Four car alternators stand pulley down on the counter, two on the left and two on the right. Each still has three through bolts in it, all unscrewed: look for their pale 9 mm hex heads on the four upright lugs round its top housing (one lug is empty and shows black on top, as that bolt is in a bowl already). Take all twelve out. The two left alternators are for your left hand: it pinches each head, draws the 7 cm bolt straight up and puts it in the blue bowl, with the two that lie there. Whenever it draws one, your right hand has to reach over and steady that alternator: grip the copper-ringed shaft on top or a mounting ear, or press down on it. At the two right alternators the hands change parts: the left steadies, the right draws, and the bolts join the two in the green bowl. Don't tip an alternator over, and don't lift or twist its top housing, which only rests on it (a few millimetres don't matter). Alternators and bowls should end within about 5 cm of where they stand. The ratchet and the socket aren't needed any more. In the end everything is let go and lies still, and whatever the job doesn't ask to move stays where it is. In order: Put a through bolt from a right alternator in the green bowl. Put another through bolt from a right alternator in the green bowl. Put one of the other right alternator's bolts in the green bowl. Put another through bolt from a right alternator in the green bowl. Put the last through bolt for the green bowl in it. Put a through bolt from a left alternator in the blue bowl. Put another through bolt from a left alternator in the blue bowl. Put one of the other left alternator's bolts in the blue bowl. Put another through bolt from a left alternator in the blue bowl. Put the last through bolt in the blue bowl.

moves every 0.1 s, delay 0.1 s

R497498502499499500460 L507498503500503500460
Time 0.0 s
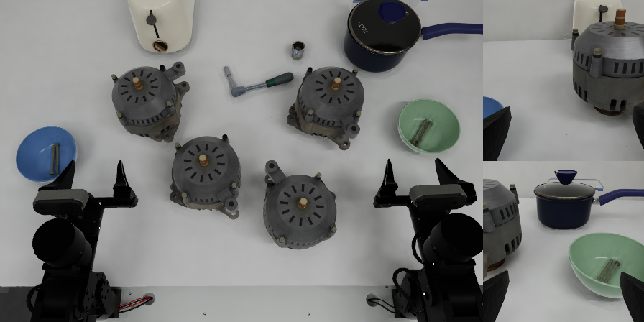C569 R576669317499520598600499501088 L426666316497517599600502502088

R494496504498498500460 L514497505499507500460
R490488508497497500460 L523491508500512500469
R488482511497497500467 L530485510500515500488
R485477515496497500480 L535480511500518500500
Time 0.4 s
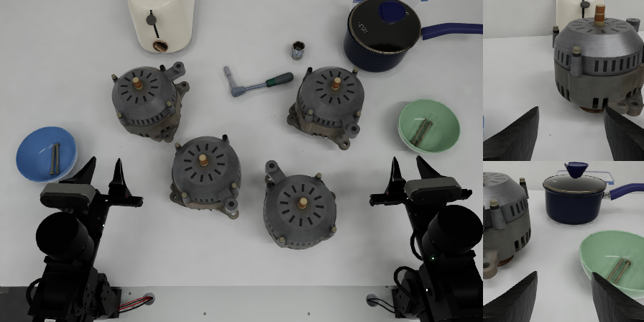C569 R572668319495526596600499506036 L432666318508520598600502492045

R484476517495497500493 L535479511500519501500
R491482512497499500500 L524485507501513501500
R489483514496499500500 L524485507500513501500
R484481518493498499500 L529483509498516501500
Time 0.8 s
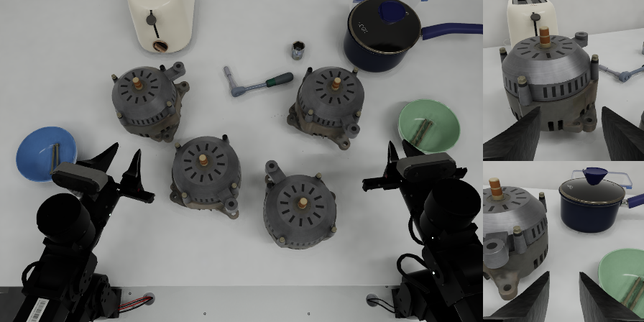C569 R566662324490533594599498511023 L443661321527522594596501472043

R487484514495499500500 L524485507500513501500
R487487515494499499500 L524487507500513501500
R482488519492499499500 L528487509499514501500
R483487517494499499500 L526486508500513501500
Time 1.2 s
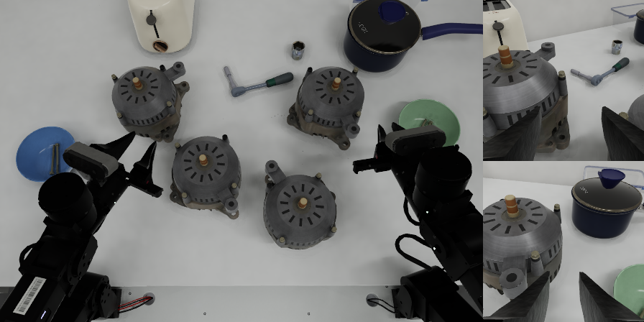C569 R559656331487541590599498516023 L452656324542525587590501456043

R482490517493499499500 L526488509500514501500
R479490520491499498500 L529488511498515501500
R481492517493499499500 L526488509499514500500
R481494516493499499500 L528489510499514501500
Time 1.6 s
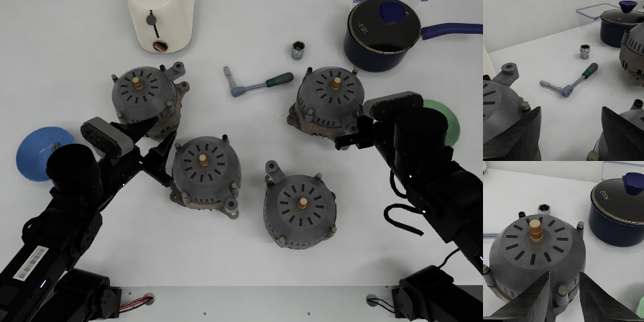C569 R551652338484550585598497520023 L462652328557527578581500441043

R478494518492499498500 L532490512499516501500
R482494515494499499500 L527491509499514501500
R486497512495499499500 L527492508499514501500
R485498512495498499500 L532492511499516501500
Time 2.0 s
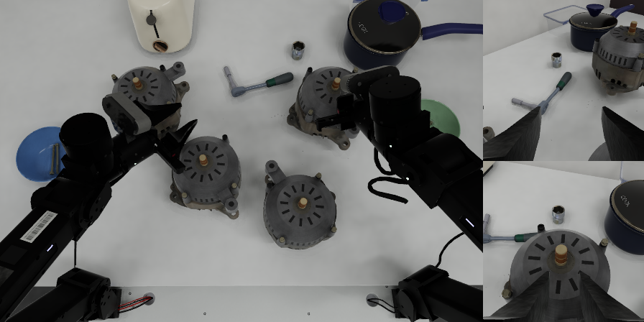C569 R543649344483558580597497523023 L473648332569529566569499428043

R486498510496498499500 L527494509499513501500
R488500506497497499500 L527496508499514501500
R488500504497496500500 L532495511499516501500
R490501504498496500500 L528496509499514500500
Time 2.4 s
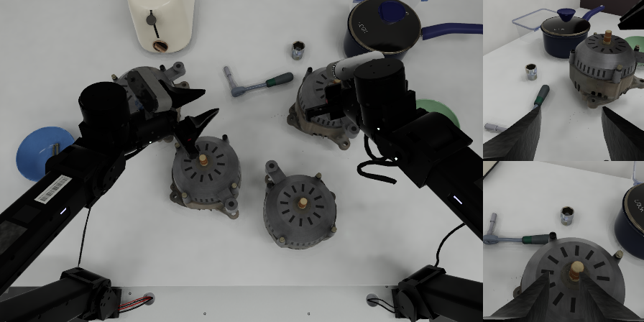C569 R538649347481562576596497527023 L484646336579531552556499417043

R491501501499496500500 L528497508500514500500
R491501500499495500500 L532497511500515500500
R492500500500495500500 L530499509500514500500
R493500498500495500500 L530501509500514500500
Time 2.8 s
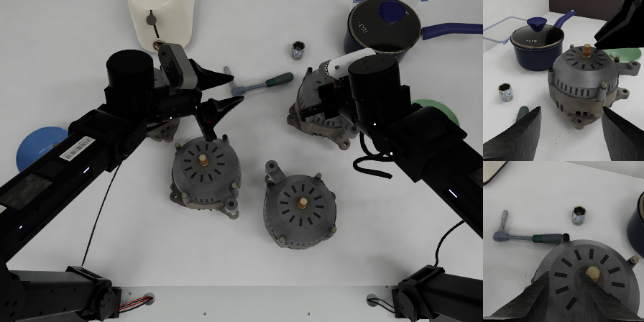C569 R534649348476563574595498532023 L495644341587531538540498408043

R494500497500495500500 L533501512500515500500
R494499496500495500500 L532502512500514500500
R493499495500495501500 L532504511499514500500
R493499494500495501500 L533505512500514499500
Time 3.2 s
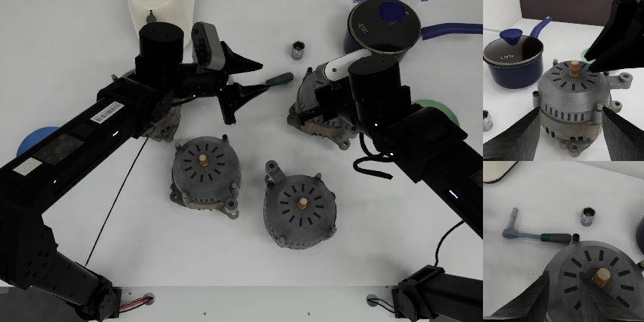C569 R532649346471563572593498538023 L507643346593530523524499403043

R493499494500495500500 L534507512500515499500
R494500495499496500500 L531508510500515499500
R495501496499496500500 L526508508499513500500
R496500496499496500500 L521508506499511500500
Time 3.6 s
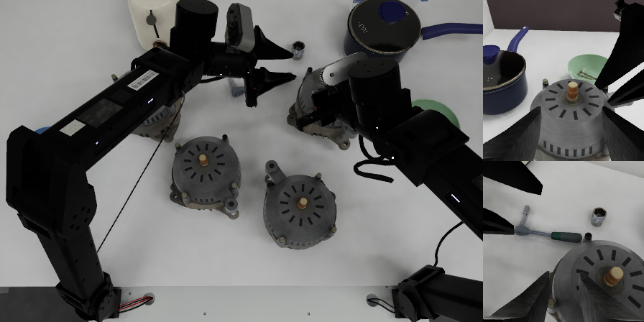C569 R530649344467563570590499543023 L519644352596528507507500400043

R497500497499497500500 L517508504499509500500
R498500498 L512508502499507500500
R498501499499498499500 L510508501498508500500
R498502499 L509508500498508500500
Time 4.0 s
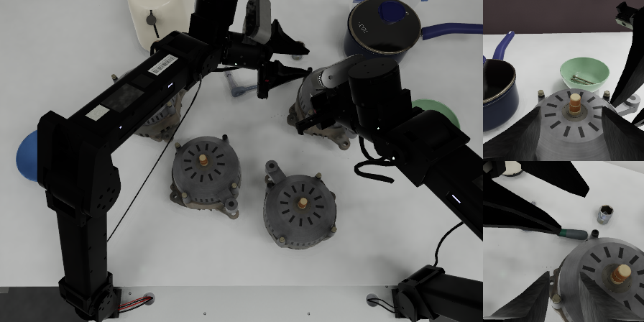C569 R529649343465564568589500546023 L526645354596528498497500400043

R498503500499498499500 L508509499498508500500
R499504500499498500500 L508509499499507501500
R499505500498498500500 L507508499499507501500
R499504500498498499500 L507509499498507500500
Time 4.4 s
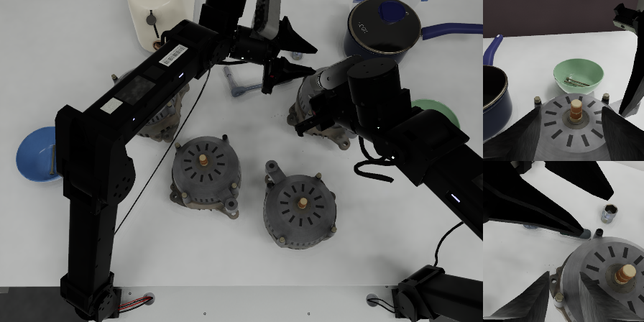C569 R528650342463565567588500548023 L529645355596528490490500401043

R499504500 L506509499498507500500
R499502500 L503508498498504500500
L501507497498503501500
L500506498
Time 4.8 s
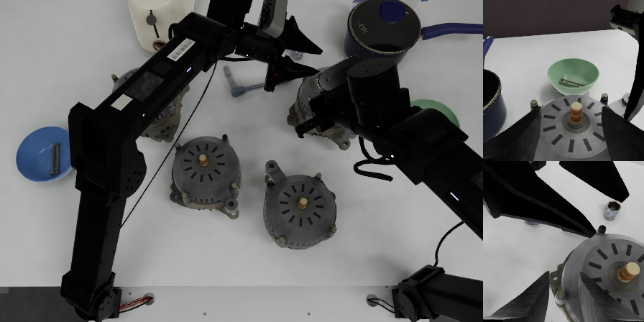C569 R528651342463566565587500549023 L530646355595528485484500401043

L500506499
L500507499
L500506499
L500504500
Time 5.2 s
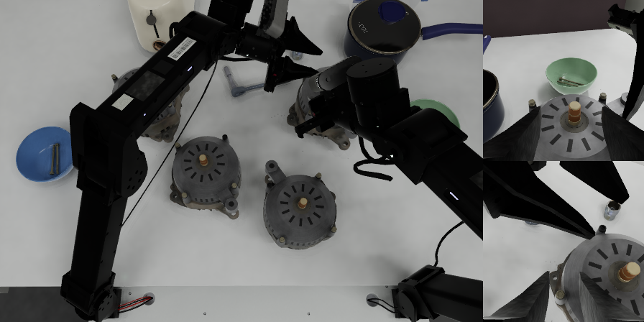C569 R528651342463566565587500549023 L530647355595528484483500401043

L500503500
hold
hold
hold
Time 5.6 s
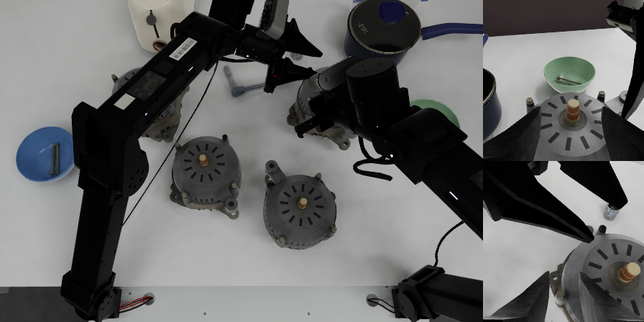C569 R528651342463566565587500549023 L531648355594528483482499402043

R500502499 L502504500
R500505499 L504508499
R499507498 L506511498
R499508498 L508512497
R499507498 L510511498
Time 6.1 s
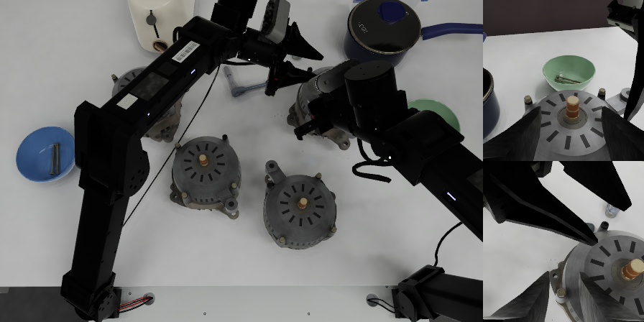C569 R528653342463567565587500550023 L532650354594528482482499402043

R500507499 L510510499
R500507499 L510510499
R500508499 L510510499
R500508499 L512510499
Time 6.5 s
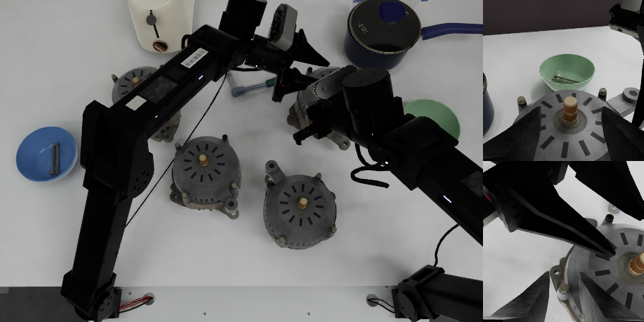C569 R528656341463567564587500550023 L535653353594527482481499402043

R500507500 L512510499
R500506501 L511508499
R500506500 L509507500
R501506500 L508506501
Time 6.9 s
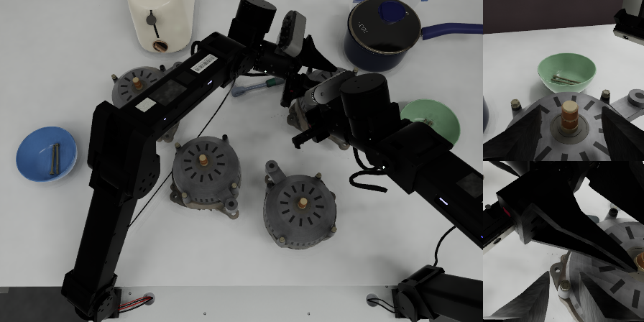C569 R527659341462566565586500550023 L539656352594528482481499402043

R501506500 L508506501
R501505501 L508505500
R501506501 L507503500
R500504500 L505502501
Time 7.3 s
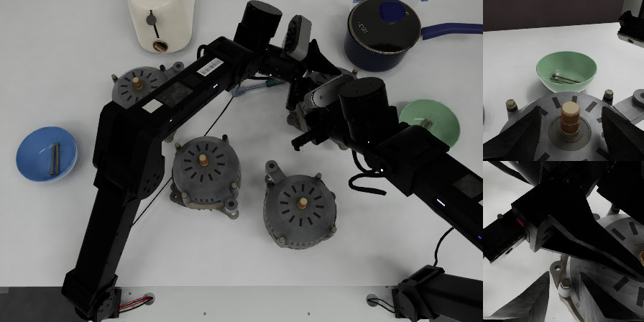C569 R527661341462566565586500550023 L541658351594528482481499402043

R500502500 L503502502
L502501502
L501500502
L501500502
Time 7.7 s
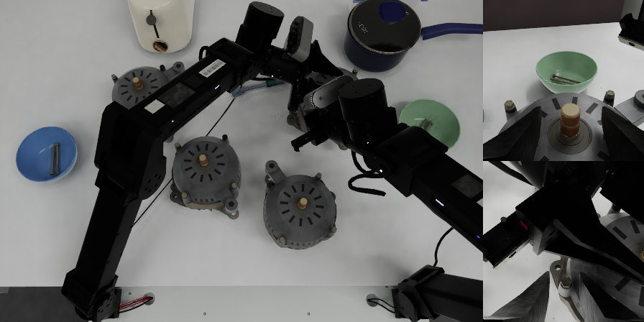C569 R527661341462566565586500550023 L542659351594528482481499402043

L501500502
hold
hold
R500500500500500500477 L501500500500499500460
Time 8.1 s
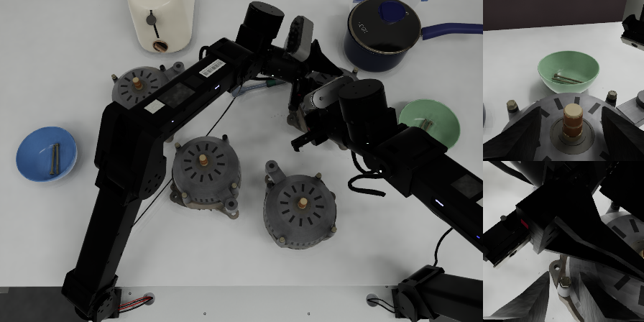C569 R527662341463566565587500550023 L542659352594528483482499402043

R500500500500500500477 L501500500500499500460
R500500500500499500490 L500501500500500500473
R500500500500499500493 L500500501500499500489
R500500500500499500493 L500500501500499500489
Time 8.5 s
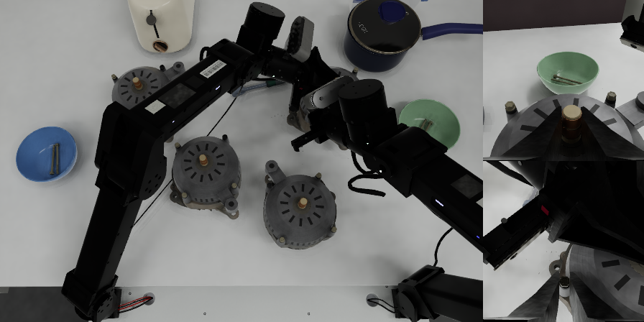C569 R527662341463566565587500550007 L542659351594528482482499402013

R500500500500500500493 L499500502500499500489
hold
hold
hold
hold
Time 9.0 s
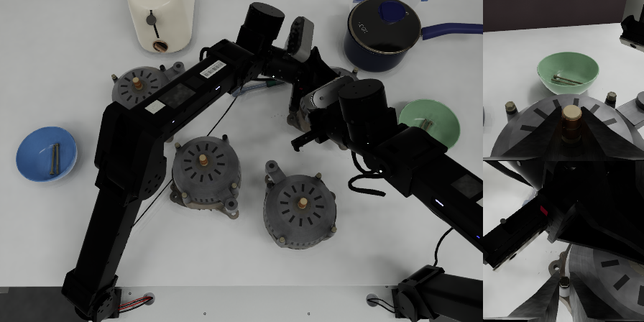C569 R528662341463566565587500550007 L542659351595528482482499402013

R500494500
R500488500
R500476500
R500467499
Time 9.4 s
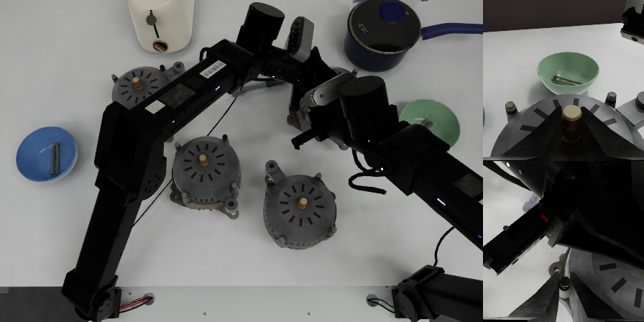C569 R527659341463566565587500550007 L542659351595527483482499402013

R501459498
R501456498
R514465499495500497493
R527476499489500494493
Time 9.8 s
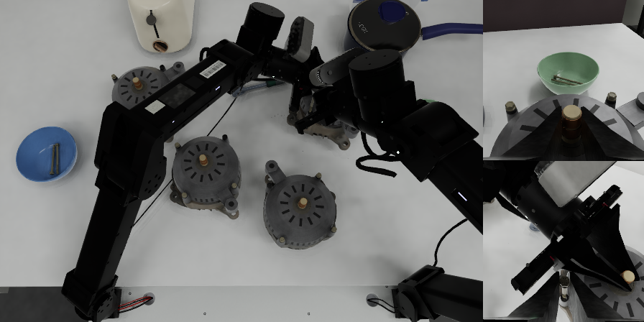C569 R528643342462565566587500550007 L542659351595527483482499402013

R537495498487500493493
R538506496488499494493
R537508497489498494493
R523504498493498496493
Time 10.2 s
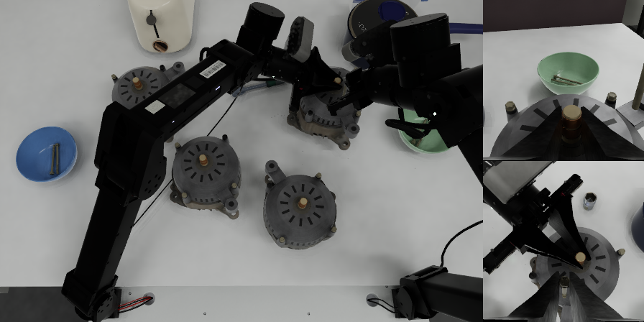C569 R542639343468576557588501548007 L542659351595527483482499402013

R522507498494498497493
R528511499493498497493
R536513500492499495493
R522509499494498497493
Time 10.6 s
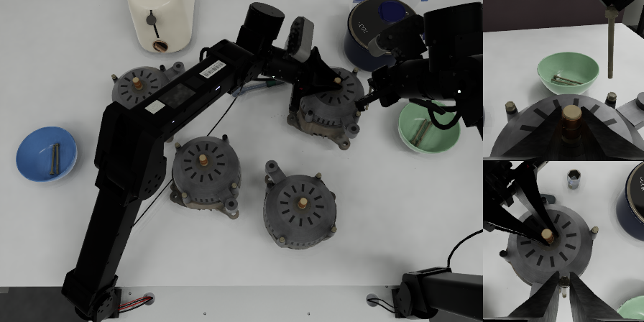C569 R553642344472582550588500548007 L542659351595527483482499402013

R521511498494498497493
R526514499493498497493
R533518500492499496493
R520512499494498498493
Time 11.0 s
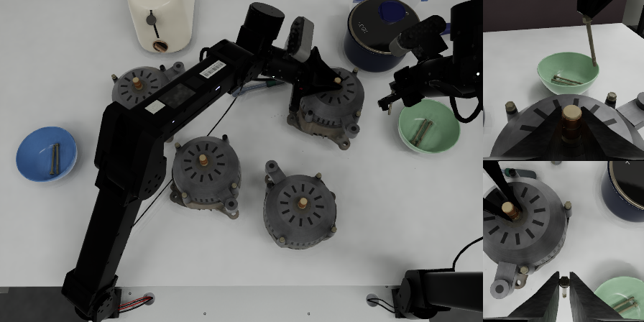C569 R564647344476587543588500548007 L542659351595527483482499402013

R518513499495498498493
R523517499494498498493
R530522500492499497493
R519516498494499499493
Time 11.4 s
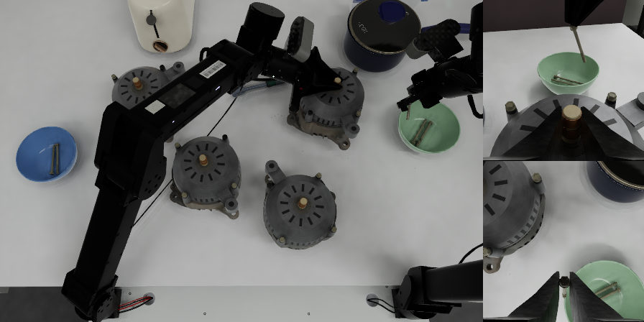C569 R574653345479591537587500549007 L542659351595527483482499402013

R516516498495498499493
R520521499495498498493
R524526500493499498493
R518519500495499498493
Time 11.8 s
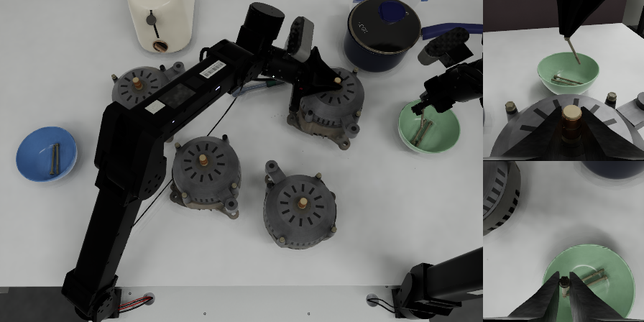C569 R582661346481593531587501549007 L542659351595527483482499402013

R512517499496499498493
R508517499496499498493
R507518499495500498493
R506515499496500498493
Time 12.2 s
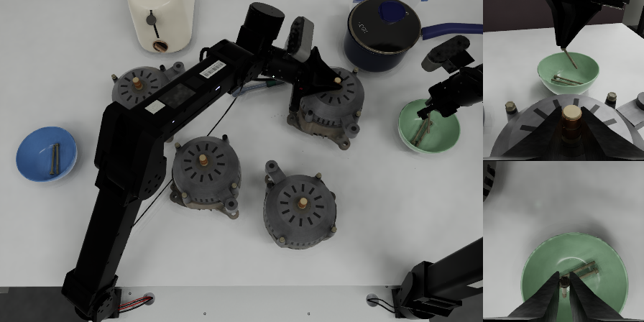C569 R587668346484595526587501550007 L542659351595527483482499402013

R505512498497500499493
R504510498
R504509498497500499493
R503509498
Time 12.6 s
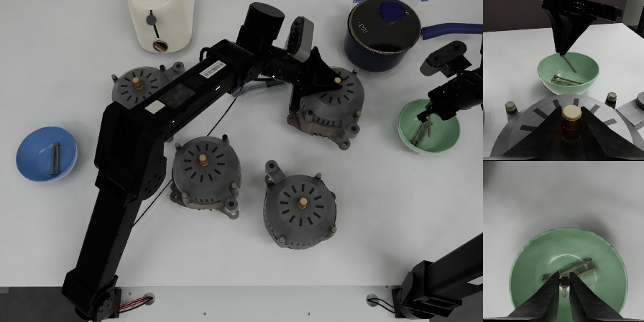C569 R589672346485596523587501549007 L542659351595527483482499402013

R503509498
R503508498497500500493
R502506498
R500503498
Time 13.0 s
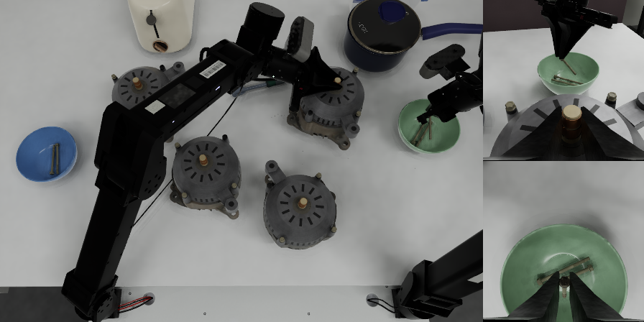C569 R590675346486597522587501549007 L542659351595527483482499402013

hold
R499500498
R499501498
R499501498
R499501498
hold
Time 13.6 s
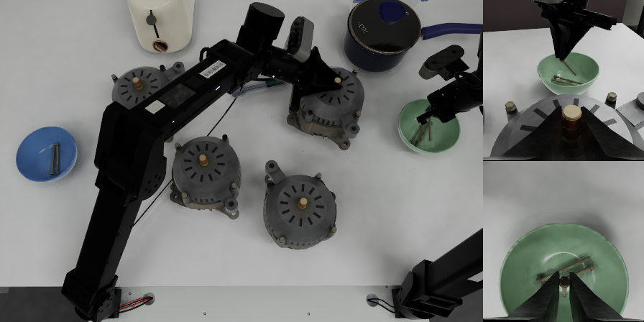C569 R590675346486597521587502549007 L542659351595527483482499402013

hold
R500498500500500500514
R500495500501500500512
R493487503502500501508
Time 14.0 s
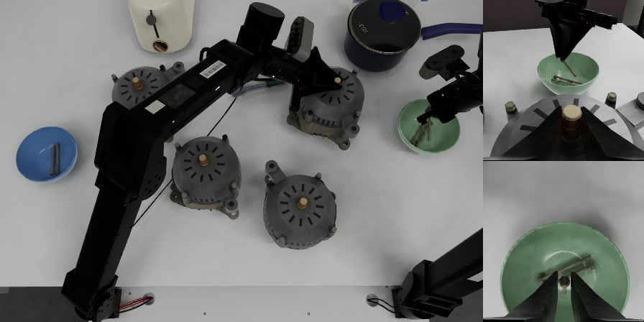C569 R590675346486597520587502549014 L542659351595527483482499402013

R487479506503500502500
R476478512505500503500
R469483514505500504500
R469487514504500504500
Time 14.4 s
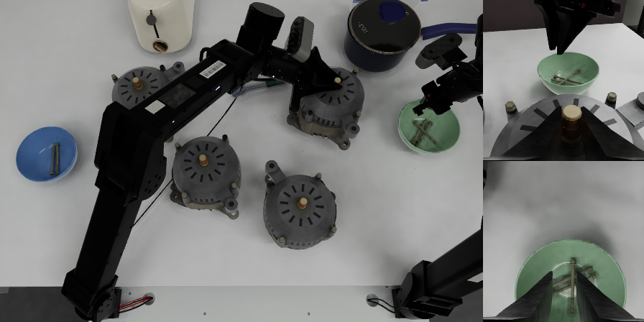C569 R585669349485596524586501551018 L542659351595527483482499402013

R471486515505501504500
R470486516505502504500
R468485517505502504500
R467486518505502504500
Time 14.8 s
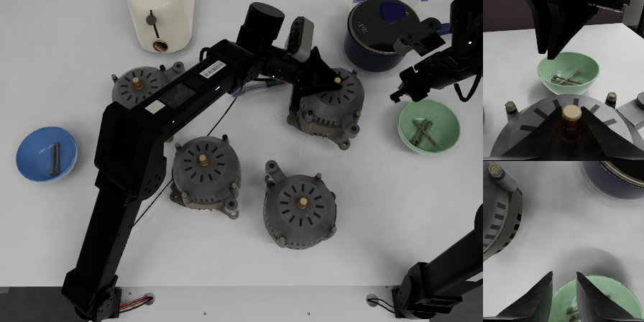C569 R573663354481594529586501551018 L542659351595528483482499402013

R469487518505502503500
R473489516505502503500
R482492512504502502500
R485495511504501502500
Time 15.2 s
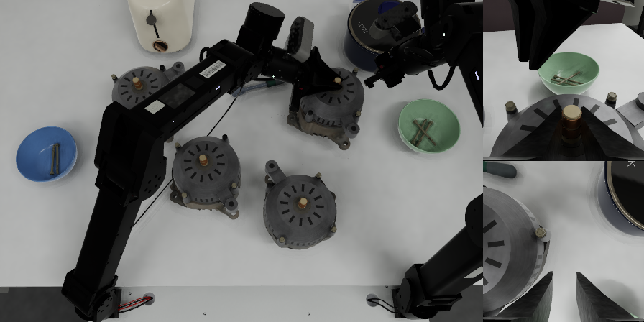C569 R561658360478591534586502551018 L542659351595528483482499402013

R487498510503501502500
R487499509503501502500
R489499508503501501500
R491498508503501501500
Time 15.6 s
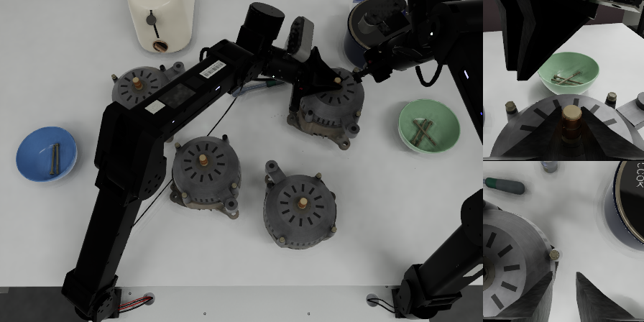C569 R556658362476590537586502551018 L542659351595528483482499402013

R493499507503502501500
R494499507503502501500
R494499506503501501500
R493500506
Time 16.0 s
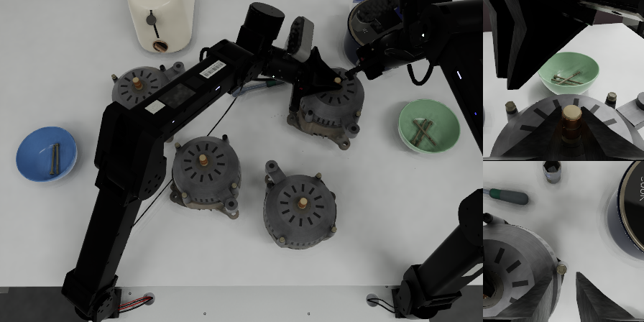C569 R553657364476589540586501550018 L542659351595528483482499402013

R496500504
R498500503
R500499503
R501499503
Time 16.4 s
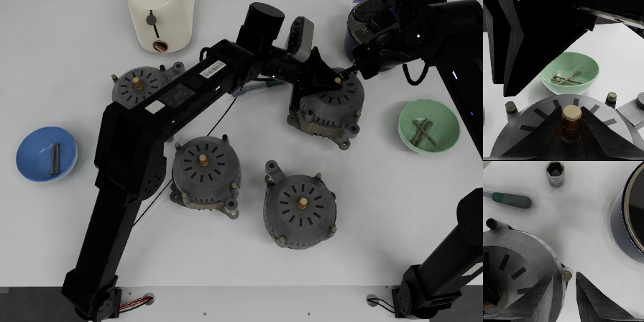C569 R552658365475588540586501551018 L542659351595528483482499402013

R501499503
R500500503
R500499502
hold
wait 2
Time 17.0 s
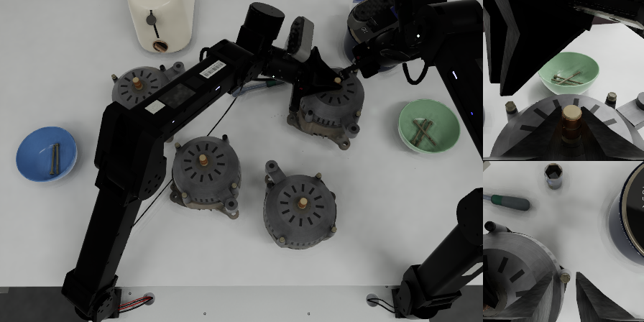C569 R552657365475588541587501550018 L542659351595528483482499402013

R501504500
R501508499
R501508498
R501506498
R501505499
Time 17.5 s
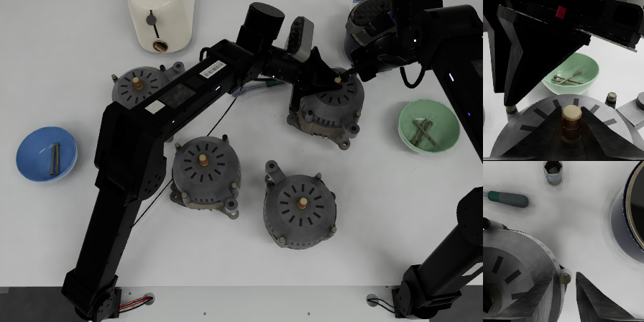C569 R552660365476588540587501550018 L542659351595528483482499402013

R500506499
R500505499
R500502499
hold
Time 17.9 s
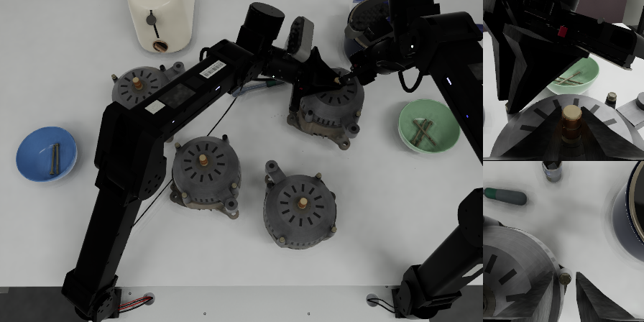C569 R552663365476588540587501550018 L542659351595528483482499402013

hold
hold
R500499499501500500482
R500499499501500500482
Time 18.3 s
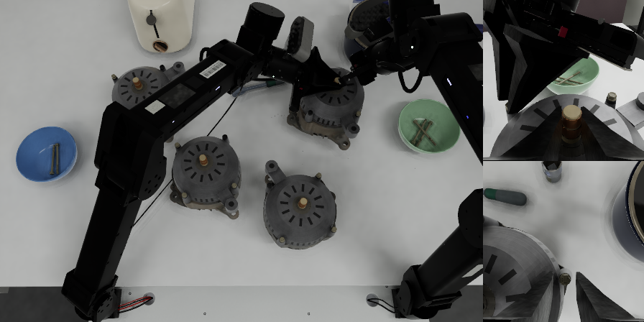C569 R552663365476588541587501550013 L542659351595528483482499402013

R500499500500500500493
R500500500500500500493
R500500500500500500493
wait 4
R500495500
R500490500
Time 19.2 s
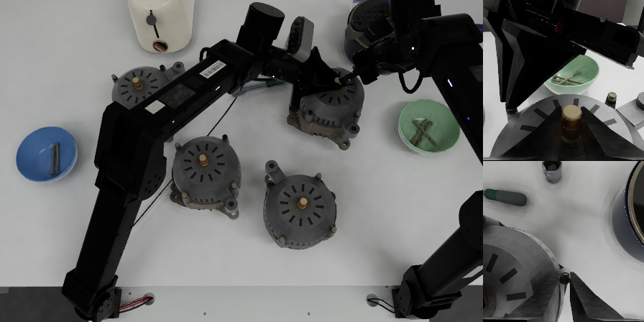C569 R552662365475588541587501550008 L542659351595528483482499402013

R500479500
R500472499
R501466499
R501464499
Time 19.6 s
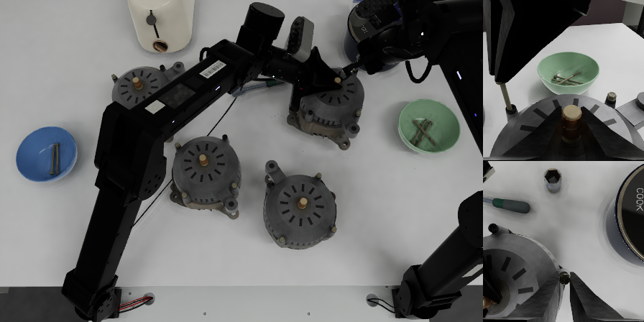C569 R552653365475587542587500550008 L542659351595528483482499402013

R507474494495500498493
R514484490492500496493
R524505484490500495493
R529519481490499495493
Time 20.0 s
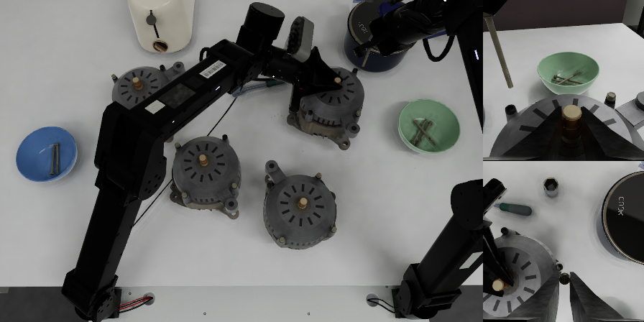C569 R555643364477589539587500549008 L542659351595528483482499402013

R528521482491499496493
R527518483493499496493
R527518483493499496493
R527517483493499496493
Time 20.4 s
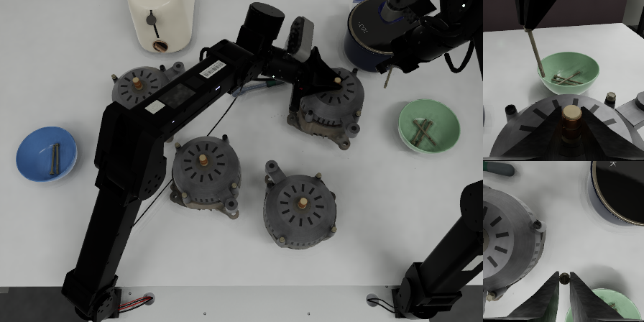C569 R566650358482594529587501549008 L542659351595528483482499402013

R527518483493499496493
R527520482493499496493
R526519483493499496493
R526518484494498497493
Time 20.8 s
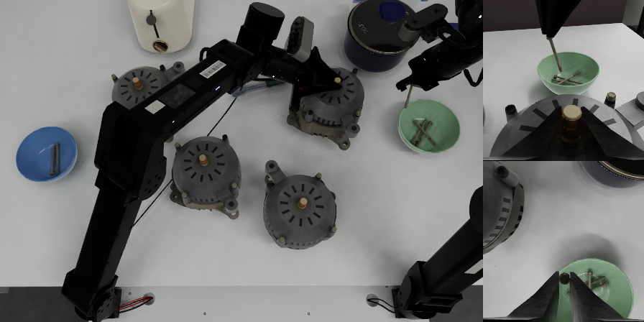C569 R577658351487597520587502548008 L542659351595528483482499402013

R526517484494498497493
R524515485495499497493
R515510490497499498493
R510510493497499498493
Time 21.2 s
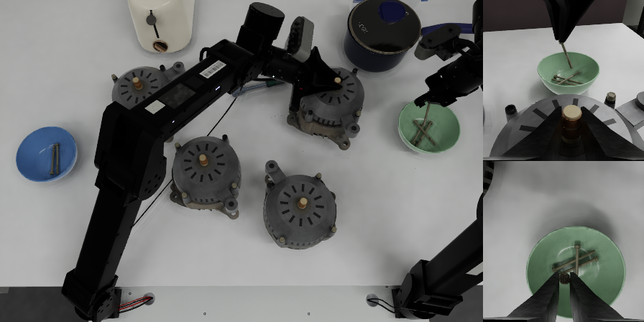C569 R587664346491599512587502549008 L542659351595528483482499402013

R508512495497499498493
R507513495497499498493
R506512496497499499493
R505511496
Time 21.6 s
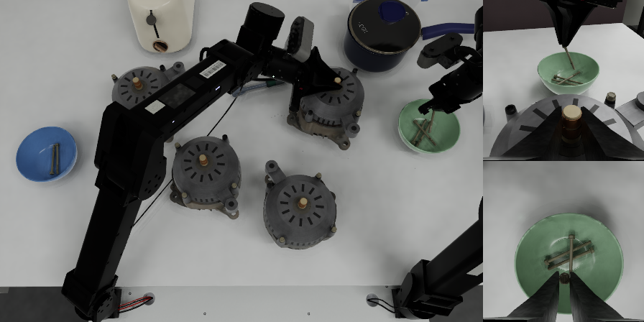C569 R590668344493599510587501549008 L542659351595528483482499402013

R504509496498500499493
R503508497497500499493
R503507497
R503508496
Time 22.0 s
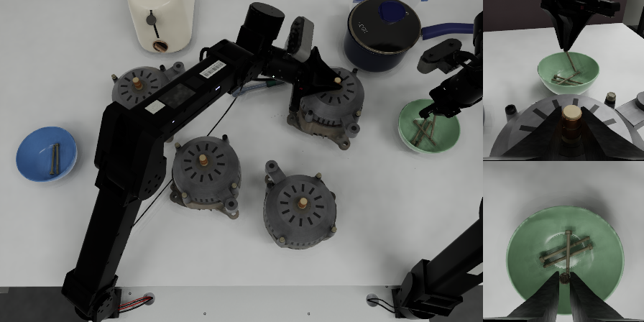C569 R591671343495600508587501549008 L542659351595528483482499402013

R503507496498499500493
R501504498
R500502499
R499502498
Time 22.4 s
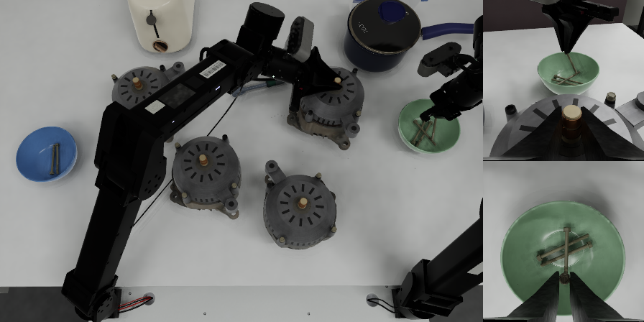C569 R592673343495600507587501550008 L542659351595528483482499402013

R499501498
R499501499
R500501499
R500501499
R499498499500500500514
R499495499500501500512
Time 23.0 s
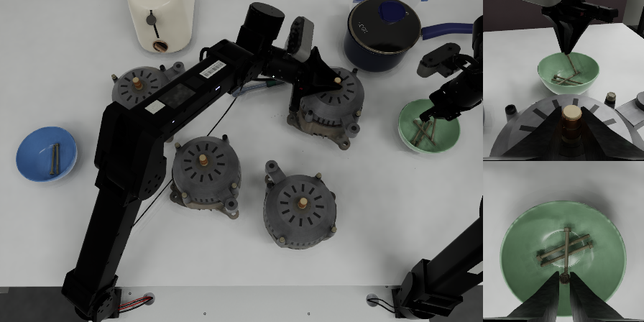C569 R592673343495600506587502550009 L542659351595528483482499402013

R493487499501501501508
R487479499503500502500
R475479498505500503500
R466483497505501504500
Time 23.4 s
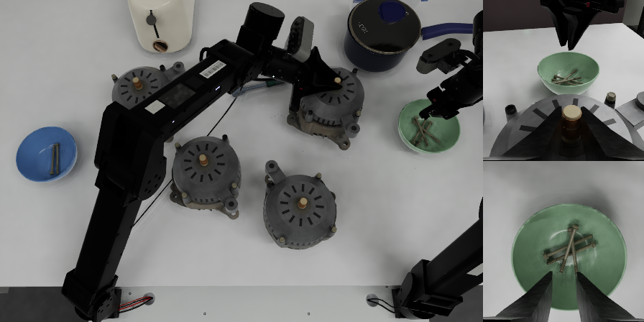C569 R590669342494600508586501550018 L542659351595528483482499402013

R467488498504501504500
R468489498504502504500
R467487498505502503500
R466486498506502504500
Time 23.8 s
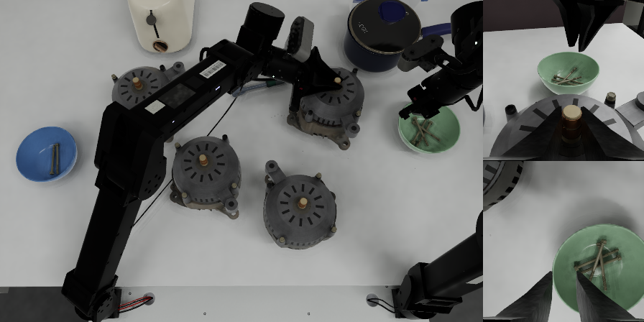C569 R577664341491599513586501551018 L542659351595528483482499402013

R465486498506502504500
R467488499505502504500
R470489500505502503500
R479492500504502502500
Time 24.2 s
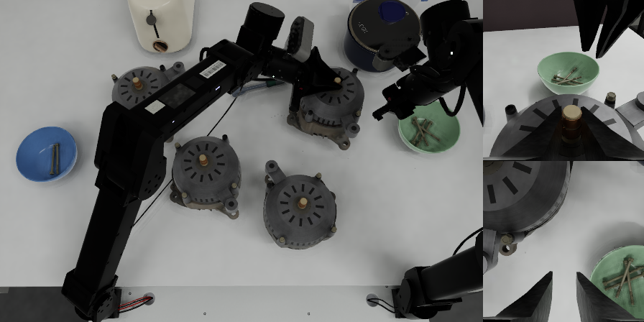C569 R564659340487597519586501551018 L542659351595528483482499402013

R484495500504502502500
R486498500504502502500
R487499501504501502500
R489498501504501501500
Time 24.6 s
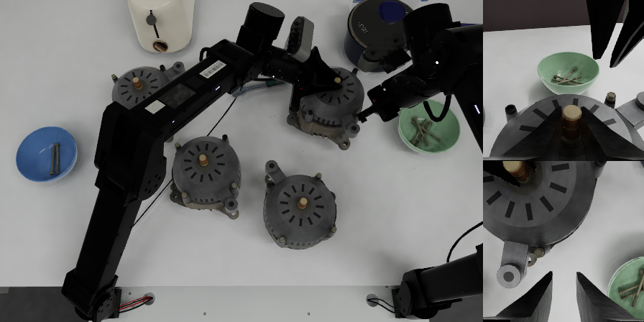C569 R557658339485596522586502551018 L542659351595528483482499402013

R491498502504501501500
R492498502503502501500
R493498502503502501500
R493498501503501501500
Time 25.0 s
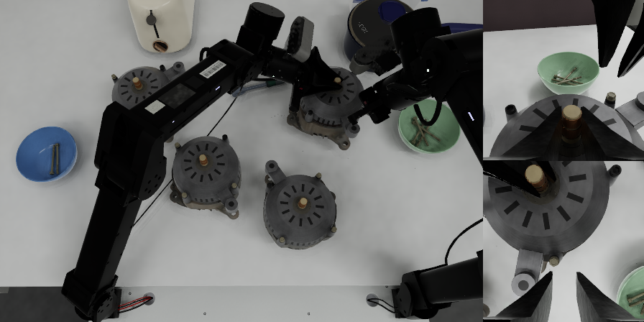C569 R554658339484596525586501551018 L542659351595528483482499402013

R493498501503501501500
R496498502
R499498502
R500498502
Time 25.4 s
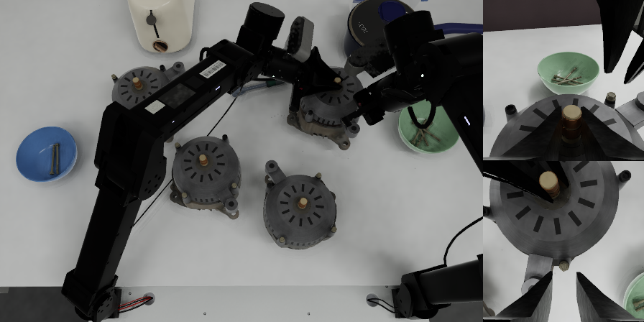C569 R551658339483595526586501551018 L542659351595528483482499402013

R500498502
R500497502
R500498502
R500498502
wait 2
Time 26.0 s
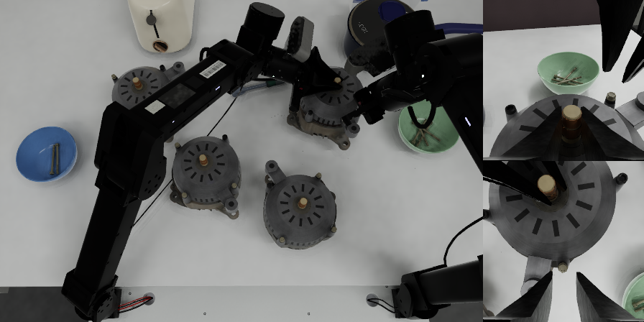C569 R552658339483595527587501550018 L542659351595528483482499402013

R499504501
R498507501
R498508501
R499507501
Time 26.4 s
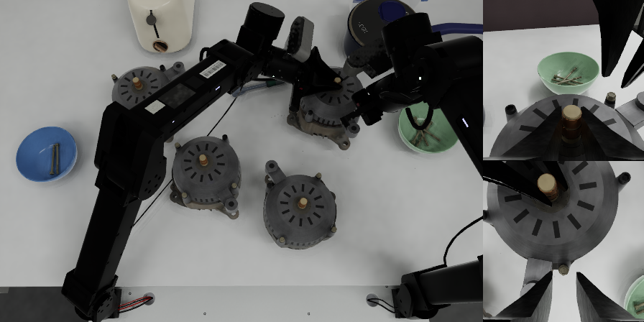C569 R551659339483595527587501550018 L542659351595528483482499402013

R500507501
R500508500
R500507500
R500504501
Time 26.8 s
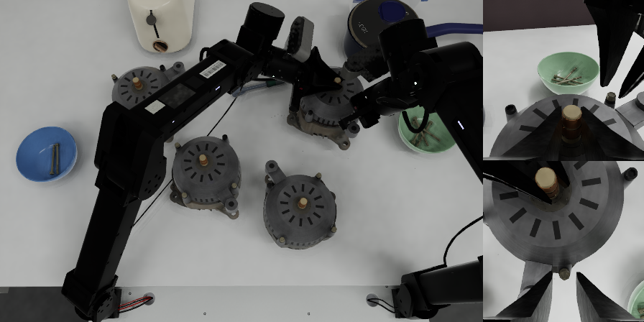C569 R551662339483595527587501550018 L542659351595528483482499402013

hold
hold
hold
hold
R500501500500500500481
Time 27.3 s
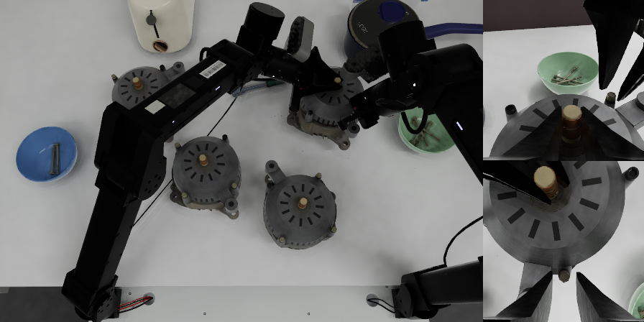C569 R551663340483595528587501550018 L542659351595528483482499402013

R500501500500500500481
R500500500500500500493
R500500500500500500493
R500500500500500500493
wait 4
R500494500
R500488499
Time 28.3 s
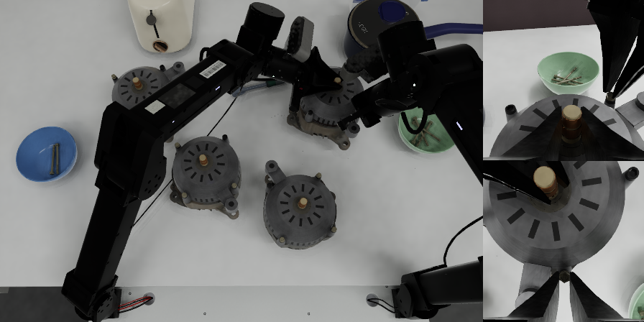C569 R551663340483595528587501550008 L542659351595528483482499402013

R500476499
R500469499
R500462499
R500458499
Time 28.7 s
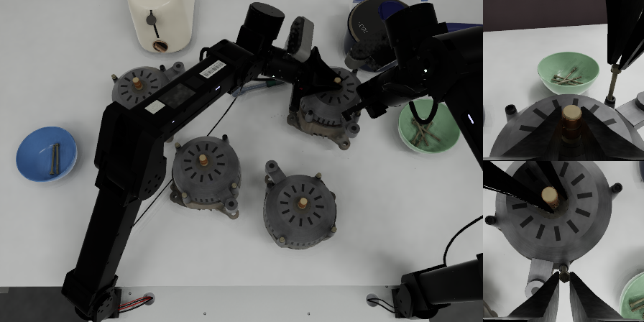C569 R551652340483594529587500550008 L542659351595528483482499402013

R511475498504499497493
R521494497509498494493
R529510498510498492493
R530516503511497492493
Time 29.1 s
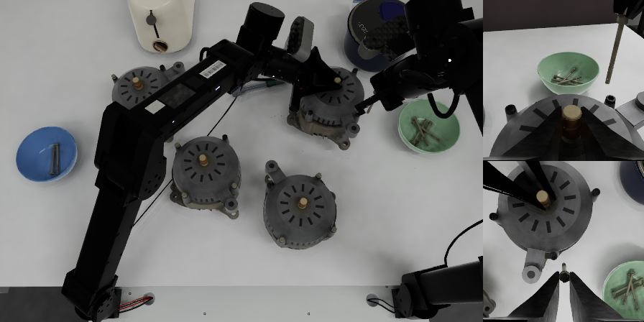C569 R556645339487593534586494550008 L542659351595528483482499402013

R531520504511497491493
R520512504508498494493
R520511504509498494493
R524516503510498492493
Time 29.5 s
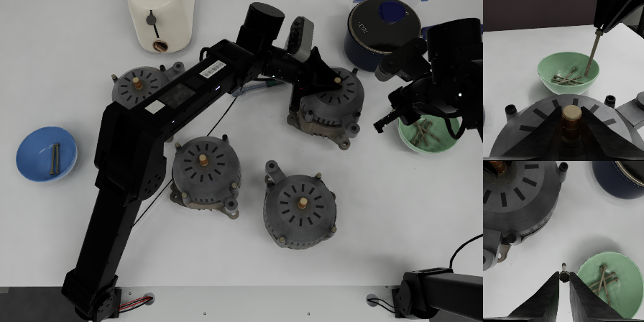C569 R566652339494590544584481550008 L542659351595528483482499402013

R530520502511498490493
R519510504509498493493
R519509505509498493493
R523514504510498492493
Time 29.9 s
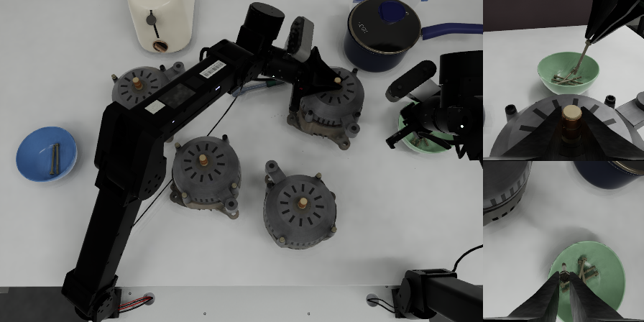C569 R575660338503585552581467549008 L542659351595528483482499402013

R527518502509498491493
R519510504508498493493
R513508504507498493493
R509510503506499494493
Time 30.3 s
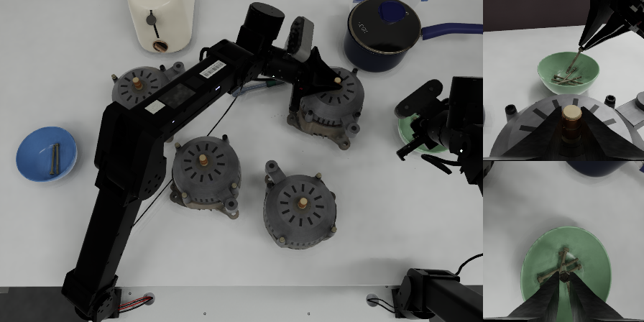C569 R583667338509580560577456546008 L542659351595528483482499402013

R509511503505500494493
R508508503505500495493
R506505503505500496493
R505503503504499497493
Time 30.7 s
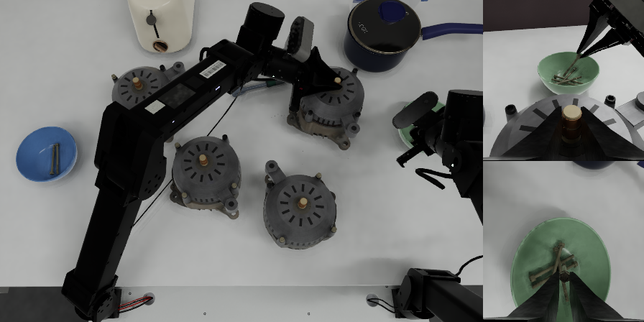C569 R586672338514576563574449545008 L542659351595528483482499402013

R504503503503499497493
R504503502503500497493
R504504502503500497493
R504503502503500497493
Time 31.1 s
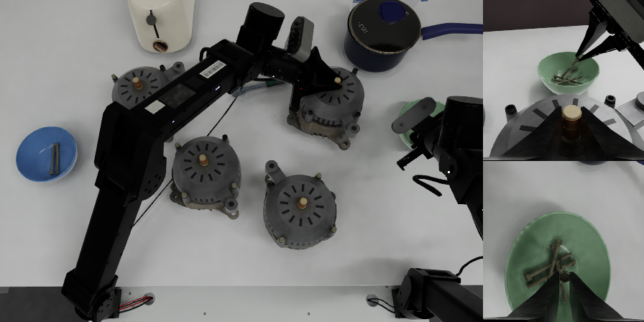C569 R588675338517574565572446543008 L542659351595528483482499402013

R502500502503499498493
R501498502
R500497502
R500497502
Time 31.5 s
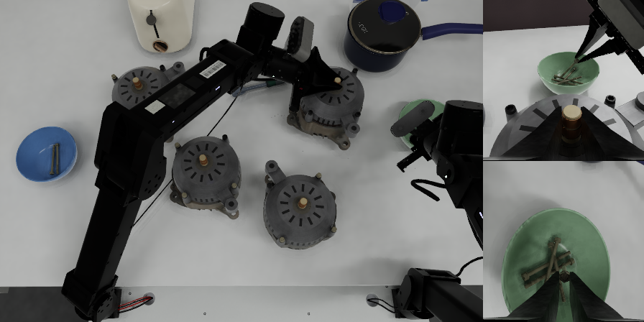C569 R588676338518573566571443543008 L542659351595528483482499402013

R500498502
R500498502
R500498501
hold
hold
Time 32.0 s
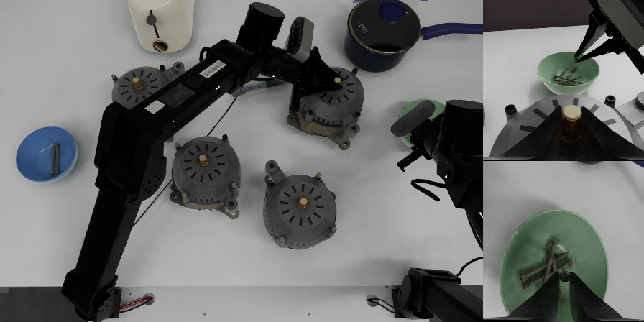C569 R589675338518572567570443542008 L542659351595528483482499402013

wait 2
R500498500500500501514 L499499500500500500531
R499496500500500502512 L497498500500500500531
R493488495499500505508 L488494499500502500522
R486482490497500507500 L484489493500506499500
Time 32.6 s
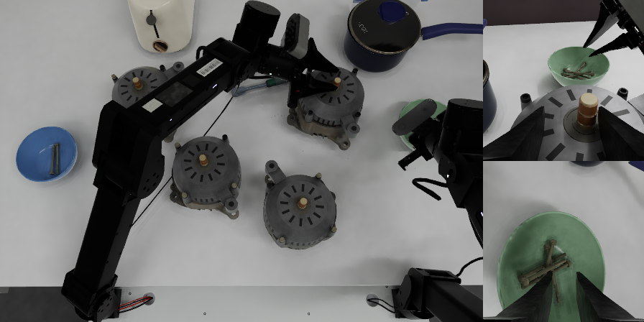C569 R588673338518572567571443542018 L540659355595530488488498401040

R478483483496500508500 L485489488501507498500
R472488478495500508500 L487490485501508498500
R476492478495501507500 L492491483501508497500
R477493478496502506500 L493492479500508497500
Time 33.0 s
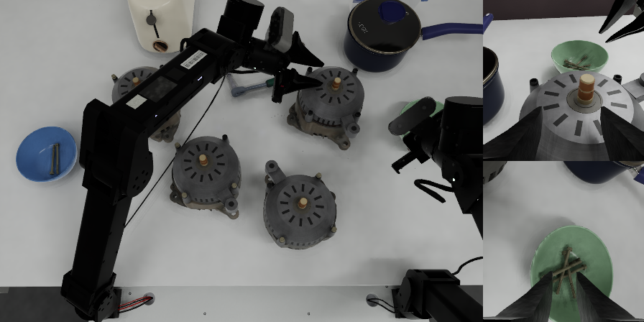C569 R580666333509575566575451545018 L533657356594532488488498401042

R475493477496502506500 L494492476500507497500
R474493476496502506500 L495491475500507497500
R475492476496503505500 L496489470501508497500
R475493475495503505500 L496488465501509497500
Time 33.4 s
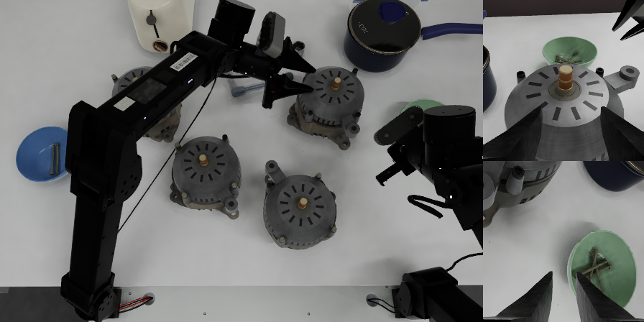C569 R569662325503577563578458547018 L528657352593533487487498401042

R476493475495503505500 L497487463501509497500
R476493475496503505500 L498487459501509497500
R476493474496503505500 L499488455500509498500
R478493475496503505500 L499488456501509498500
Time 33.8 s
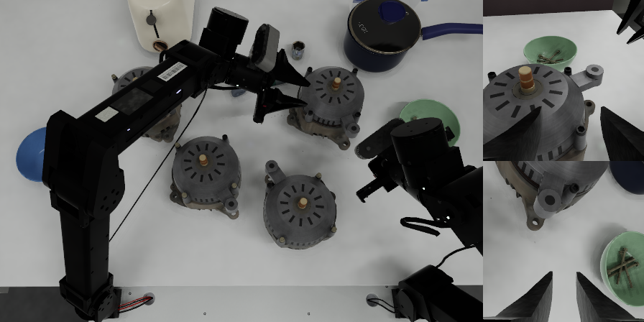C569 R557659316497580560580466550018 L525654342592535484483498401042

R478494476496503505500 L498489457501508498500
R477494476496503505500 L497491458501508498500
R477495476496503505500 L498491459501508497500
R478495476496504504500 L498492461501508497500
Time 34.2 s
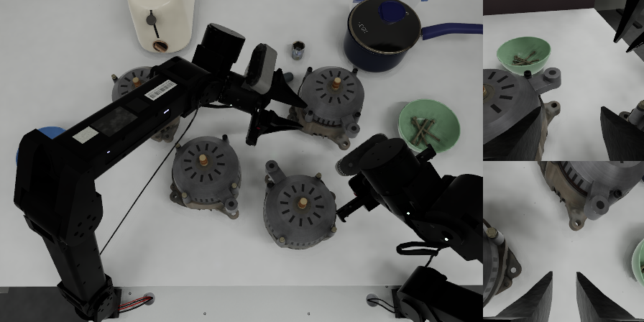C569 R546656307490583555582475552018 L522652329591536480480498402042

R477495476497504504500 L497493462501507498500
R478495478497504503500 L497494463501507498500
R478497479497504503500 L496495464501507497500
R477498479498504503500 L495495465501508497500
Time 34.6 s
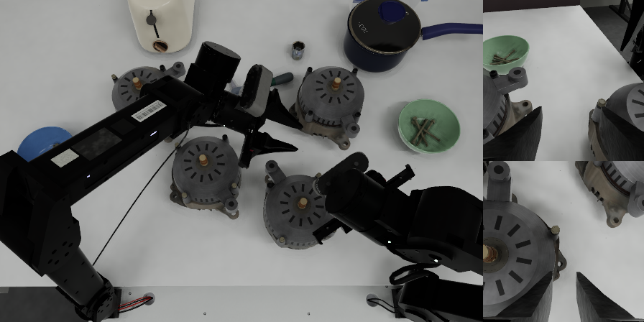C569 R535654297485585551583483553018 L519652318590538478477498403042

R477498479498504503500 L496495466501508497500
R477498480499504503500 L496495464501507498500
R477499481499504503500 L495497464501507498500
R479500484499503503500 L496496468501507497500
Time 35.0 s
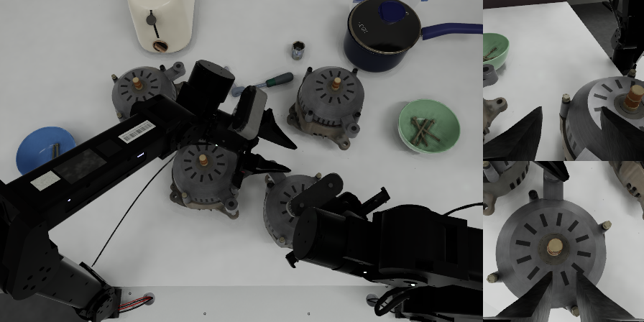C569 R524653288481586547584490553018 L516652309589540476475498403042

R487500490500503502500 L498495475500507497500
R489503493500503502500 L501496477500507497500
R490504494500503502500 L503498477500507497500
R490505495500502501500 L503498477500507497500
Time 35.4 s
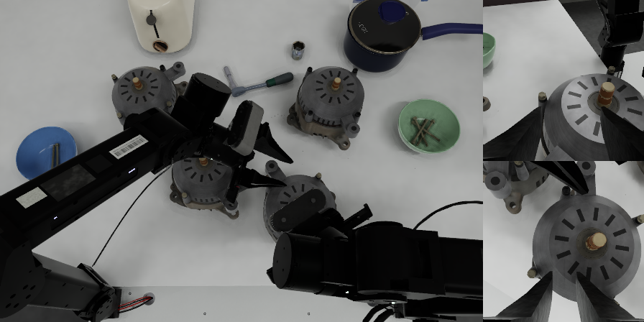C569 R518654283479587545585494552018 L514653303588540474473498404042

R492505496500502501500 L503497480501506497500
R494504496499501501500 L503496482500506497500
R495504497 L503496483500506497500
R496504497500501500500 L503496483500506497500
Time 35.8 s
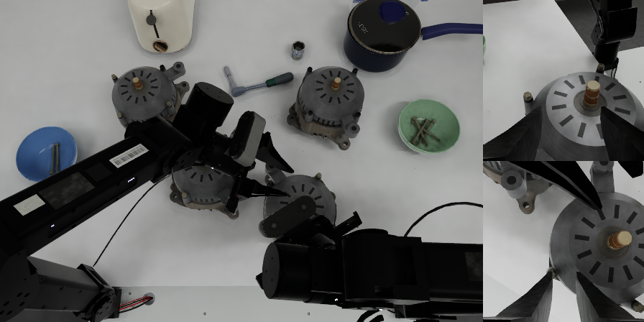C569 R514655280477587543586498551018 L515654300587541473471499404042

R496504497 L503495483500506497500
R497504497500501500500 L503495483499506497500
R498504498 L502495484499505497500
R500503500 L502495486499505496500
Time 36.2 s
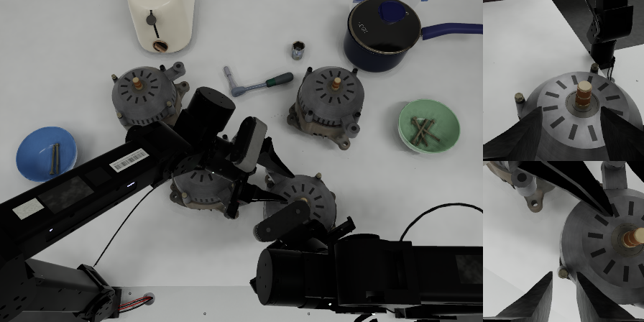C569 R512656279475587542586500551018 L515655298587542473470499405042

R502502501 L503494488500505496500
R502502502 L503494489500505496500
R503502502 L502494489499506497500
R503502501 L502494488499506497500
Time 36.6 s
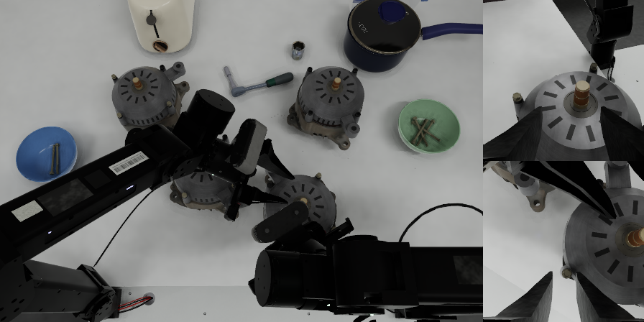C569 R511657278475587542586500551018 L515655297587542473470499404042

R502501502 L502494490499505497500
R502500502 L501495495500503498500
R502500502 L501497497
L500498498
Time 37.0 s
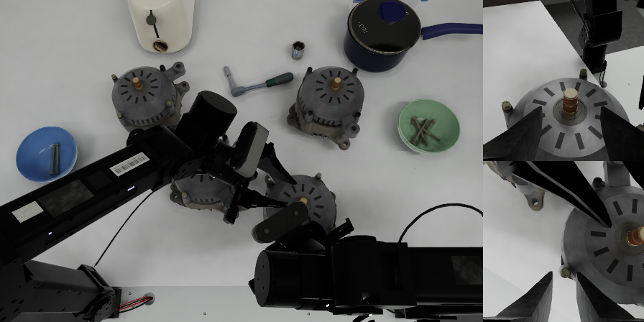C569 R512657279476587542586499550018 L515654295586540469467499406042

hold
hold
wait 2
R499503500 L505502499
R499506501 L510505498
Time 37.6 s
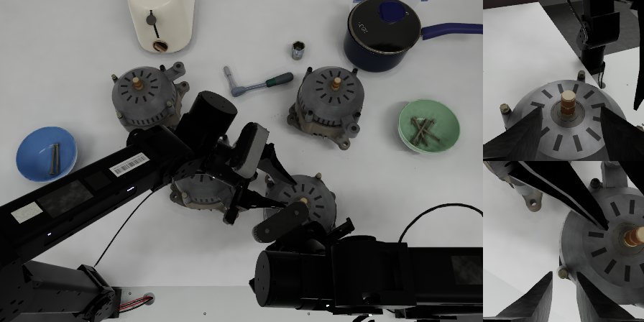C569 R512657279477587543586498550018 L515654294586539468466499406042

R498507501 L512507498
R497506500 L511509500
R497505500 L508509500
R498503500 L505507501
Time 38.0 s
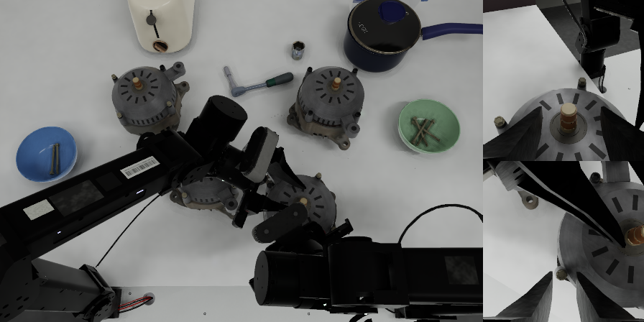C569 R512660279478587543587498550018 L519655293586538467465500406042

R498502500 L505506500
R498503500 L505507500
R498504500 L506509500
R498504500 L506509500
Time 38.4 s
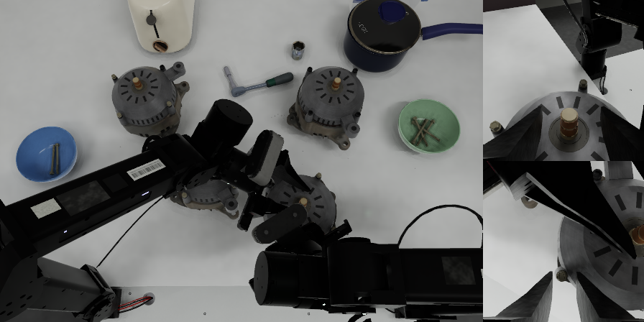C569 R512662279478587543587498550018 L521656292586538467465500406042

R498502499 L505507500
R498500499 L502505501
R498499500 L501504502
R498499500 L500504502
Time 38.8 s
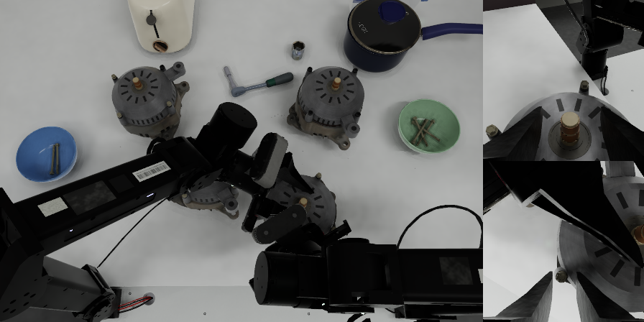C569 R512663279478587543587498550018 L523657292586538467465500406042

R498499499 L500504502
R498499499 L500504502
L500503501
L500502501
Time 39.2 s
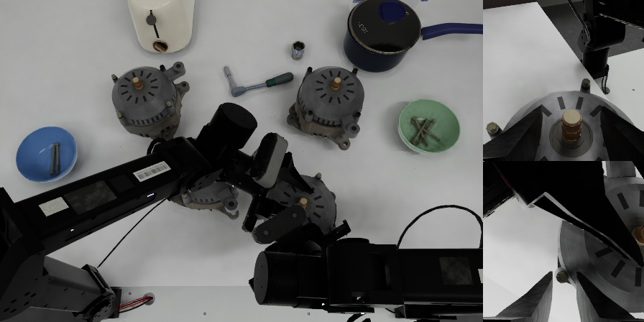C569 R512663279477587543587498550018 L523658292586539468466500406042

hold
R499500499499500501482 L500501500500500500460
R499500500499500501482 L500500500500500500460
R500501499499500500493 L500500500500500500474
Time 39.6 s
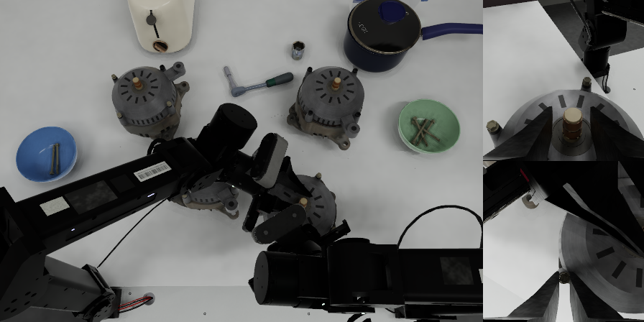C569 R512662279476587543587499550008 L523658292586539468466499406020

R500501499500500500493 L500500501500499500489
R500501500500500500493 L500500501500499500489
L500500500500500500489
hold
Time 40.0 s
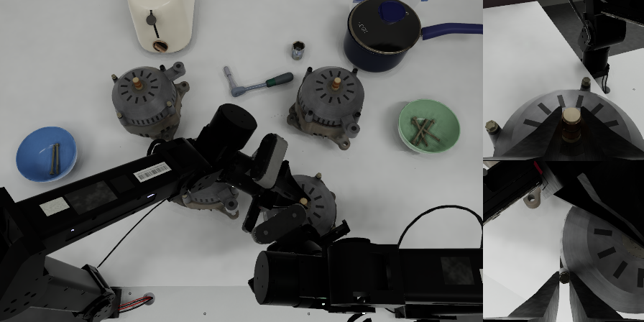C569 R511662279476587543587499550007 L523658292586539468466500406013

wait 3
R500494500
R500489500
R501477500
R501469500
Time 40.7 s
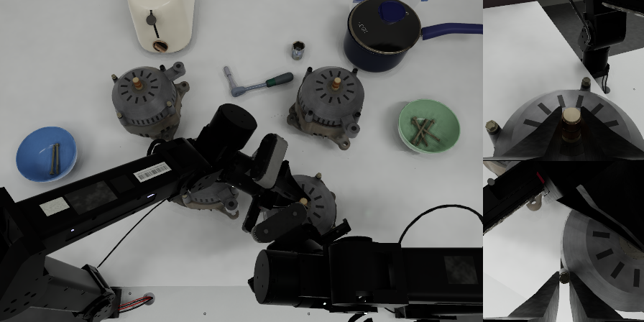C569 R511659279476587543587499550007 L523658292586539468466500406013

R501461500
R502458500
R513461504502498497493
R523466509504496494493
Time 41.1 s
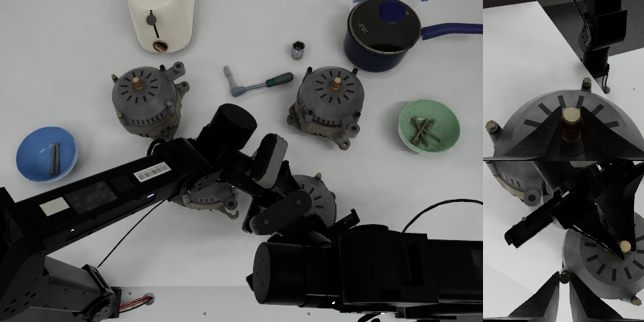C569 R511644280475587543586500551007 L523658292586539468466500406013

R532479515504495492493
R536488519504495493493
R536492519503494494493
R522496511502495496493
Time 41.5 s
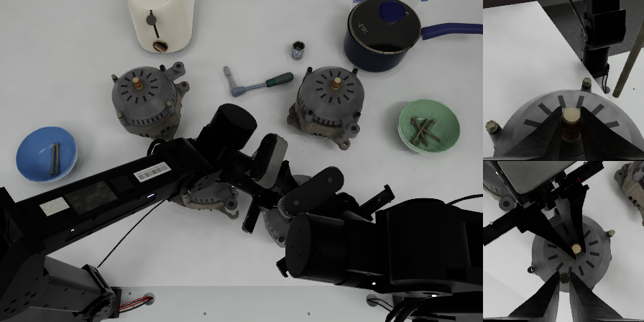C569 R522636285478586545584493554007 L523658292586539468466500406013

R520503512502496496493
R524509518502496495493
R528508522503496495493
R515504513502496497493
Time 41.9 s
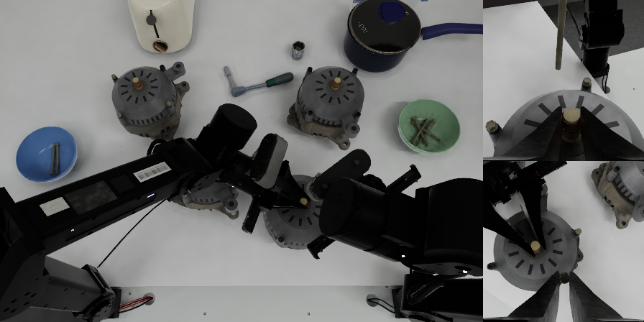C569 R532638292482587547581486557007 L523658292586539468466500406013

R513508514502496497493
R517514519502496497493
R522516523504496497493
R511509515503496499493
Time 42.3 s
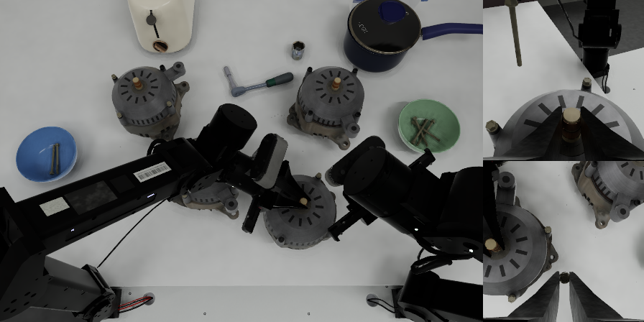C569 R540643299485586548579481558007 L523658292586539468466500406013

R510508515503496498493
R516512520503496497493
R521515524504496496493
R510508515504496499493
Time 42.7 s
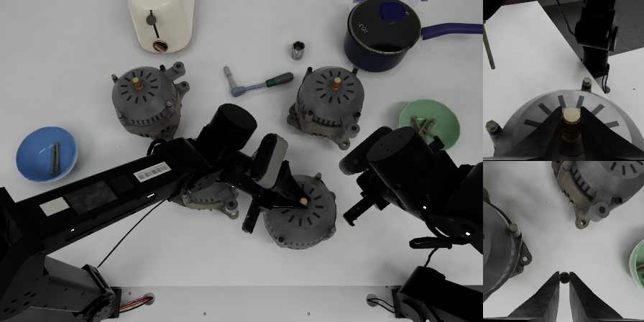C569 R548648306489585551577475559007 L523658292586539468466500406013

R511507516504496499493
R518509520504496498493
R523511524505496496493
R511505516504496498493
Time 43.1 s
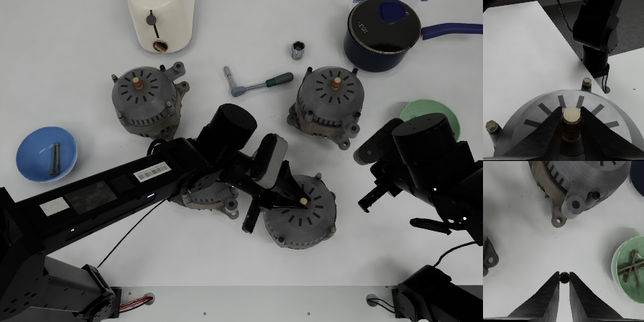C569 R556653313491584554575470559007 L523658292586539468466500406013

R511504517505496498493
R518507521505496498493
R524510524505496496493
R513504516504495498493
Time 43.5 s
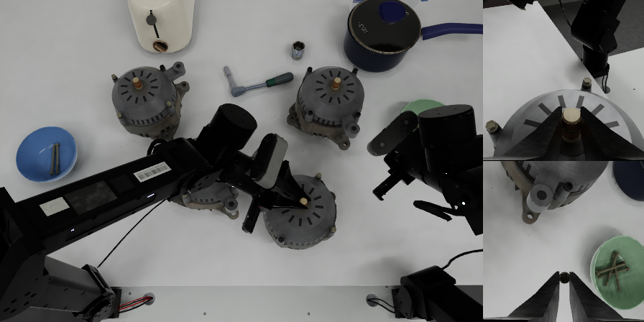C569 R564657319494582557572464559007 L523658292586539468466500406013

R513504517504495498493
R519507520505495498493
R524510524506496497493
R513504517505496499493
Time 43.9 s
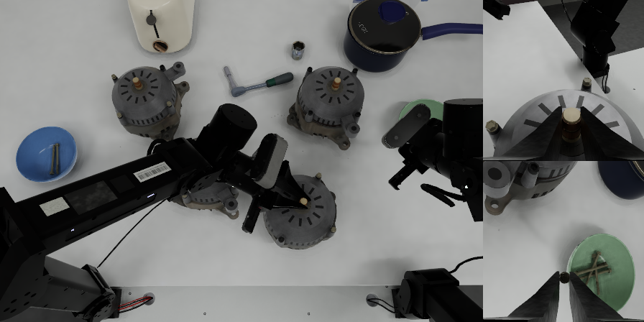C569 R572661326497580560569459559007 L523658292586539468466500406013

R513504517505495498493
R518508520505495498493
R522511521505495497493
R513506516505495498493
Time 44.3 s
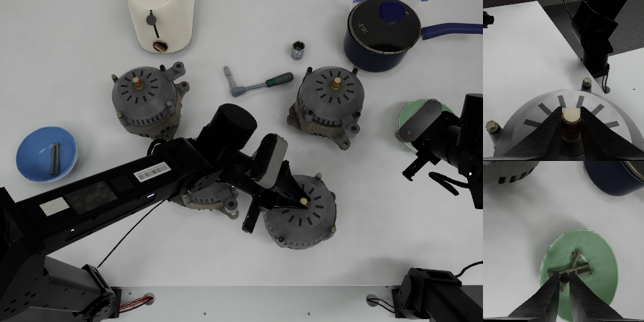C569 R580665332498578563566454559007 L523658292586539468466500406013

R507506513505496498493
R506509511505496498493
R506510510504497498493
R504507509504497498493
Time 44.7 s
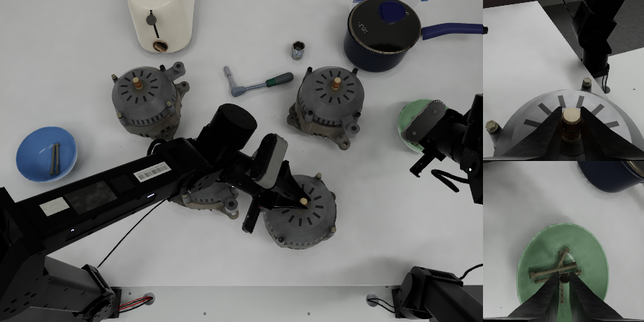C569 R585670335499576566562449559007 L523658292586539468466500406013

R503504508504497499493
R502503506503497499493
R501503506503498500493
R500504506502498500493
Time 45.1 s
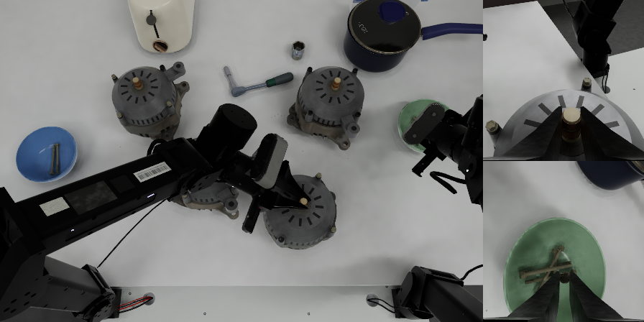C569 R588672337501574567559445559007 L523658292586539468466500406013

R501504506502498500493
R501503505503498500493
R499500504502498500493
R497498503
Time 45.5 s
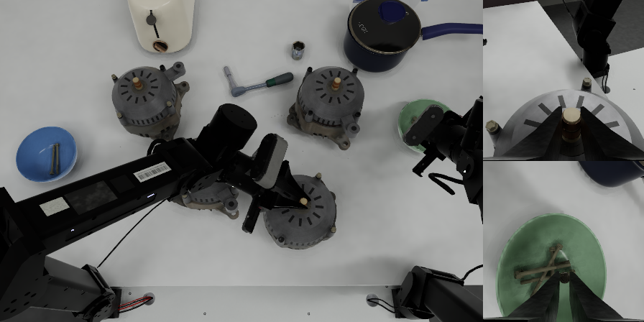C569 R589675338502573568558444559007 L523658292586539468466500406013

R497497503
R497497503
R497497503
R498498502
R498498501
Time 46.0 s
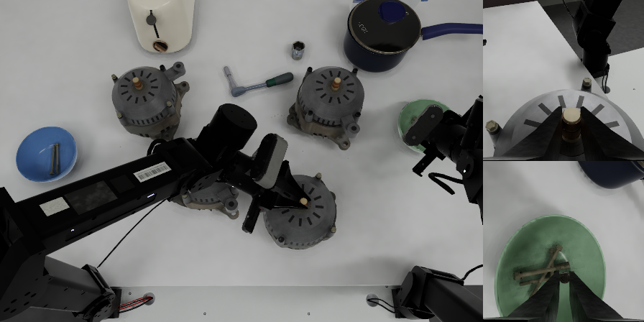C569 R589675339501573569558443559007 L523658292586539468466500406013

R499499501
hold
hold
R500498500500500501514
R499496500500499502512
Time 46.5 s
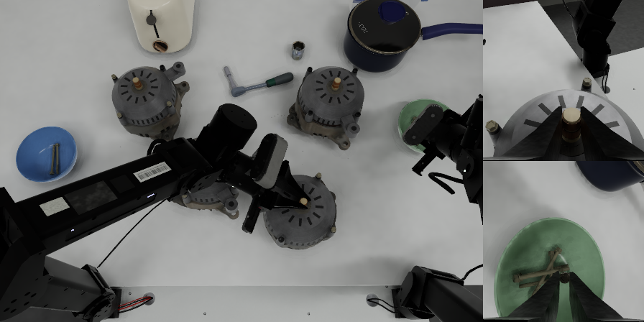C569 R588674339500572569558443559008 L523658292586539468466500406013

R493490494497498504508
R486485487495497506500
R478487478493497507500
R472494473492497507500
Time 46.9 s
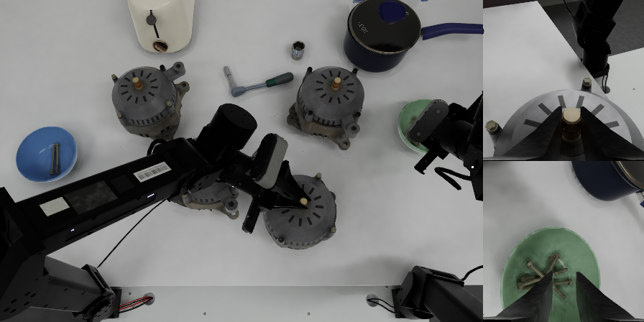C569 R585669337495573568558447562018 L523658292586539468466500406013

R474498474492498506500
R475498474492499505500
R474497473493500504500
R475497471492500504500
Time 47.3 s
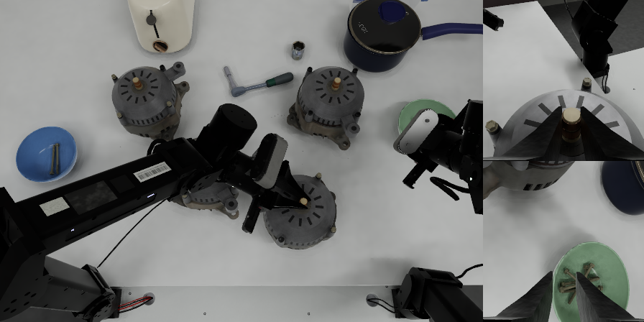C569 R574666328486577562558456568018 L523658292586539468466500406013

R476496471492500504500
R476495471492500504500
R476495471492500504500
R477496471492500504500
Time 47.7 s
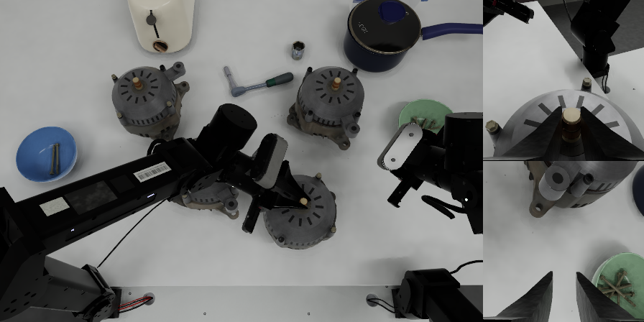C569 R563663318480581555558465573018 L523658292586539468466500406013

R477496470492500504500
R478496471492500504500
R478496471492499504500
R479495471492499504500
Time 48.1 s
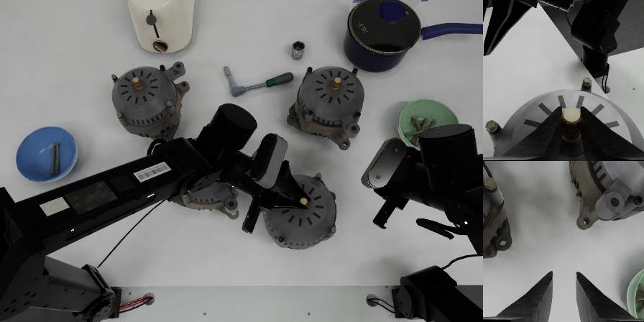C569 R553660307472584547556475579018 L523658292586539468466500406013

R479495471492500504500
R480495471493500504500
R482494472494500503500
R485494476495500503500
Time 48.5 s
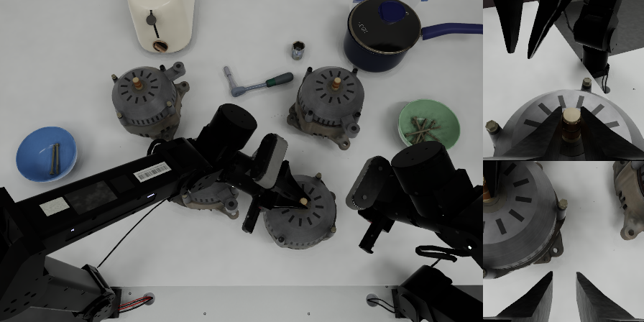C569 R543657296464586537553486584018 L523658292586539468466500406013

R490496483496502502500
R493500486496501501500
R494502488496501501500
R495503490496500501500
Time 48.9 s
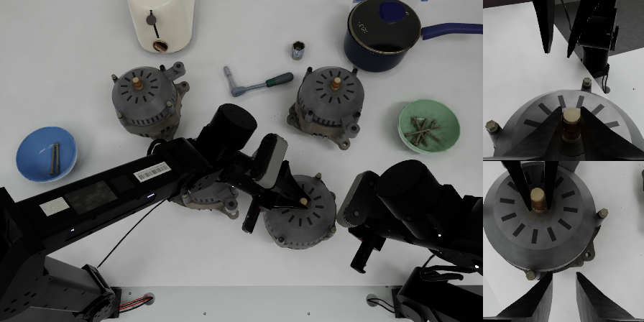C569 R537655289460586531552493585018 L523658292586539468466500406013

R496503492497500500500
R497503493497500500500
R498503493
R498503494498500500500
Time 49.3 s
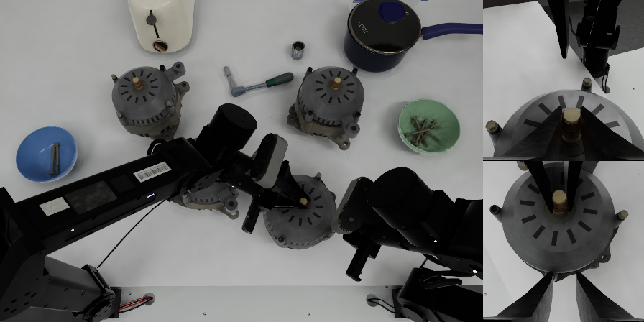C569 R535656286458586527550497586018 L523658292586539468466500406013

R499503495498500500500
R499503495498500500500
R499503496
R501503498
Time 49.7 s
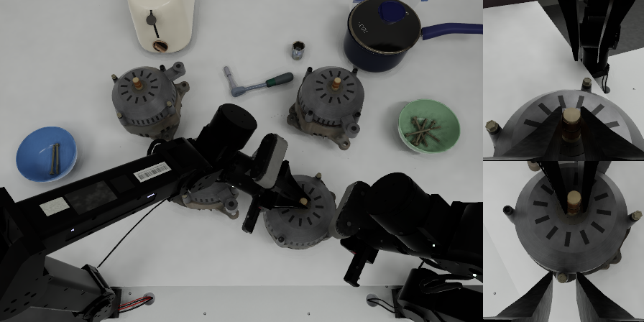C569 R533656283456587525549500587018 L523658292586539468466500406013

R502502500
R502502501
R502502501
R502502501
R502501501
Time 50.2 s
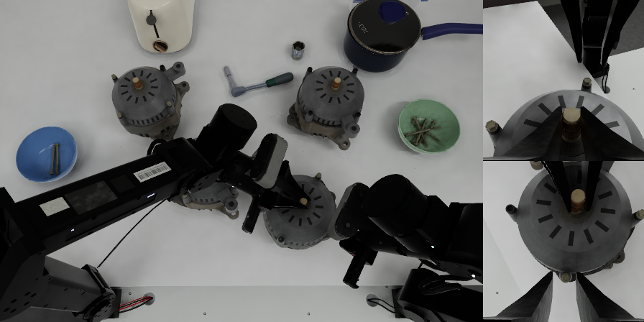C569 R533657283457587524550501587018 L523658292586539468466500406013

hold
hold
R501505500
R501509500
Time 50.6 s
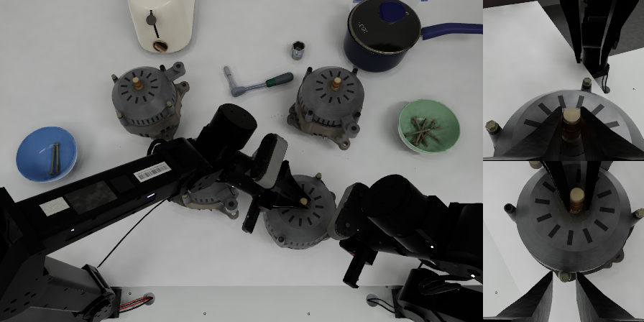C569 R533657283457587524550500587018 L523658292586539468466500406013

R501508500
R499506501
R499506501
R499507501
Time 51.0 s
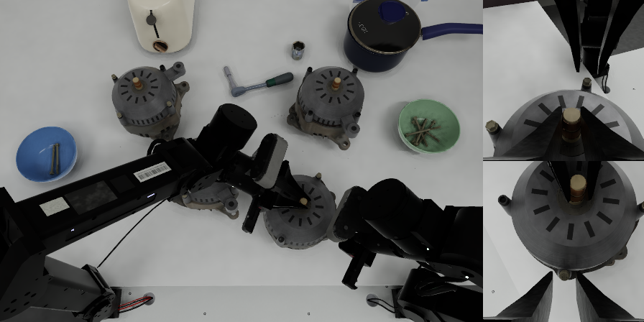C569 R534661283458587524550500587018 L523658292586539468466500406013

R499507500
R499504500
hold
hold
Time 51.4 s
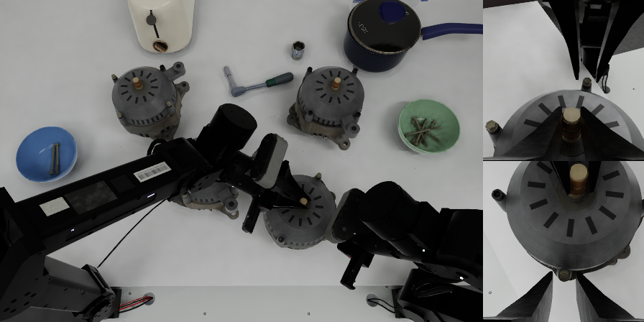C569 R534663283458587524550500586018 L523658292586539468466500406013

hold
hold
R499500500500500500482
R500500500500500500482
R500500500500500500493
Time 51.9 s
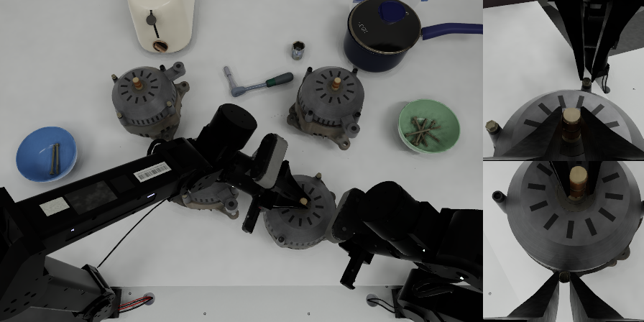C569 R534663283458587525550500586008 L523658292586539468466500406013

R499500500500500500493
R500500500500500500493
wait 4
R500495500
R500489500
R500476500
R500468500
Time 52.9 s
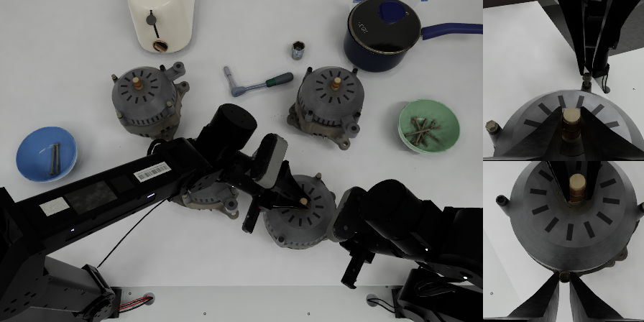C569 R534660283457587525550500587008 L523658292586539468466500406013

R501461500
R502458499
R511470510504499498493
R520484520508497496493
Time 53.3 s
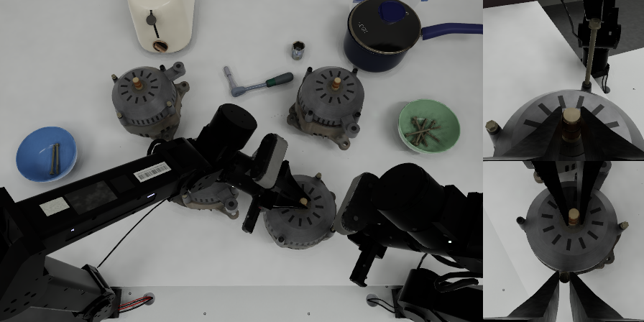C569 R534645284457586526550499587008 L523658292586539468466500406013

R525499524508494495493
R524506524507493496493
R522510525506493496493
R512506516505494498493
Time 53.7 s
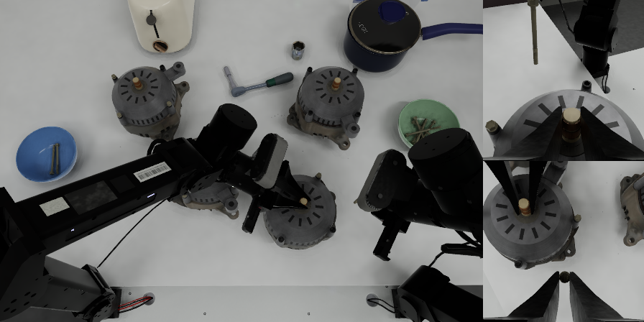C569 R543644294461586533549489587008 L523658292586539468466500406013

R512505516505494499493
R518507520505494499493
R523510525507494498493
R513506515505494499493
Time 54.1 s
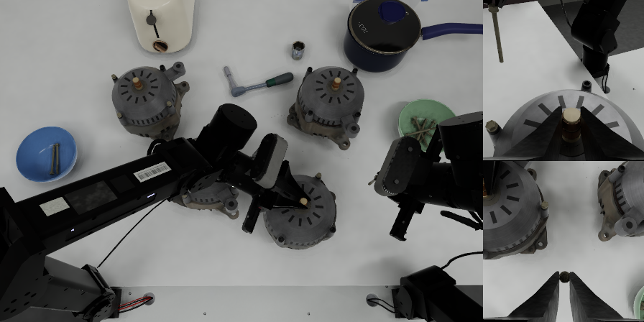C569 R551647302463585537545482587008 L523658292586539468466500406013

R513506515505494499493
R518508520506495499493
R522511524507495498493
R513506516505494499493
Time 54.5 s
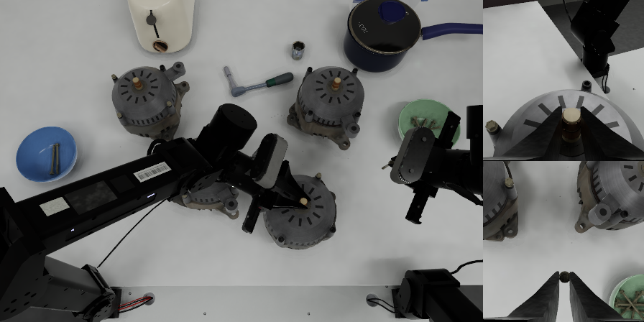C569 R559651310464584541541475588008 L523658292586539468466500406013

R513507515506494500493
R518510518506495500493
R523512523507495499493
R513507516505495500493
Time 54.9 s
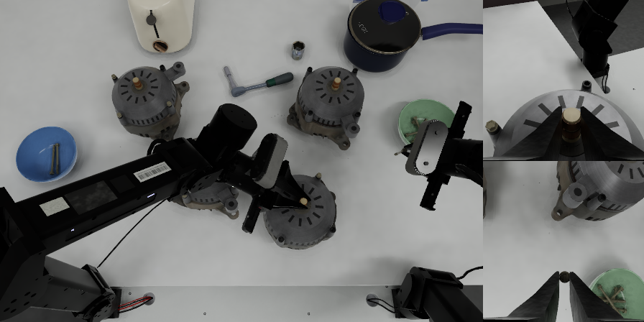C569 R567655317464582545537468587008 L523658292586539468466500406013

R513507516506495500493
R518510518506495500493
R524513522507495499493
R514507515505496500493
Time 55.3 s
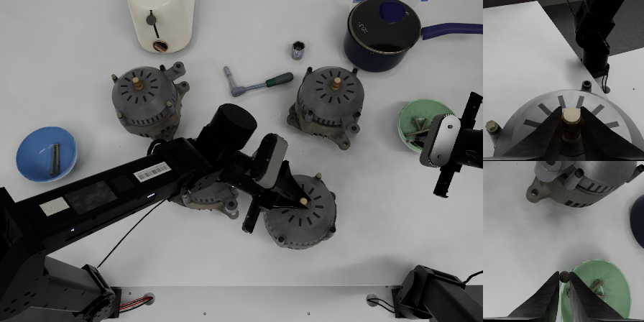C569 R575660324465579550533461586008 L523658292586539468466500406013

R514507515505496500493
R518511518506495500493
R522513521507496499493
R514508515506496500493
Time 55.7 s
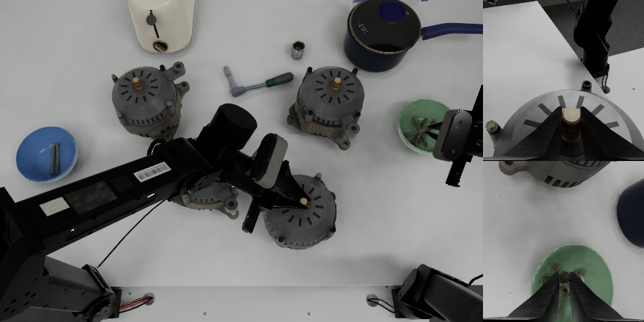C569 R583664330465577553529455584008 L523658292586539468466500406013

R509509510505496500493
R506512508504497500493
R505513507504497500493
R504510506504498500493
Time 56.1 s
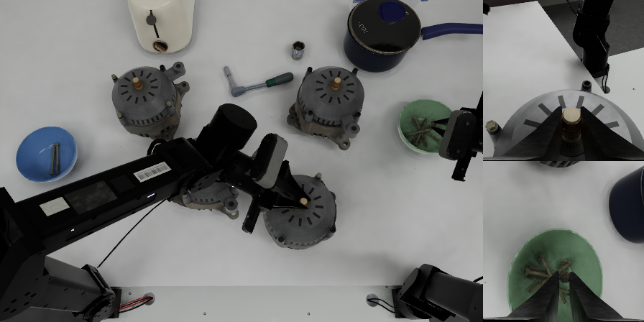C569 R588669334465575557525449582008 L523658292586539468466500406013

R503508505503498501493
R502506504502498501493
R501506503502498501493
R500506502
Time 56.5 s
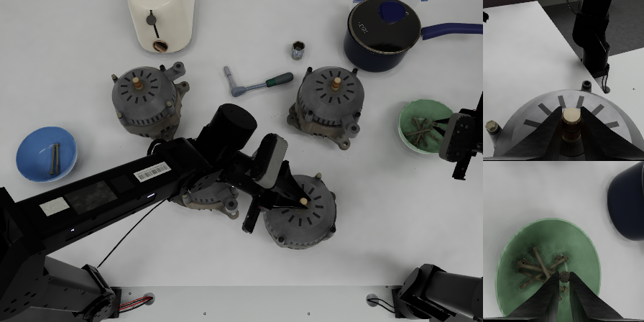C569 R590672336466573559522445581008 L523658292586539468466500406013

R500506502502498502493
R500506502
R499504501
R498501500
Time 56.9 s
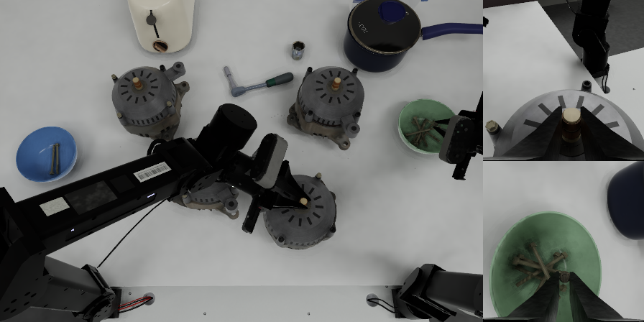C569 R592674337466572560521443580008 L523658292586539468466500406013

R497500500
R496501499
R496500499
R497500499
R497501499
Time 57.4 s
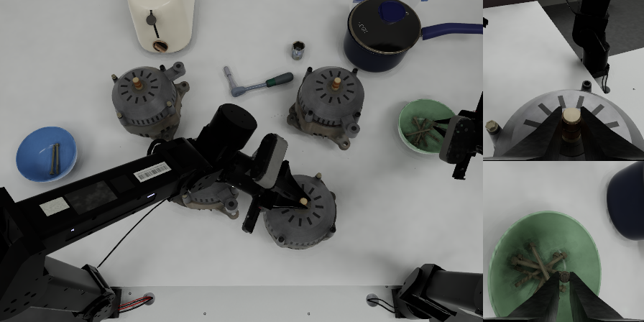C569 R592674337465571561521443579008 L523658292586539468466500406013

R498501499
hold
hold
R499498500499500500514
R499496500499500501512
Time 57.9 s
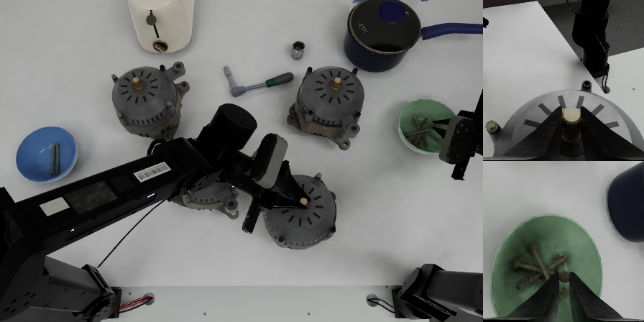C569 R591674337464571560521444580009 L523658292586539468466500406013

R492488497496498502508
R484482493493497503500
R474485488491496503500
R469490484490497502500
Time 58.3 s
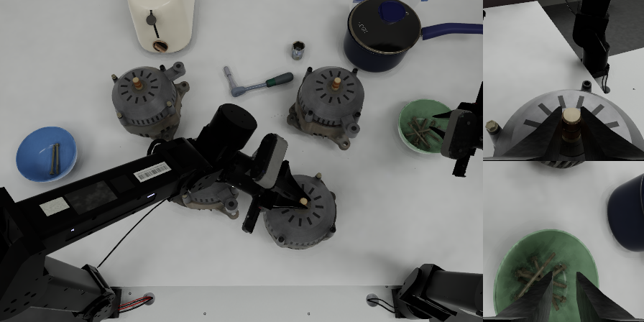C569 R587669336460573555520448583018 L523658292586539468466500406013

R470494484490498501500
R471493484490498500500
R470493484490498500500
R469492483490498500500
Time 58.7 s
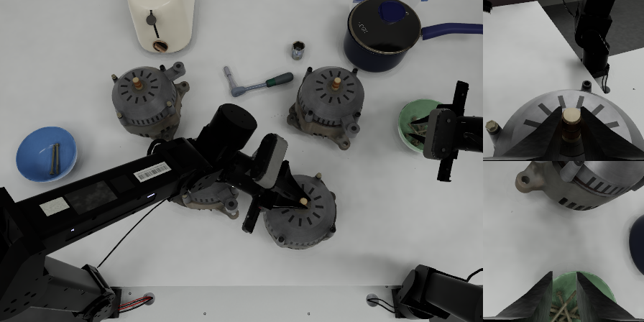C569 R574666330455578544516459590018 L523658292586539468466500406013

R481495488494500499500
R481495488494500499500
R475494487492499499500
R469492484490498500500
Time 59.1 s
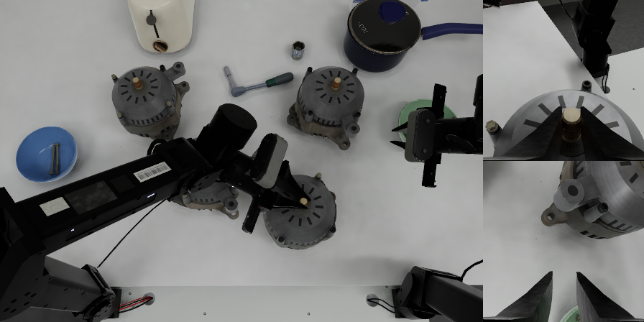C569 R563663325453581535513468594018 L523658292586539468466500406013

R482494489494500500500
R482495488494500499500
R475494486493498499500
R469492484492497500500
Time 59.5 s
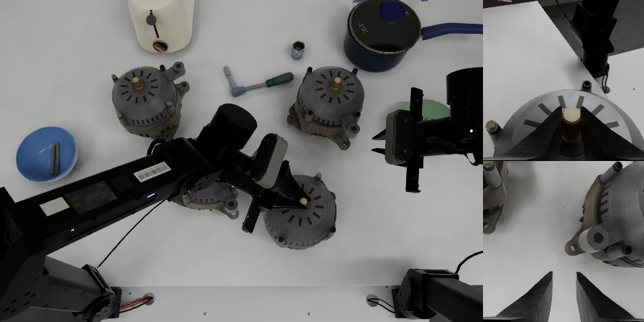C569 R553661320451583525510477597018 L523658292586539468466500406013

R482495490494500499500
R482494490494500499500
R476493487494499499500
R473492486494498500500
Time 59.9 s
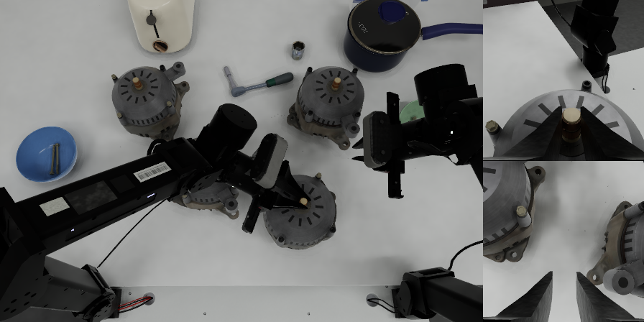C569 R543658315449585515506486599018 L523658292586539468466500406013

R481495490495500499500
R486499493495500498500
R488501494496500498500
R489501494496499498500
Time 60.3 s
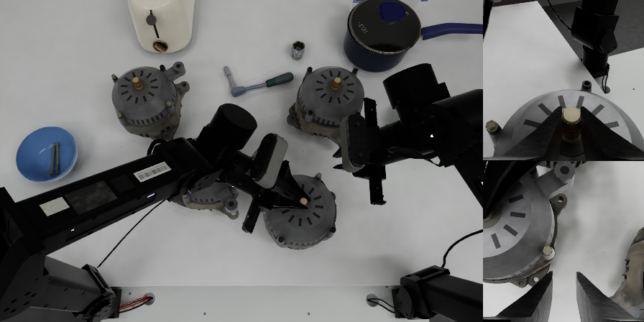C569 R535657310449586507503494600018 L523658292586539468466500406013

R491500496497499498500
R493501497
R495501498499500499500
R495501499499500499500
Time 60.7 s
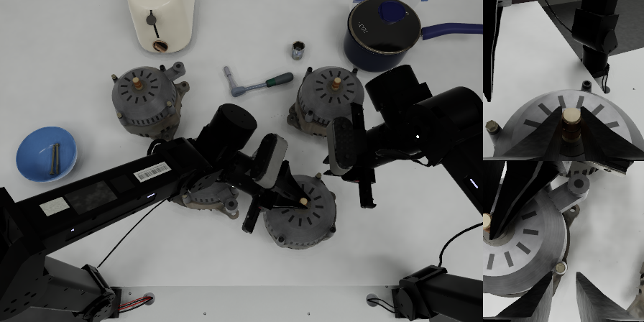C569 R531657308450586501501499600018 L523658292586539468466500406013

R494501499499500499500
R494500499499499499500
R496499500
hold
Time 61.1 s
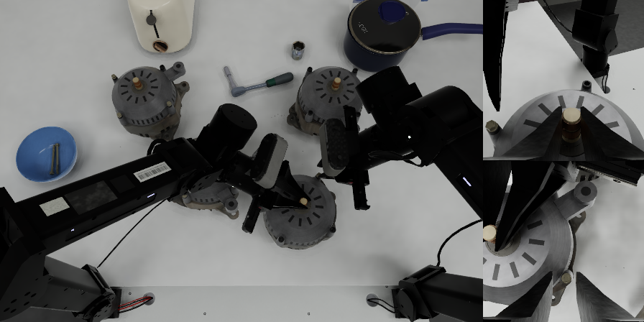C569 R528658307450587498500502600018 L523658292586539468466500406013

hold
R501499502
R501499502
R501500502
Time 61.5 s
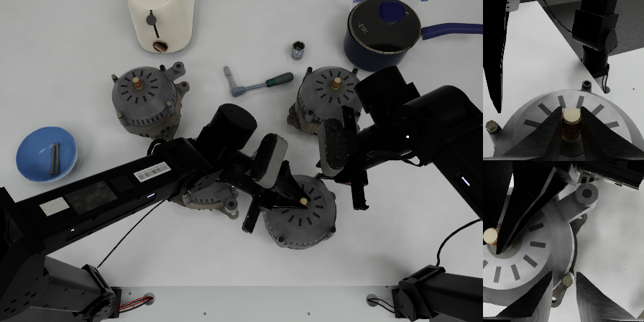C569 R528657307450587498500502600018 L523658292586539468466500406013

hold
hold
R501504501
R502507501
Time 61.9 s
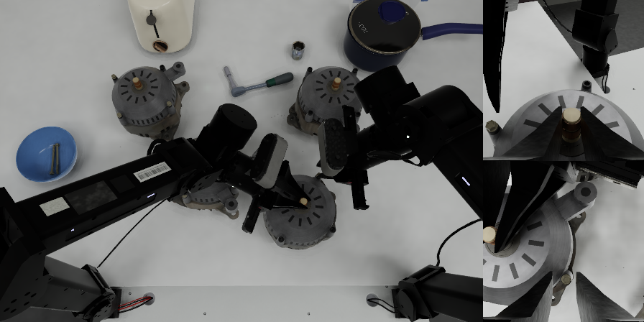C569 R528658307451587499500502600018 L523658292586539468466500406013

R503508501
R502507501
R501507501
R500508501
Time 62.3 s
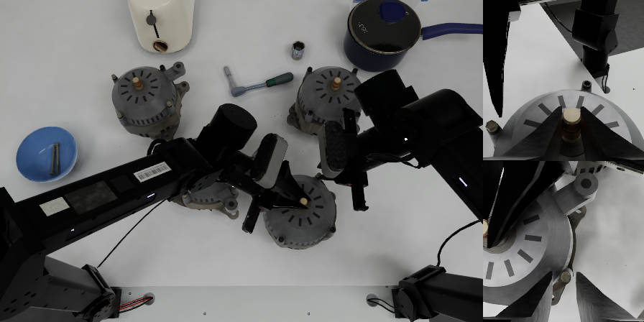C569 R529660307451587499501502600018 L523658292586539468466500406013

R500507501
R500504501
hold
hold
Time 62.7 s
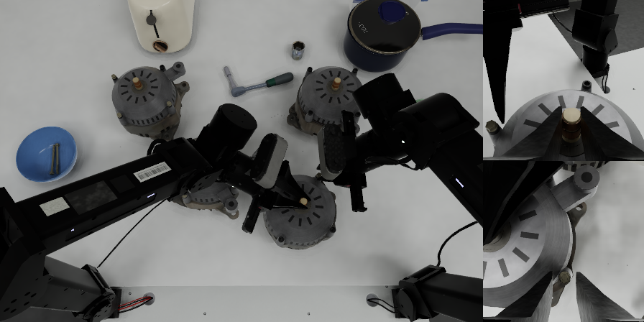C569 R529663307451587499500502600018 L523658292586539468466500406013

hold
R499500500500500500482
R499500500500500500482
R500500500500500500493
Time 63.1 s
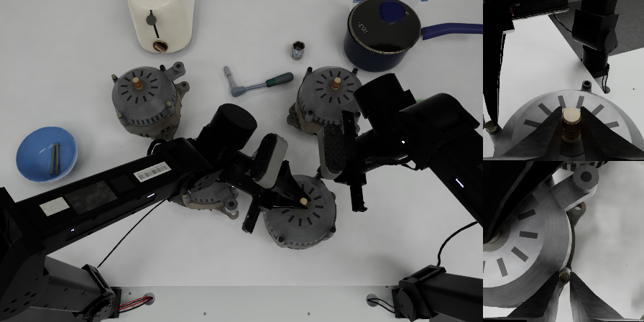C569 R529663307451587499500501600008 L523658292586539468466500406013

R500500500500500500493
R500500500499500500493
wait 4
R500495499
R500489499
R500478500
R500471500
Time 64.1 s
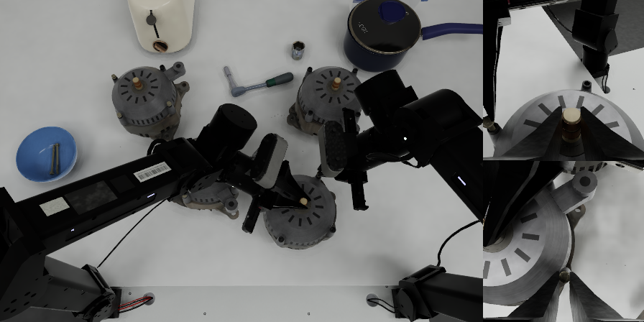C569 R529660307451587499500502600007 L523658292586539468466500406013

R500465499
R500462499
R509469503504500501493
R517478507507500502493
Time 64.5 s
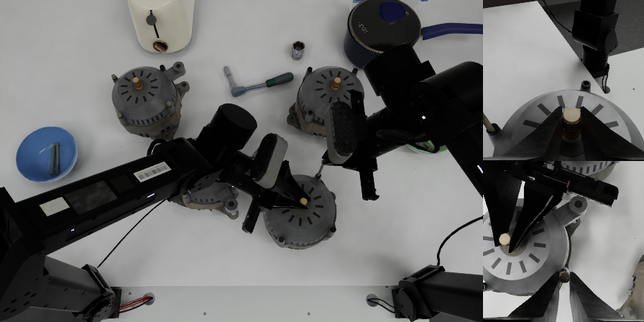C569 R529646308450587500500501600007 L523658292586539468466500406013

R526493511508499501493
R530504513508499501493
R530510514508498501493
R529511515508498501493
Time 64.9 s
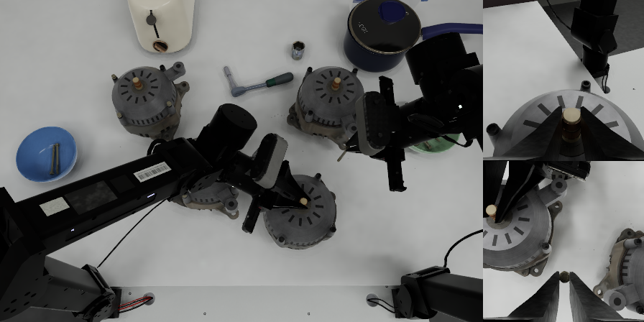C569 R540644313449586508502492600007 L523658292586539468466500406013

R530511516509498501493
R529510515509498500493
R529510515509497500493
R530511515510497501493
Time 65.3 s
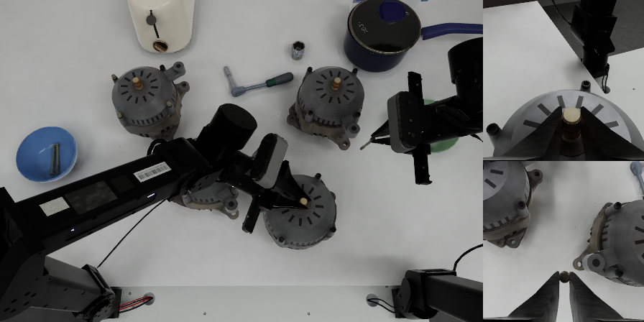C569 R552648319449584516502482598007 L523658292586539468466500406013

R529513515509498501493
R528513515509498500493
R529514515509498500493
R529514514509498500493
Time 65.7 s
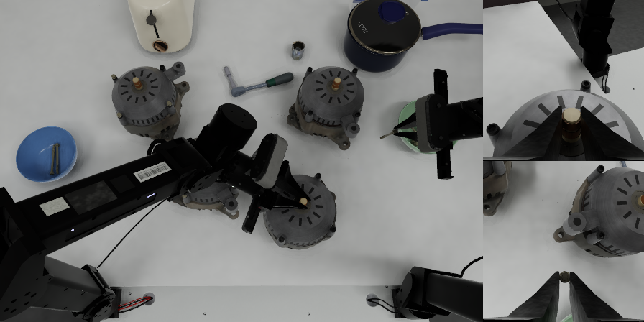C569 R564653324448582525501472596007 L523658292586539468466500406013

R529515514509499500493
R529515514509499500493
R528514514509499500493
R528515514509498500493
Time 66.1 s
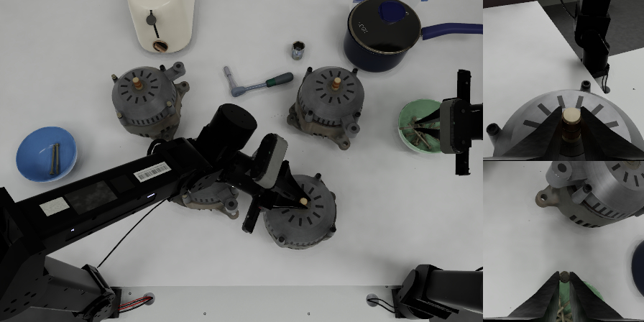C569 R576659330448579534502461592007 L523658292586539468466500406013

R528515514509498500493
R526514512508499500493
R517509508505499500493
R511510505505499500493
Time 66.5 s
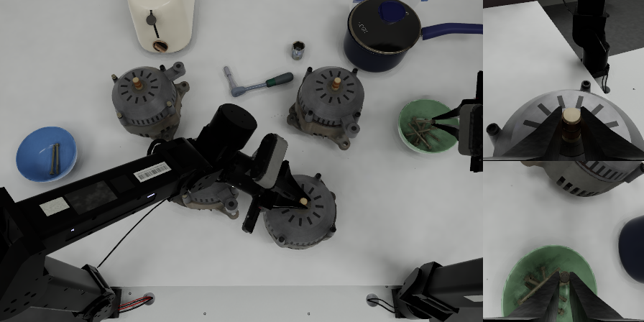C569 R586665334448575541501452588007 L523658292586539468466500406013

R508513504505500500493
R508513504504500499493
R507511504504500499493
R505509503503500500493
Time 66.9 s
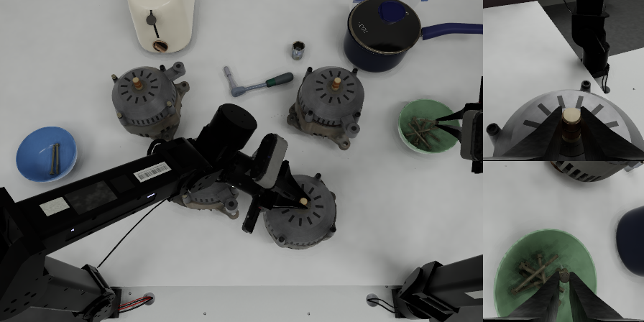C569 R590669336449573546500447585007 L523658292586539468466500406013

R504508502502500500493
R503507502502500500493
R504507501
R504508501502500500493
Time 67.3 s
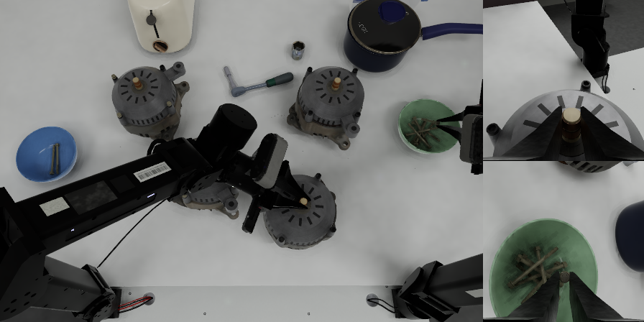C569 R592672337450572548500444583007 L523658292586539468466500406013

R503507501
R501504501
hold
R499501499
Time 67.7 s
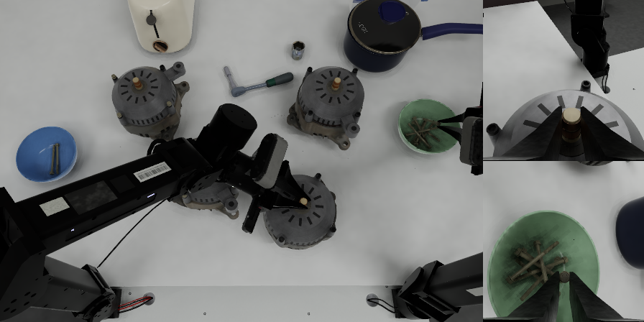C569 R593673337450571549499443582007 L523658292586539468466500406013

R499501499
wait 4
R499499499500500501535 L499499501500499500519
R499498499500500502535 L498499501500498500519
R496493498499498503525 L491496504501495502514
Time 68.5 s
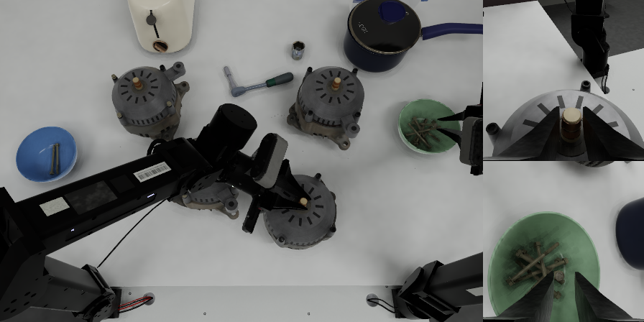C569 R593673337449571549500443582025 L522658292586539468466498406022

R493488498499496505507 L486494507503492502500
R481484495498494507500 L476494510503487504500
R470484491496492508500 L469497512503485506500
R477489493497494505500 L478498509503490504500
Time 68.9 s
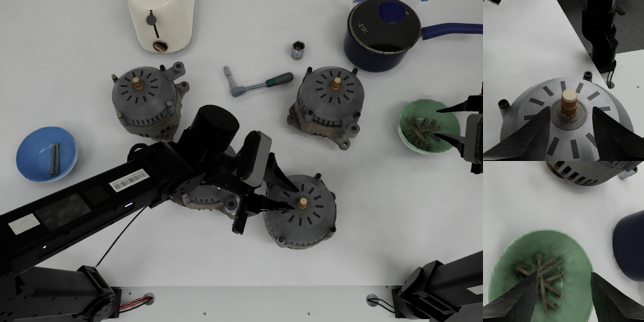C569 R588669336442568545500445584041 L516656294588543479478498402030

R476490493497496504500 L482501507502491504500
R470490492496495504500 L479502507501490505500
R464490491495494506500 L475500510502488505500
R464491490494495506500 L479500509502488505500
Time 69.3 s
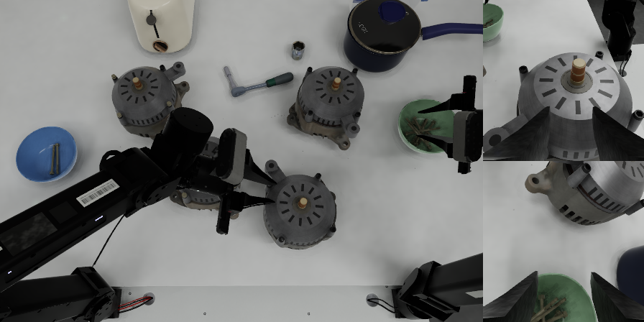C569 R578665333434566537497449586041 L507656297587548492492497400030

R463491490494495506500 L483500508501488505500
R463491491494495506500 L485499509501488505500
R463491491494495506500 L488498509501487505500
R463491492493494506500 L491498508501487505500
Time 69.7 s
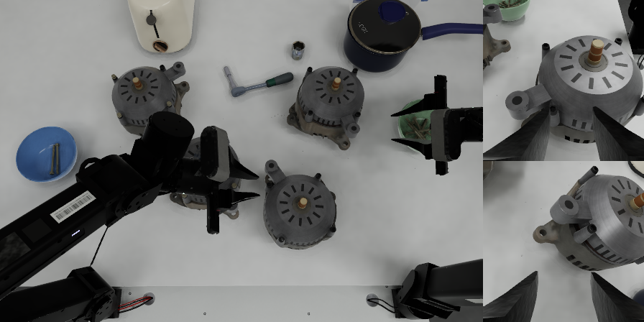C569 R563662330427563527493454589041 L501655299584554505508496400030

R464491493493494506500 L494497507501487504500
R464491494493495506500 L496497506501487504500
R463491494493494506500 L497496506501487504500
R464491496494494506500 L497496507501487505500
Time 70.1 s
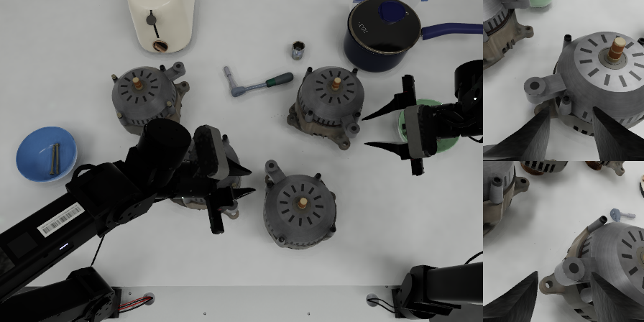C569 R549659327421559514488462592041 L499654301579559518525496403030

R464492497494494506500 L497495506501487504500
R463493498494494505500 L497495506501487504500
R463493498494494505500 L496496505501488504500
R463494498493495505500 L495496505501488504500
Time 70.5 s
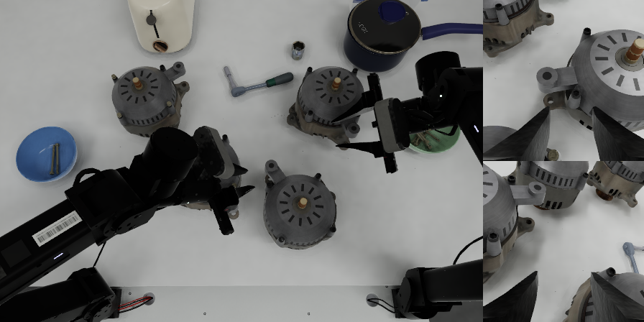C569 R535657325416554501481469593041 L498654302571564529540496409030

R462494498493495505500 L494497504501488503500
R462494499493494505500 L494497504501488503500
R462494498494494505500 L494497503501488503500
R462494497493494505500 L494497503501488503500
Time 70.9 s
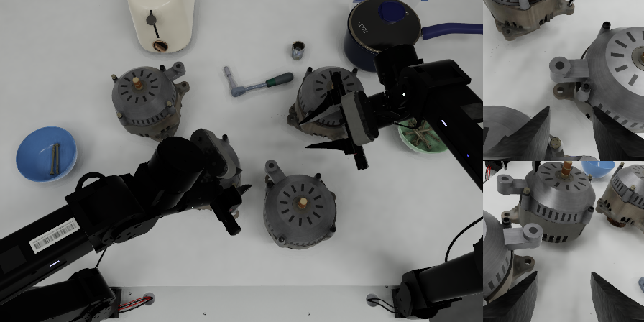C569 R520656323413548489475477594041 L496655302563568537554496416030

R462493497494494505500 L493497503501488503500
R463493497494494505500 L494497503501488503500
R463494496493495505500 L494496503501488503500
R462494495493495505500 L494496503501489503500
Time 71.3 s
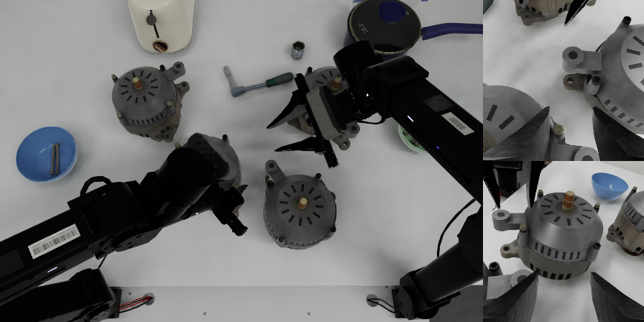C569 R506654321412542477468484593041 L494655302553572544566498425030

R463494495493494504500 L495498503501488503500
R467494495494494504500 L496499503501489503500
R473495495494495503500 L496498503501490503500
R478496497496496503500 L496497503501492502500
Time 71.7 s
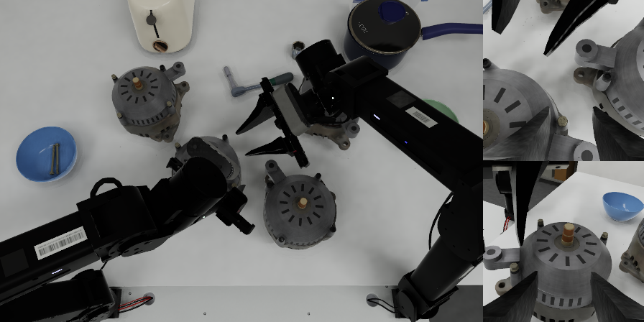C569 R493653318413535466461492592041 L493656302544575549575499434030

R485497499498497502500 L497496503502494501500
R488498499497497502500 L498499503501494501500
R489499498496496502500 L499500503501494501500
R489500496496496501500 L499500503501494501500
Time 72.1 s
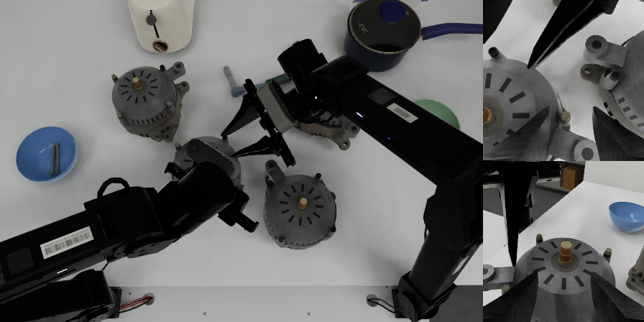C569 R487652317414531460457496590041 L492657302538577551581500441030

R491500496497496501500 L499499504502495501500
R491499497498497501500 L499499504502495501500
R492500498498497501500 L499499503502496501500
R492500498498497501500 L499498503502496501500
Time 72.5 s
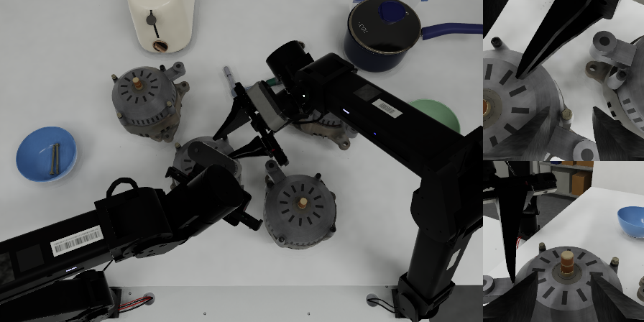C569 R484652316415528455453501588041 L492659302533578552584500446030

R494500499499497501500 L499497503502496501500
R496500499 L499497503503498501500
R498500500 L499496503503499501500
L500495504
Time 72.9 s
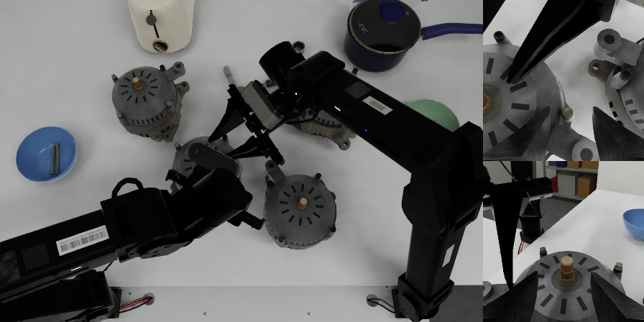C569 R483653315416526452451503587041 L492659302531579553586500450030

L500496503
L500495503
L500496503
L500497502
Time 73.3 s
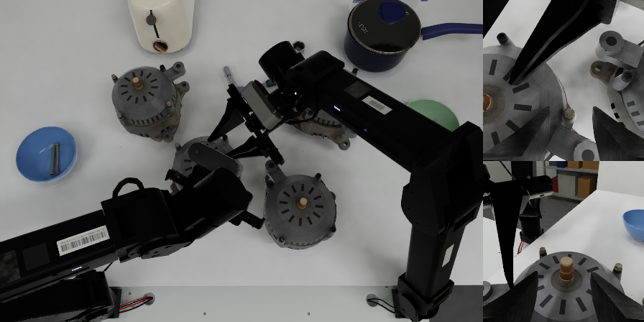C569 R482653315416526452450502587041 L492659302530579554587501450030

L500498501
hold
hold
R495502498 L501503501500500500489
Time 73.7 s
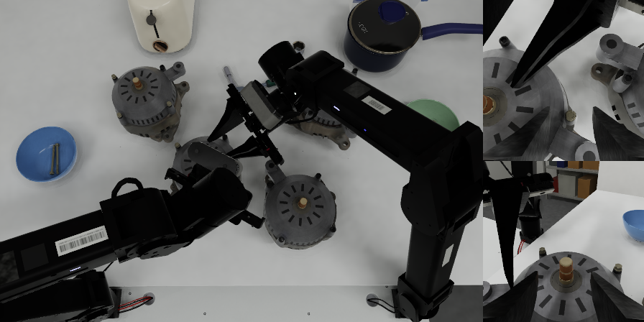C569 R482653315416526452450502587041 L492658302530578555587502450030

R491504496 L501506501500500500489
R489506495 L500509501500500500494
R491505496 L499510500
R492504498 L499509500
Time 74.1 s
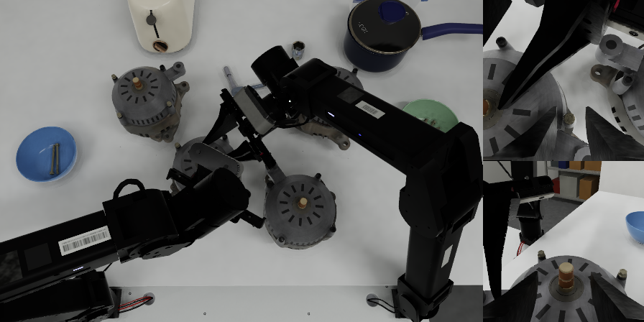C569 R479654313417525451449502586041 L492660303530578555587502450020

R496502499 L499506500
R496502499 L499506500
R496503499 L499507500
R494503498 L499508499
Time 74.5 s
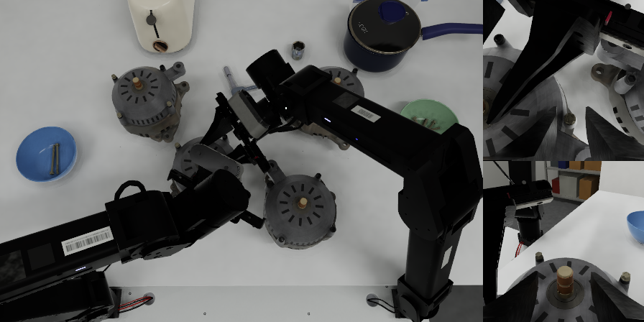C569 R477656312417525451449502586041 L492661303531577556587502450020

R494503498 L499508499
R496502499 L499506499
L499504499
L499503499
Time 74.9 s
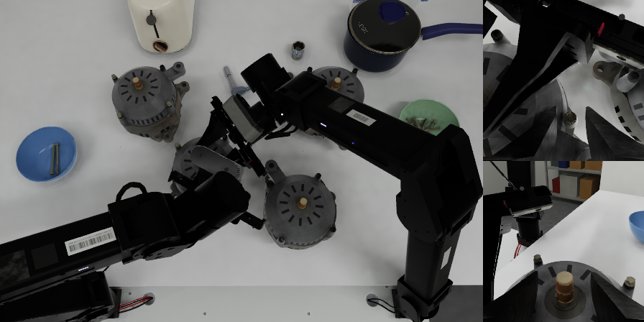C569 R475657311417525451449502586041 L492663303530577556587502450020

L499503499
L499502500
L500502500
hold
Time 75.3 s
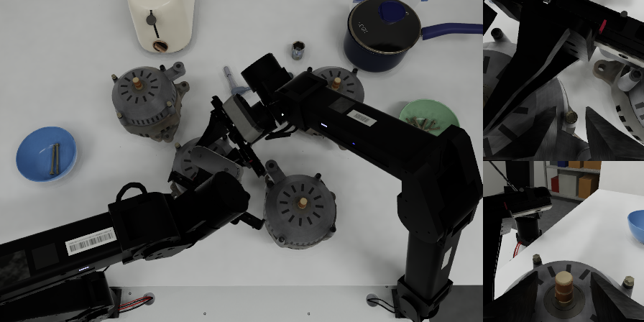C569 R475657312417526451450502587041 L492663303530578555587502450020

R501500500500501500460 L500501499500501500481
R501500500500500500460 L500500499500501500481
R500500501500500500473 L500500500500500500494
R500500500499500500488 L501500500500500500494
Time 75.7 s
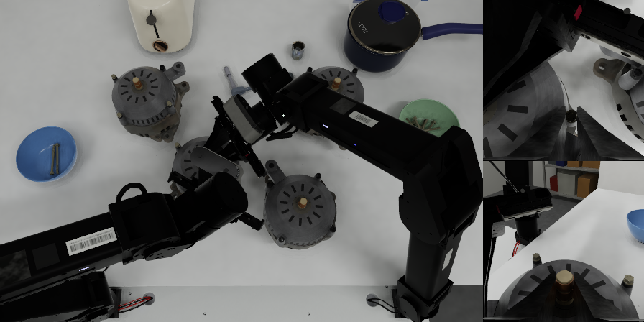C569 R475657312416527452450501587013 L492663303530578555586502450008

R500500500499500500488 L500499500500500500494
R500500500499500500488
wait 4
L500494500
L500488500
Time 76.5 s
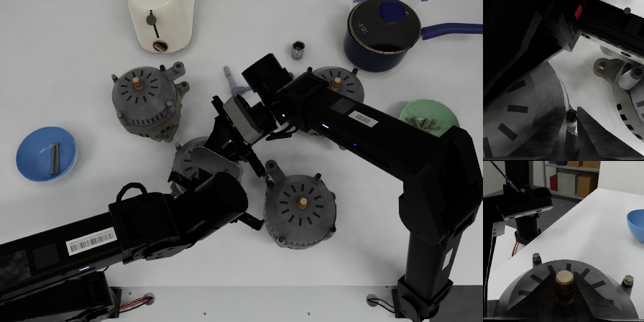C569 R475657312417527452450501587013 L492663303530578555586502450008

L501477500
L500469500
L499462499
L499459499
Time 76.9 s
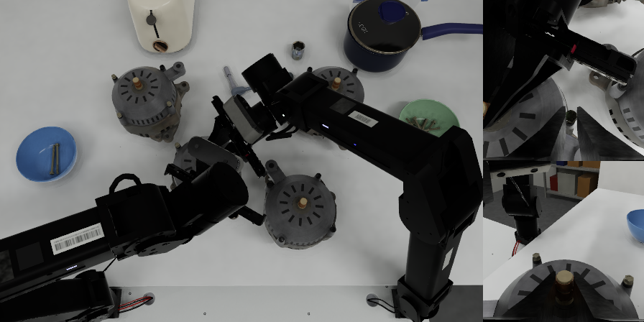C569 R475657312417527452450501587013 L492653303531577555586502449008

L485467500495502503494
L472476502491504505494
L463491502490505507494
L462499501491505507494
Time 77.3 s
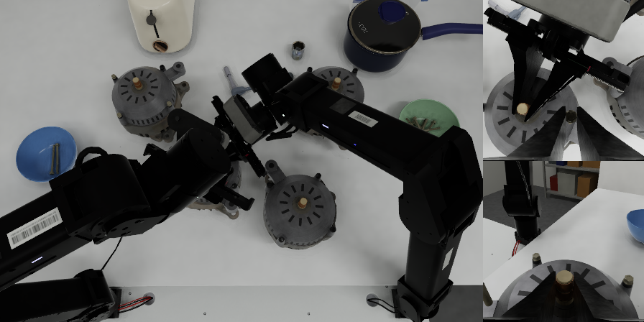C569 R475657312416527452450501587013 L486640304530581550586501448008

L462503502492505506494
L476502501495504503494
L477504503496504503494
L471506506495504503494
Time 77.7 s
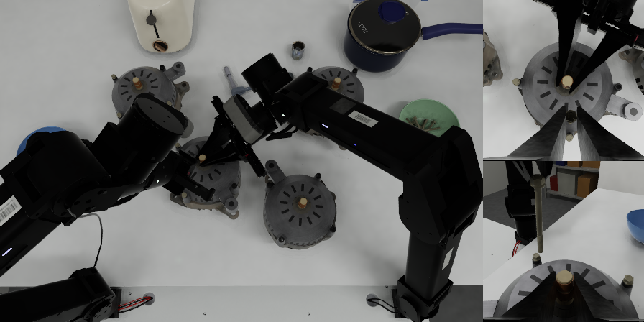C569 R475657312416527452450501587013 L473640306526587542584501446008

L464508507495504504494
L478508502496504503494
L479510504496505503494
L473512507495504503494
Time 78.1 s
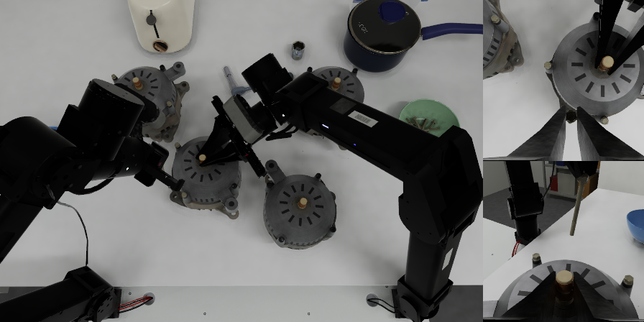C569 R475657312416527452450501587013 L462642309523590537583501444008

L467514509495504504494
L480510504496504503494
L481510505496505502494
L475512508496505502494
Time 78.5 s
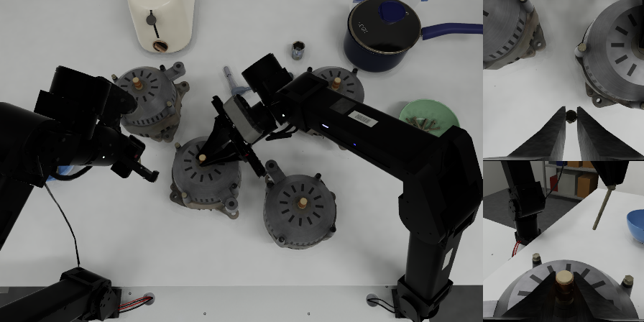C569 R475657312416527452450501587013 L451646312520593531582502442008

L468514510496504503494
L480511505497504502494
L481510504496505501494
L475511506496504501494
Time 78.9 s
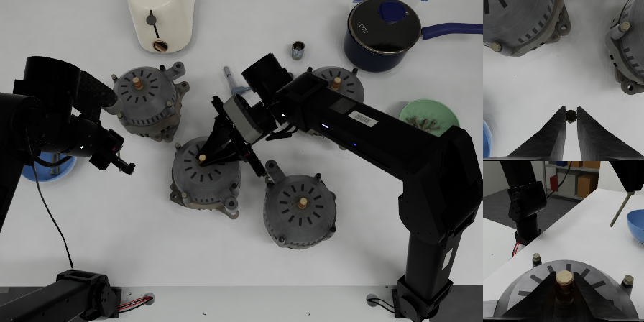C569 R475657312416526452450501587013 L441650316516595527580503440008

L468513509495504502494
L481508506497504501494
L481508505498505501494
L475509506497504501494
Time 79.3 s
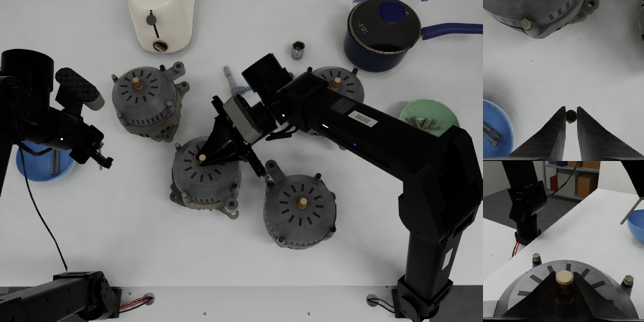C569 R475657312416526452450501587013 L430654319514597521578502438008

L468512509496504501494
L480508505497504500494
L481508504498504500494
L475510506498504501494
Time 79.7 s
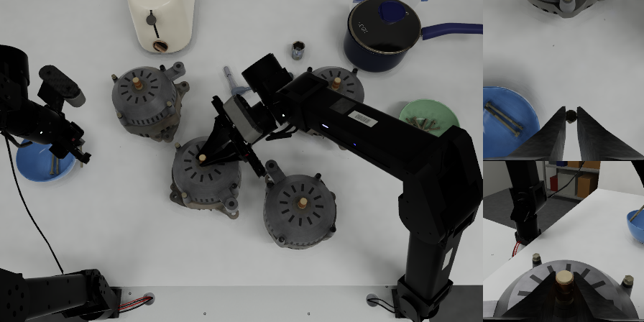C569 R475657312416526452450501587013 L419658322512598517577502436008

L468514508497504501494
L480509506498503501494
L480511506498503501494
L475514507498504501494
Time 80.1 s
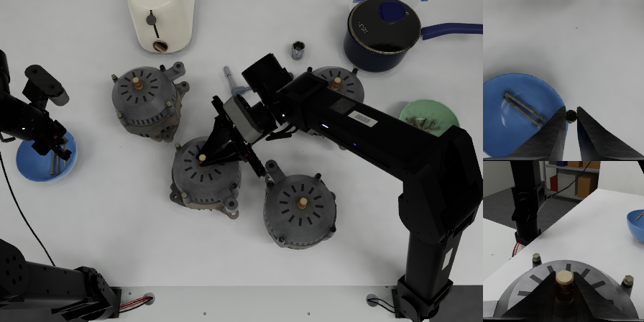C569 R475657312416526452450501587013 L409662325510599514575502434008

L471518506497503501494
L480512505498503501494
L487512504498503501494
L490514503498503501494
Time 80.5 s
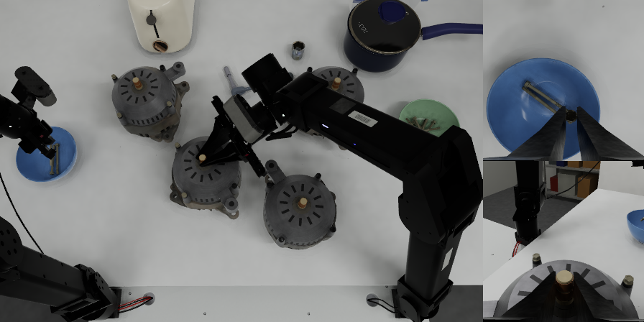C569 R475657312416526452450501587013 L400667327508599510573501432008

L491515501497502501494
L493513500498502501494
L495512499
L496510500498501500494
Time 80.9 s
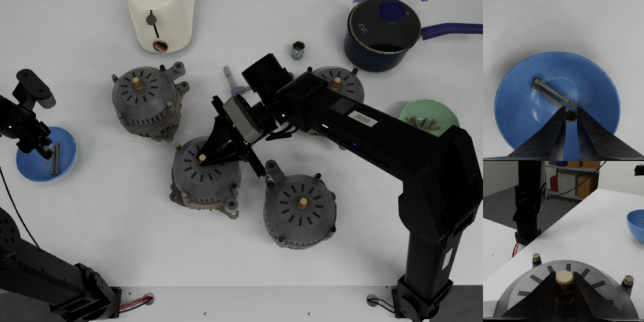C569 R475657312416526452450501587013 L396672328505600508571502430008

L497509500
L497509499498501499494
L497508499498501499494
L497508499498501500494
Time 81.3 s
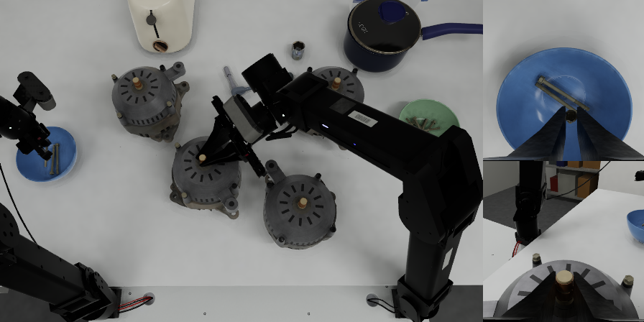C569 R475657312416526452450501587013 L394674328504600507571502429008

L499506499
L501504499
L502503498
L502503497
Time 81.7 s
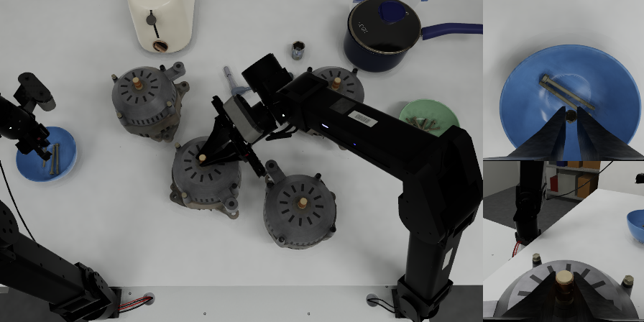C569 R475657312416526452450501587013 L393675329503600506570502429008

L502503497
L502503497
L502502498
L502501499
L502501499
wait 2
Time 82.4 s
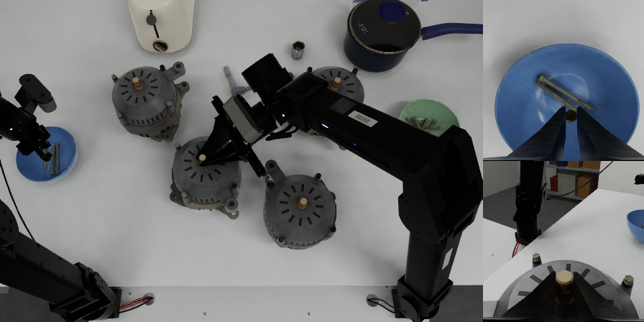C569 R475657312416526452450501587013 L393676328504600505570501429008

L501498500500501499514
L501495500500502499513
L510487500502505497509
L518481500504508496500
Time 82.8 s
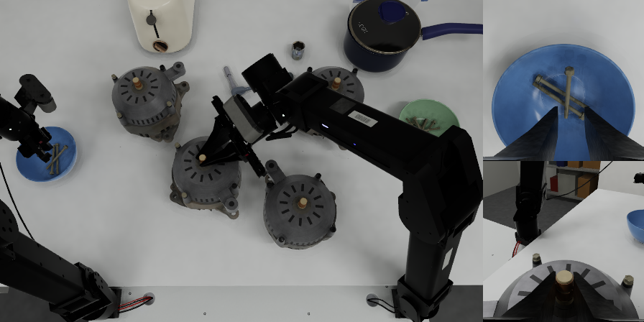C569 R475657312416526452450501587013 L394675328506600505569500427019

L530481500505509495500
L536485500504509495500
L537490499503508495500
L537491497503507495500
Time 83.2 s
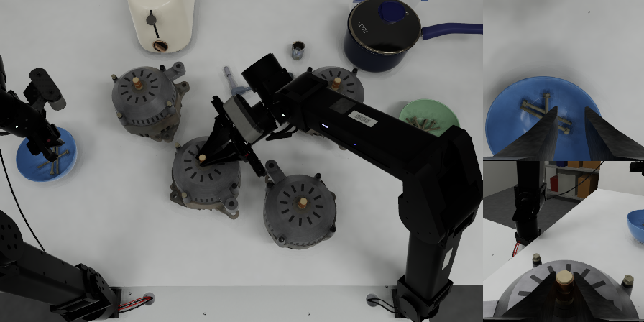C569 R475657312416526452450501587013 L405669328512599509560500420019

L537490497503507495500
L538490497503507495500
L526493498502504496500
L527493498502504496500
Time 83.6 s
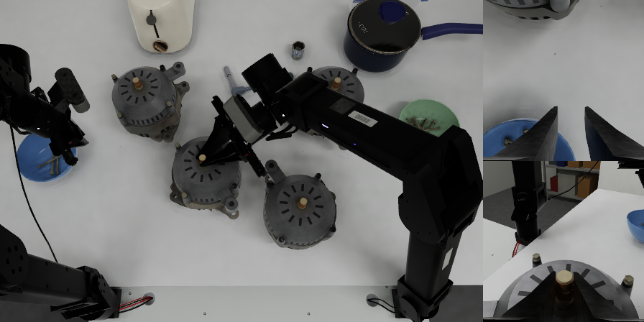C569 R475657312416526452450501587013 L418666327519597511551499414019

L532491498502506495500
L539489498503507494500
L526492498502504496500
L526493498502504496500
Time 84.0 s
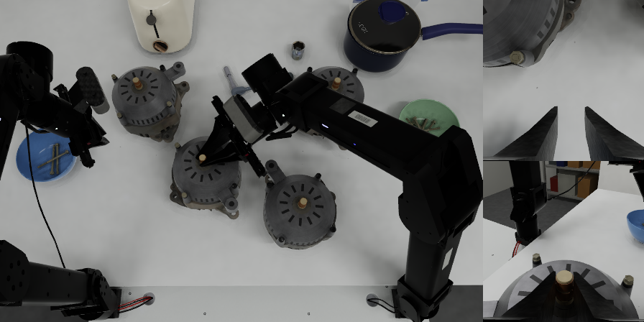C569 R475657312416526452450501587013 L430663326526596511544499410019

L532493497502506495500
L540491497503508493500
L527493499503505495500
L526492499503504496500
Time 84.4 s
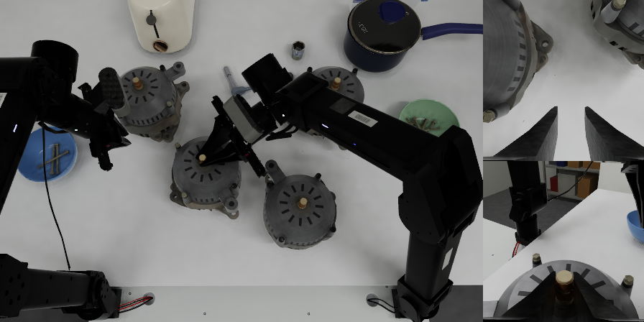C569 R475657312416526452450501587013 L441661324533594510535498406019

L530491499503505496500
L533490498503505495500
L527490500503504495500
L523494501503504495500
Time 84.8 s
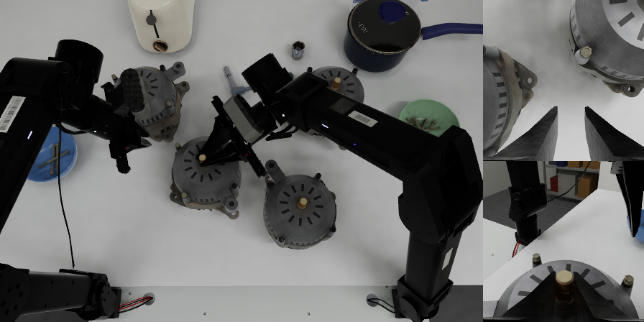C569 R475657312416526452450501587013 L452659323538592509528498404019

L519497501503504495500
L516499501502504496500
L513499501502503497500
L511499501502503497500
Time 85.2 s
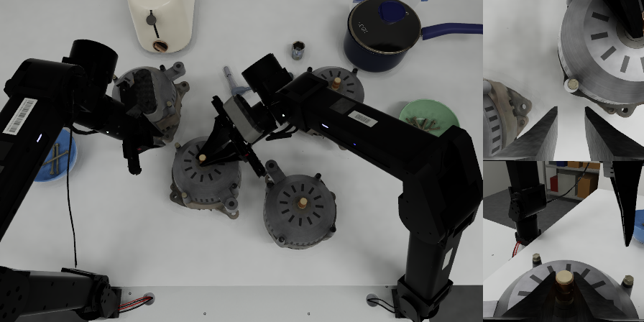C569 R475657312416526452450501587013 L458658322543590509522499402019

L510500501502503497500
L510500501502503497500
L510500501502503497500
L509499501502503497500
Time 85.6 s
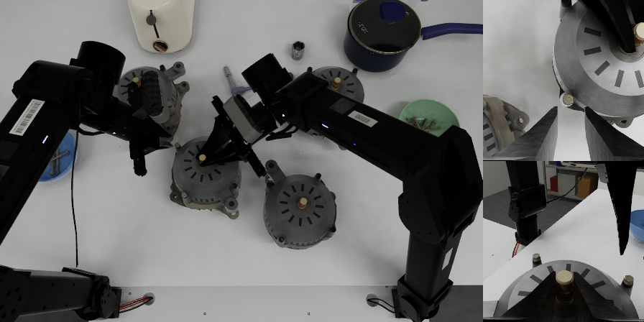C569 R475657312416526452450501587013 L461659322546588508519499402019

L506499501
L503499501
L502499502
L502498502
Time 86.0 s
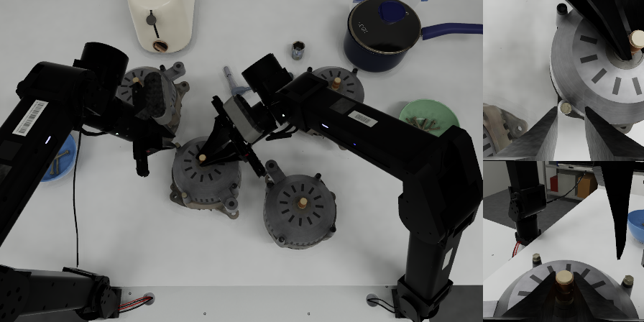C569 R475657312416526452450501587013 L463659322548588507517499401019

L502498502
L502498502
L502498501
hold
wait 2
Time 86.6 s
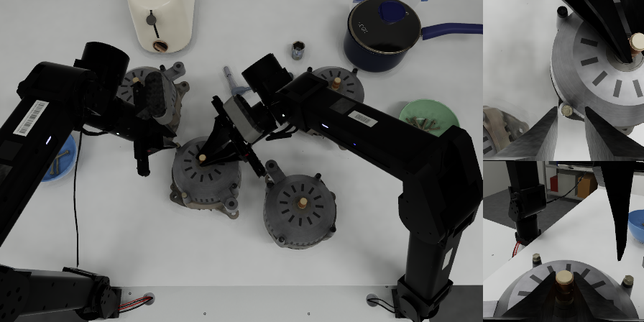C569 R475657312416526452450501587013 L463659322548587508516500401019

L500504502
L501507502
L501508502
L500509501
L500509500
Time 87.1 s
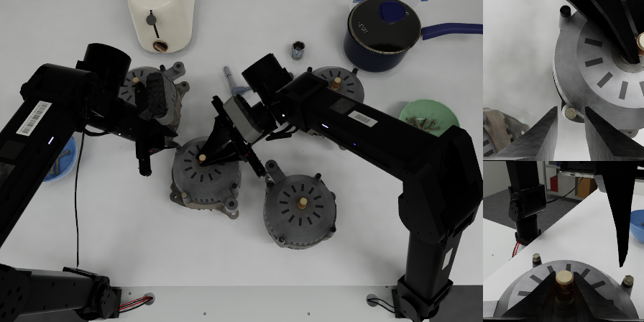C569 R475657312416526452450501587013 L464660323548587509516501401019

L500510500
L500509500
L500506500
L499503500
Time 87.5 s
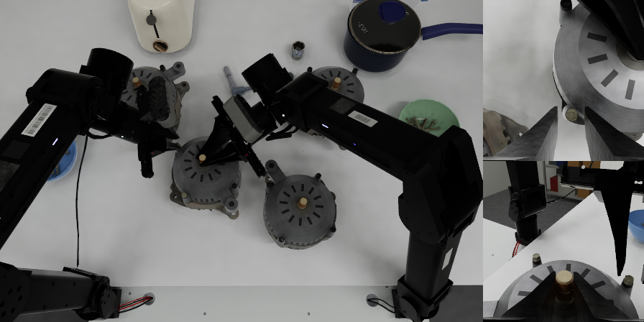C569 R475657312416526452450501587013 L464663323548587509516501401019

L499502500
L499502499
L499502499
L499502499
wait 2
L499502500
L499502500
hold
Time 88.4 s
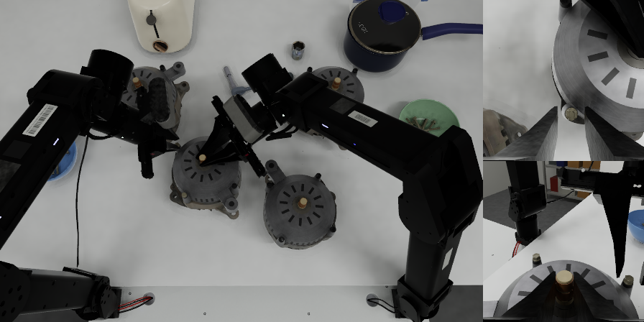C569 R475657312416526452450501587013 L463664323548587508517500401019

hold
hold
L500500500500500501482
L500500500500500501482
L500500500500499501493
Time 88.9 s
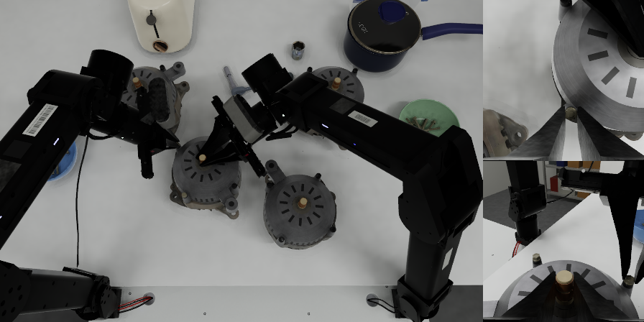C569 R475657312416526452450501587013 L463664323548587508516500401008

L500501500500499501494
L499501500500500501494
hold
hold
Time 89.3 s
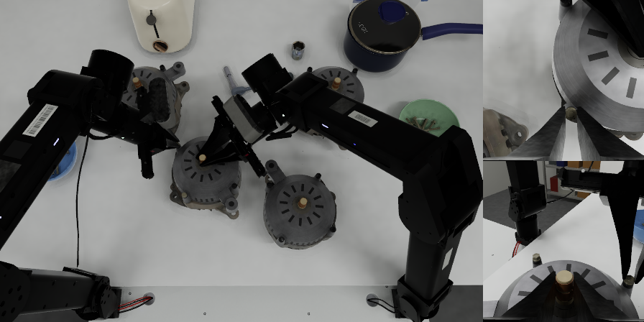C569 R475657312416526452450501587013 L463664323548587508517500401008

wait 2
L500495500
L500489500
L500477500
L500468499
L500461498
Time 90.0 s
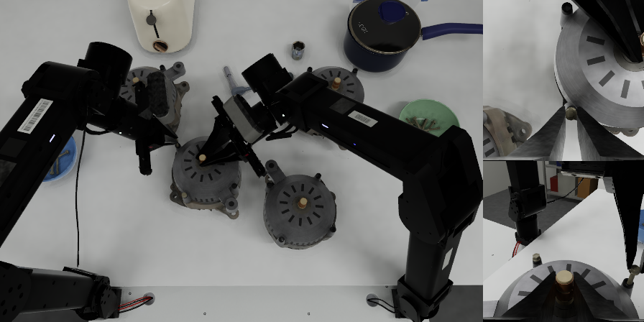C569 R475657312416526452450501587013 L463658323547588508516501401008

L500458498
L493467499498496503494
L486477499497493506494
L473493500495491508494
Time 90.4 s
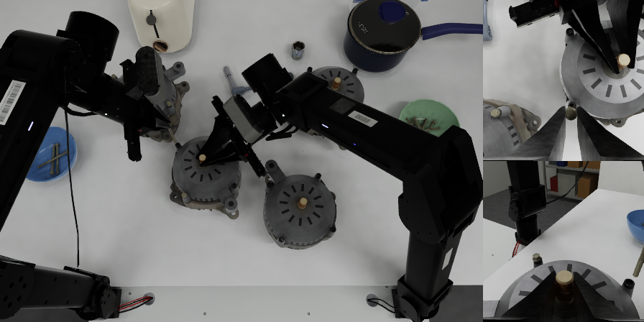C569 R475657312416526452450501587013 L462644324545589510518501402008

L465503501494490508494
L462507502494491508494
L463506502495493507494
L462505502496494507494
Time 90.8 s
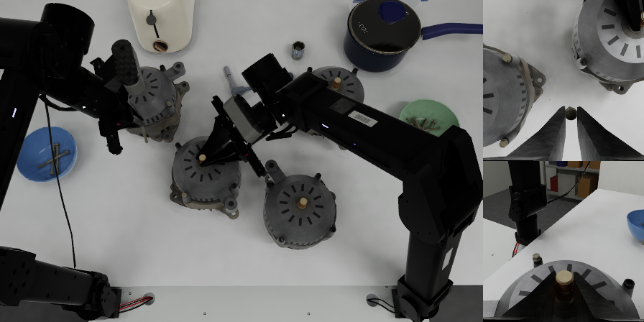C569 R475657312416526452450501587013 L450645325534594508531497405008

L462505502496494507494
L463506502496493508494
L463508502496493508494
L463509501497493507494
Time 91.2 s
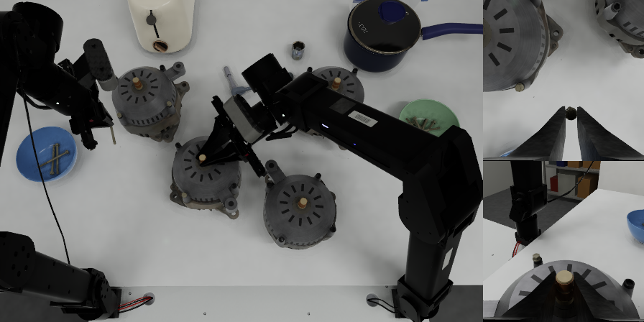C569 R475657312416526452450501587013 L435648326523597506541496409008

L464512502497493507494
L466516502497493507494
L467519503497494506494
L467519504498494506494
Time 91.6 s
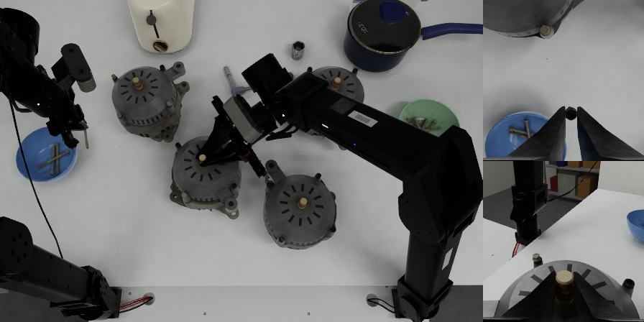C569 R475657312416526452450501587013 L421653327513599503550496414008

L468520504499494506494
L468520504499494506494
L467519504498494506494
L467519503498494506494
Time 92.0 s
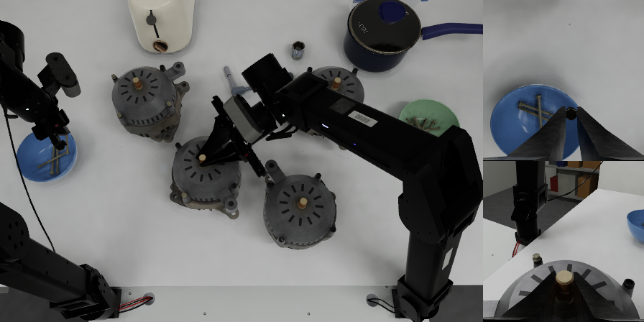C569 R475657312416526452450501587013 L409661329504600501558499418008

L470517502498494505494
L479511502499496503494
L486512501498496503494
L489513500498496502494
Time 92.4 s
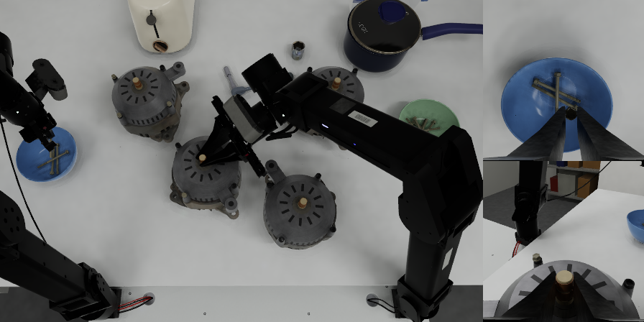C569 R475657312416526452450501587013 L399667330498600499563500423008

L490514500498496502494
L491511500498496502494
L493509500498497502494
L494507499499497501494
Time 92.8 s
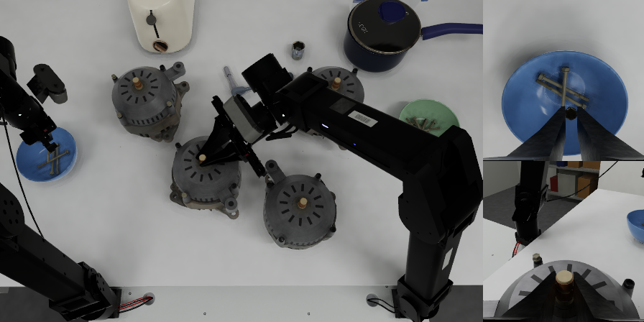C569 R475657312416526452450501587013 L396672330494600496566500425008

L495506499499497501494
L495506499499497501494
L495507499498497501494
L496506499499497500494
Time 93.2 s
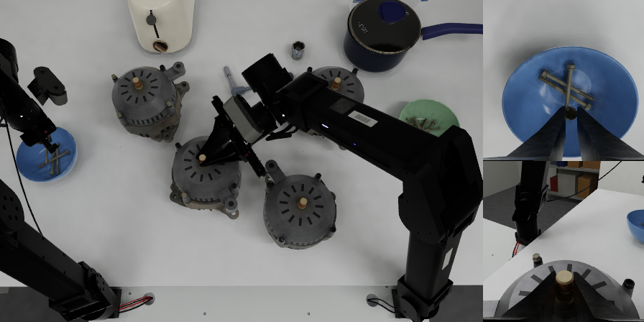C569 R475657312416526452450501587013 L394674330492600494568501427008

L498504500
L499501500
hold
hold
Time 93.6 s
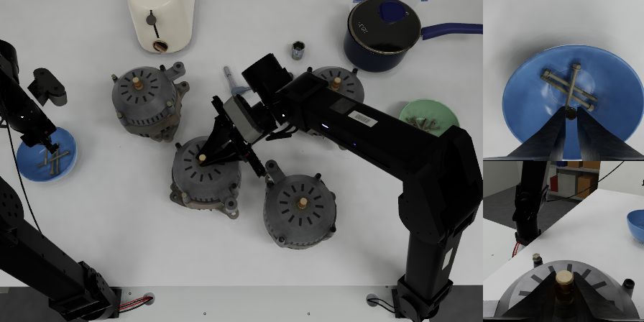C569 R475657312416526452450501587013 L393676330492599493569501428008

hold
L500498499500499499514
L501495499500499499513
L511488496502499497509
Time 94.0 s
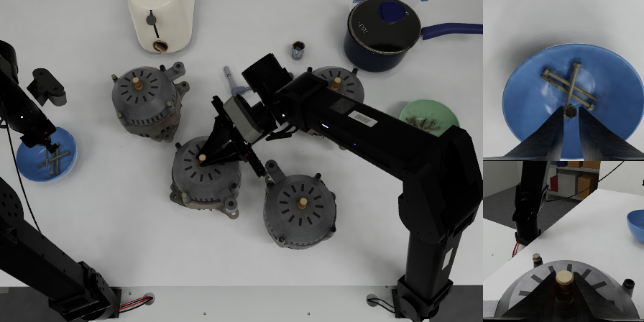C569 R475657312416526452450501587013 L393675330492599493570501428015

L519482493503499496500
L531483489504499495500
L536489486503498495500
L536492487502498495500
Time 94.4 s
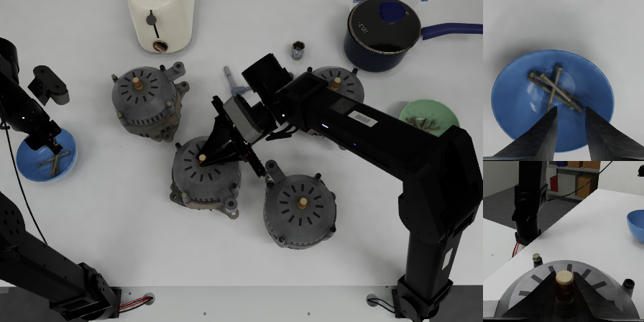C569 R475657312416526452450501587013 L400670327495600497570502429019

L535492487502498496500
L536492486503498496500
L537492486503498496500
L525495491502498497500
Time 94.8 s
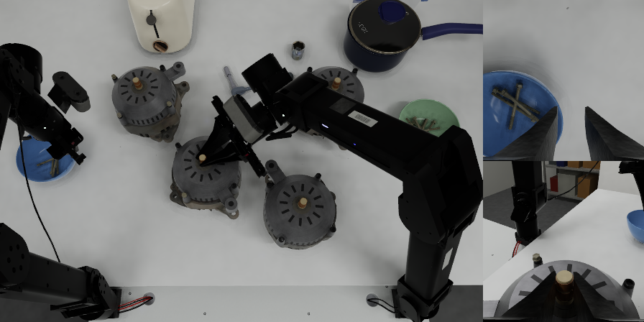C569 R475657312416526452450501587013 L413667322499600501571501430019

L525495491502498497500
L530493488503498496500
L536490486504498495500
L524494490503498496500
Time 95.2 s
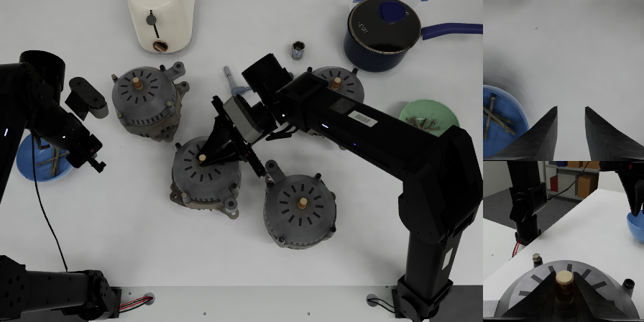C569 R475657312416526452450501587013 L424665318502600504572502431019

L524495490502498497500
L530494488503498497500
L536492486504498496500
L523494491503498497500
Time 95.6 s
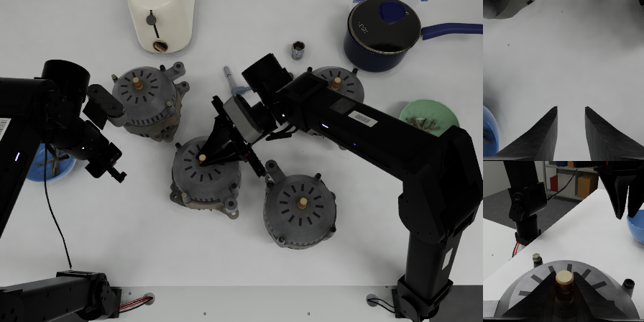C569 R475657312416526452450501587013 L435662313505600508573501431019

L524495491503498496500
L530494488504498496500
L535492486505498495500
L523495492504497497500
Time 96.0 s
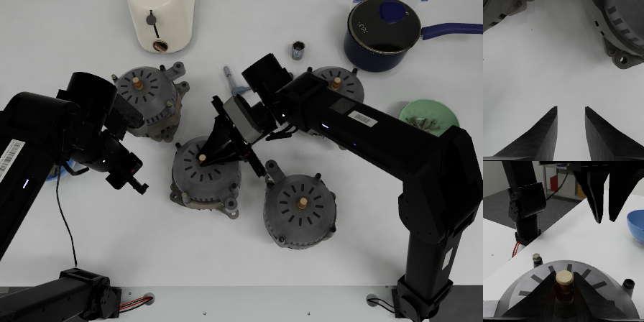C569 R475657312416526452450501587013 L445660309509599512573501432019

L522495492503497497500
L528493489504498497500
L531491487505498496500
L521494492504497497500
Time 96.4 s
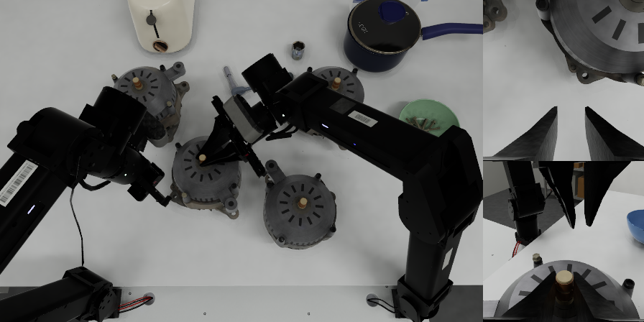C569 R475657312416526452450501587013 L456658304513598515574501432019

L516498495504497497500
L516500495505498497500
L515500496505498497500
L512499498505498497500
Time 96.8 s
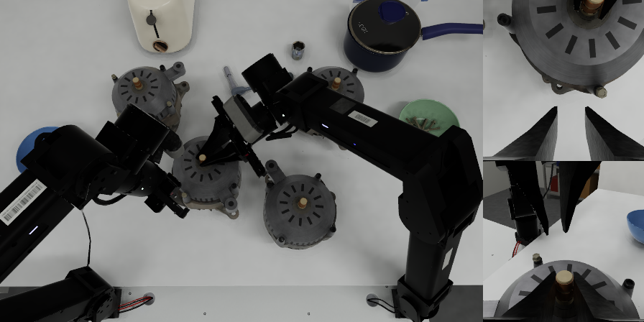C569 R475657312416526452450501587013 L463658300516597519575500433019

L510499499504498498500
L509499499503498498500
L508499500503499498500
L507499500503499498500
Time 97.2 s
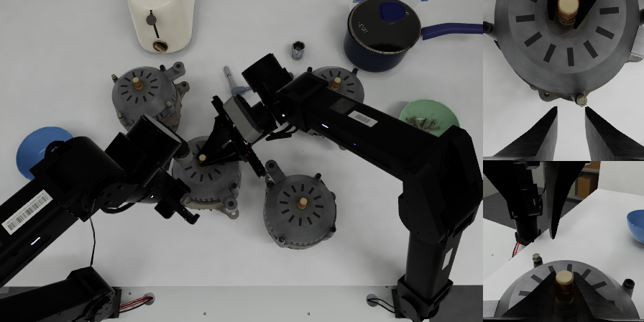C569 R475657312416526452450501587013 L466659299518596522575500434019

L507499500504499498500
L506499500504499499500
L504498501503499499500
L501498503
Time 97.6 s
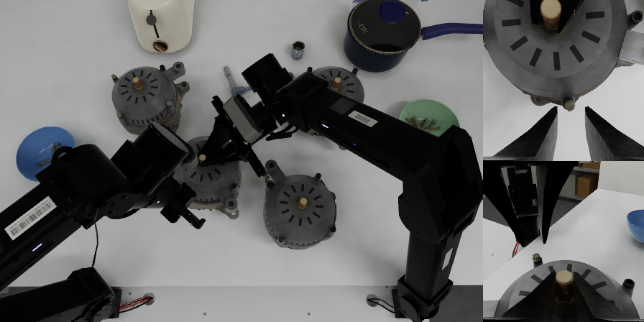C569 R475657312416526452450501587013 L469659297519595523576501434019

L500498503
L500498502
L500498502
L500499502
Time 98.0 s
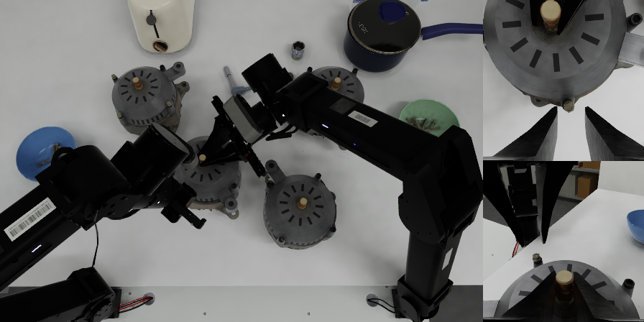C569 R475657312416526452450501587013 L469659298520595524576501435019

hold
hold
L500504501
L499507500
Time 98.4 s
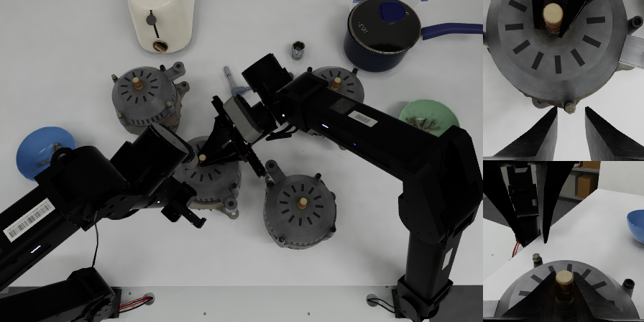C569 R475657312416526452450501587013 L469659298520595525576501435019

L499507500
L500506501
L500507501
L500507501
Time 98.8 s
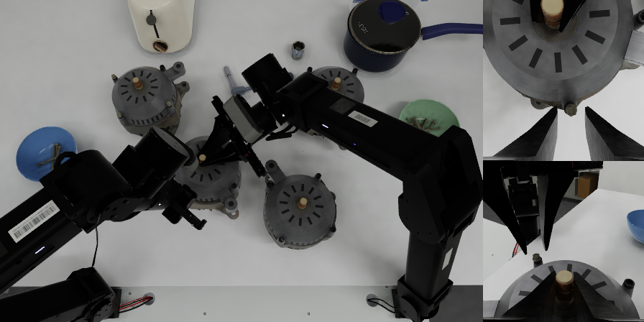C569 R475657312416526452450501587013 L469662298520595525576501435019

L500506501
L500503501
hold
hold
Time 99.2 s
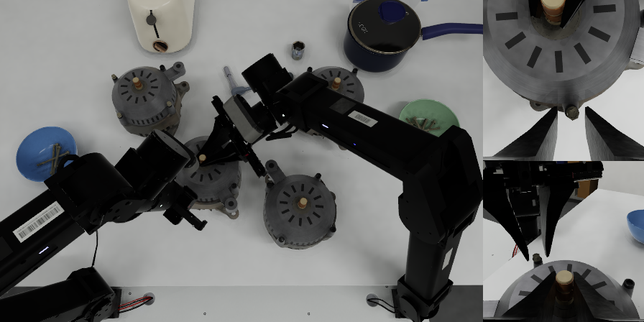C569 R475657312416526452450501587013 L469664298520595525576501436019

hold
L500500500500501500481
L500500500500500500481
L500500500500500500494
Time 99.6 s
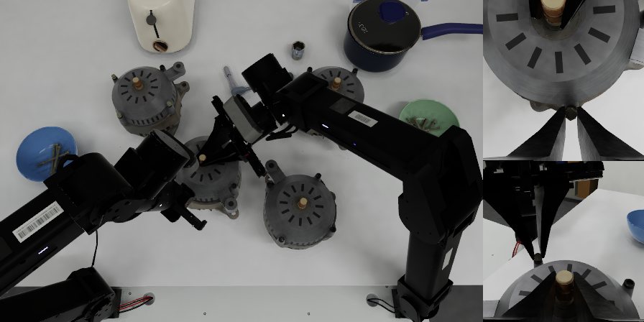C569 R475657312416526452450501587013 L469664298520595525576501435008

L500500500500500500494
L500500500500500500494
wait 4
L500494500
L500488500
L500476500
L500468499
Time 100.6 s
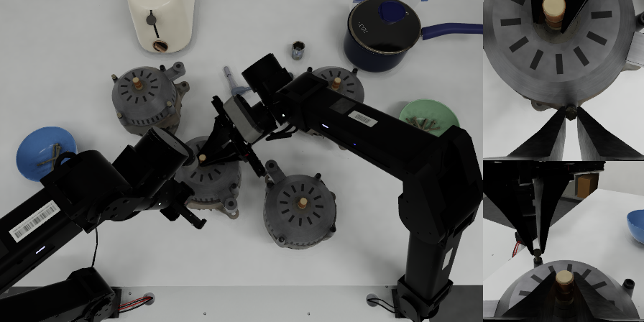C569 R475657312416526452450501587013 L469661298520595526576501435008

L499461499
L499457499
L486470503504499502494
L472485508508499503494
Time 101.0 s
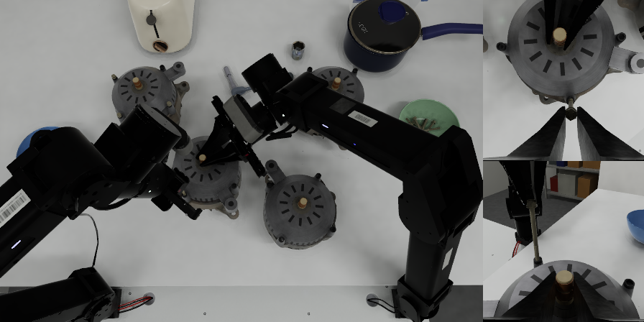C569 R475657312416526452450501587013 L468646299521594527576502435008

L463500511508499505494
L464508512506500505494
L466511513505501504494
L480506509504502502494
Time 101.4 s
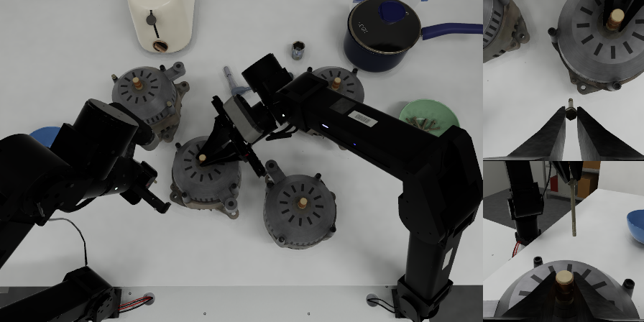C569 R475657312416526452450501587013 L455646303515592536578511439008

L481505508505502502494
L474508510505501502494
L468510512506500504494
L481506508505502502494
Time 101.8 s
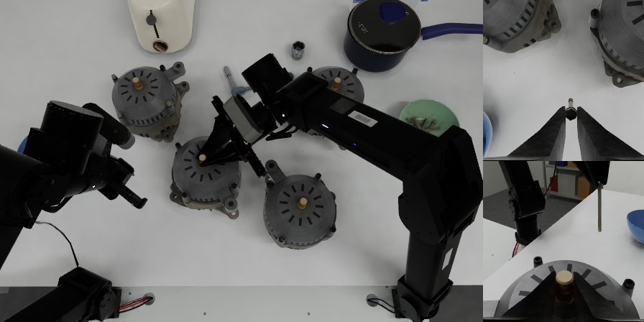C569 R475657312416526452450501587013 L444649307510591541579518441008

L481505509505502502494
L475507511506501503494
L469509512507500504494
L481505509506502502494
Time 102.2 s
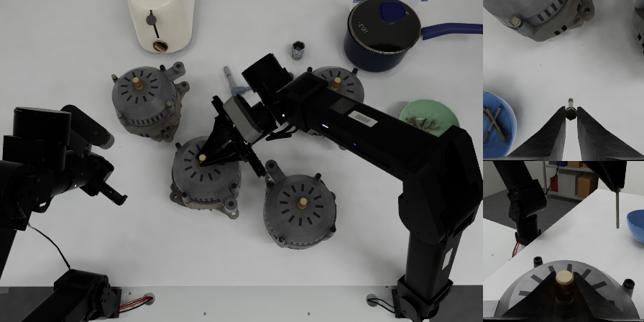C569 R475657312416526452450501587013 L433653310504588547579526444008

L482505509506502503494
L476508511506501504494
L469511513507500505494
L481506510506502503494
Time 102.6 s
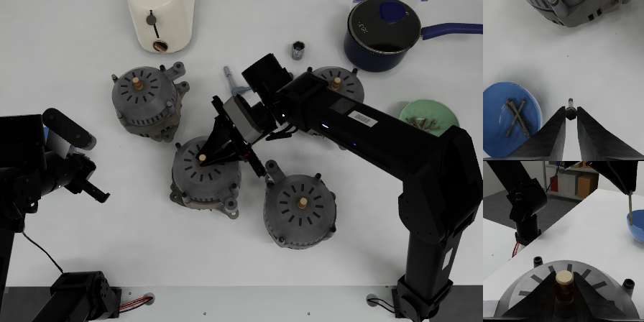C569 R475657312416526452450501587013 L423657313498585552578534447008

L482505510506503502494
L476508511506502503494
L470512512507501504494
L482507509506502503494
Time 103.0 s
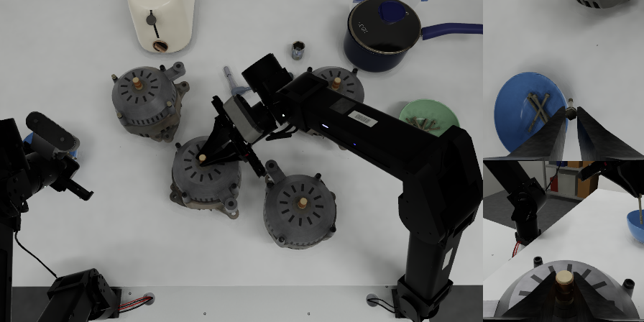C569 R475657312416526452450501587013 L412661316493582557576541450008

L482507510506502503494
L476510511506501503494
L472513511506501504494
L481507509505502503494
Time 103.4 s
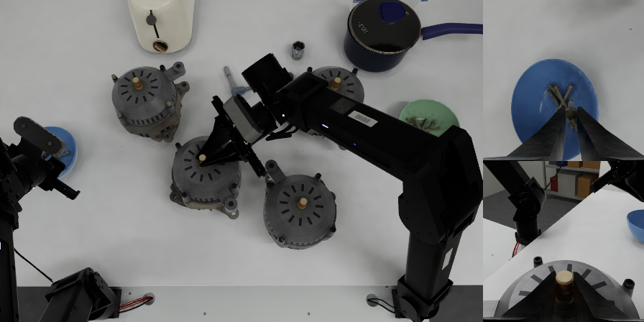C569 R475657312416526452450501587013 L402666319489578561575547453008

L488508507505502503494
L491510506505501503494
L492512505504501503494
L493508506504501503494
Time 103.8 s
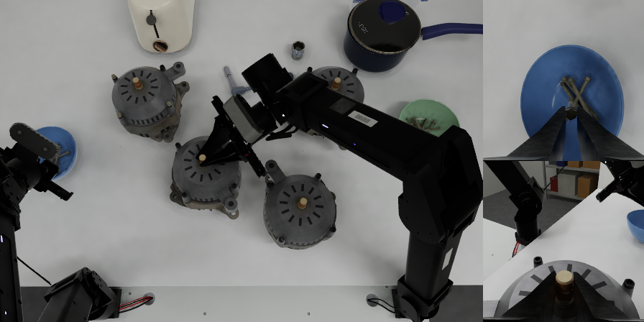C569 R475657312416526452450501587013 L397671320485575564572553456008

L495506505503501502494
L496504504503500501494
L497504504
L497504504502500501494
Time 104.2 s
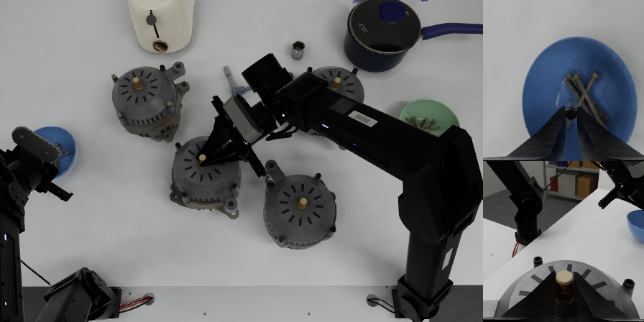C569 R475657312416526452450501587013 L394674321482573566571556457008

L497504503502500502494
L496504502
L497502502
L499500502
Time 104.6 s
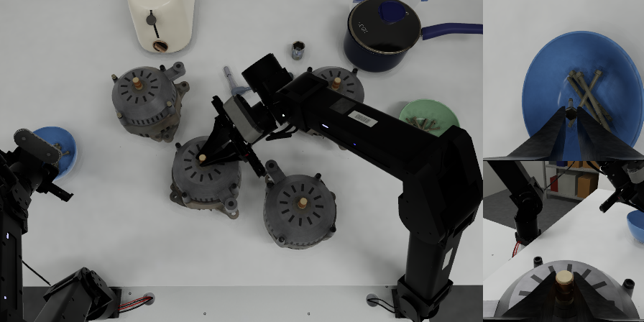C569 R475657312416526452450501587013 L393676322480572567570558458008

L501499502
L502499501
L502499501
L502500501
L502500501
hold
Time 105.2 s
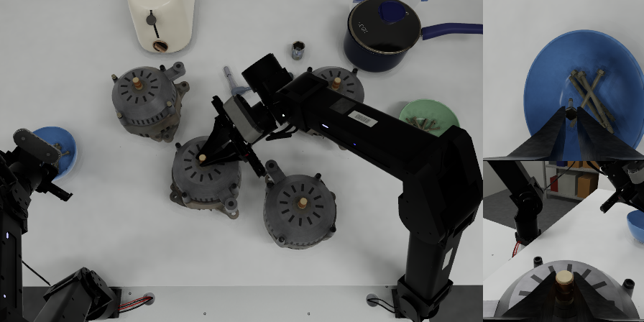C569 R475657312416526452450501587013 L392676322480572567570558459008

hold
hold
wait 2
R502499501500500500517 L500498500501500499514
R503498502500501500517 L500496500501500499513
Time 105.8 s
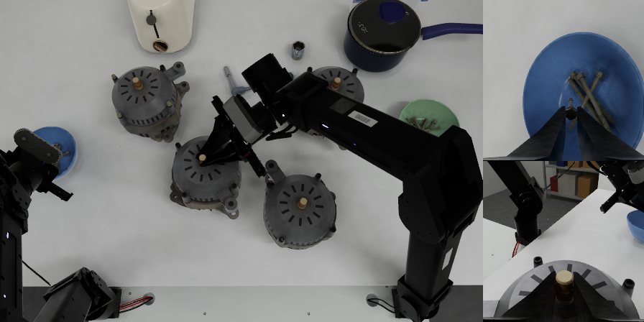C569 R475657312417526452450502587014 L393676322481571567570558458009

R512495507500503500513 L504490502500501496509
R520491512502504501500 L508485503500501494500
R525491517502505501500 L520484507499501491500
R526492520502505501500 L531487510497500490500
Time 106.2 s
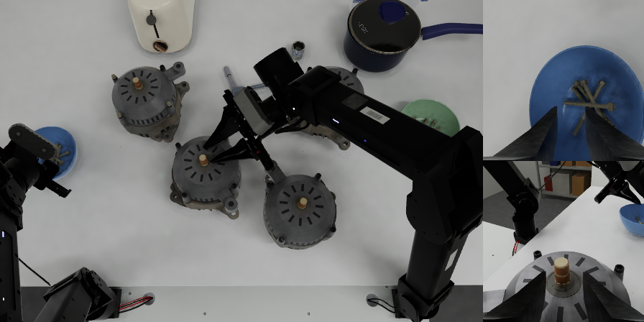C569 R481655316414527456456505589029 L395672324485571569572555458019

R519493515503504502500 L526491508497499492500
R507493514503503502500 L524493507497498492500
R497493517503503502500 L528492509497498492500
R495494520503503501500 L529491510497499492500
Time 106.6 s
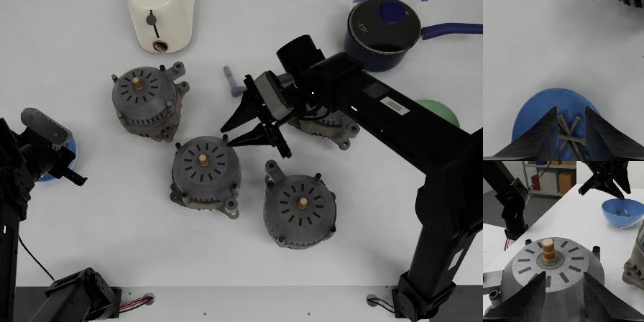C569 R486653322412528462462505592029 L407668328495574567576546454019

R485497523502504500500 L528490509497498492500
R476497525502504498500 L529490509497498492500
R473497522503503498500 L527490509497498493500
R473498522503503499500 L527490509497498492500
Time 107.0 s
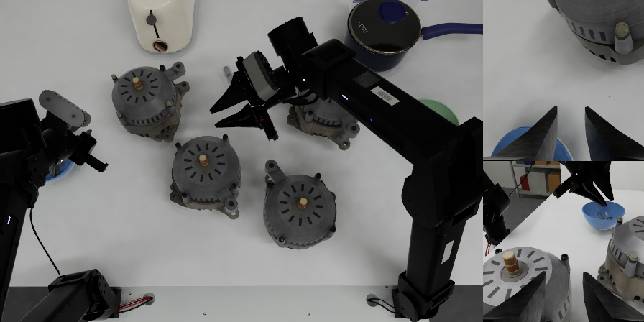C569 R480651331410529467467505594029 L419664332504576565580537452019

R473499525503504499500 L530490510497498492500
R475500524503505499500 L528491509497498493500
R478500523503505499500 L528491510497498493500
R479500524503505499500 L530492510497498492500
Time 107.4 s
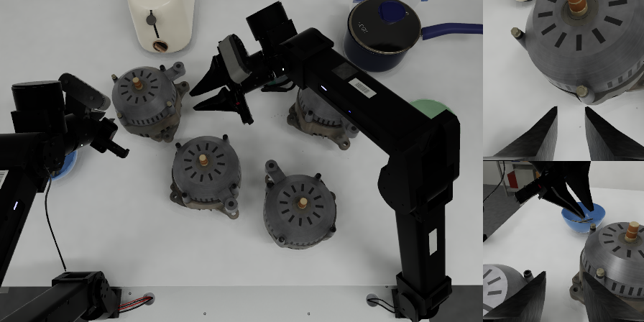C569 R471650340409532472472505596029 L432660336513577562582527450019

R481501523502505499500 L530493510497498493500
R481502522502505499500 L530493511497497493500
R481502520503505500500 L528493511497497494500
R483503517503504500500 L524494510498498494500
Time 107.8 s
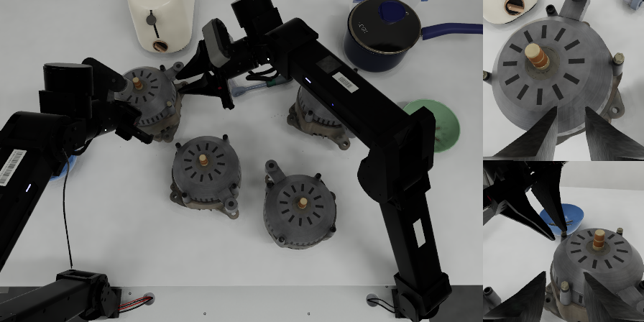C569 R464649348408533479479505598029 L445658340521578559585516449019

R486502513503503500500 L516496507498498496500
R488504510502503500500 L513499506498498496500
R488507509502504499500 L512501506498499496500
R488507508503503499500 L512502505498499496500
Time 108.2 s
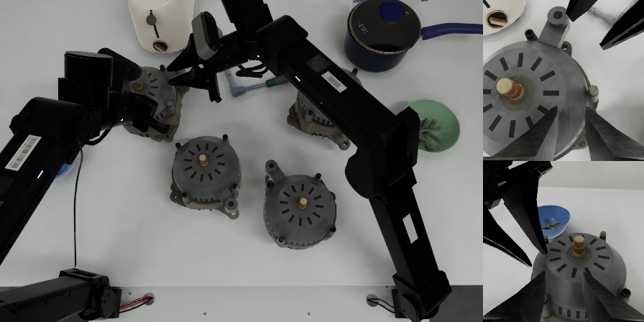C569 R459650353407534483484505599029 L452657343525578557586509449019

R489506507503502500500 L510500506499499497500
R491505506503502500500 L508500505499499497500
R492505506503502500500 L506500505
R492505506504502501500 L507500505500500497500
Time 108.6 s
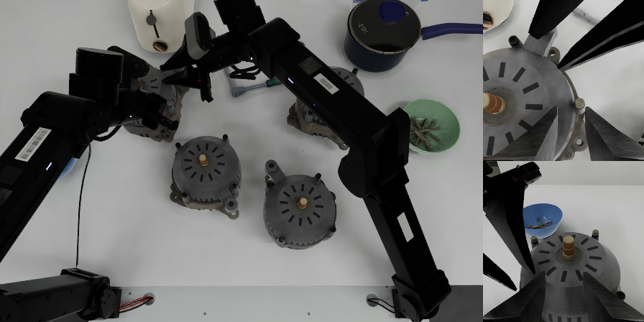C569 R456652355407535487488505599029 L456659344528579555586504449019

R492504506504502501500 L507499505500500497500
R492505506503501500500 L506499505
R494504504 L503498504
R497504501 L500498503
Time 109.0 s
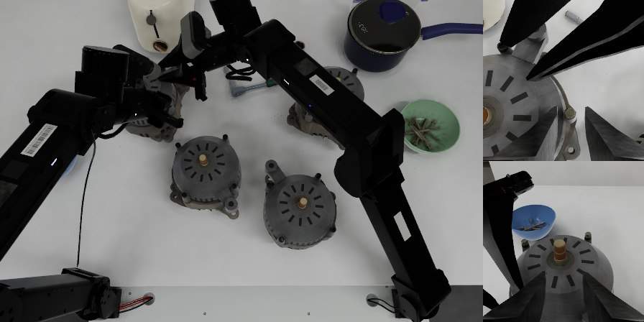C569 R454652357407535489490504599029 L458659345531578554586501449019

R498503500 L499498502
R498503501503500501500 L499498502
R498503501503500501500 L499498502
R498500501504500501500 L499498502
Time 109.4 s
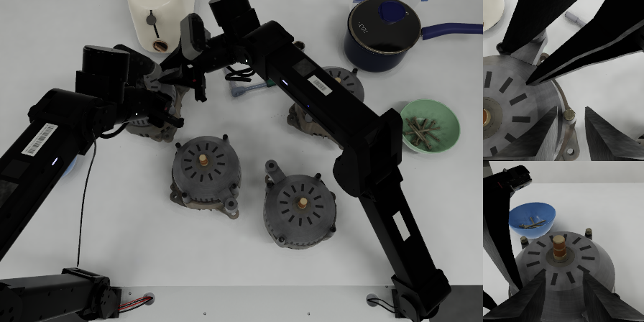C569 R454654357407536489490505599029 L459659345531578554586501449019

R498497500503499501500 L499499502
R499498500
hold
R500503500
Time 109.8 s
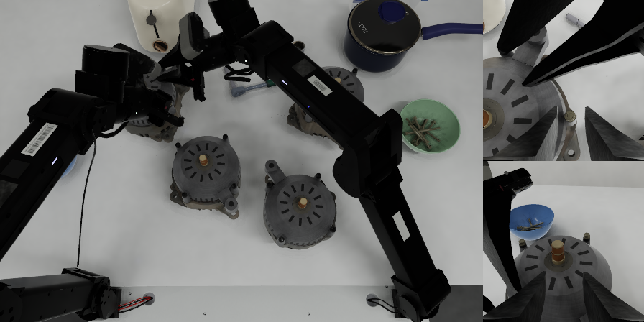C569 R454653357407535490490502599029 L459659345531578554586501449019

R500503500
R500503500
R500502500
hold
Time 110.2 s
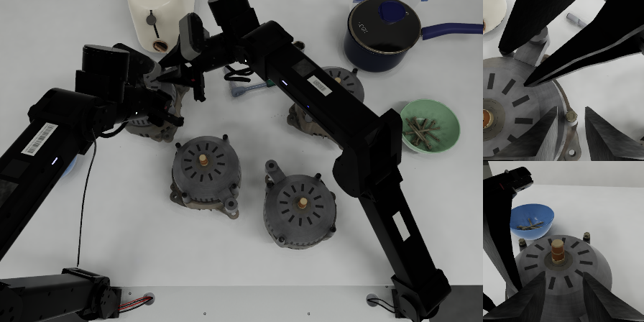C569 R454653357407535490490502599029 L458659345531578555586501449019

hold
hold
R498504500500500500471 L500502500
R496509500500500500471 L501505500
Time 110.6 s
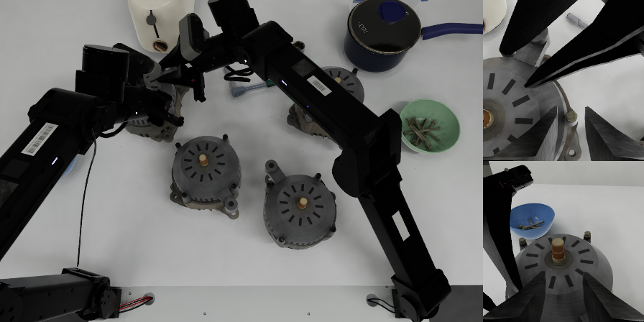C569 R454653357407535489490503599022 L458659345531578555586502449019

R496512500501500500485 L501508500
R496512500 L500509499
R496509501 L500508499
R497505501 L500505499
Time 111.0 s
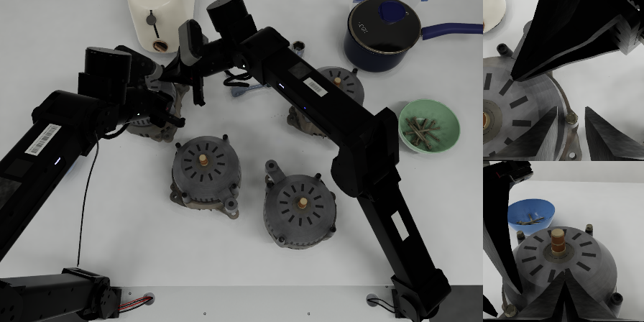C569 R453657357407535489489503599000 L459660346531578555586502450019

R498506501 L500506499
R499507500 L500507499
R499509500 L500508498
R499509501 L500507499
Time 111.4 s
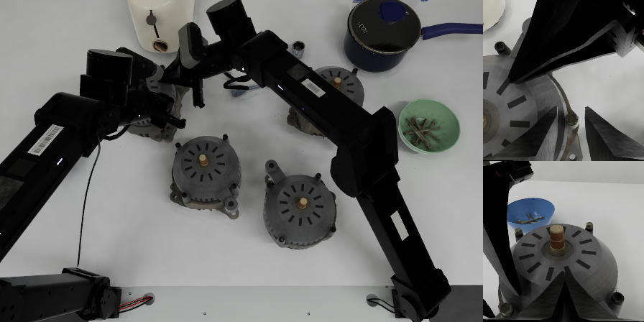C569 R452659357407534489489501599000 L459662346531578555586502450019

R500509501 L500505499
R500509501499502498500 L500503499
R500508501499502497500 L500503498
R500508500498502497500 L500503498
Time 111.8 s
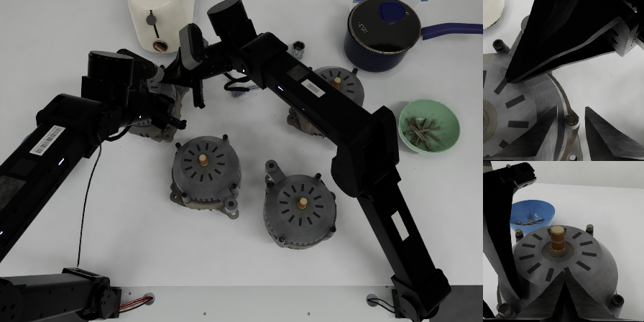C569 R452659357406533488488500599000 L459663346531578555586502450019

R500509500498502497500 L500502499
R500508501499502497500
R500508500498502497500
R500507501499502497500
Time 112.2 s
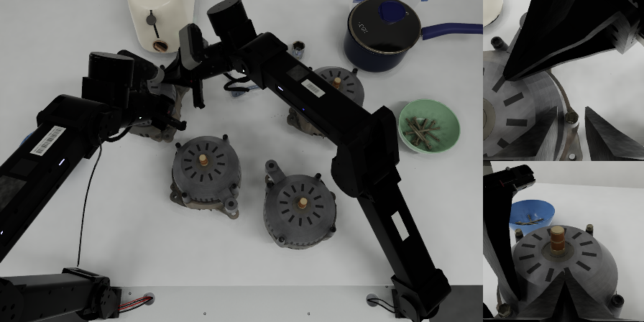C569 R452659357406533489488500599000 L459663346531578555586502449019

R500507501499502498500
R500507501
R500506501
R501506501
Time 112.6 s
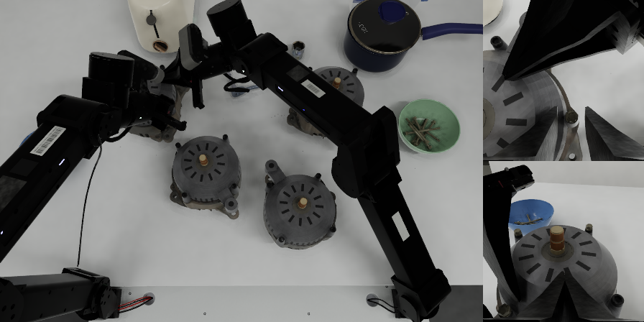C569 R452659357406533490489500599000 L459663345531578555586502449019

R501505501
R501505501
R501505501
R500505501
R500505501
R501505501
R501505501
R500504500
R500504501
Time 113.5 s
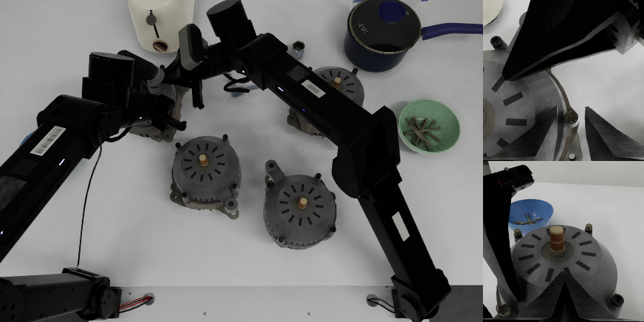C569 R452659357406533490489500599000 L459663345531578555586502449019

R501505501 L500500500499500500481
R501505501 L500500500499500500481
R501504501 L500499499500500499494
R500504500 L500499499500500499494
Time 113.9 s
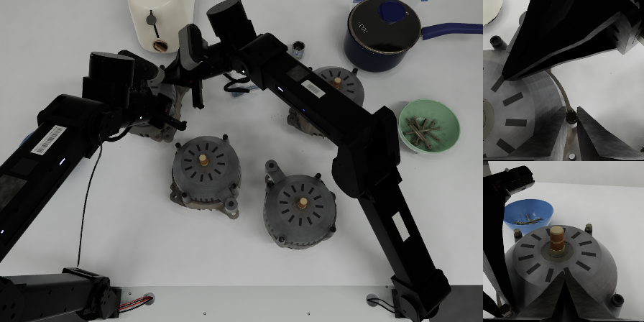C569 R452659357406533490489500599000 L459664345531578554586501449008

R500504500 L500499499500500500494
R501505501
R501504501
R500504500
R501505500
R501505501
R500505501
R501504501
R501504500
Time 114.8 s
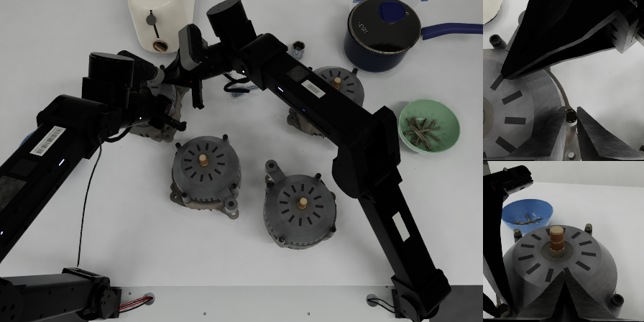C569 R452659357406534490489500599000 L459663345531578554586501449008

R501504500
R500504501
R501504501
R501504500
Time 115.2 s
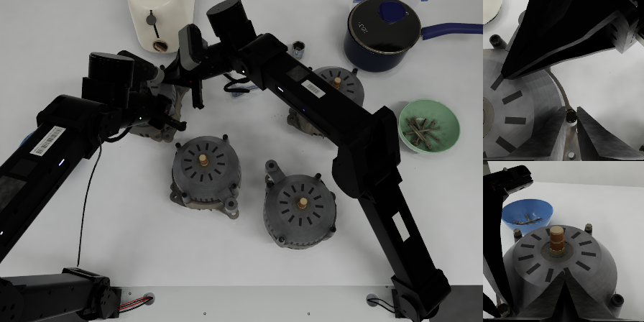C569 R452659357406534490489500599000 L459663345531578554586501449008

R501504501
R500504500 L500495501
R501504500 L500489501
R501504501 L500478500
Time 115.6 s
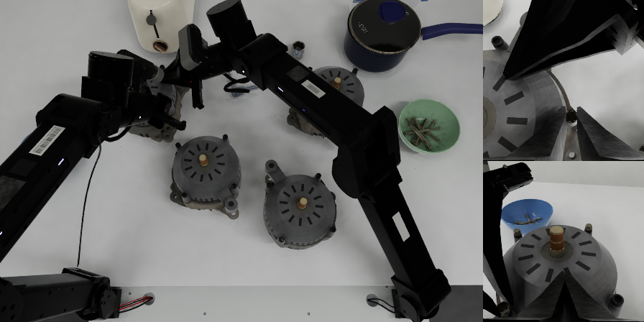C569 R452659357406534490489500599000 L459662345530578554586501450008

R501504501 L500471499
R501504500 L500465499
R500504500 L500462499
R501504501 L492467496495502502494
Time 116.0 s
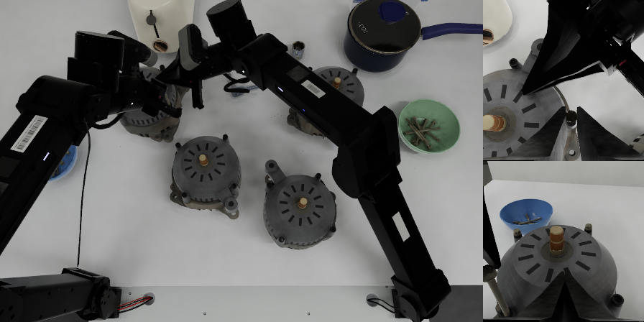C569 R452659357406534490490500599000 L459650346531578555586502450008

R501504500 L484474494492503504494
R501504500 L472490489490504506494
R501504500 L467501487490506506494
R500504500 L466505487491506505494
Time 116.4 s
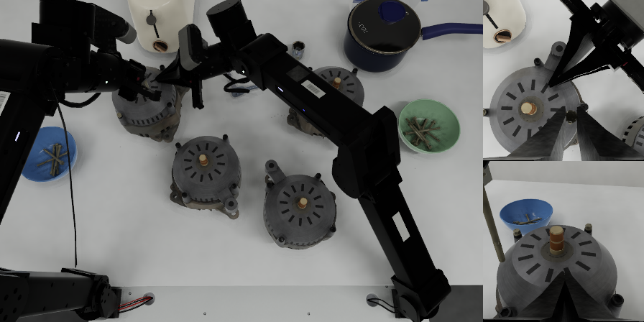C569 R452659357406534490490500599000 L451640345527583549586502448008

R500504500 L467508488492506504494
R501504500 L467510488493506504494
R501504501 L468511489493506504494
R501504501 L470513490493507504494
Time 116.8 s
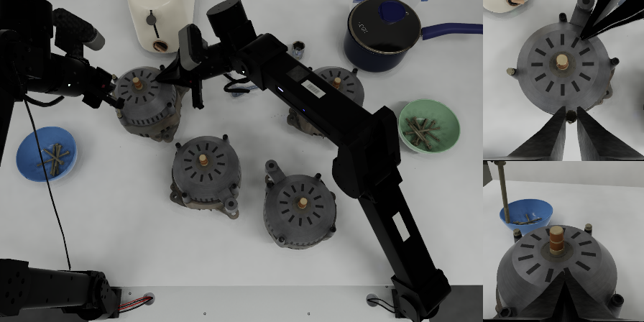C569 R452659357406534490490500599000 L436642341523589539583503445008

R501504500 L470516490493507504494
R501504500 L471518490493506504494
R501504500 L472520491493506503494
R501504501 L472523490492506503494
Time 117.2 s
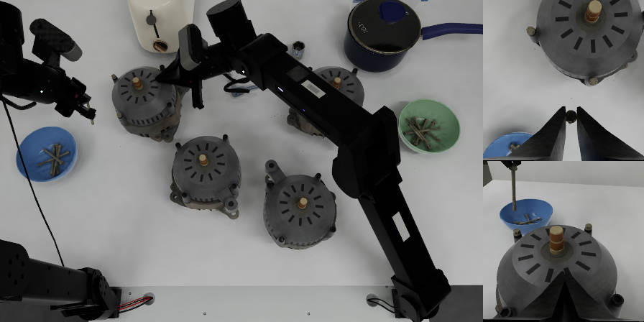C569 R452659357406534490490500599000 L424648338519593531580503440008

R501504501 L472524490492505503494
R501504500 L472524490493505504494
R501504500 L471524490493505504494
R501504501 L471523491494505504494
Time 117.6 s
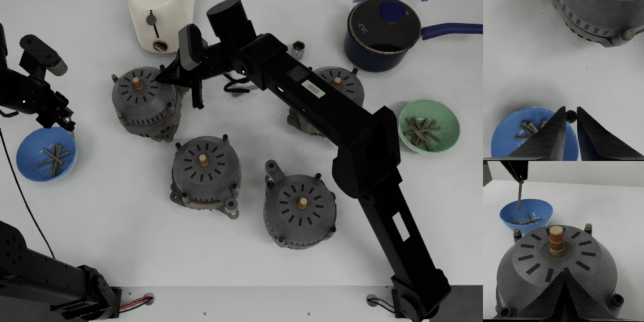C569 R452659357406534490490500599000 L412656335515596522577502437008

R500504500 L471523491494505503494
R501504500 L471522492494505503494
R501504500 L474520492495505503494
R501504500 L484514494496504502494
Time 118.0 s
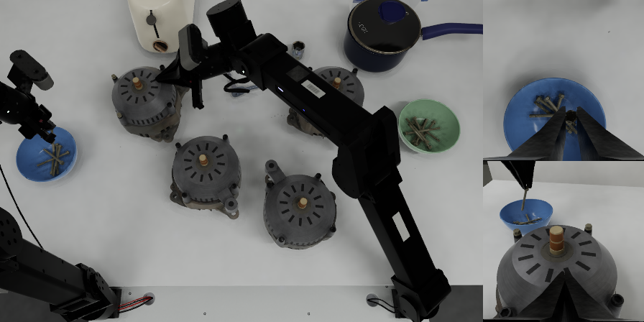C569 R452659357406534490490500599000 L401664332511598514574501433008

R501504501 L490514495496503501494
R501504500 L492517495496503501494
R501504500 L492517495496503501494
R501504501 L494514496497502501494
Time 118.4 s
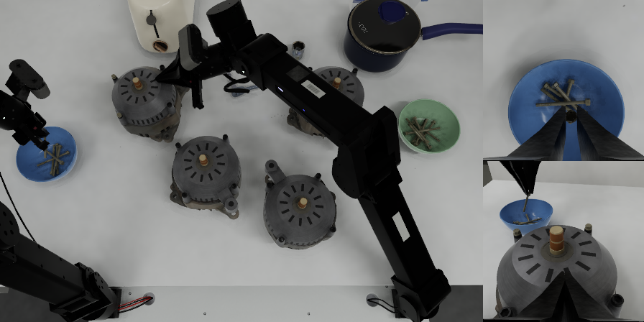C569 R452659357406534490490500599000 L396669331508599510572501431008

R501504500 L495512497497502501494
R501504500 L496510497497502500494
R501504500 L497510496498502500494
R501504501 L498510496498501500494
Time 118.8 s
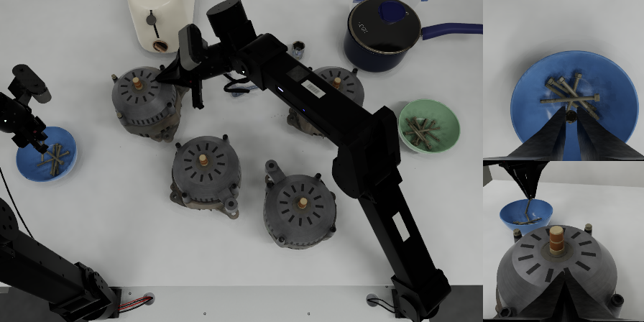C569 R452659357406534490490500599000 L393672331505600508571502430008

R501504501 L498509496497501500494
R501504500 L498507497
R501504500 L499506497
R501504500 L501504497
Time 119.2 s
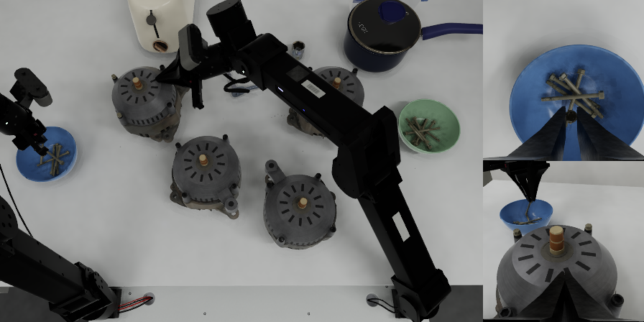C569 R452659357406534490490500599000 L392674330503600506571502429008

R501504501 L502504497
R501504500 L502503497
R501504500 L502503497
R501504501 L502503497
R501504501 L502502497
R501504500 L502501498
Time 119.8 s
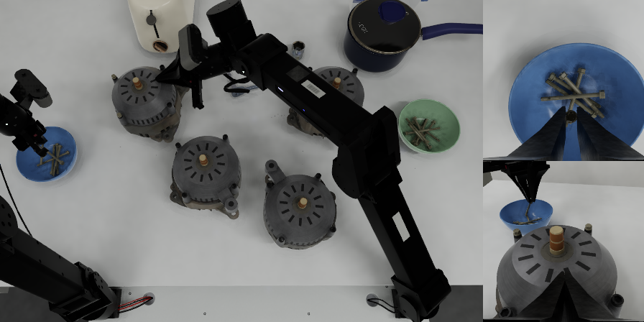C569 R452659357406534490490500599000 L392675330504600506570501429008

R501504500 L502501499
R501504500
R501504501
R501504500
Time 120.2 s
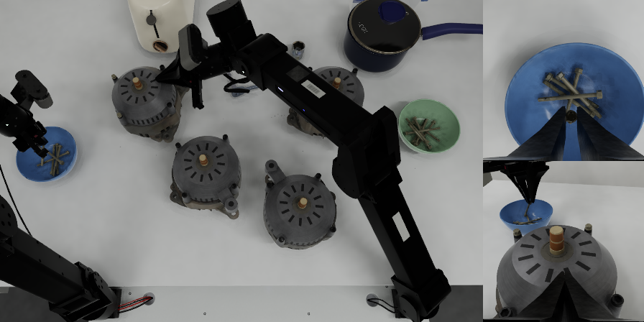C569 R452659357406534490490500599000 L392675330505600505570500429008

R501504500
R501502501499500499540 L500499500500501500514
R501500501499500499540 L500498500500501500513
R501489497498499500531 L501494500501500499509
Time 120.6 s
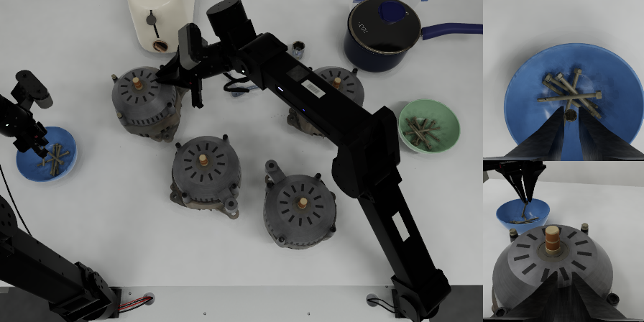C569 R452659358406534493492499600020 L392675330505600505570500428014

R500479493497497500511 L502490501502500498500
R498469492498497502500 L513483505505501496500
R497460493501498505500 L524478507507502494500
R496462494503498508500 L534479509507502493500
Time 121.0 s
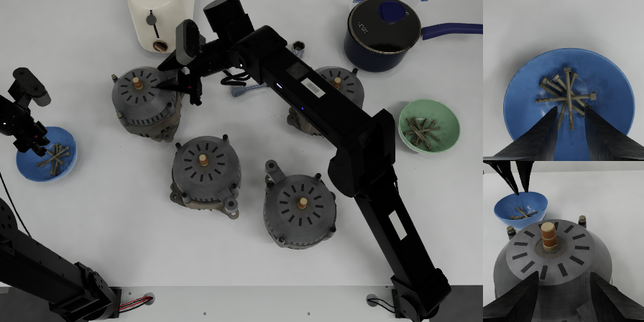C569 R452658358409541493495506600040 L395671330509599508569499428019

R497468495504498510500 L537482509507501493500
R497470495505498510500 L533486508506500494500
R497466496506498511500 L532487508506500494500
R496463495506498512500 L533487509506500494500
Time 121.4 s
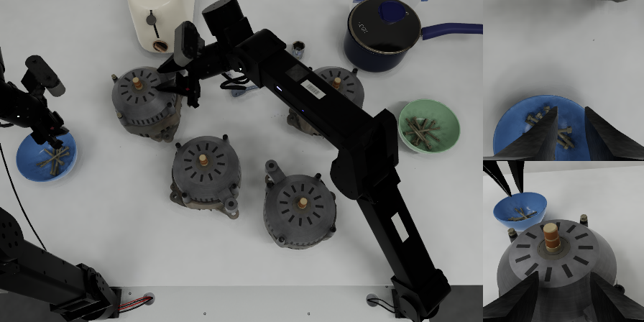C569 R452659357409541495498508600040 L408665333517597515567499426019

R497464495506498512500 L531486509507500494500
R497467495507498511500 L531486509507500493500
R497468495507498511500 L530487509506500494500
R497467495506497511500 L528489509506501494500
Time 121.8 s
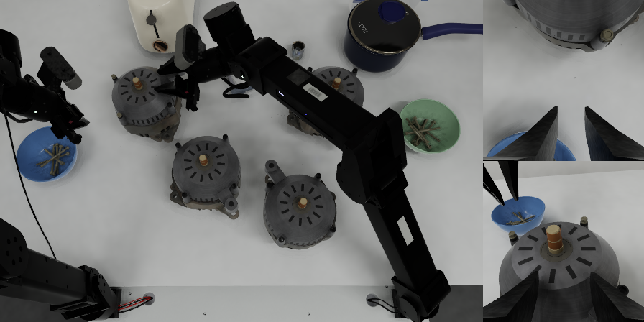C569 R452659356408538498501507600040 L420661335525594521566499424019

R497467494506496511500 L520491507505500496500
R495469494506496510500 L516495506504500496500
R494470494506496510500 L515497505504500496500
R493470493506496510500 L514498505504500496500
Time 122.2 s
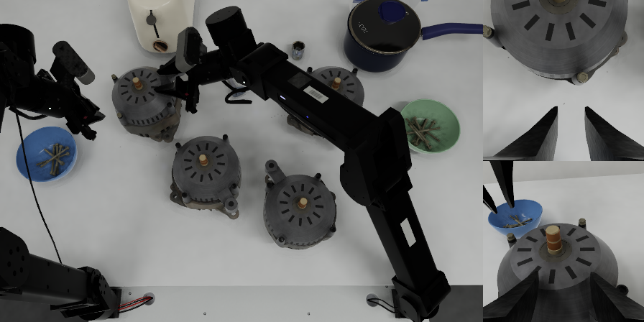C569 R452659356407536500503506600040 L428659337531592525564499423019

R493471492505496509500 L511497505504500497500
R493472492505496509500 L509497505504500498500
R493472491505495509500 L509497505504500498500
R492473491504495508500 L509497505504500497500
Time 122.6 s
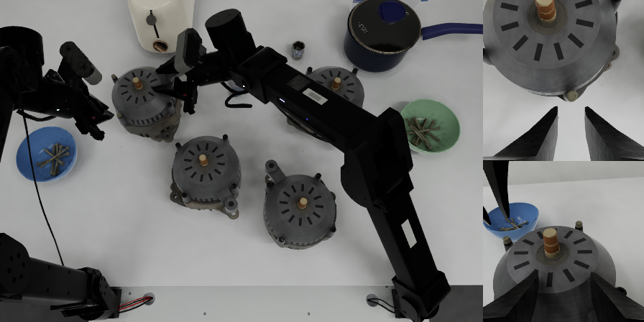C569 R451659357406535503505505600040 L431659337535590527564499423019

R492474490504495508500 L509497505504500497500
R493474490504494508500 L506498504503500498500
R493474490504494508500 L503497504
R494474489504494508500 L501497503
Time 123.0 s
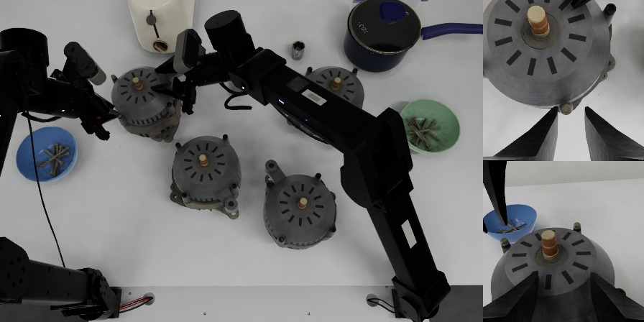C569 R451659357406534504506505600040 L434659338537588529563499422019

R494474489504494508500 L501497503
R494474489504493507500 L501497503
R494474489504493507500 L501497503
R495476490504493507500 L501498502
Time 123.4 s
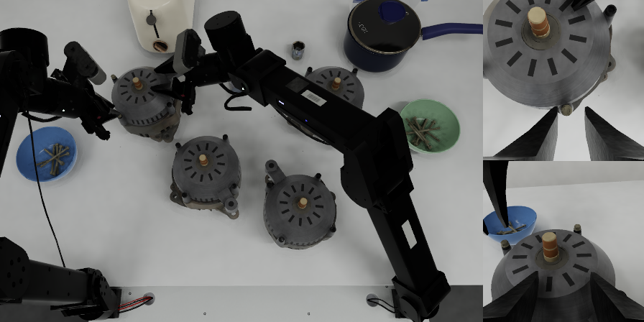C569 R450658356405532503505505600040 L434659338537588530563499423019

R500482498503497505500 L501498501
R503487504503500503500
R503492504
R501497501
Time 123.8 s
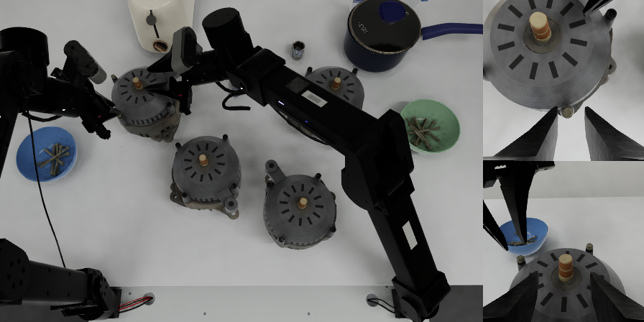C569 R449653354404528500500502600040 L434658339537588531563500423019

hold
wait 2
R495501500 L499503501
R490503500 L498506501
R486507500 L498509501
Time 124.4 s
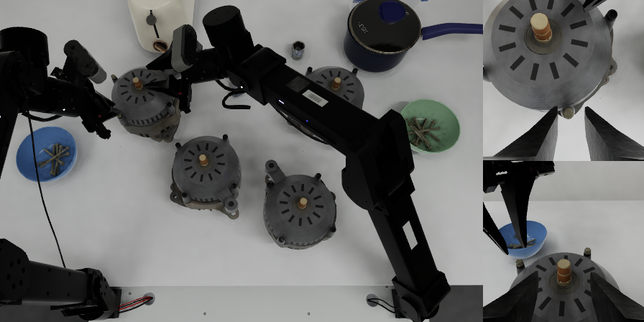C569 R448651354404526500500501600040 L434658339537587531563500423019

R487513500 L498509500
R490513501498501498500 L498508500
R494509502 L499505500
R495509502 L499505500
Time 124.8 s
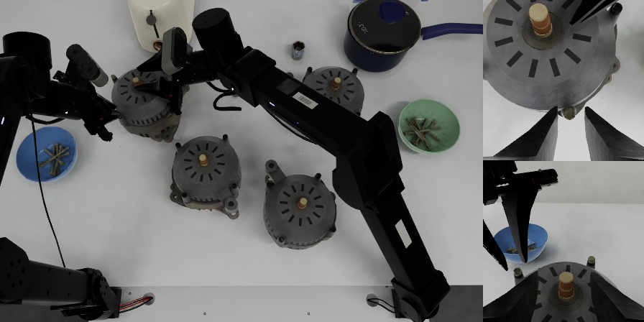C569 R444653354403526499499500600040 L434661339537587531564500423019

R494511502498501498500 L499505500
R492512501498501498500 L499506500
R492512501498501498500 L499506500
R494510501 L499505500
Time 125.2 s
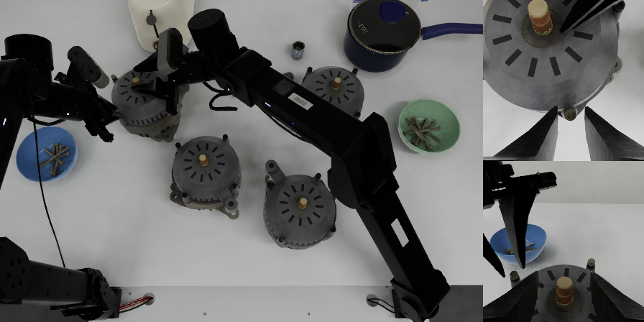C569 R442653354403526499499500600040 L434662339537587531564500423019

R497509501498502498500 L499503500
R499508501 L499502500
R499507501 L499503499
R499507501 L499502499
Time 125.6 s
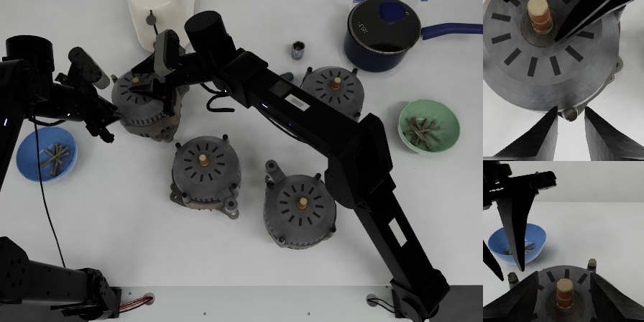C569 R441654354404527500500501600040 L434663339537587531564500423019

R499506501
R500506500
R500505500
R500503501
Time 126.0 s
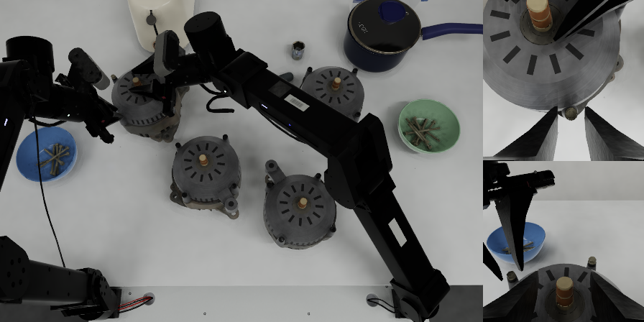C569 R441655354404528500501501600040 L434663339537587531564500423019

R500501500
hold
hold
hold
R500500500500500500460 L500500500500499500482
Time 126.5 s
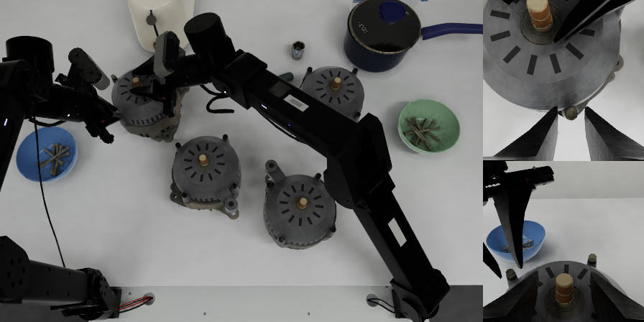C569 R441656354404528500501502600040 L434663339537587531564500423019

R500500500500500500460 L500500500500499500482
R500500500500500500474 L500500500500500500494
R500500500500500500487 L500500500500500500494
R500500500500500500487 L500500500500500500494
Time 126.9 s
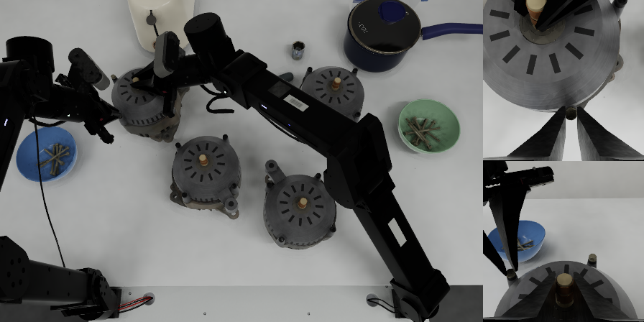C569 R441656354404528500501502600013 L434663339537587531564500423008

R500500500500500500487
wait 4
L500495500
L500489500
L500477501
L500469501
L500462499
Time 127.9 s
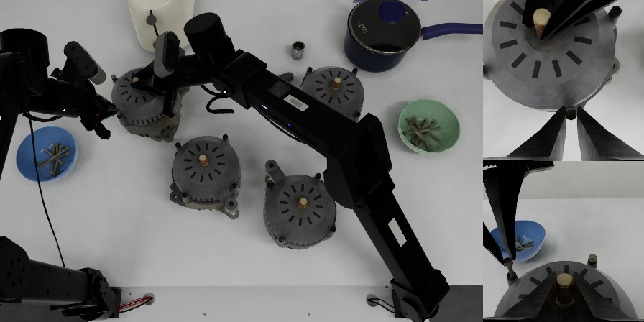C569 R441656354404528500501502600013 L434658339537587531564500423008

L500459499
L493468497496499504494
L487479495493498508494
L474498492489498511494
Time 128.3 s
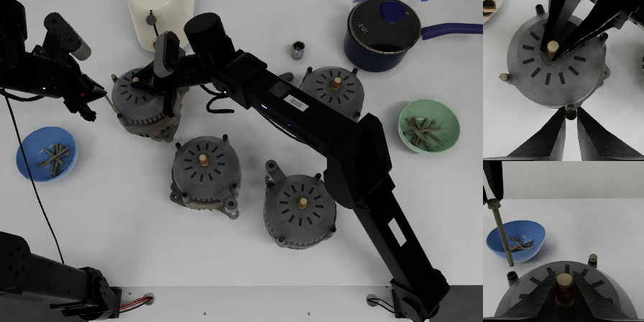C569 R441656354404528500501502600013 L433643340535589530564500423008

L466510490488499512494
L467513490489499511494
L468512491490500511494
L466512491490500511494
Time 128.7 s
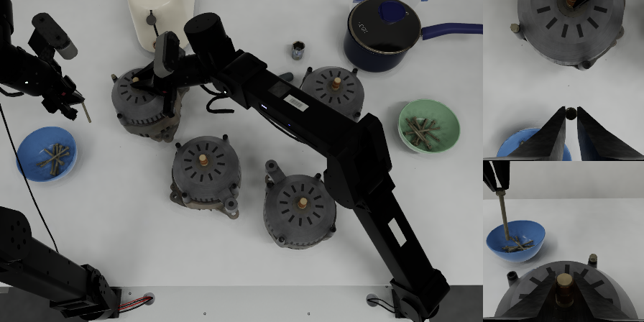C569 R441656354404528500501502600013 L422646337523596518566498425008

L467513492491500511494
L470518492492500510494
L471522492494500509494
L470526492494499509494
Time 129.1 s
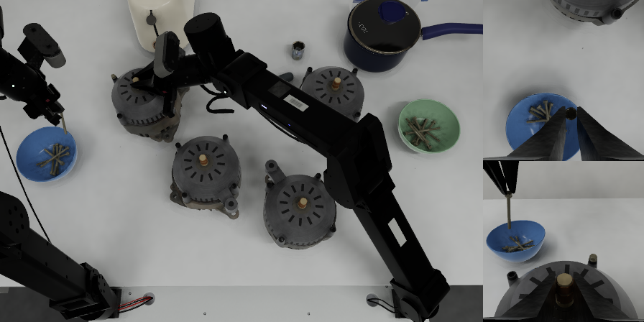C569 R441656354404528500501502600013 L410652334511599508568498426008

L470527494494500508494
L471527494495500508494
L473525494496500507494
L481516496497500505494
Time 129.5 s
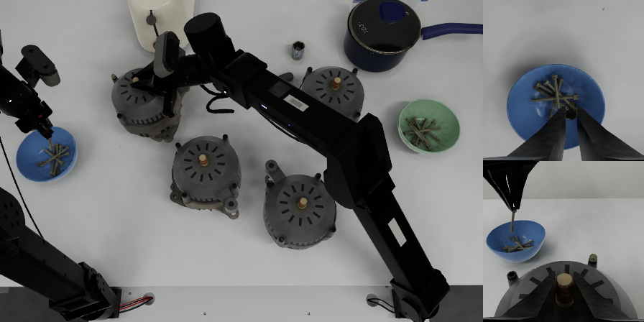C569 R441656354404528500501502600013 L400662331502600501569499428008

L487515498497500505494
L491516498497501504494
L491516498497501504494
L492513498497500504494
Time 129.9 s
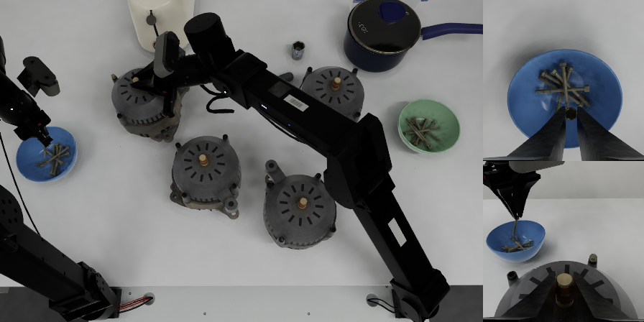C569 R441656354404528500501502600013 L396668331498600497569500428008

L493511498498500503494
L494509498498500503494
L494508498498500503494
L495508498498500502494
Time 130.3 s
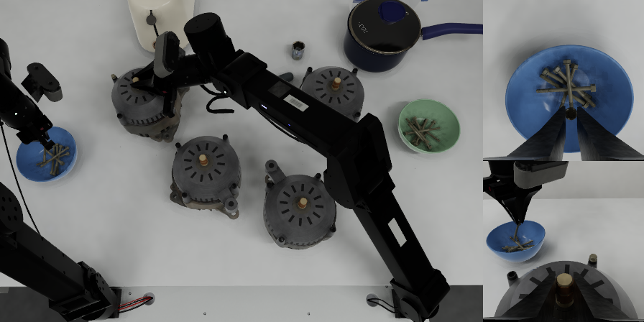C569 R441656354404528500501502600013 L394672330495600496570500428008

L495508498498500502494
L495507498498500502494
L496504499
L497502499
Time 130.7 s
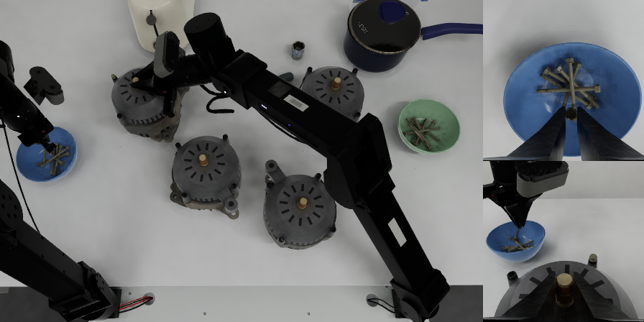C569 R441656354404528500501502600013 L393674330494600494570500428008

L498501499
L498500498
L498500498
L498500499
hold
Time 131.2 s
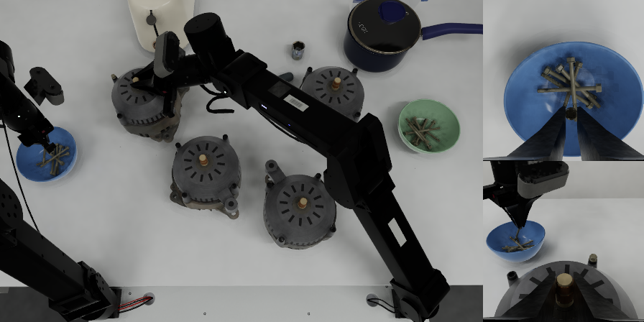C569 R441656354404528500501502600013 L393675330493600494570500428008

hold
hold
hold
L500498500500500500514
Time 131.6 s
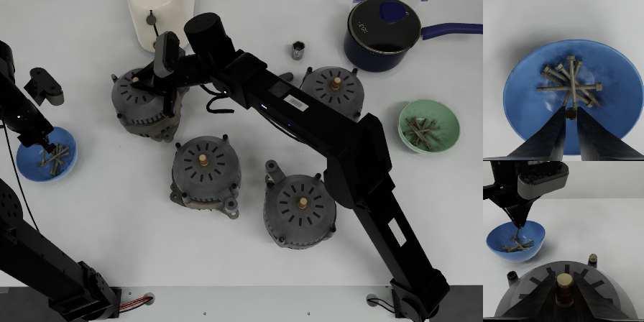C569 R441656354404528500501502600013 L392675330493599493570500428008

L500496500500500499513
L505489504503499497509
L510482508506499494500
L521482516508498492500
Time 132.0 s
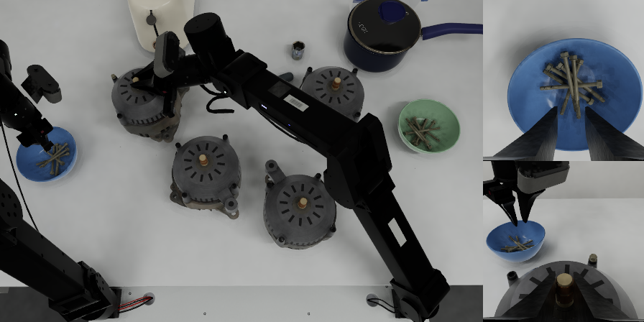C569 R441656354404528500501502600013 L393672330494600495570500428019

L528485522509498491500
L526491519507498492500
L526490520507497491500
L527489523508497491500
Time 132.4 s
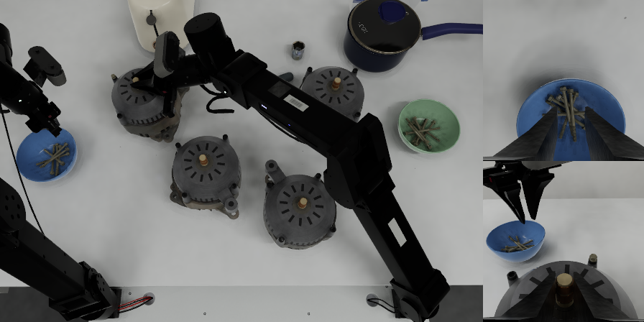C569 R441656354404528500501502600013 L401667337503600505571501429019

L528489523508497491500
L528489524509497491500
L528488526510497491500
L527489526509498491500
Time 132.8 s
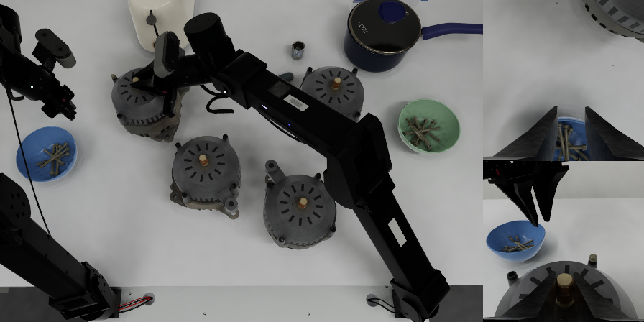C569 R441656354404528500501502600013 L410663345512598514573501431019

L526489525509498491500
L525490523508497492500
L523490521507498493500
L518491518506498494500
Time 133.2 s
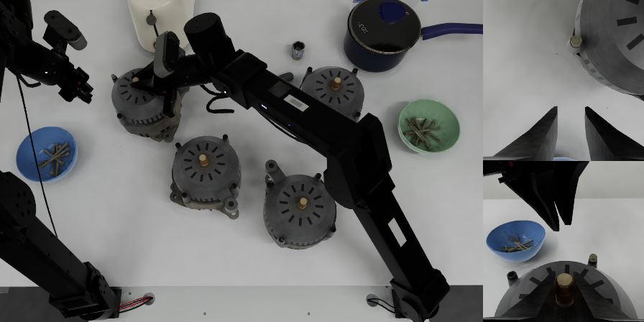C569 R441656354404528500501502600013 L419659353521595524574501433019

L511495512504498496500
L510498510504499496500
L511499511505499495500
L512500511505499494500
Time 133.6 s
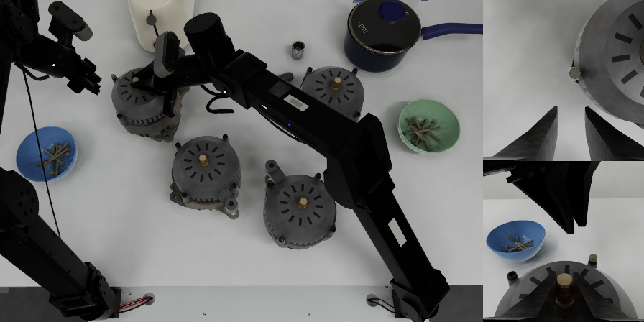C569 R441656354404528500501502600013 L423658357524593529575501434019

L510500509505499495500
L509499509505499496500
L509498509505499496500
L510498509505499496500
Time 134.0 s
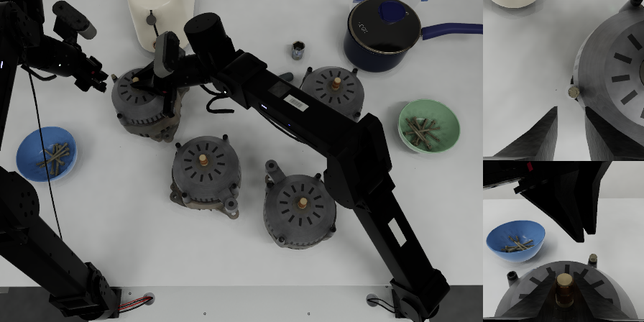C569 R441656354404528500501502600013 L425659359528590533576500435019

L509498507504499496500
L506498505503500497500
L504498503
L503498502
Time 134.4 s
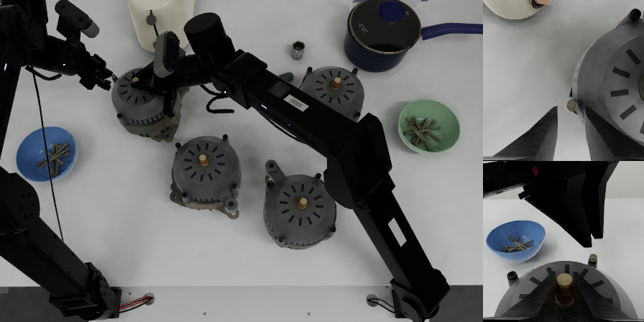C569 R441656354404528500501502600013 L427659361530589535576500435019

L503498502
L503498502
L502498502
L502499501
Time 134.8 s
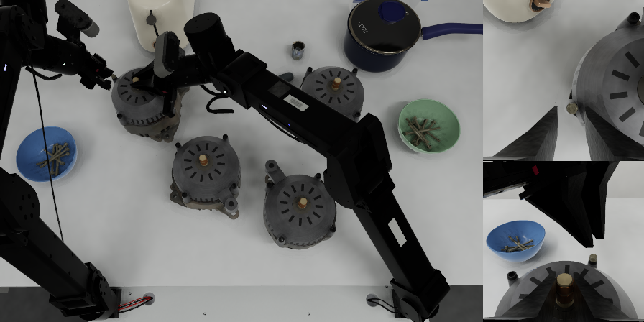C569 R441656354404528500501502600013 L428659361531588536576500435019

hold
hold
L500504500
L501507501
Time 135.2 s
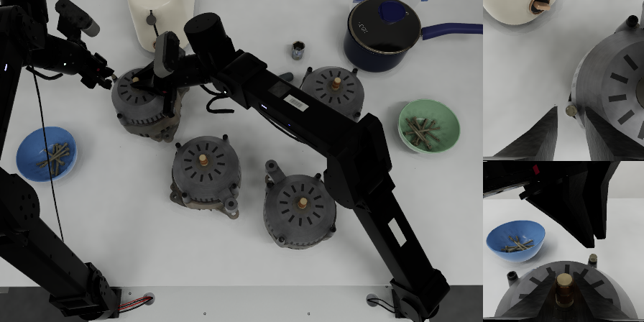C569 R441656354404528500501502600013 L428659361531588537576500435019

L501507501
L501507501
L500508501
L500508501
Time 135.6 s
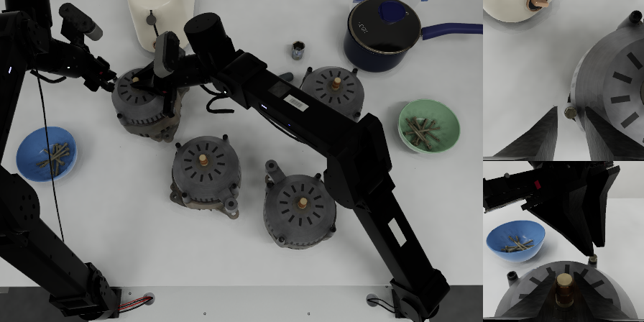C569 R441656354404528500501502600013 L428661361531588536576500435019

L500507501
L500504500
hold
hold
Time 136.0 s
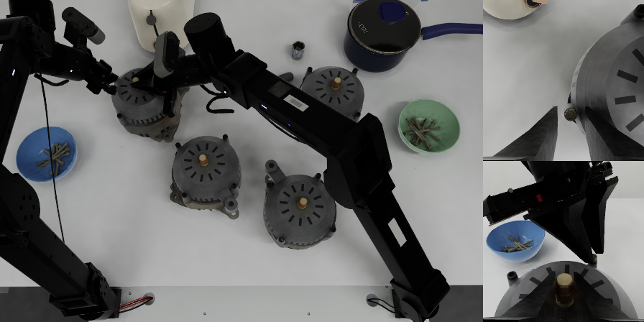C569 R441656354404528500501502600013 L428664362531588537576500435019

hold
L500500500500500500481
L500500500500500500481
L500500500500500500493
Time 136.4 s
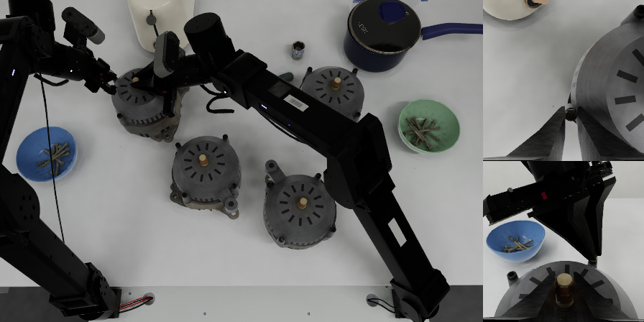C569 R441656354404528500501502600013 L428663362531588537576500435008

L500501500499500500494
L500501500499500500494
hold
hold
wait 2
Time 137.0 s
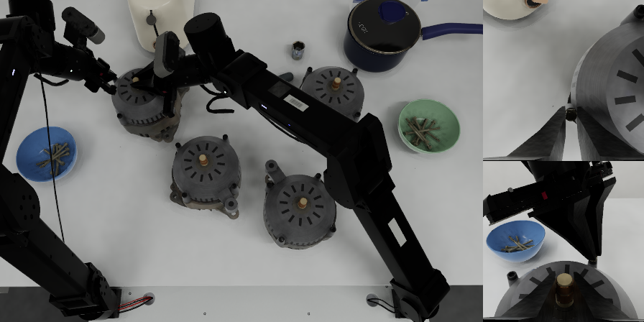C569 R441656354404528500501502600013 L428663362531588536576500435008

L500494500
L500489500
L500477500
L500470500
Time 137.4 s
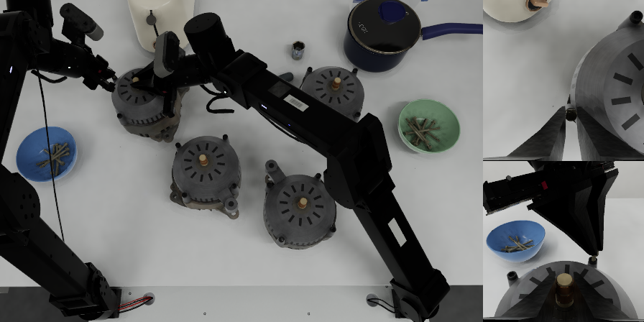C569 R441656354404528500501502600013 L428660362531588536576500435008

L500463499
L500460499
L494470494496500504494
L488482488492501507494
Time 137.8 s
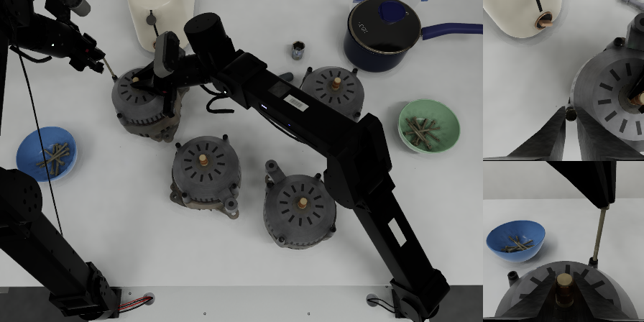C569 R441656354404528500501502600013 L428646362531588537576500435008

L479502479488502509494
L472514474487502509494
L469517474488502510494
L470518475489503510494
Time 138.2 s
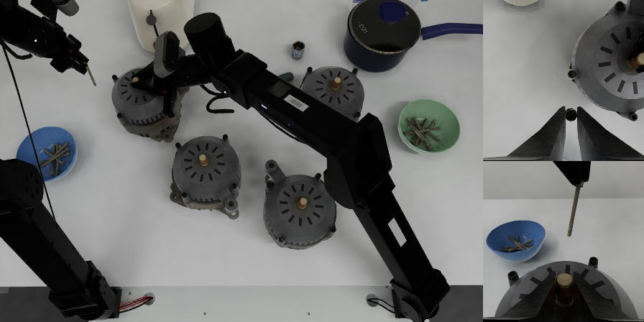C569 R441656354404528500501502600013 L421645356523594525575499434008

L472518475490504509494
L471517475490503509494
L473518476492503509494
L474521476493503509494
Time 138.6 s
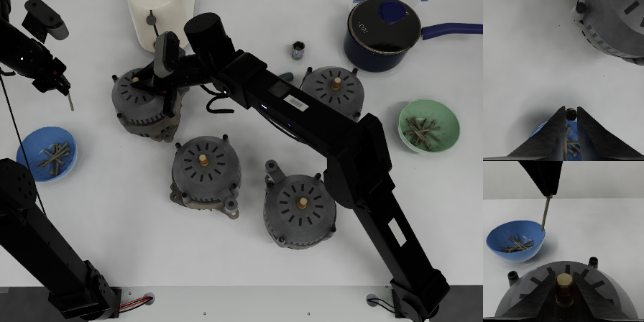C569 R441656354404528500501502600013 L411652347513599511574498432008

L474522477495503509494
L483513487498502506494
L483512487498502505494
L481517483496502505494
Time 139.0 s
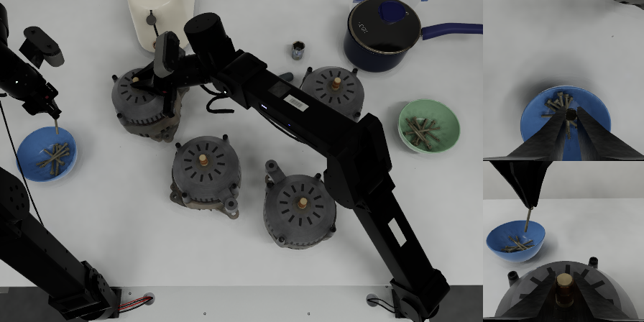C569 R441656354404528500501502600013 L403659340505600504572499431008

L477519479495502506494
L483513485497502505494
L488512490498502504494
L491514492498502504494
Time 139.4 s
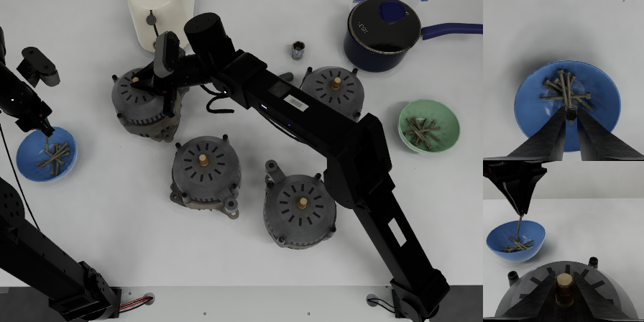C569 R441656354404528500501502600013 L397665333499600499571500430008

L492514493497502504494
L493511494498501503494
L494509495498501503494
L494507495498501502494
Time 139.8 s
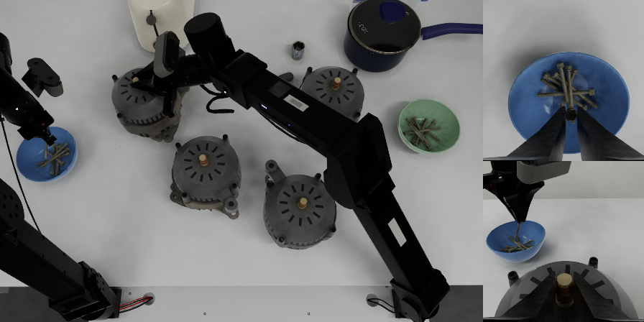C569 R441656354404528500501502600013 L395670331496600496571500429008

L494506495498501502494
L495507495
L495507495498501502494
L496507495
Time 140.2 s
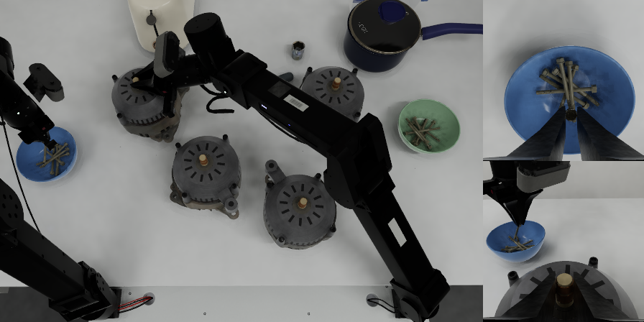C569 R441656354404528500501502600013 L394673330494600494570500429008

L496504496
L497502497
L498500498
L498500498
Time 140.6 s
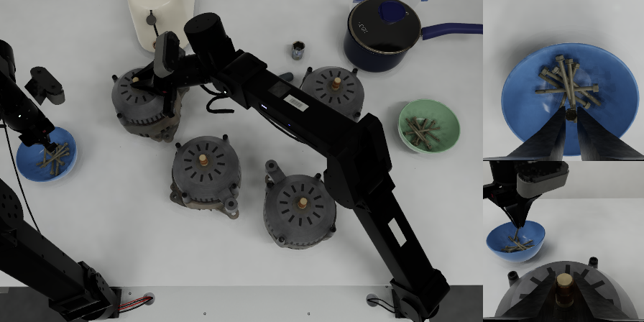C569 R441656354404528500501502600013 L393674330493600493570500429008

L498500498
L499500498
L499500498
hold
hold
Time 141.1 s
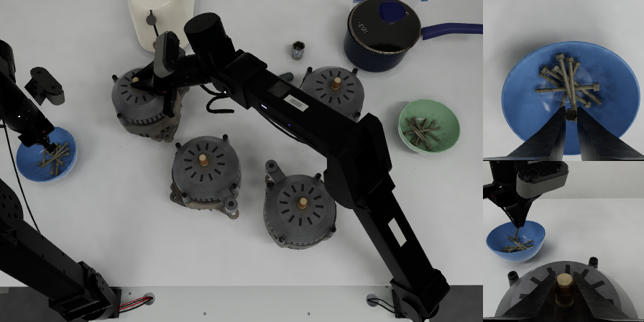C569 R441656354404528500501502600013 L393674329493600493570500428008

hold
hold
R502499500500500500529 L500498499500499500536
R504498500500500500529 L500495499500499500536
R516495500501500500522 L500488500502497498525
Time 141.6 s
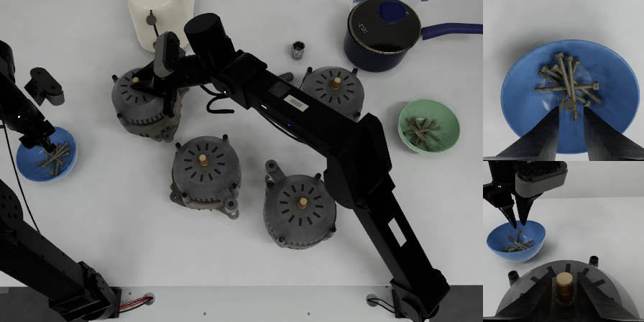C569 R441657354404528500501503600028 L393674329493599493570500428027

R527489500503501500505 L500482501504494497506
R535486501504501500500 L502481501506492495500
R537487501505501500500 L504483500506491494500
R533489499505500499500 L503486500505492495500
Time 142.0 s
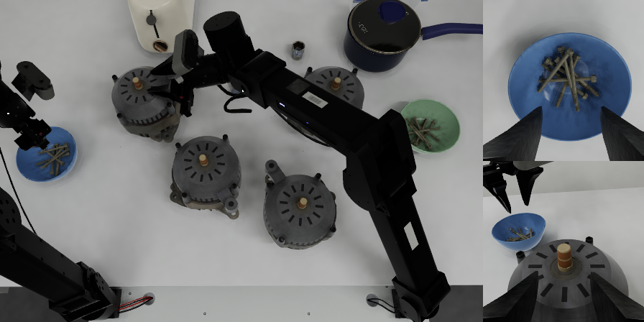C569 R451655354405531502504506600041 L393668329496600497574501433042

R527486497505501499500 L503482501507489494500
R523482495505502500500 L503478501510486492500
R513479495504503501500 L503473501513484491500
R505477496504504501500 L503472502513483492500
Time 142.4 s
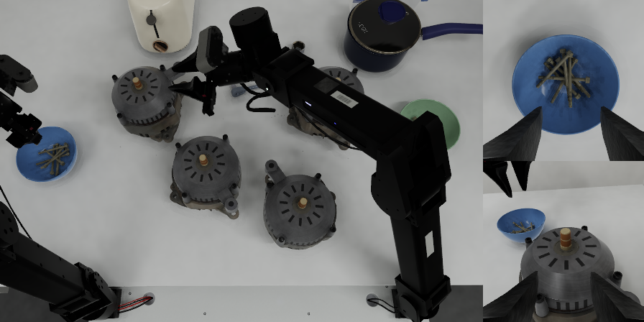C569 R461651352405532505507504600041 L393661328503600507583501444042

R505480496503505501500 L503473503513483493500
R508483494503505500500 L503475503513484493500
R508488498503504500500 L502483503509489495500
R507487498503503500500 L501482504510489495500
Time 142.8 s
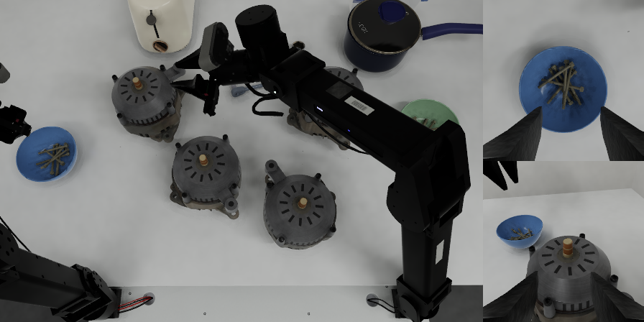C569 R464645351406532511513504599041 L393652328508597523592502462042

R507485496502504500500 L500478504512487495500
R509484495503504500500 L500477503512487495500
R509486496503503501500 L501482504510490496500
R506492499503502500500 L501491504506494497500
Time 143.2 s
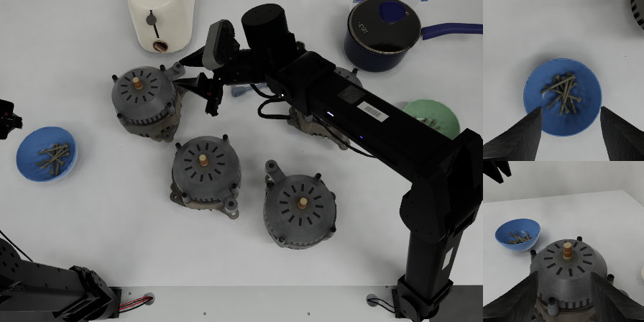C569 R466641349406532515517504598041 L393644328508593536597501476042

R503495501 L501496504503497499500
R502495501 L500498504
R501495501 L500498504
R501495500 L500498504
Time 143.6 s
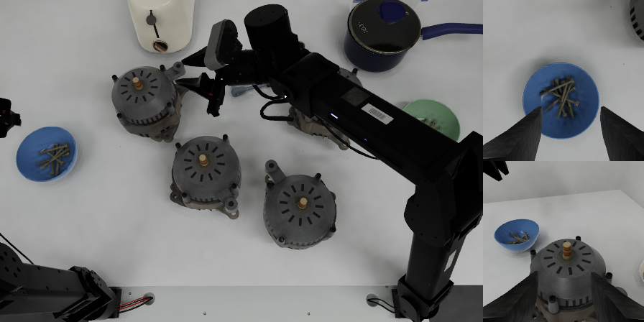C569 R467641349407532517519504598041 L394643328508592538598501479042

R501496500 L500499504
R501497500 L500499503
L500499502
hold
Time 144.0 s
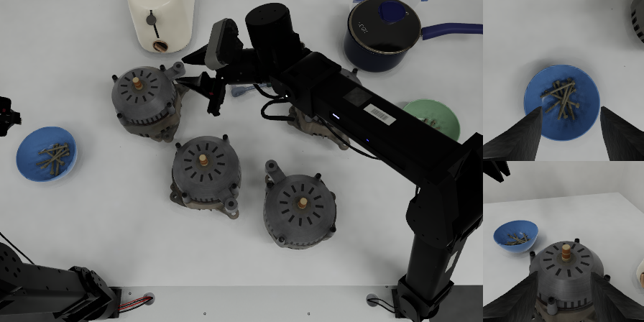C569 R467639349407532517519502598041 L394643328507592539598501480042

hold
hold
hold
hold
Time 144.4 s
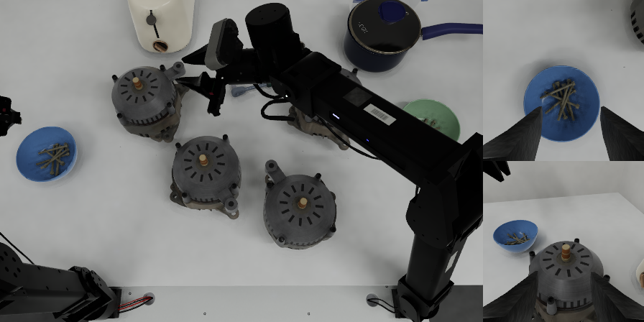C569 R467639349407532517519501598041 L394643329507592539598501480042

hold
hold
hold
hold
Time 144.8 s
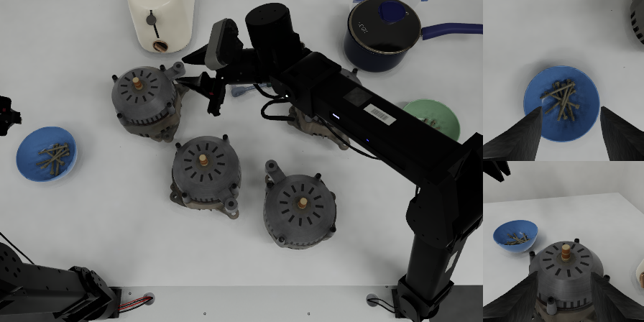C569 R467639349407532517519501598041 L394643329507592539598501480042

hold
hold
hold
hold
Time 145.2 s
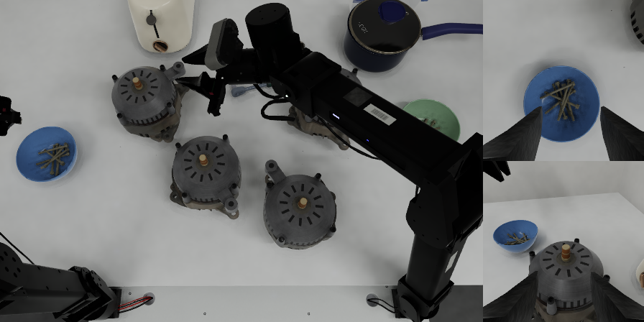C569 R468639349407532517519501598041 L394643329507592539598501480042

done
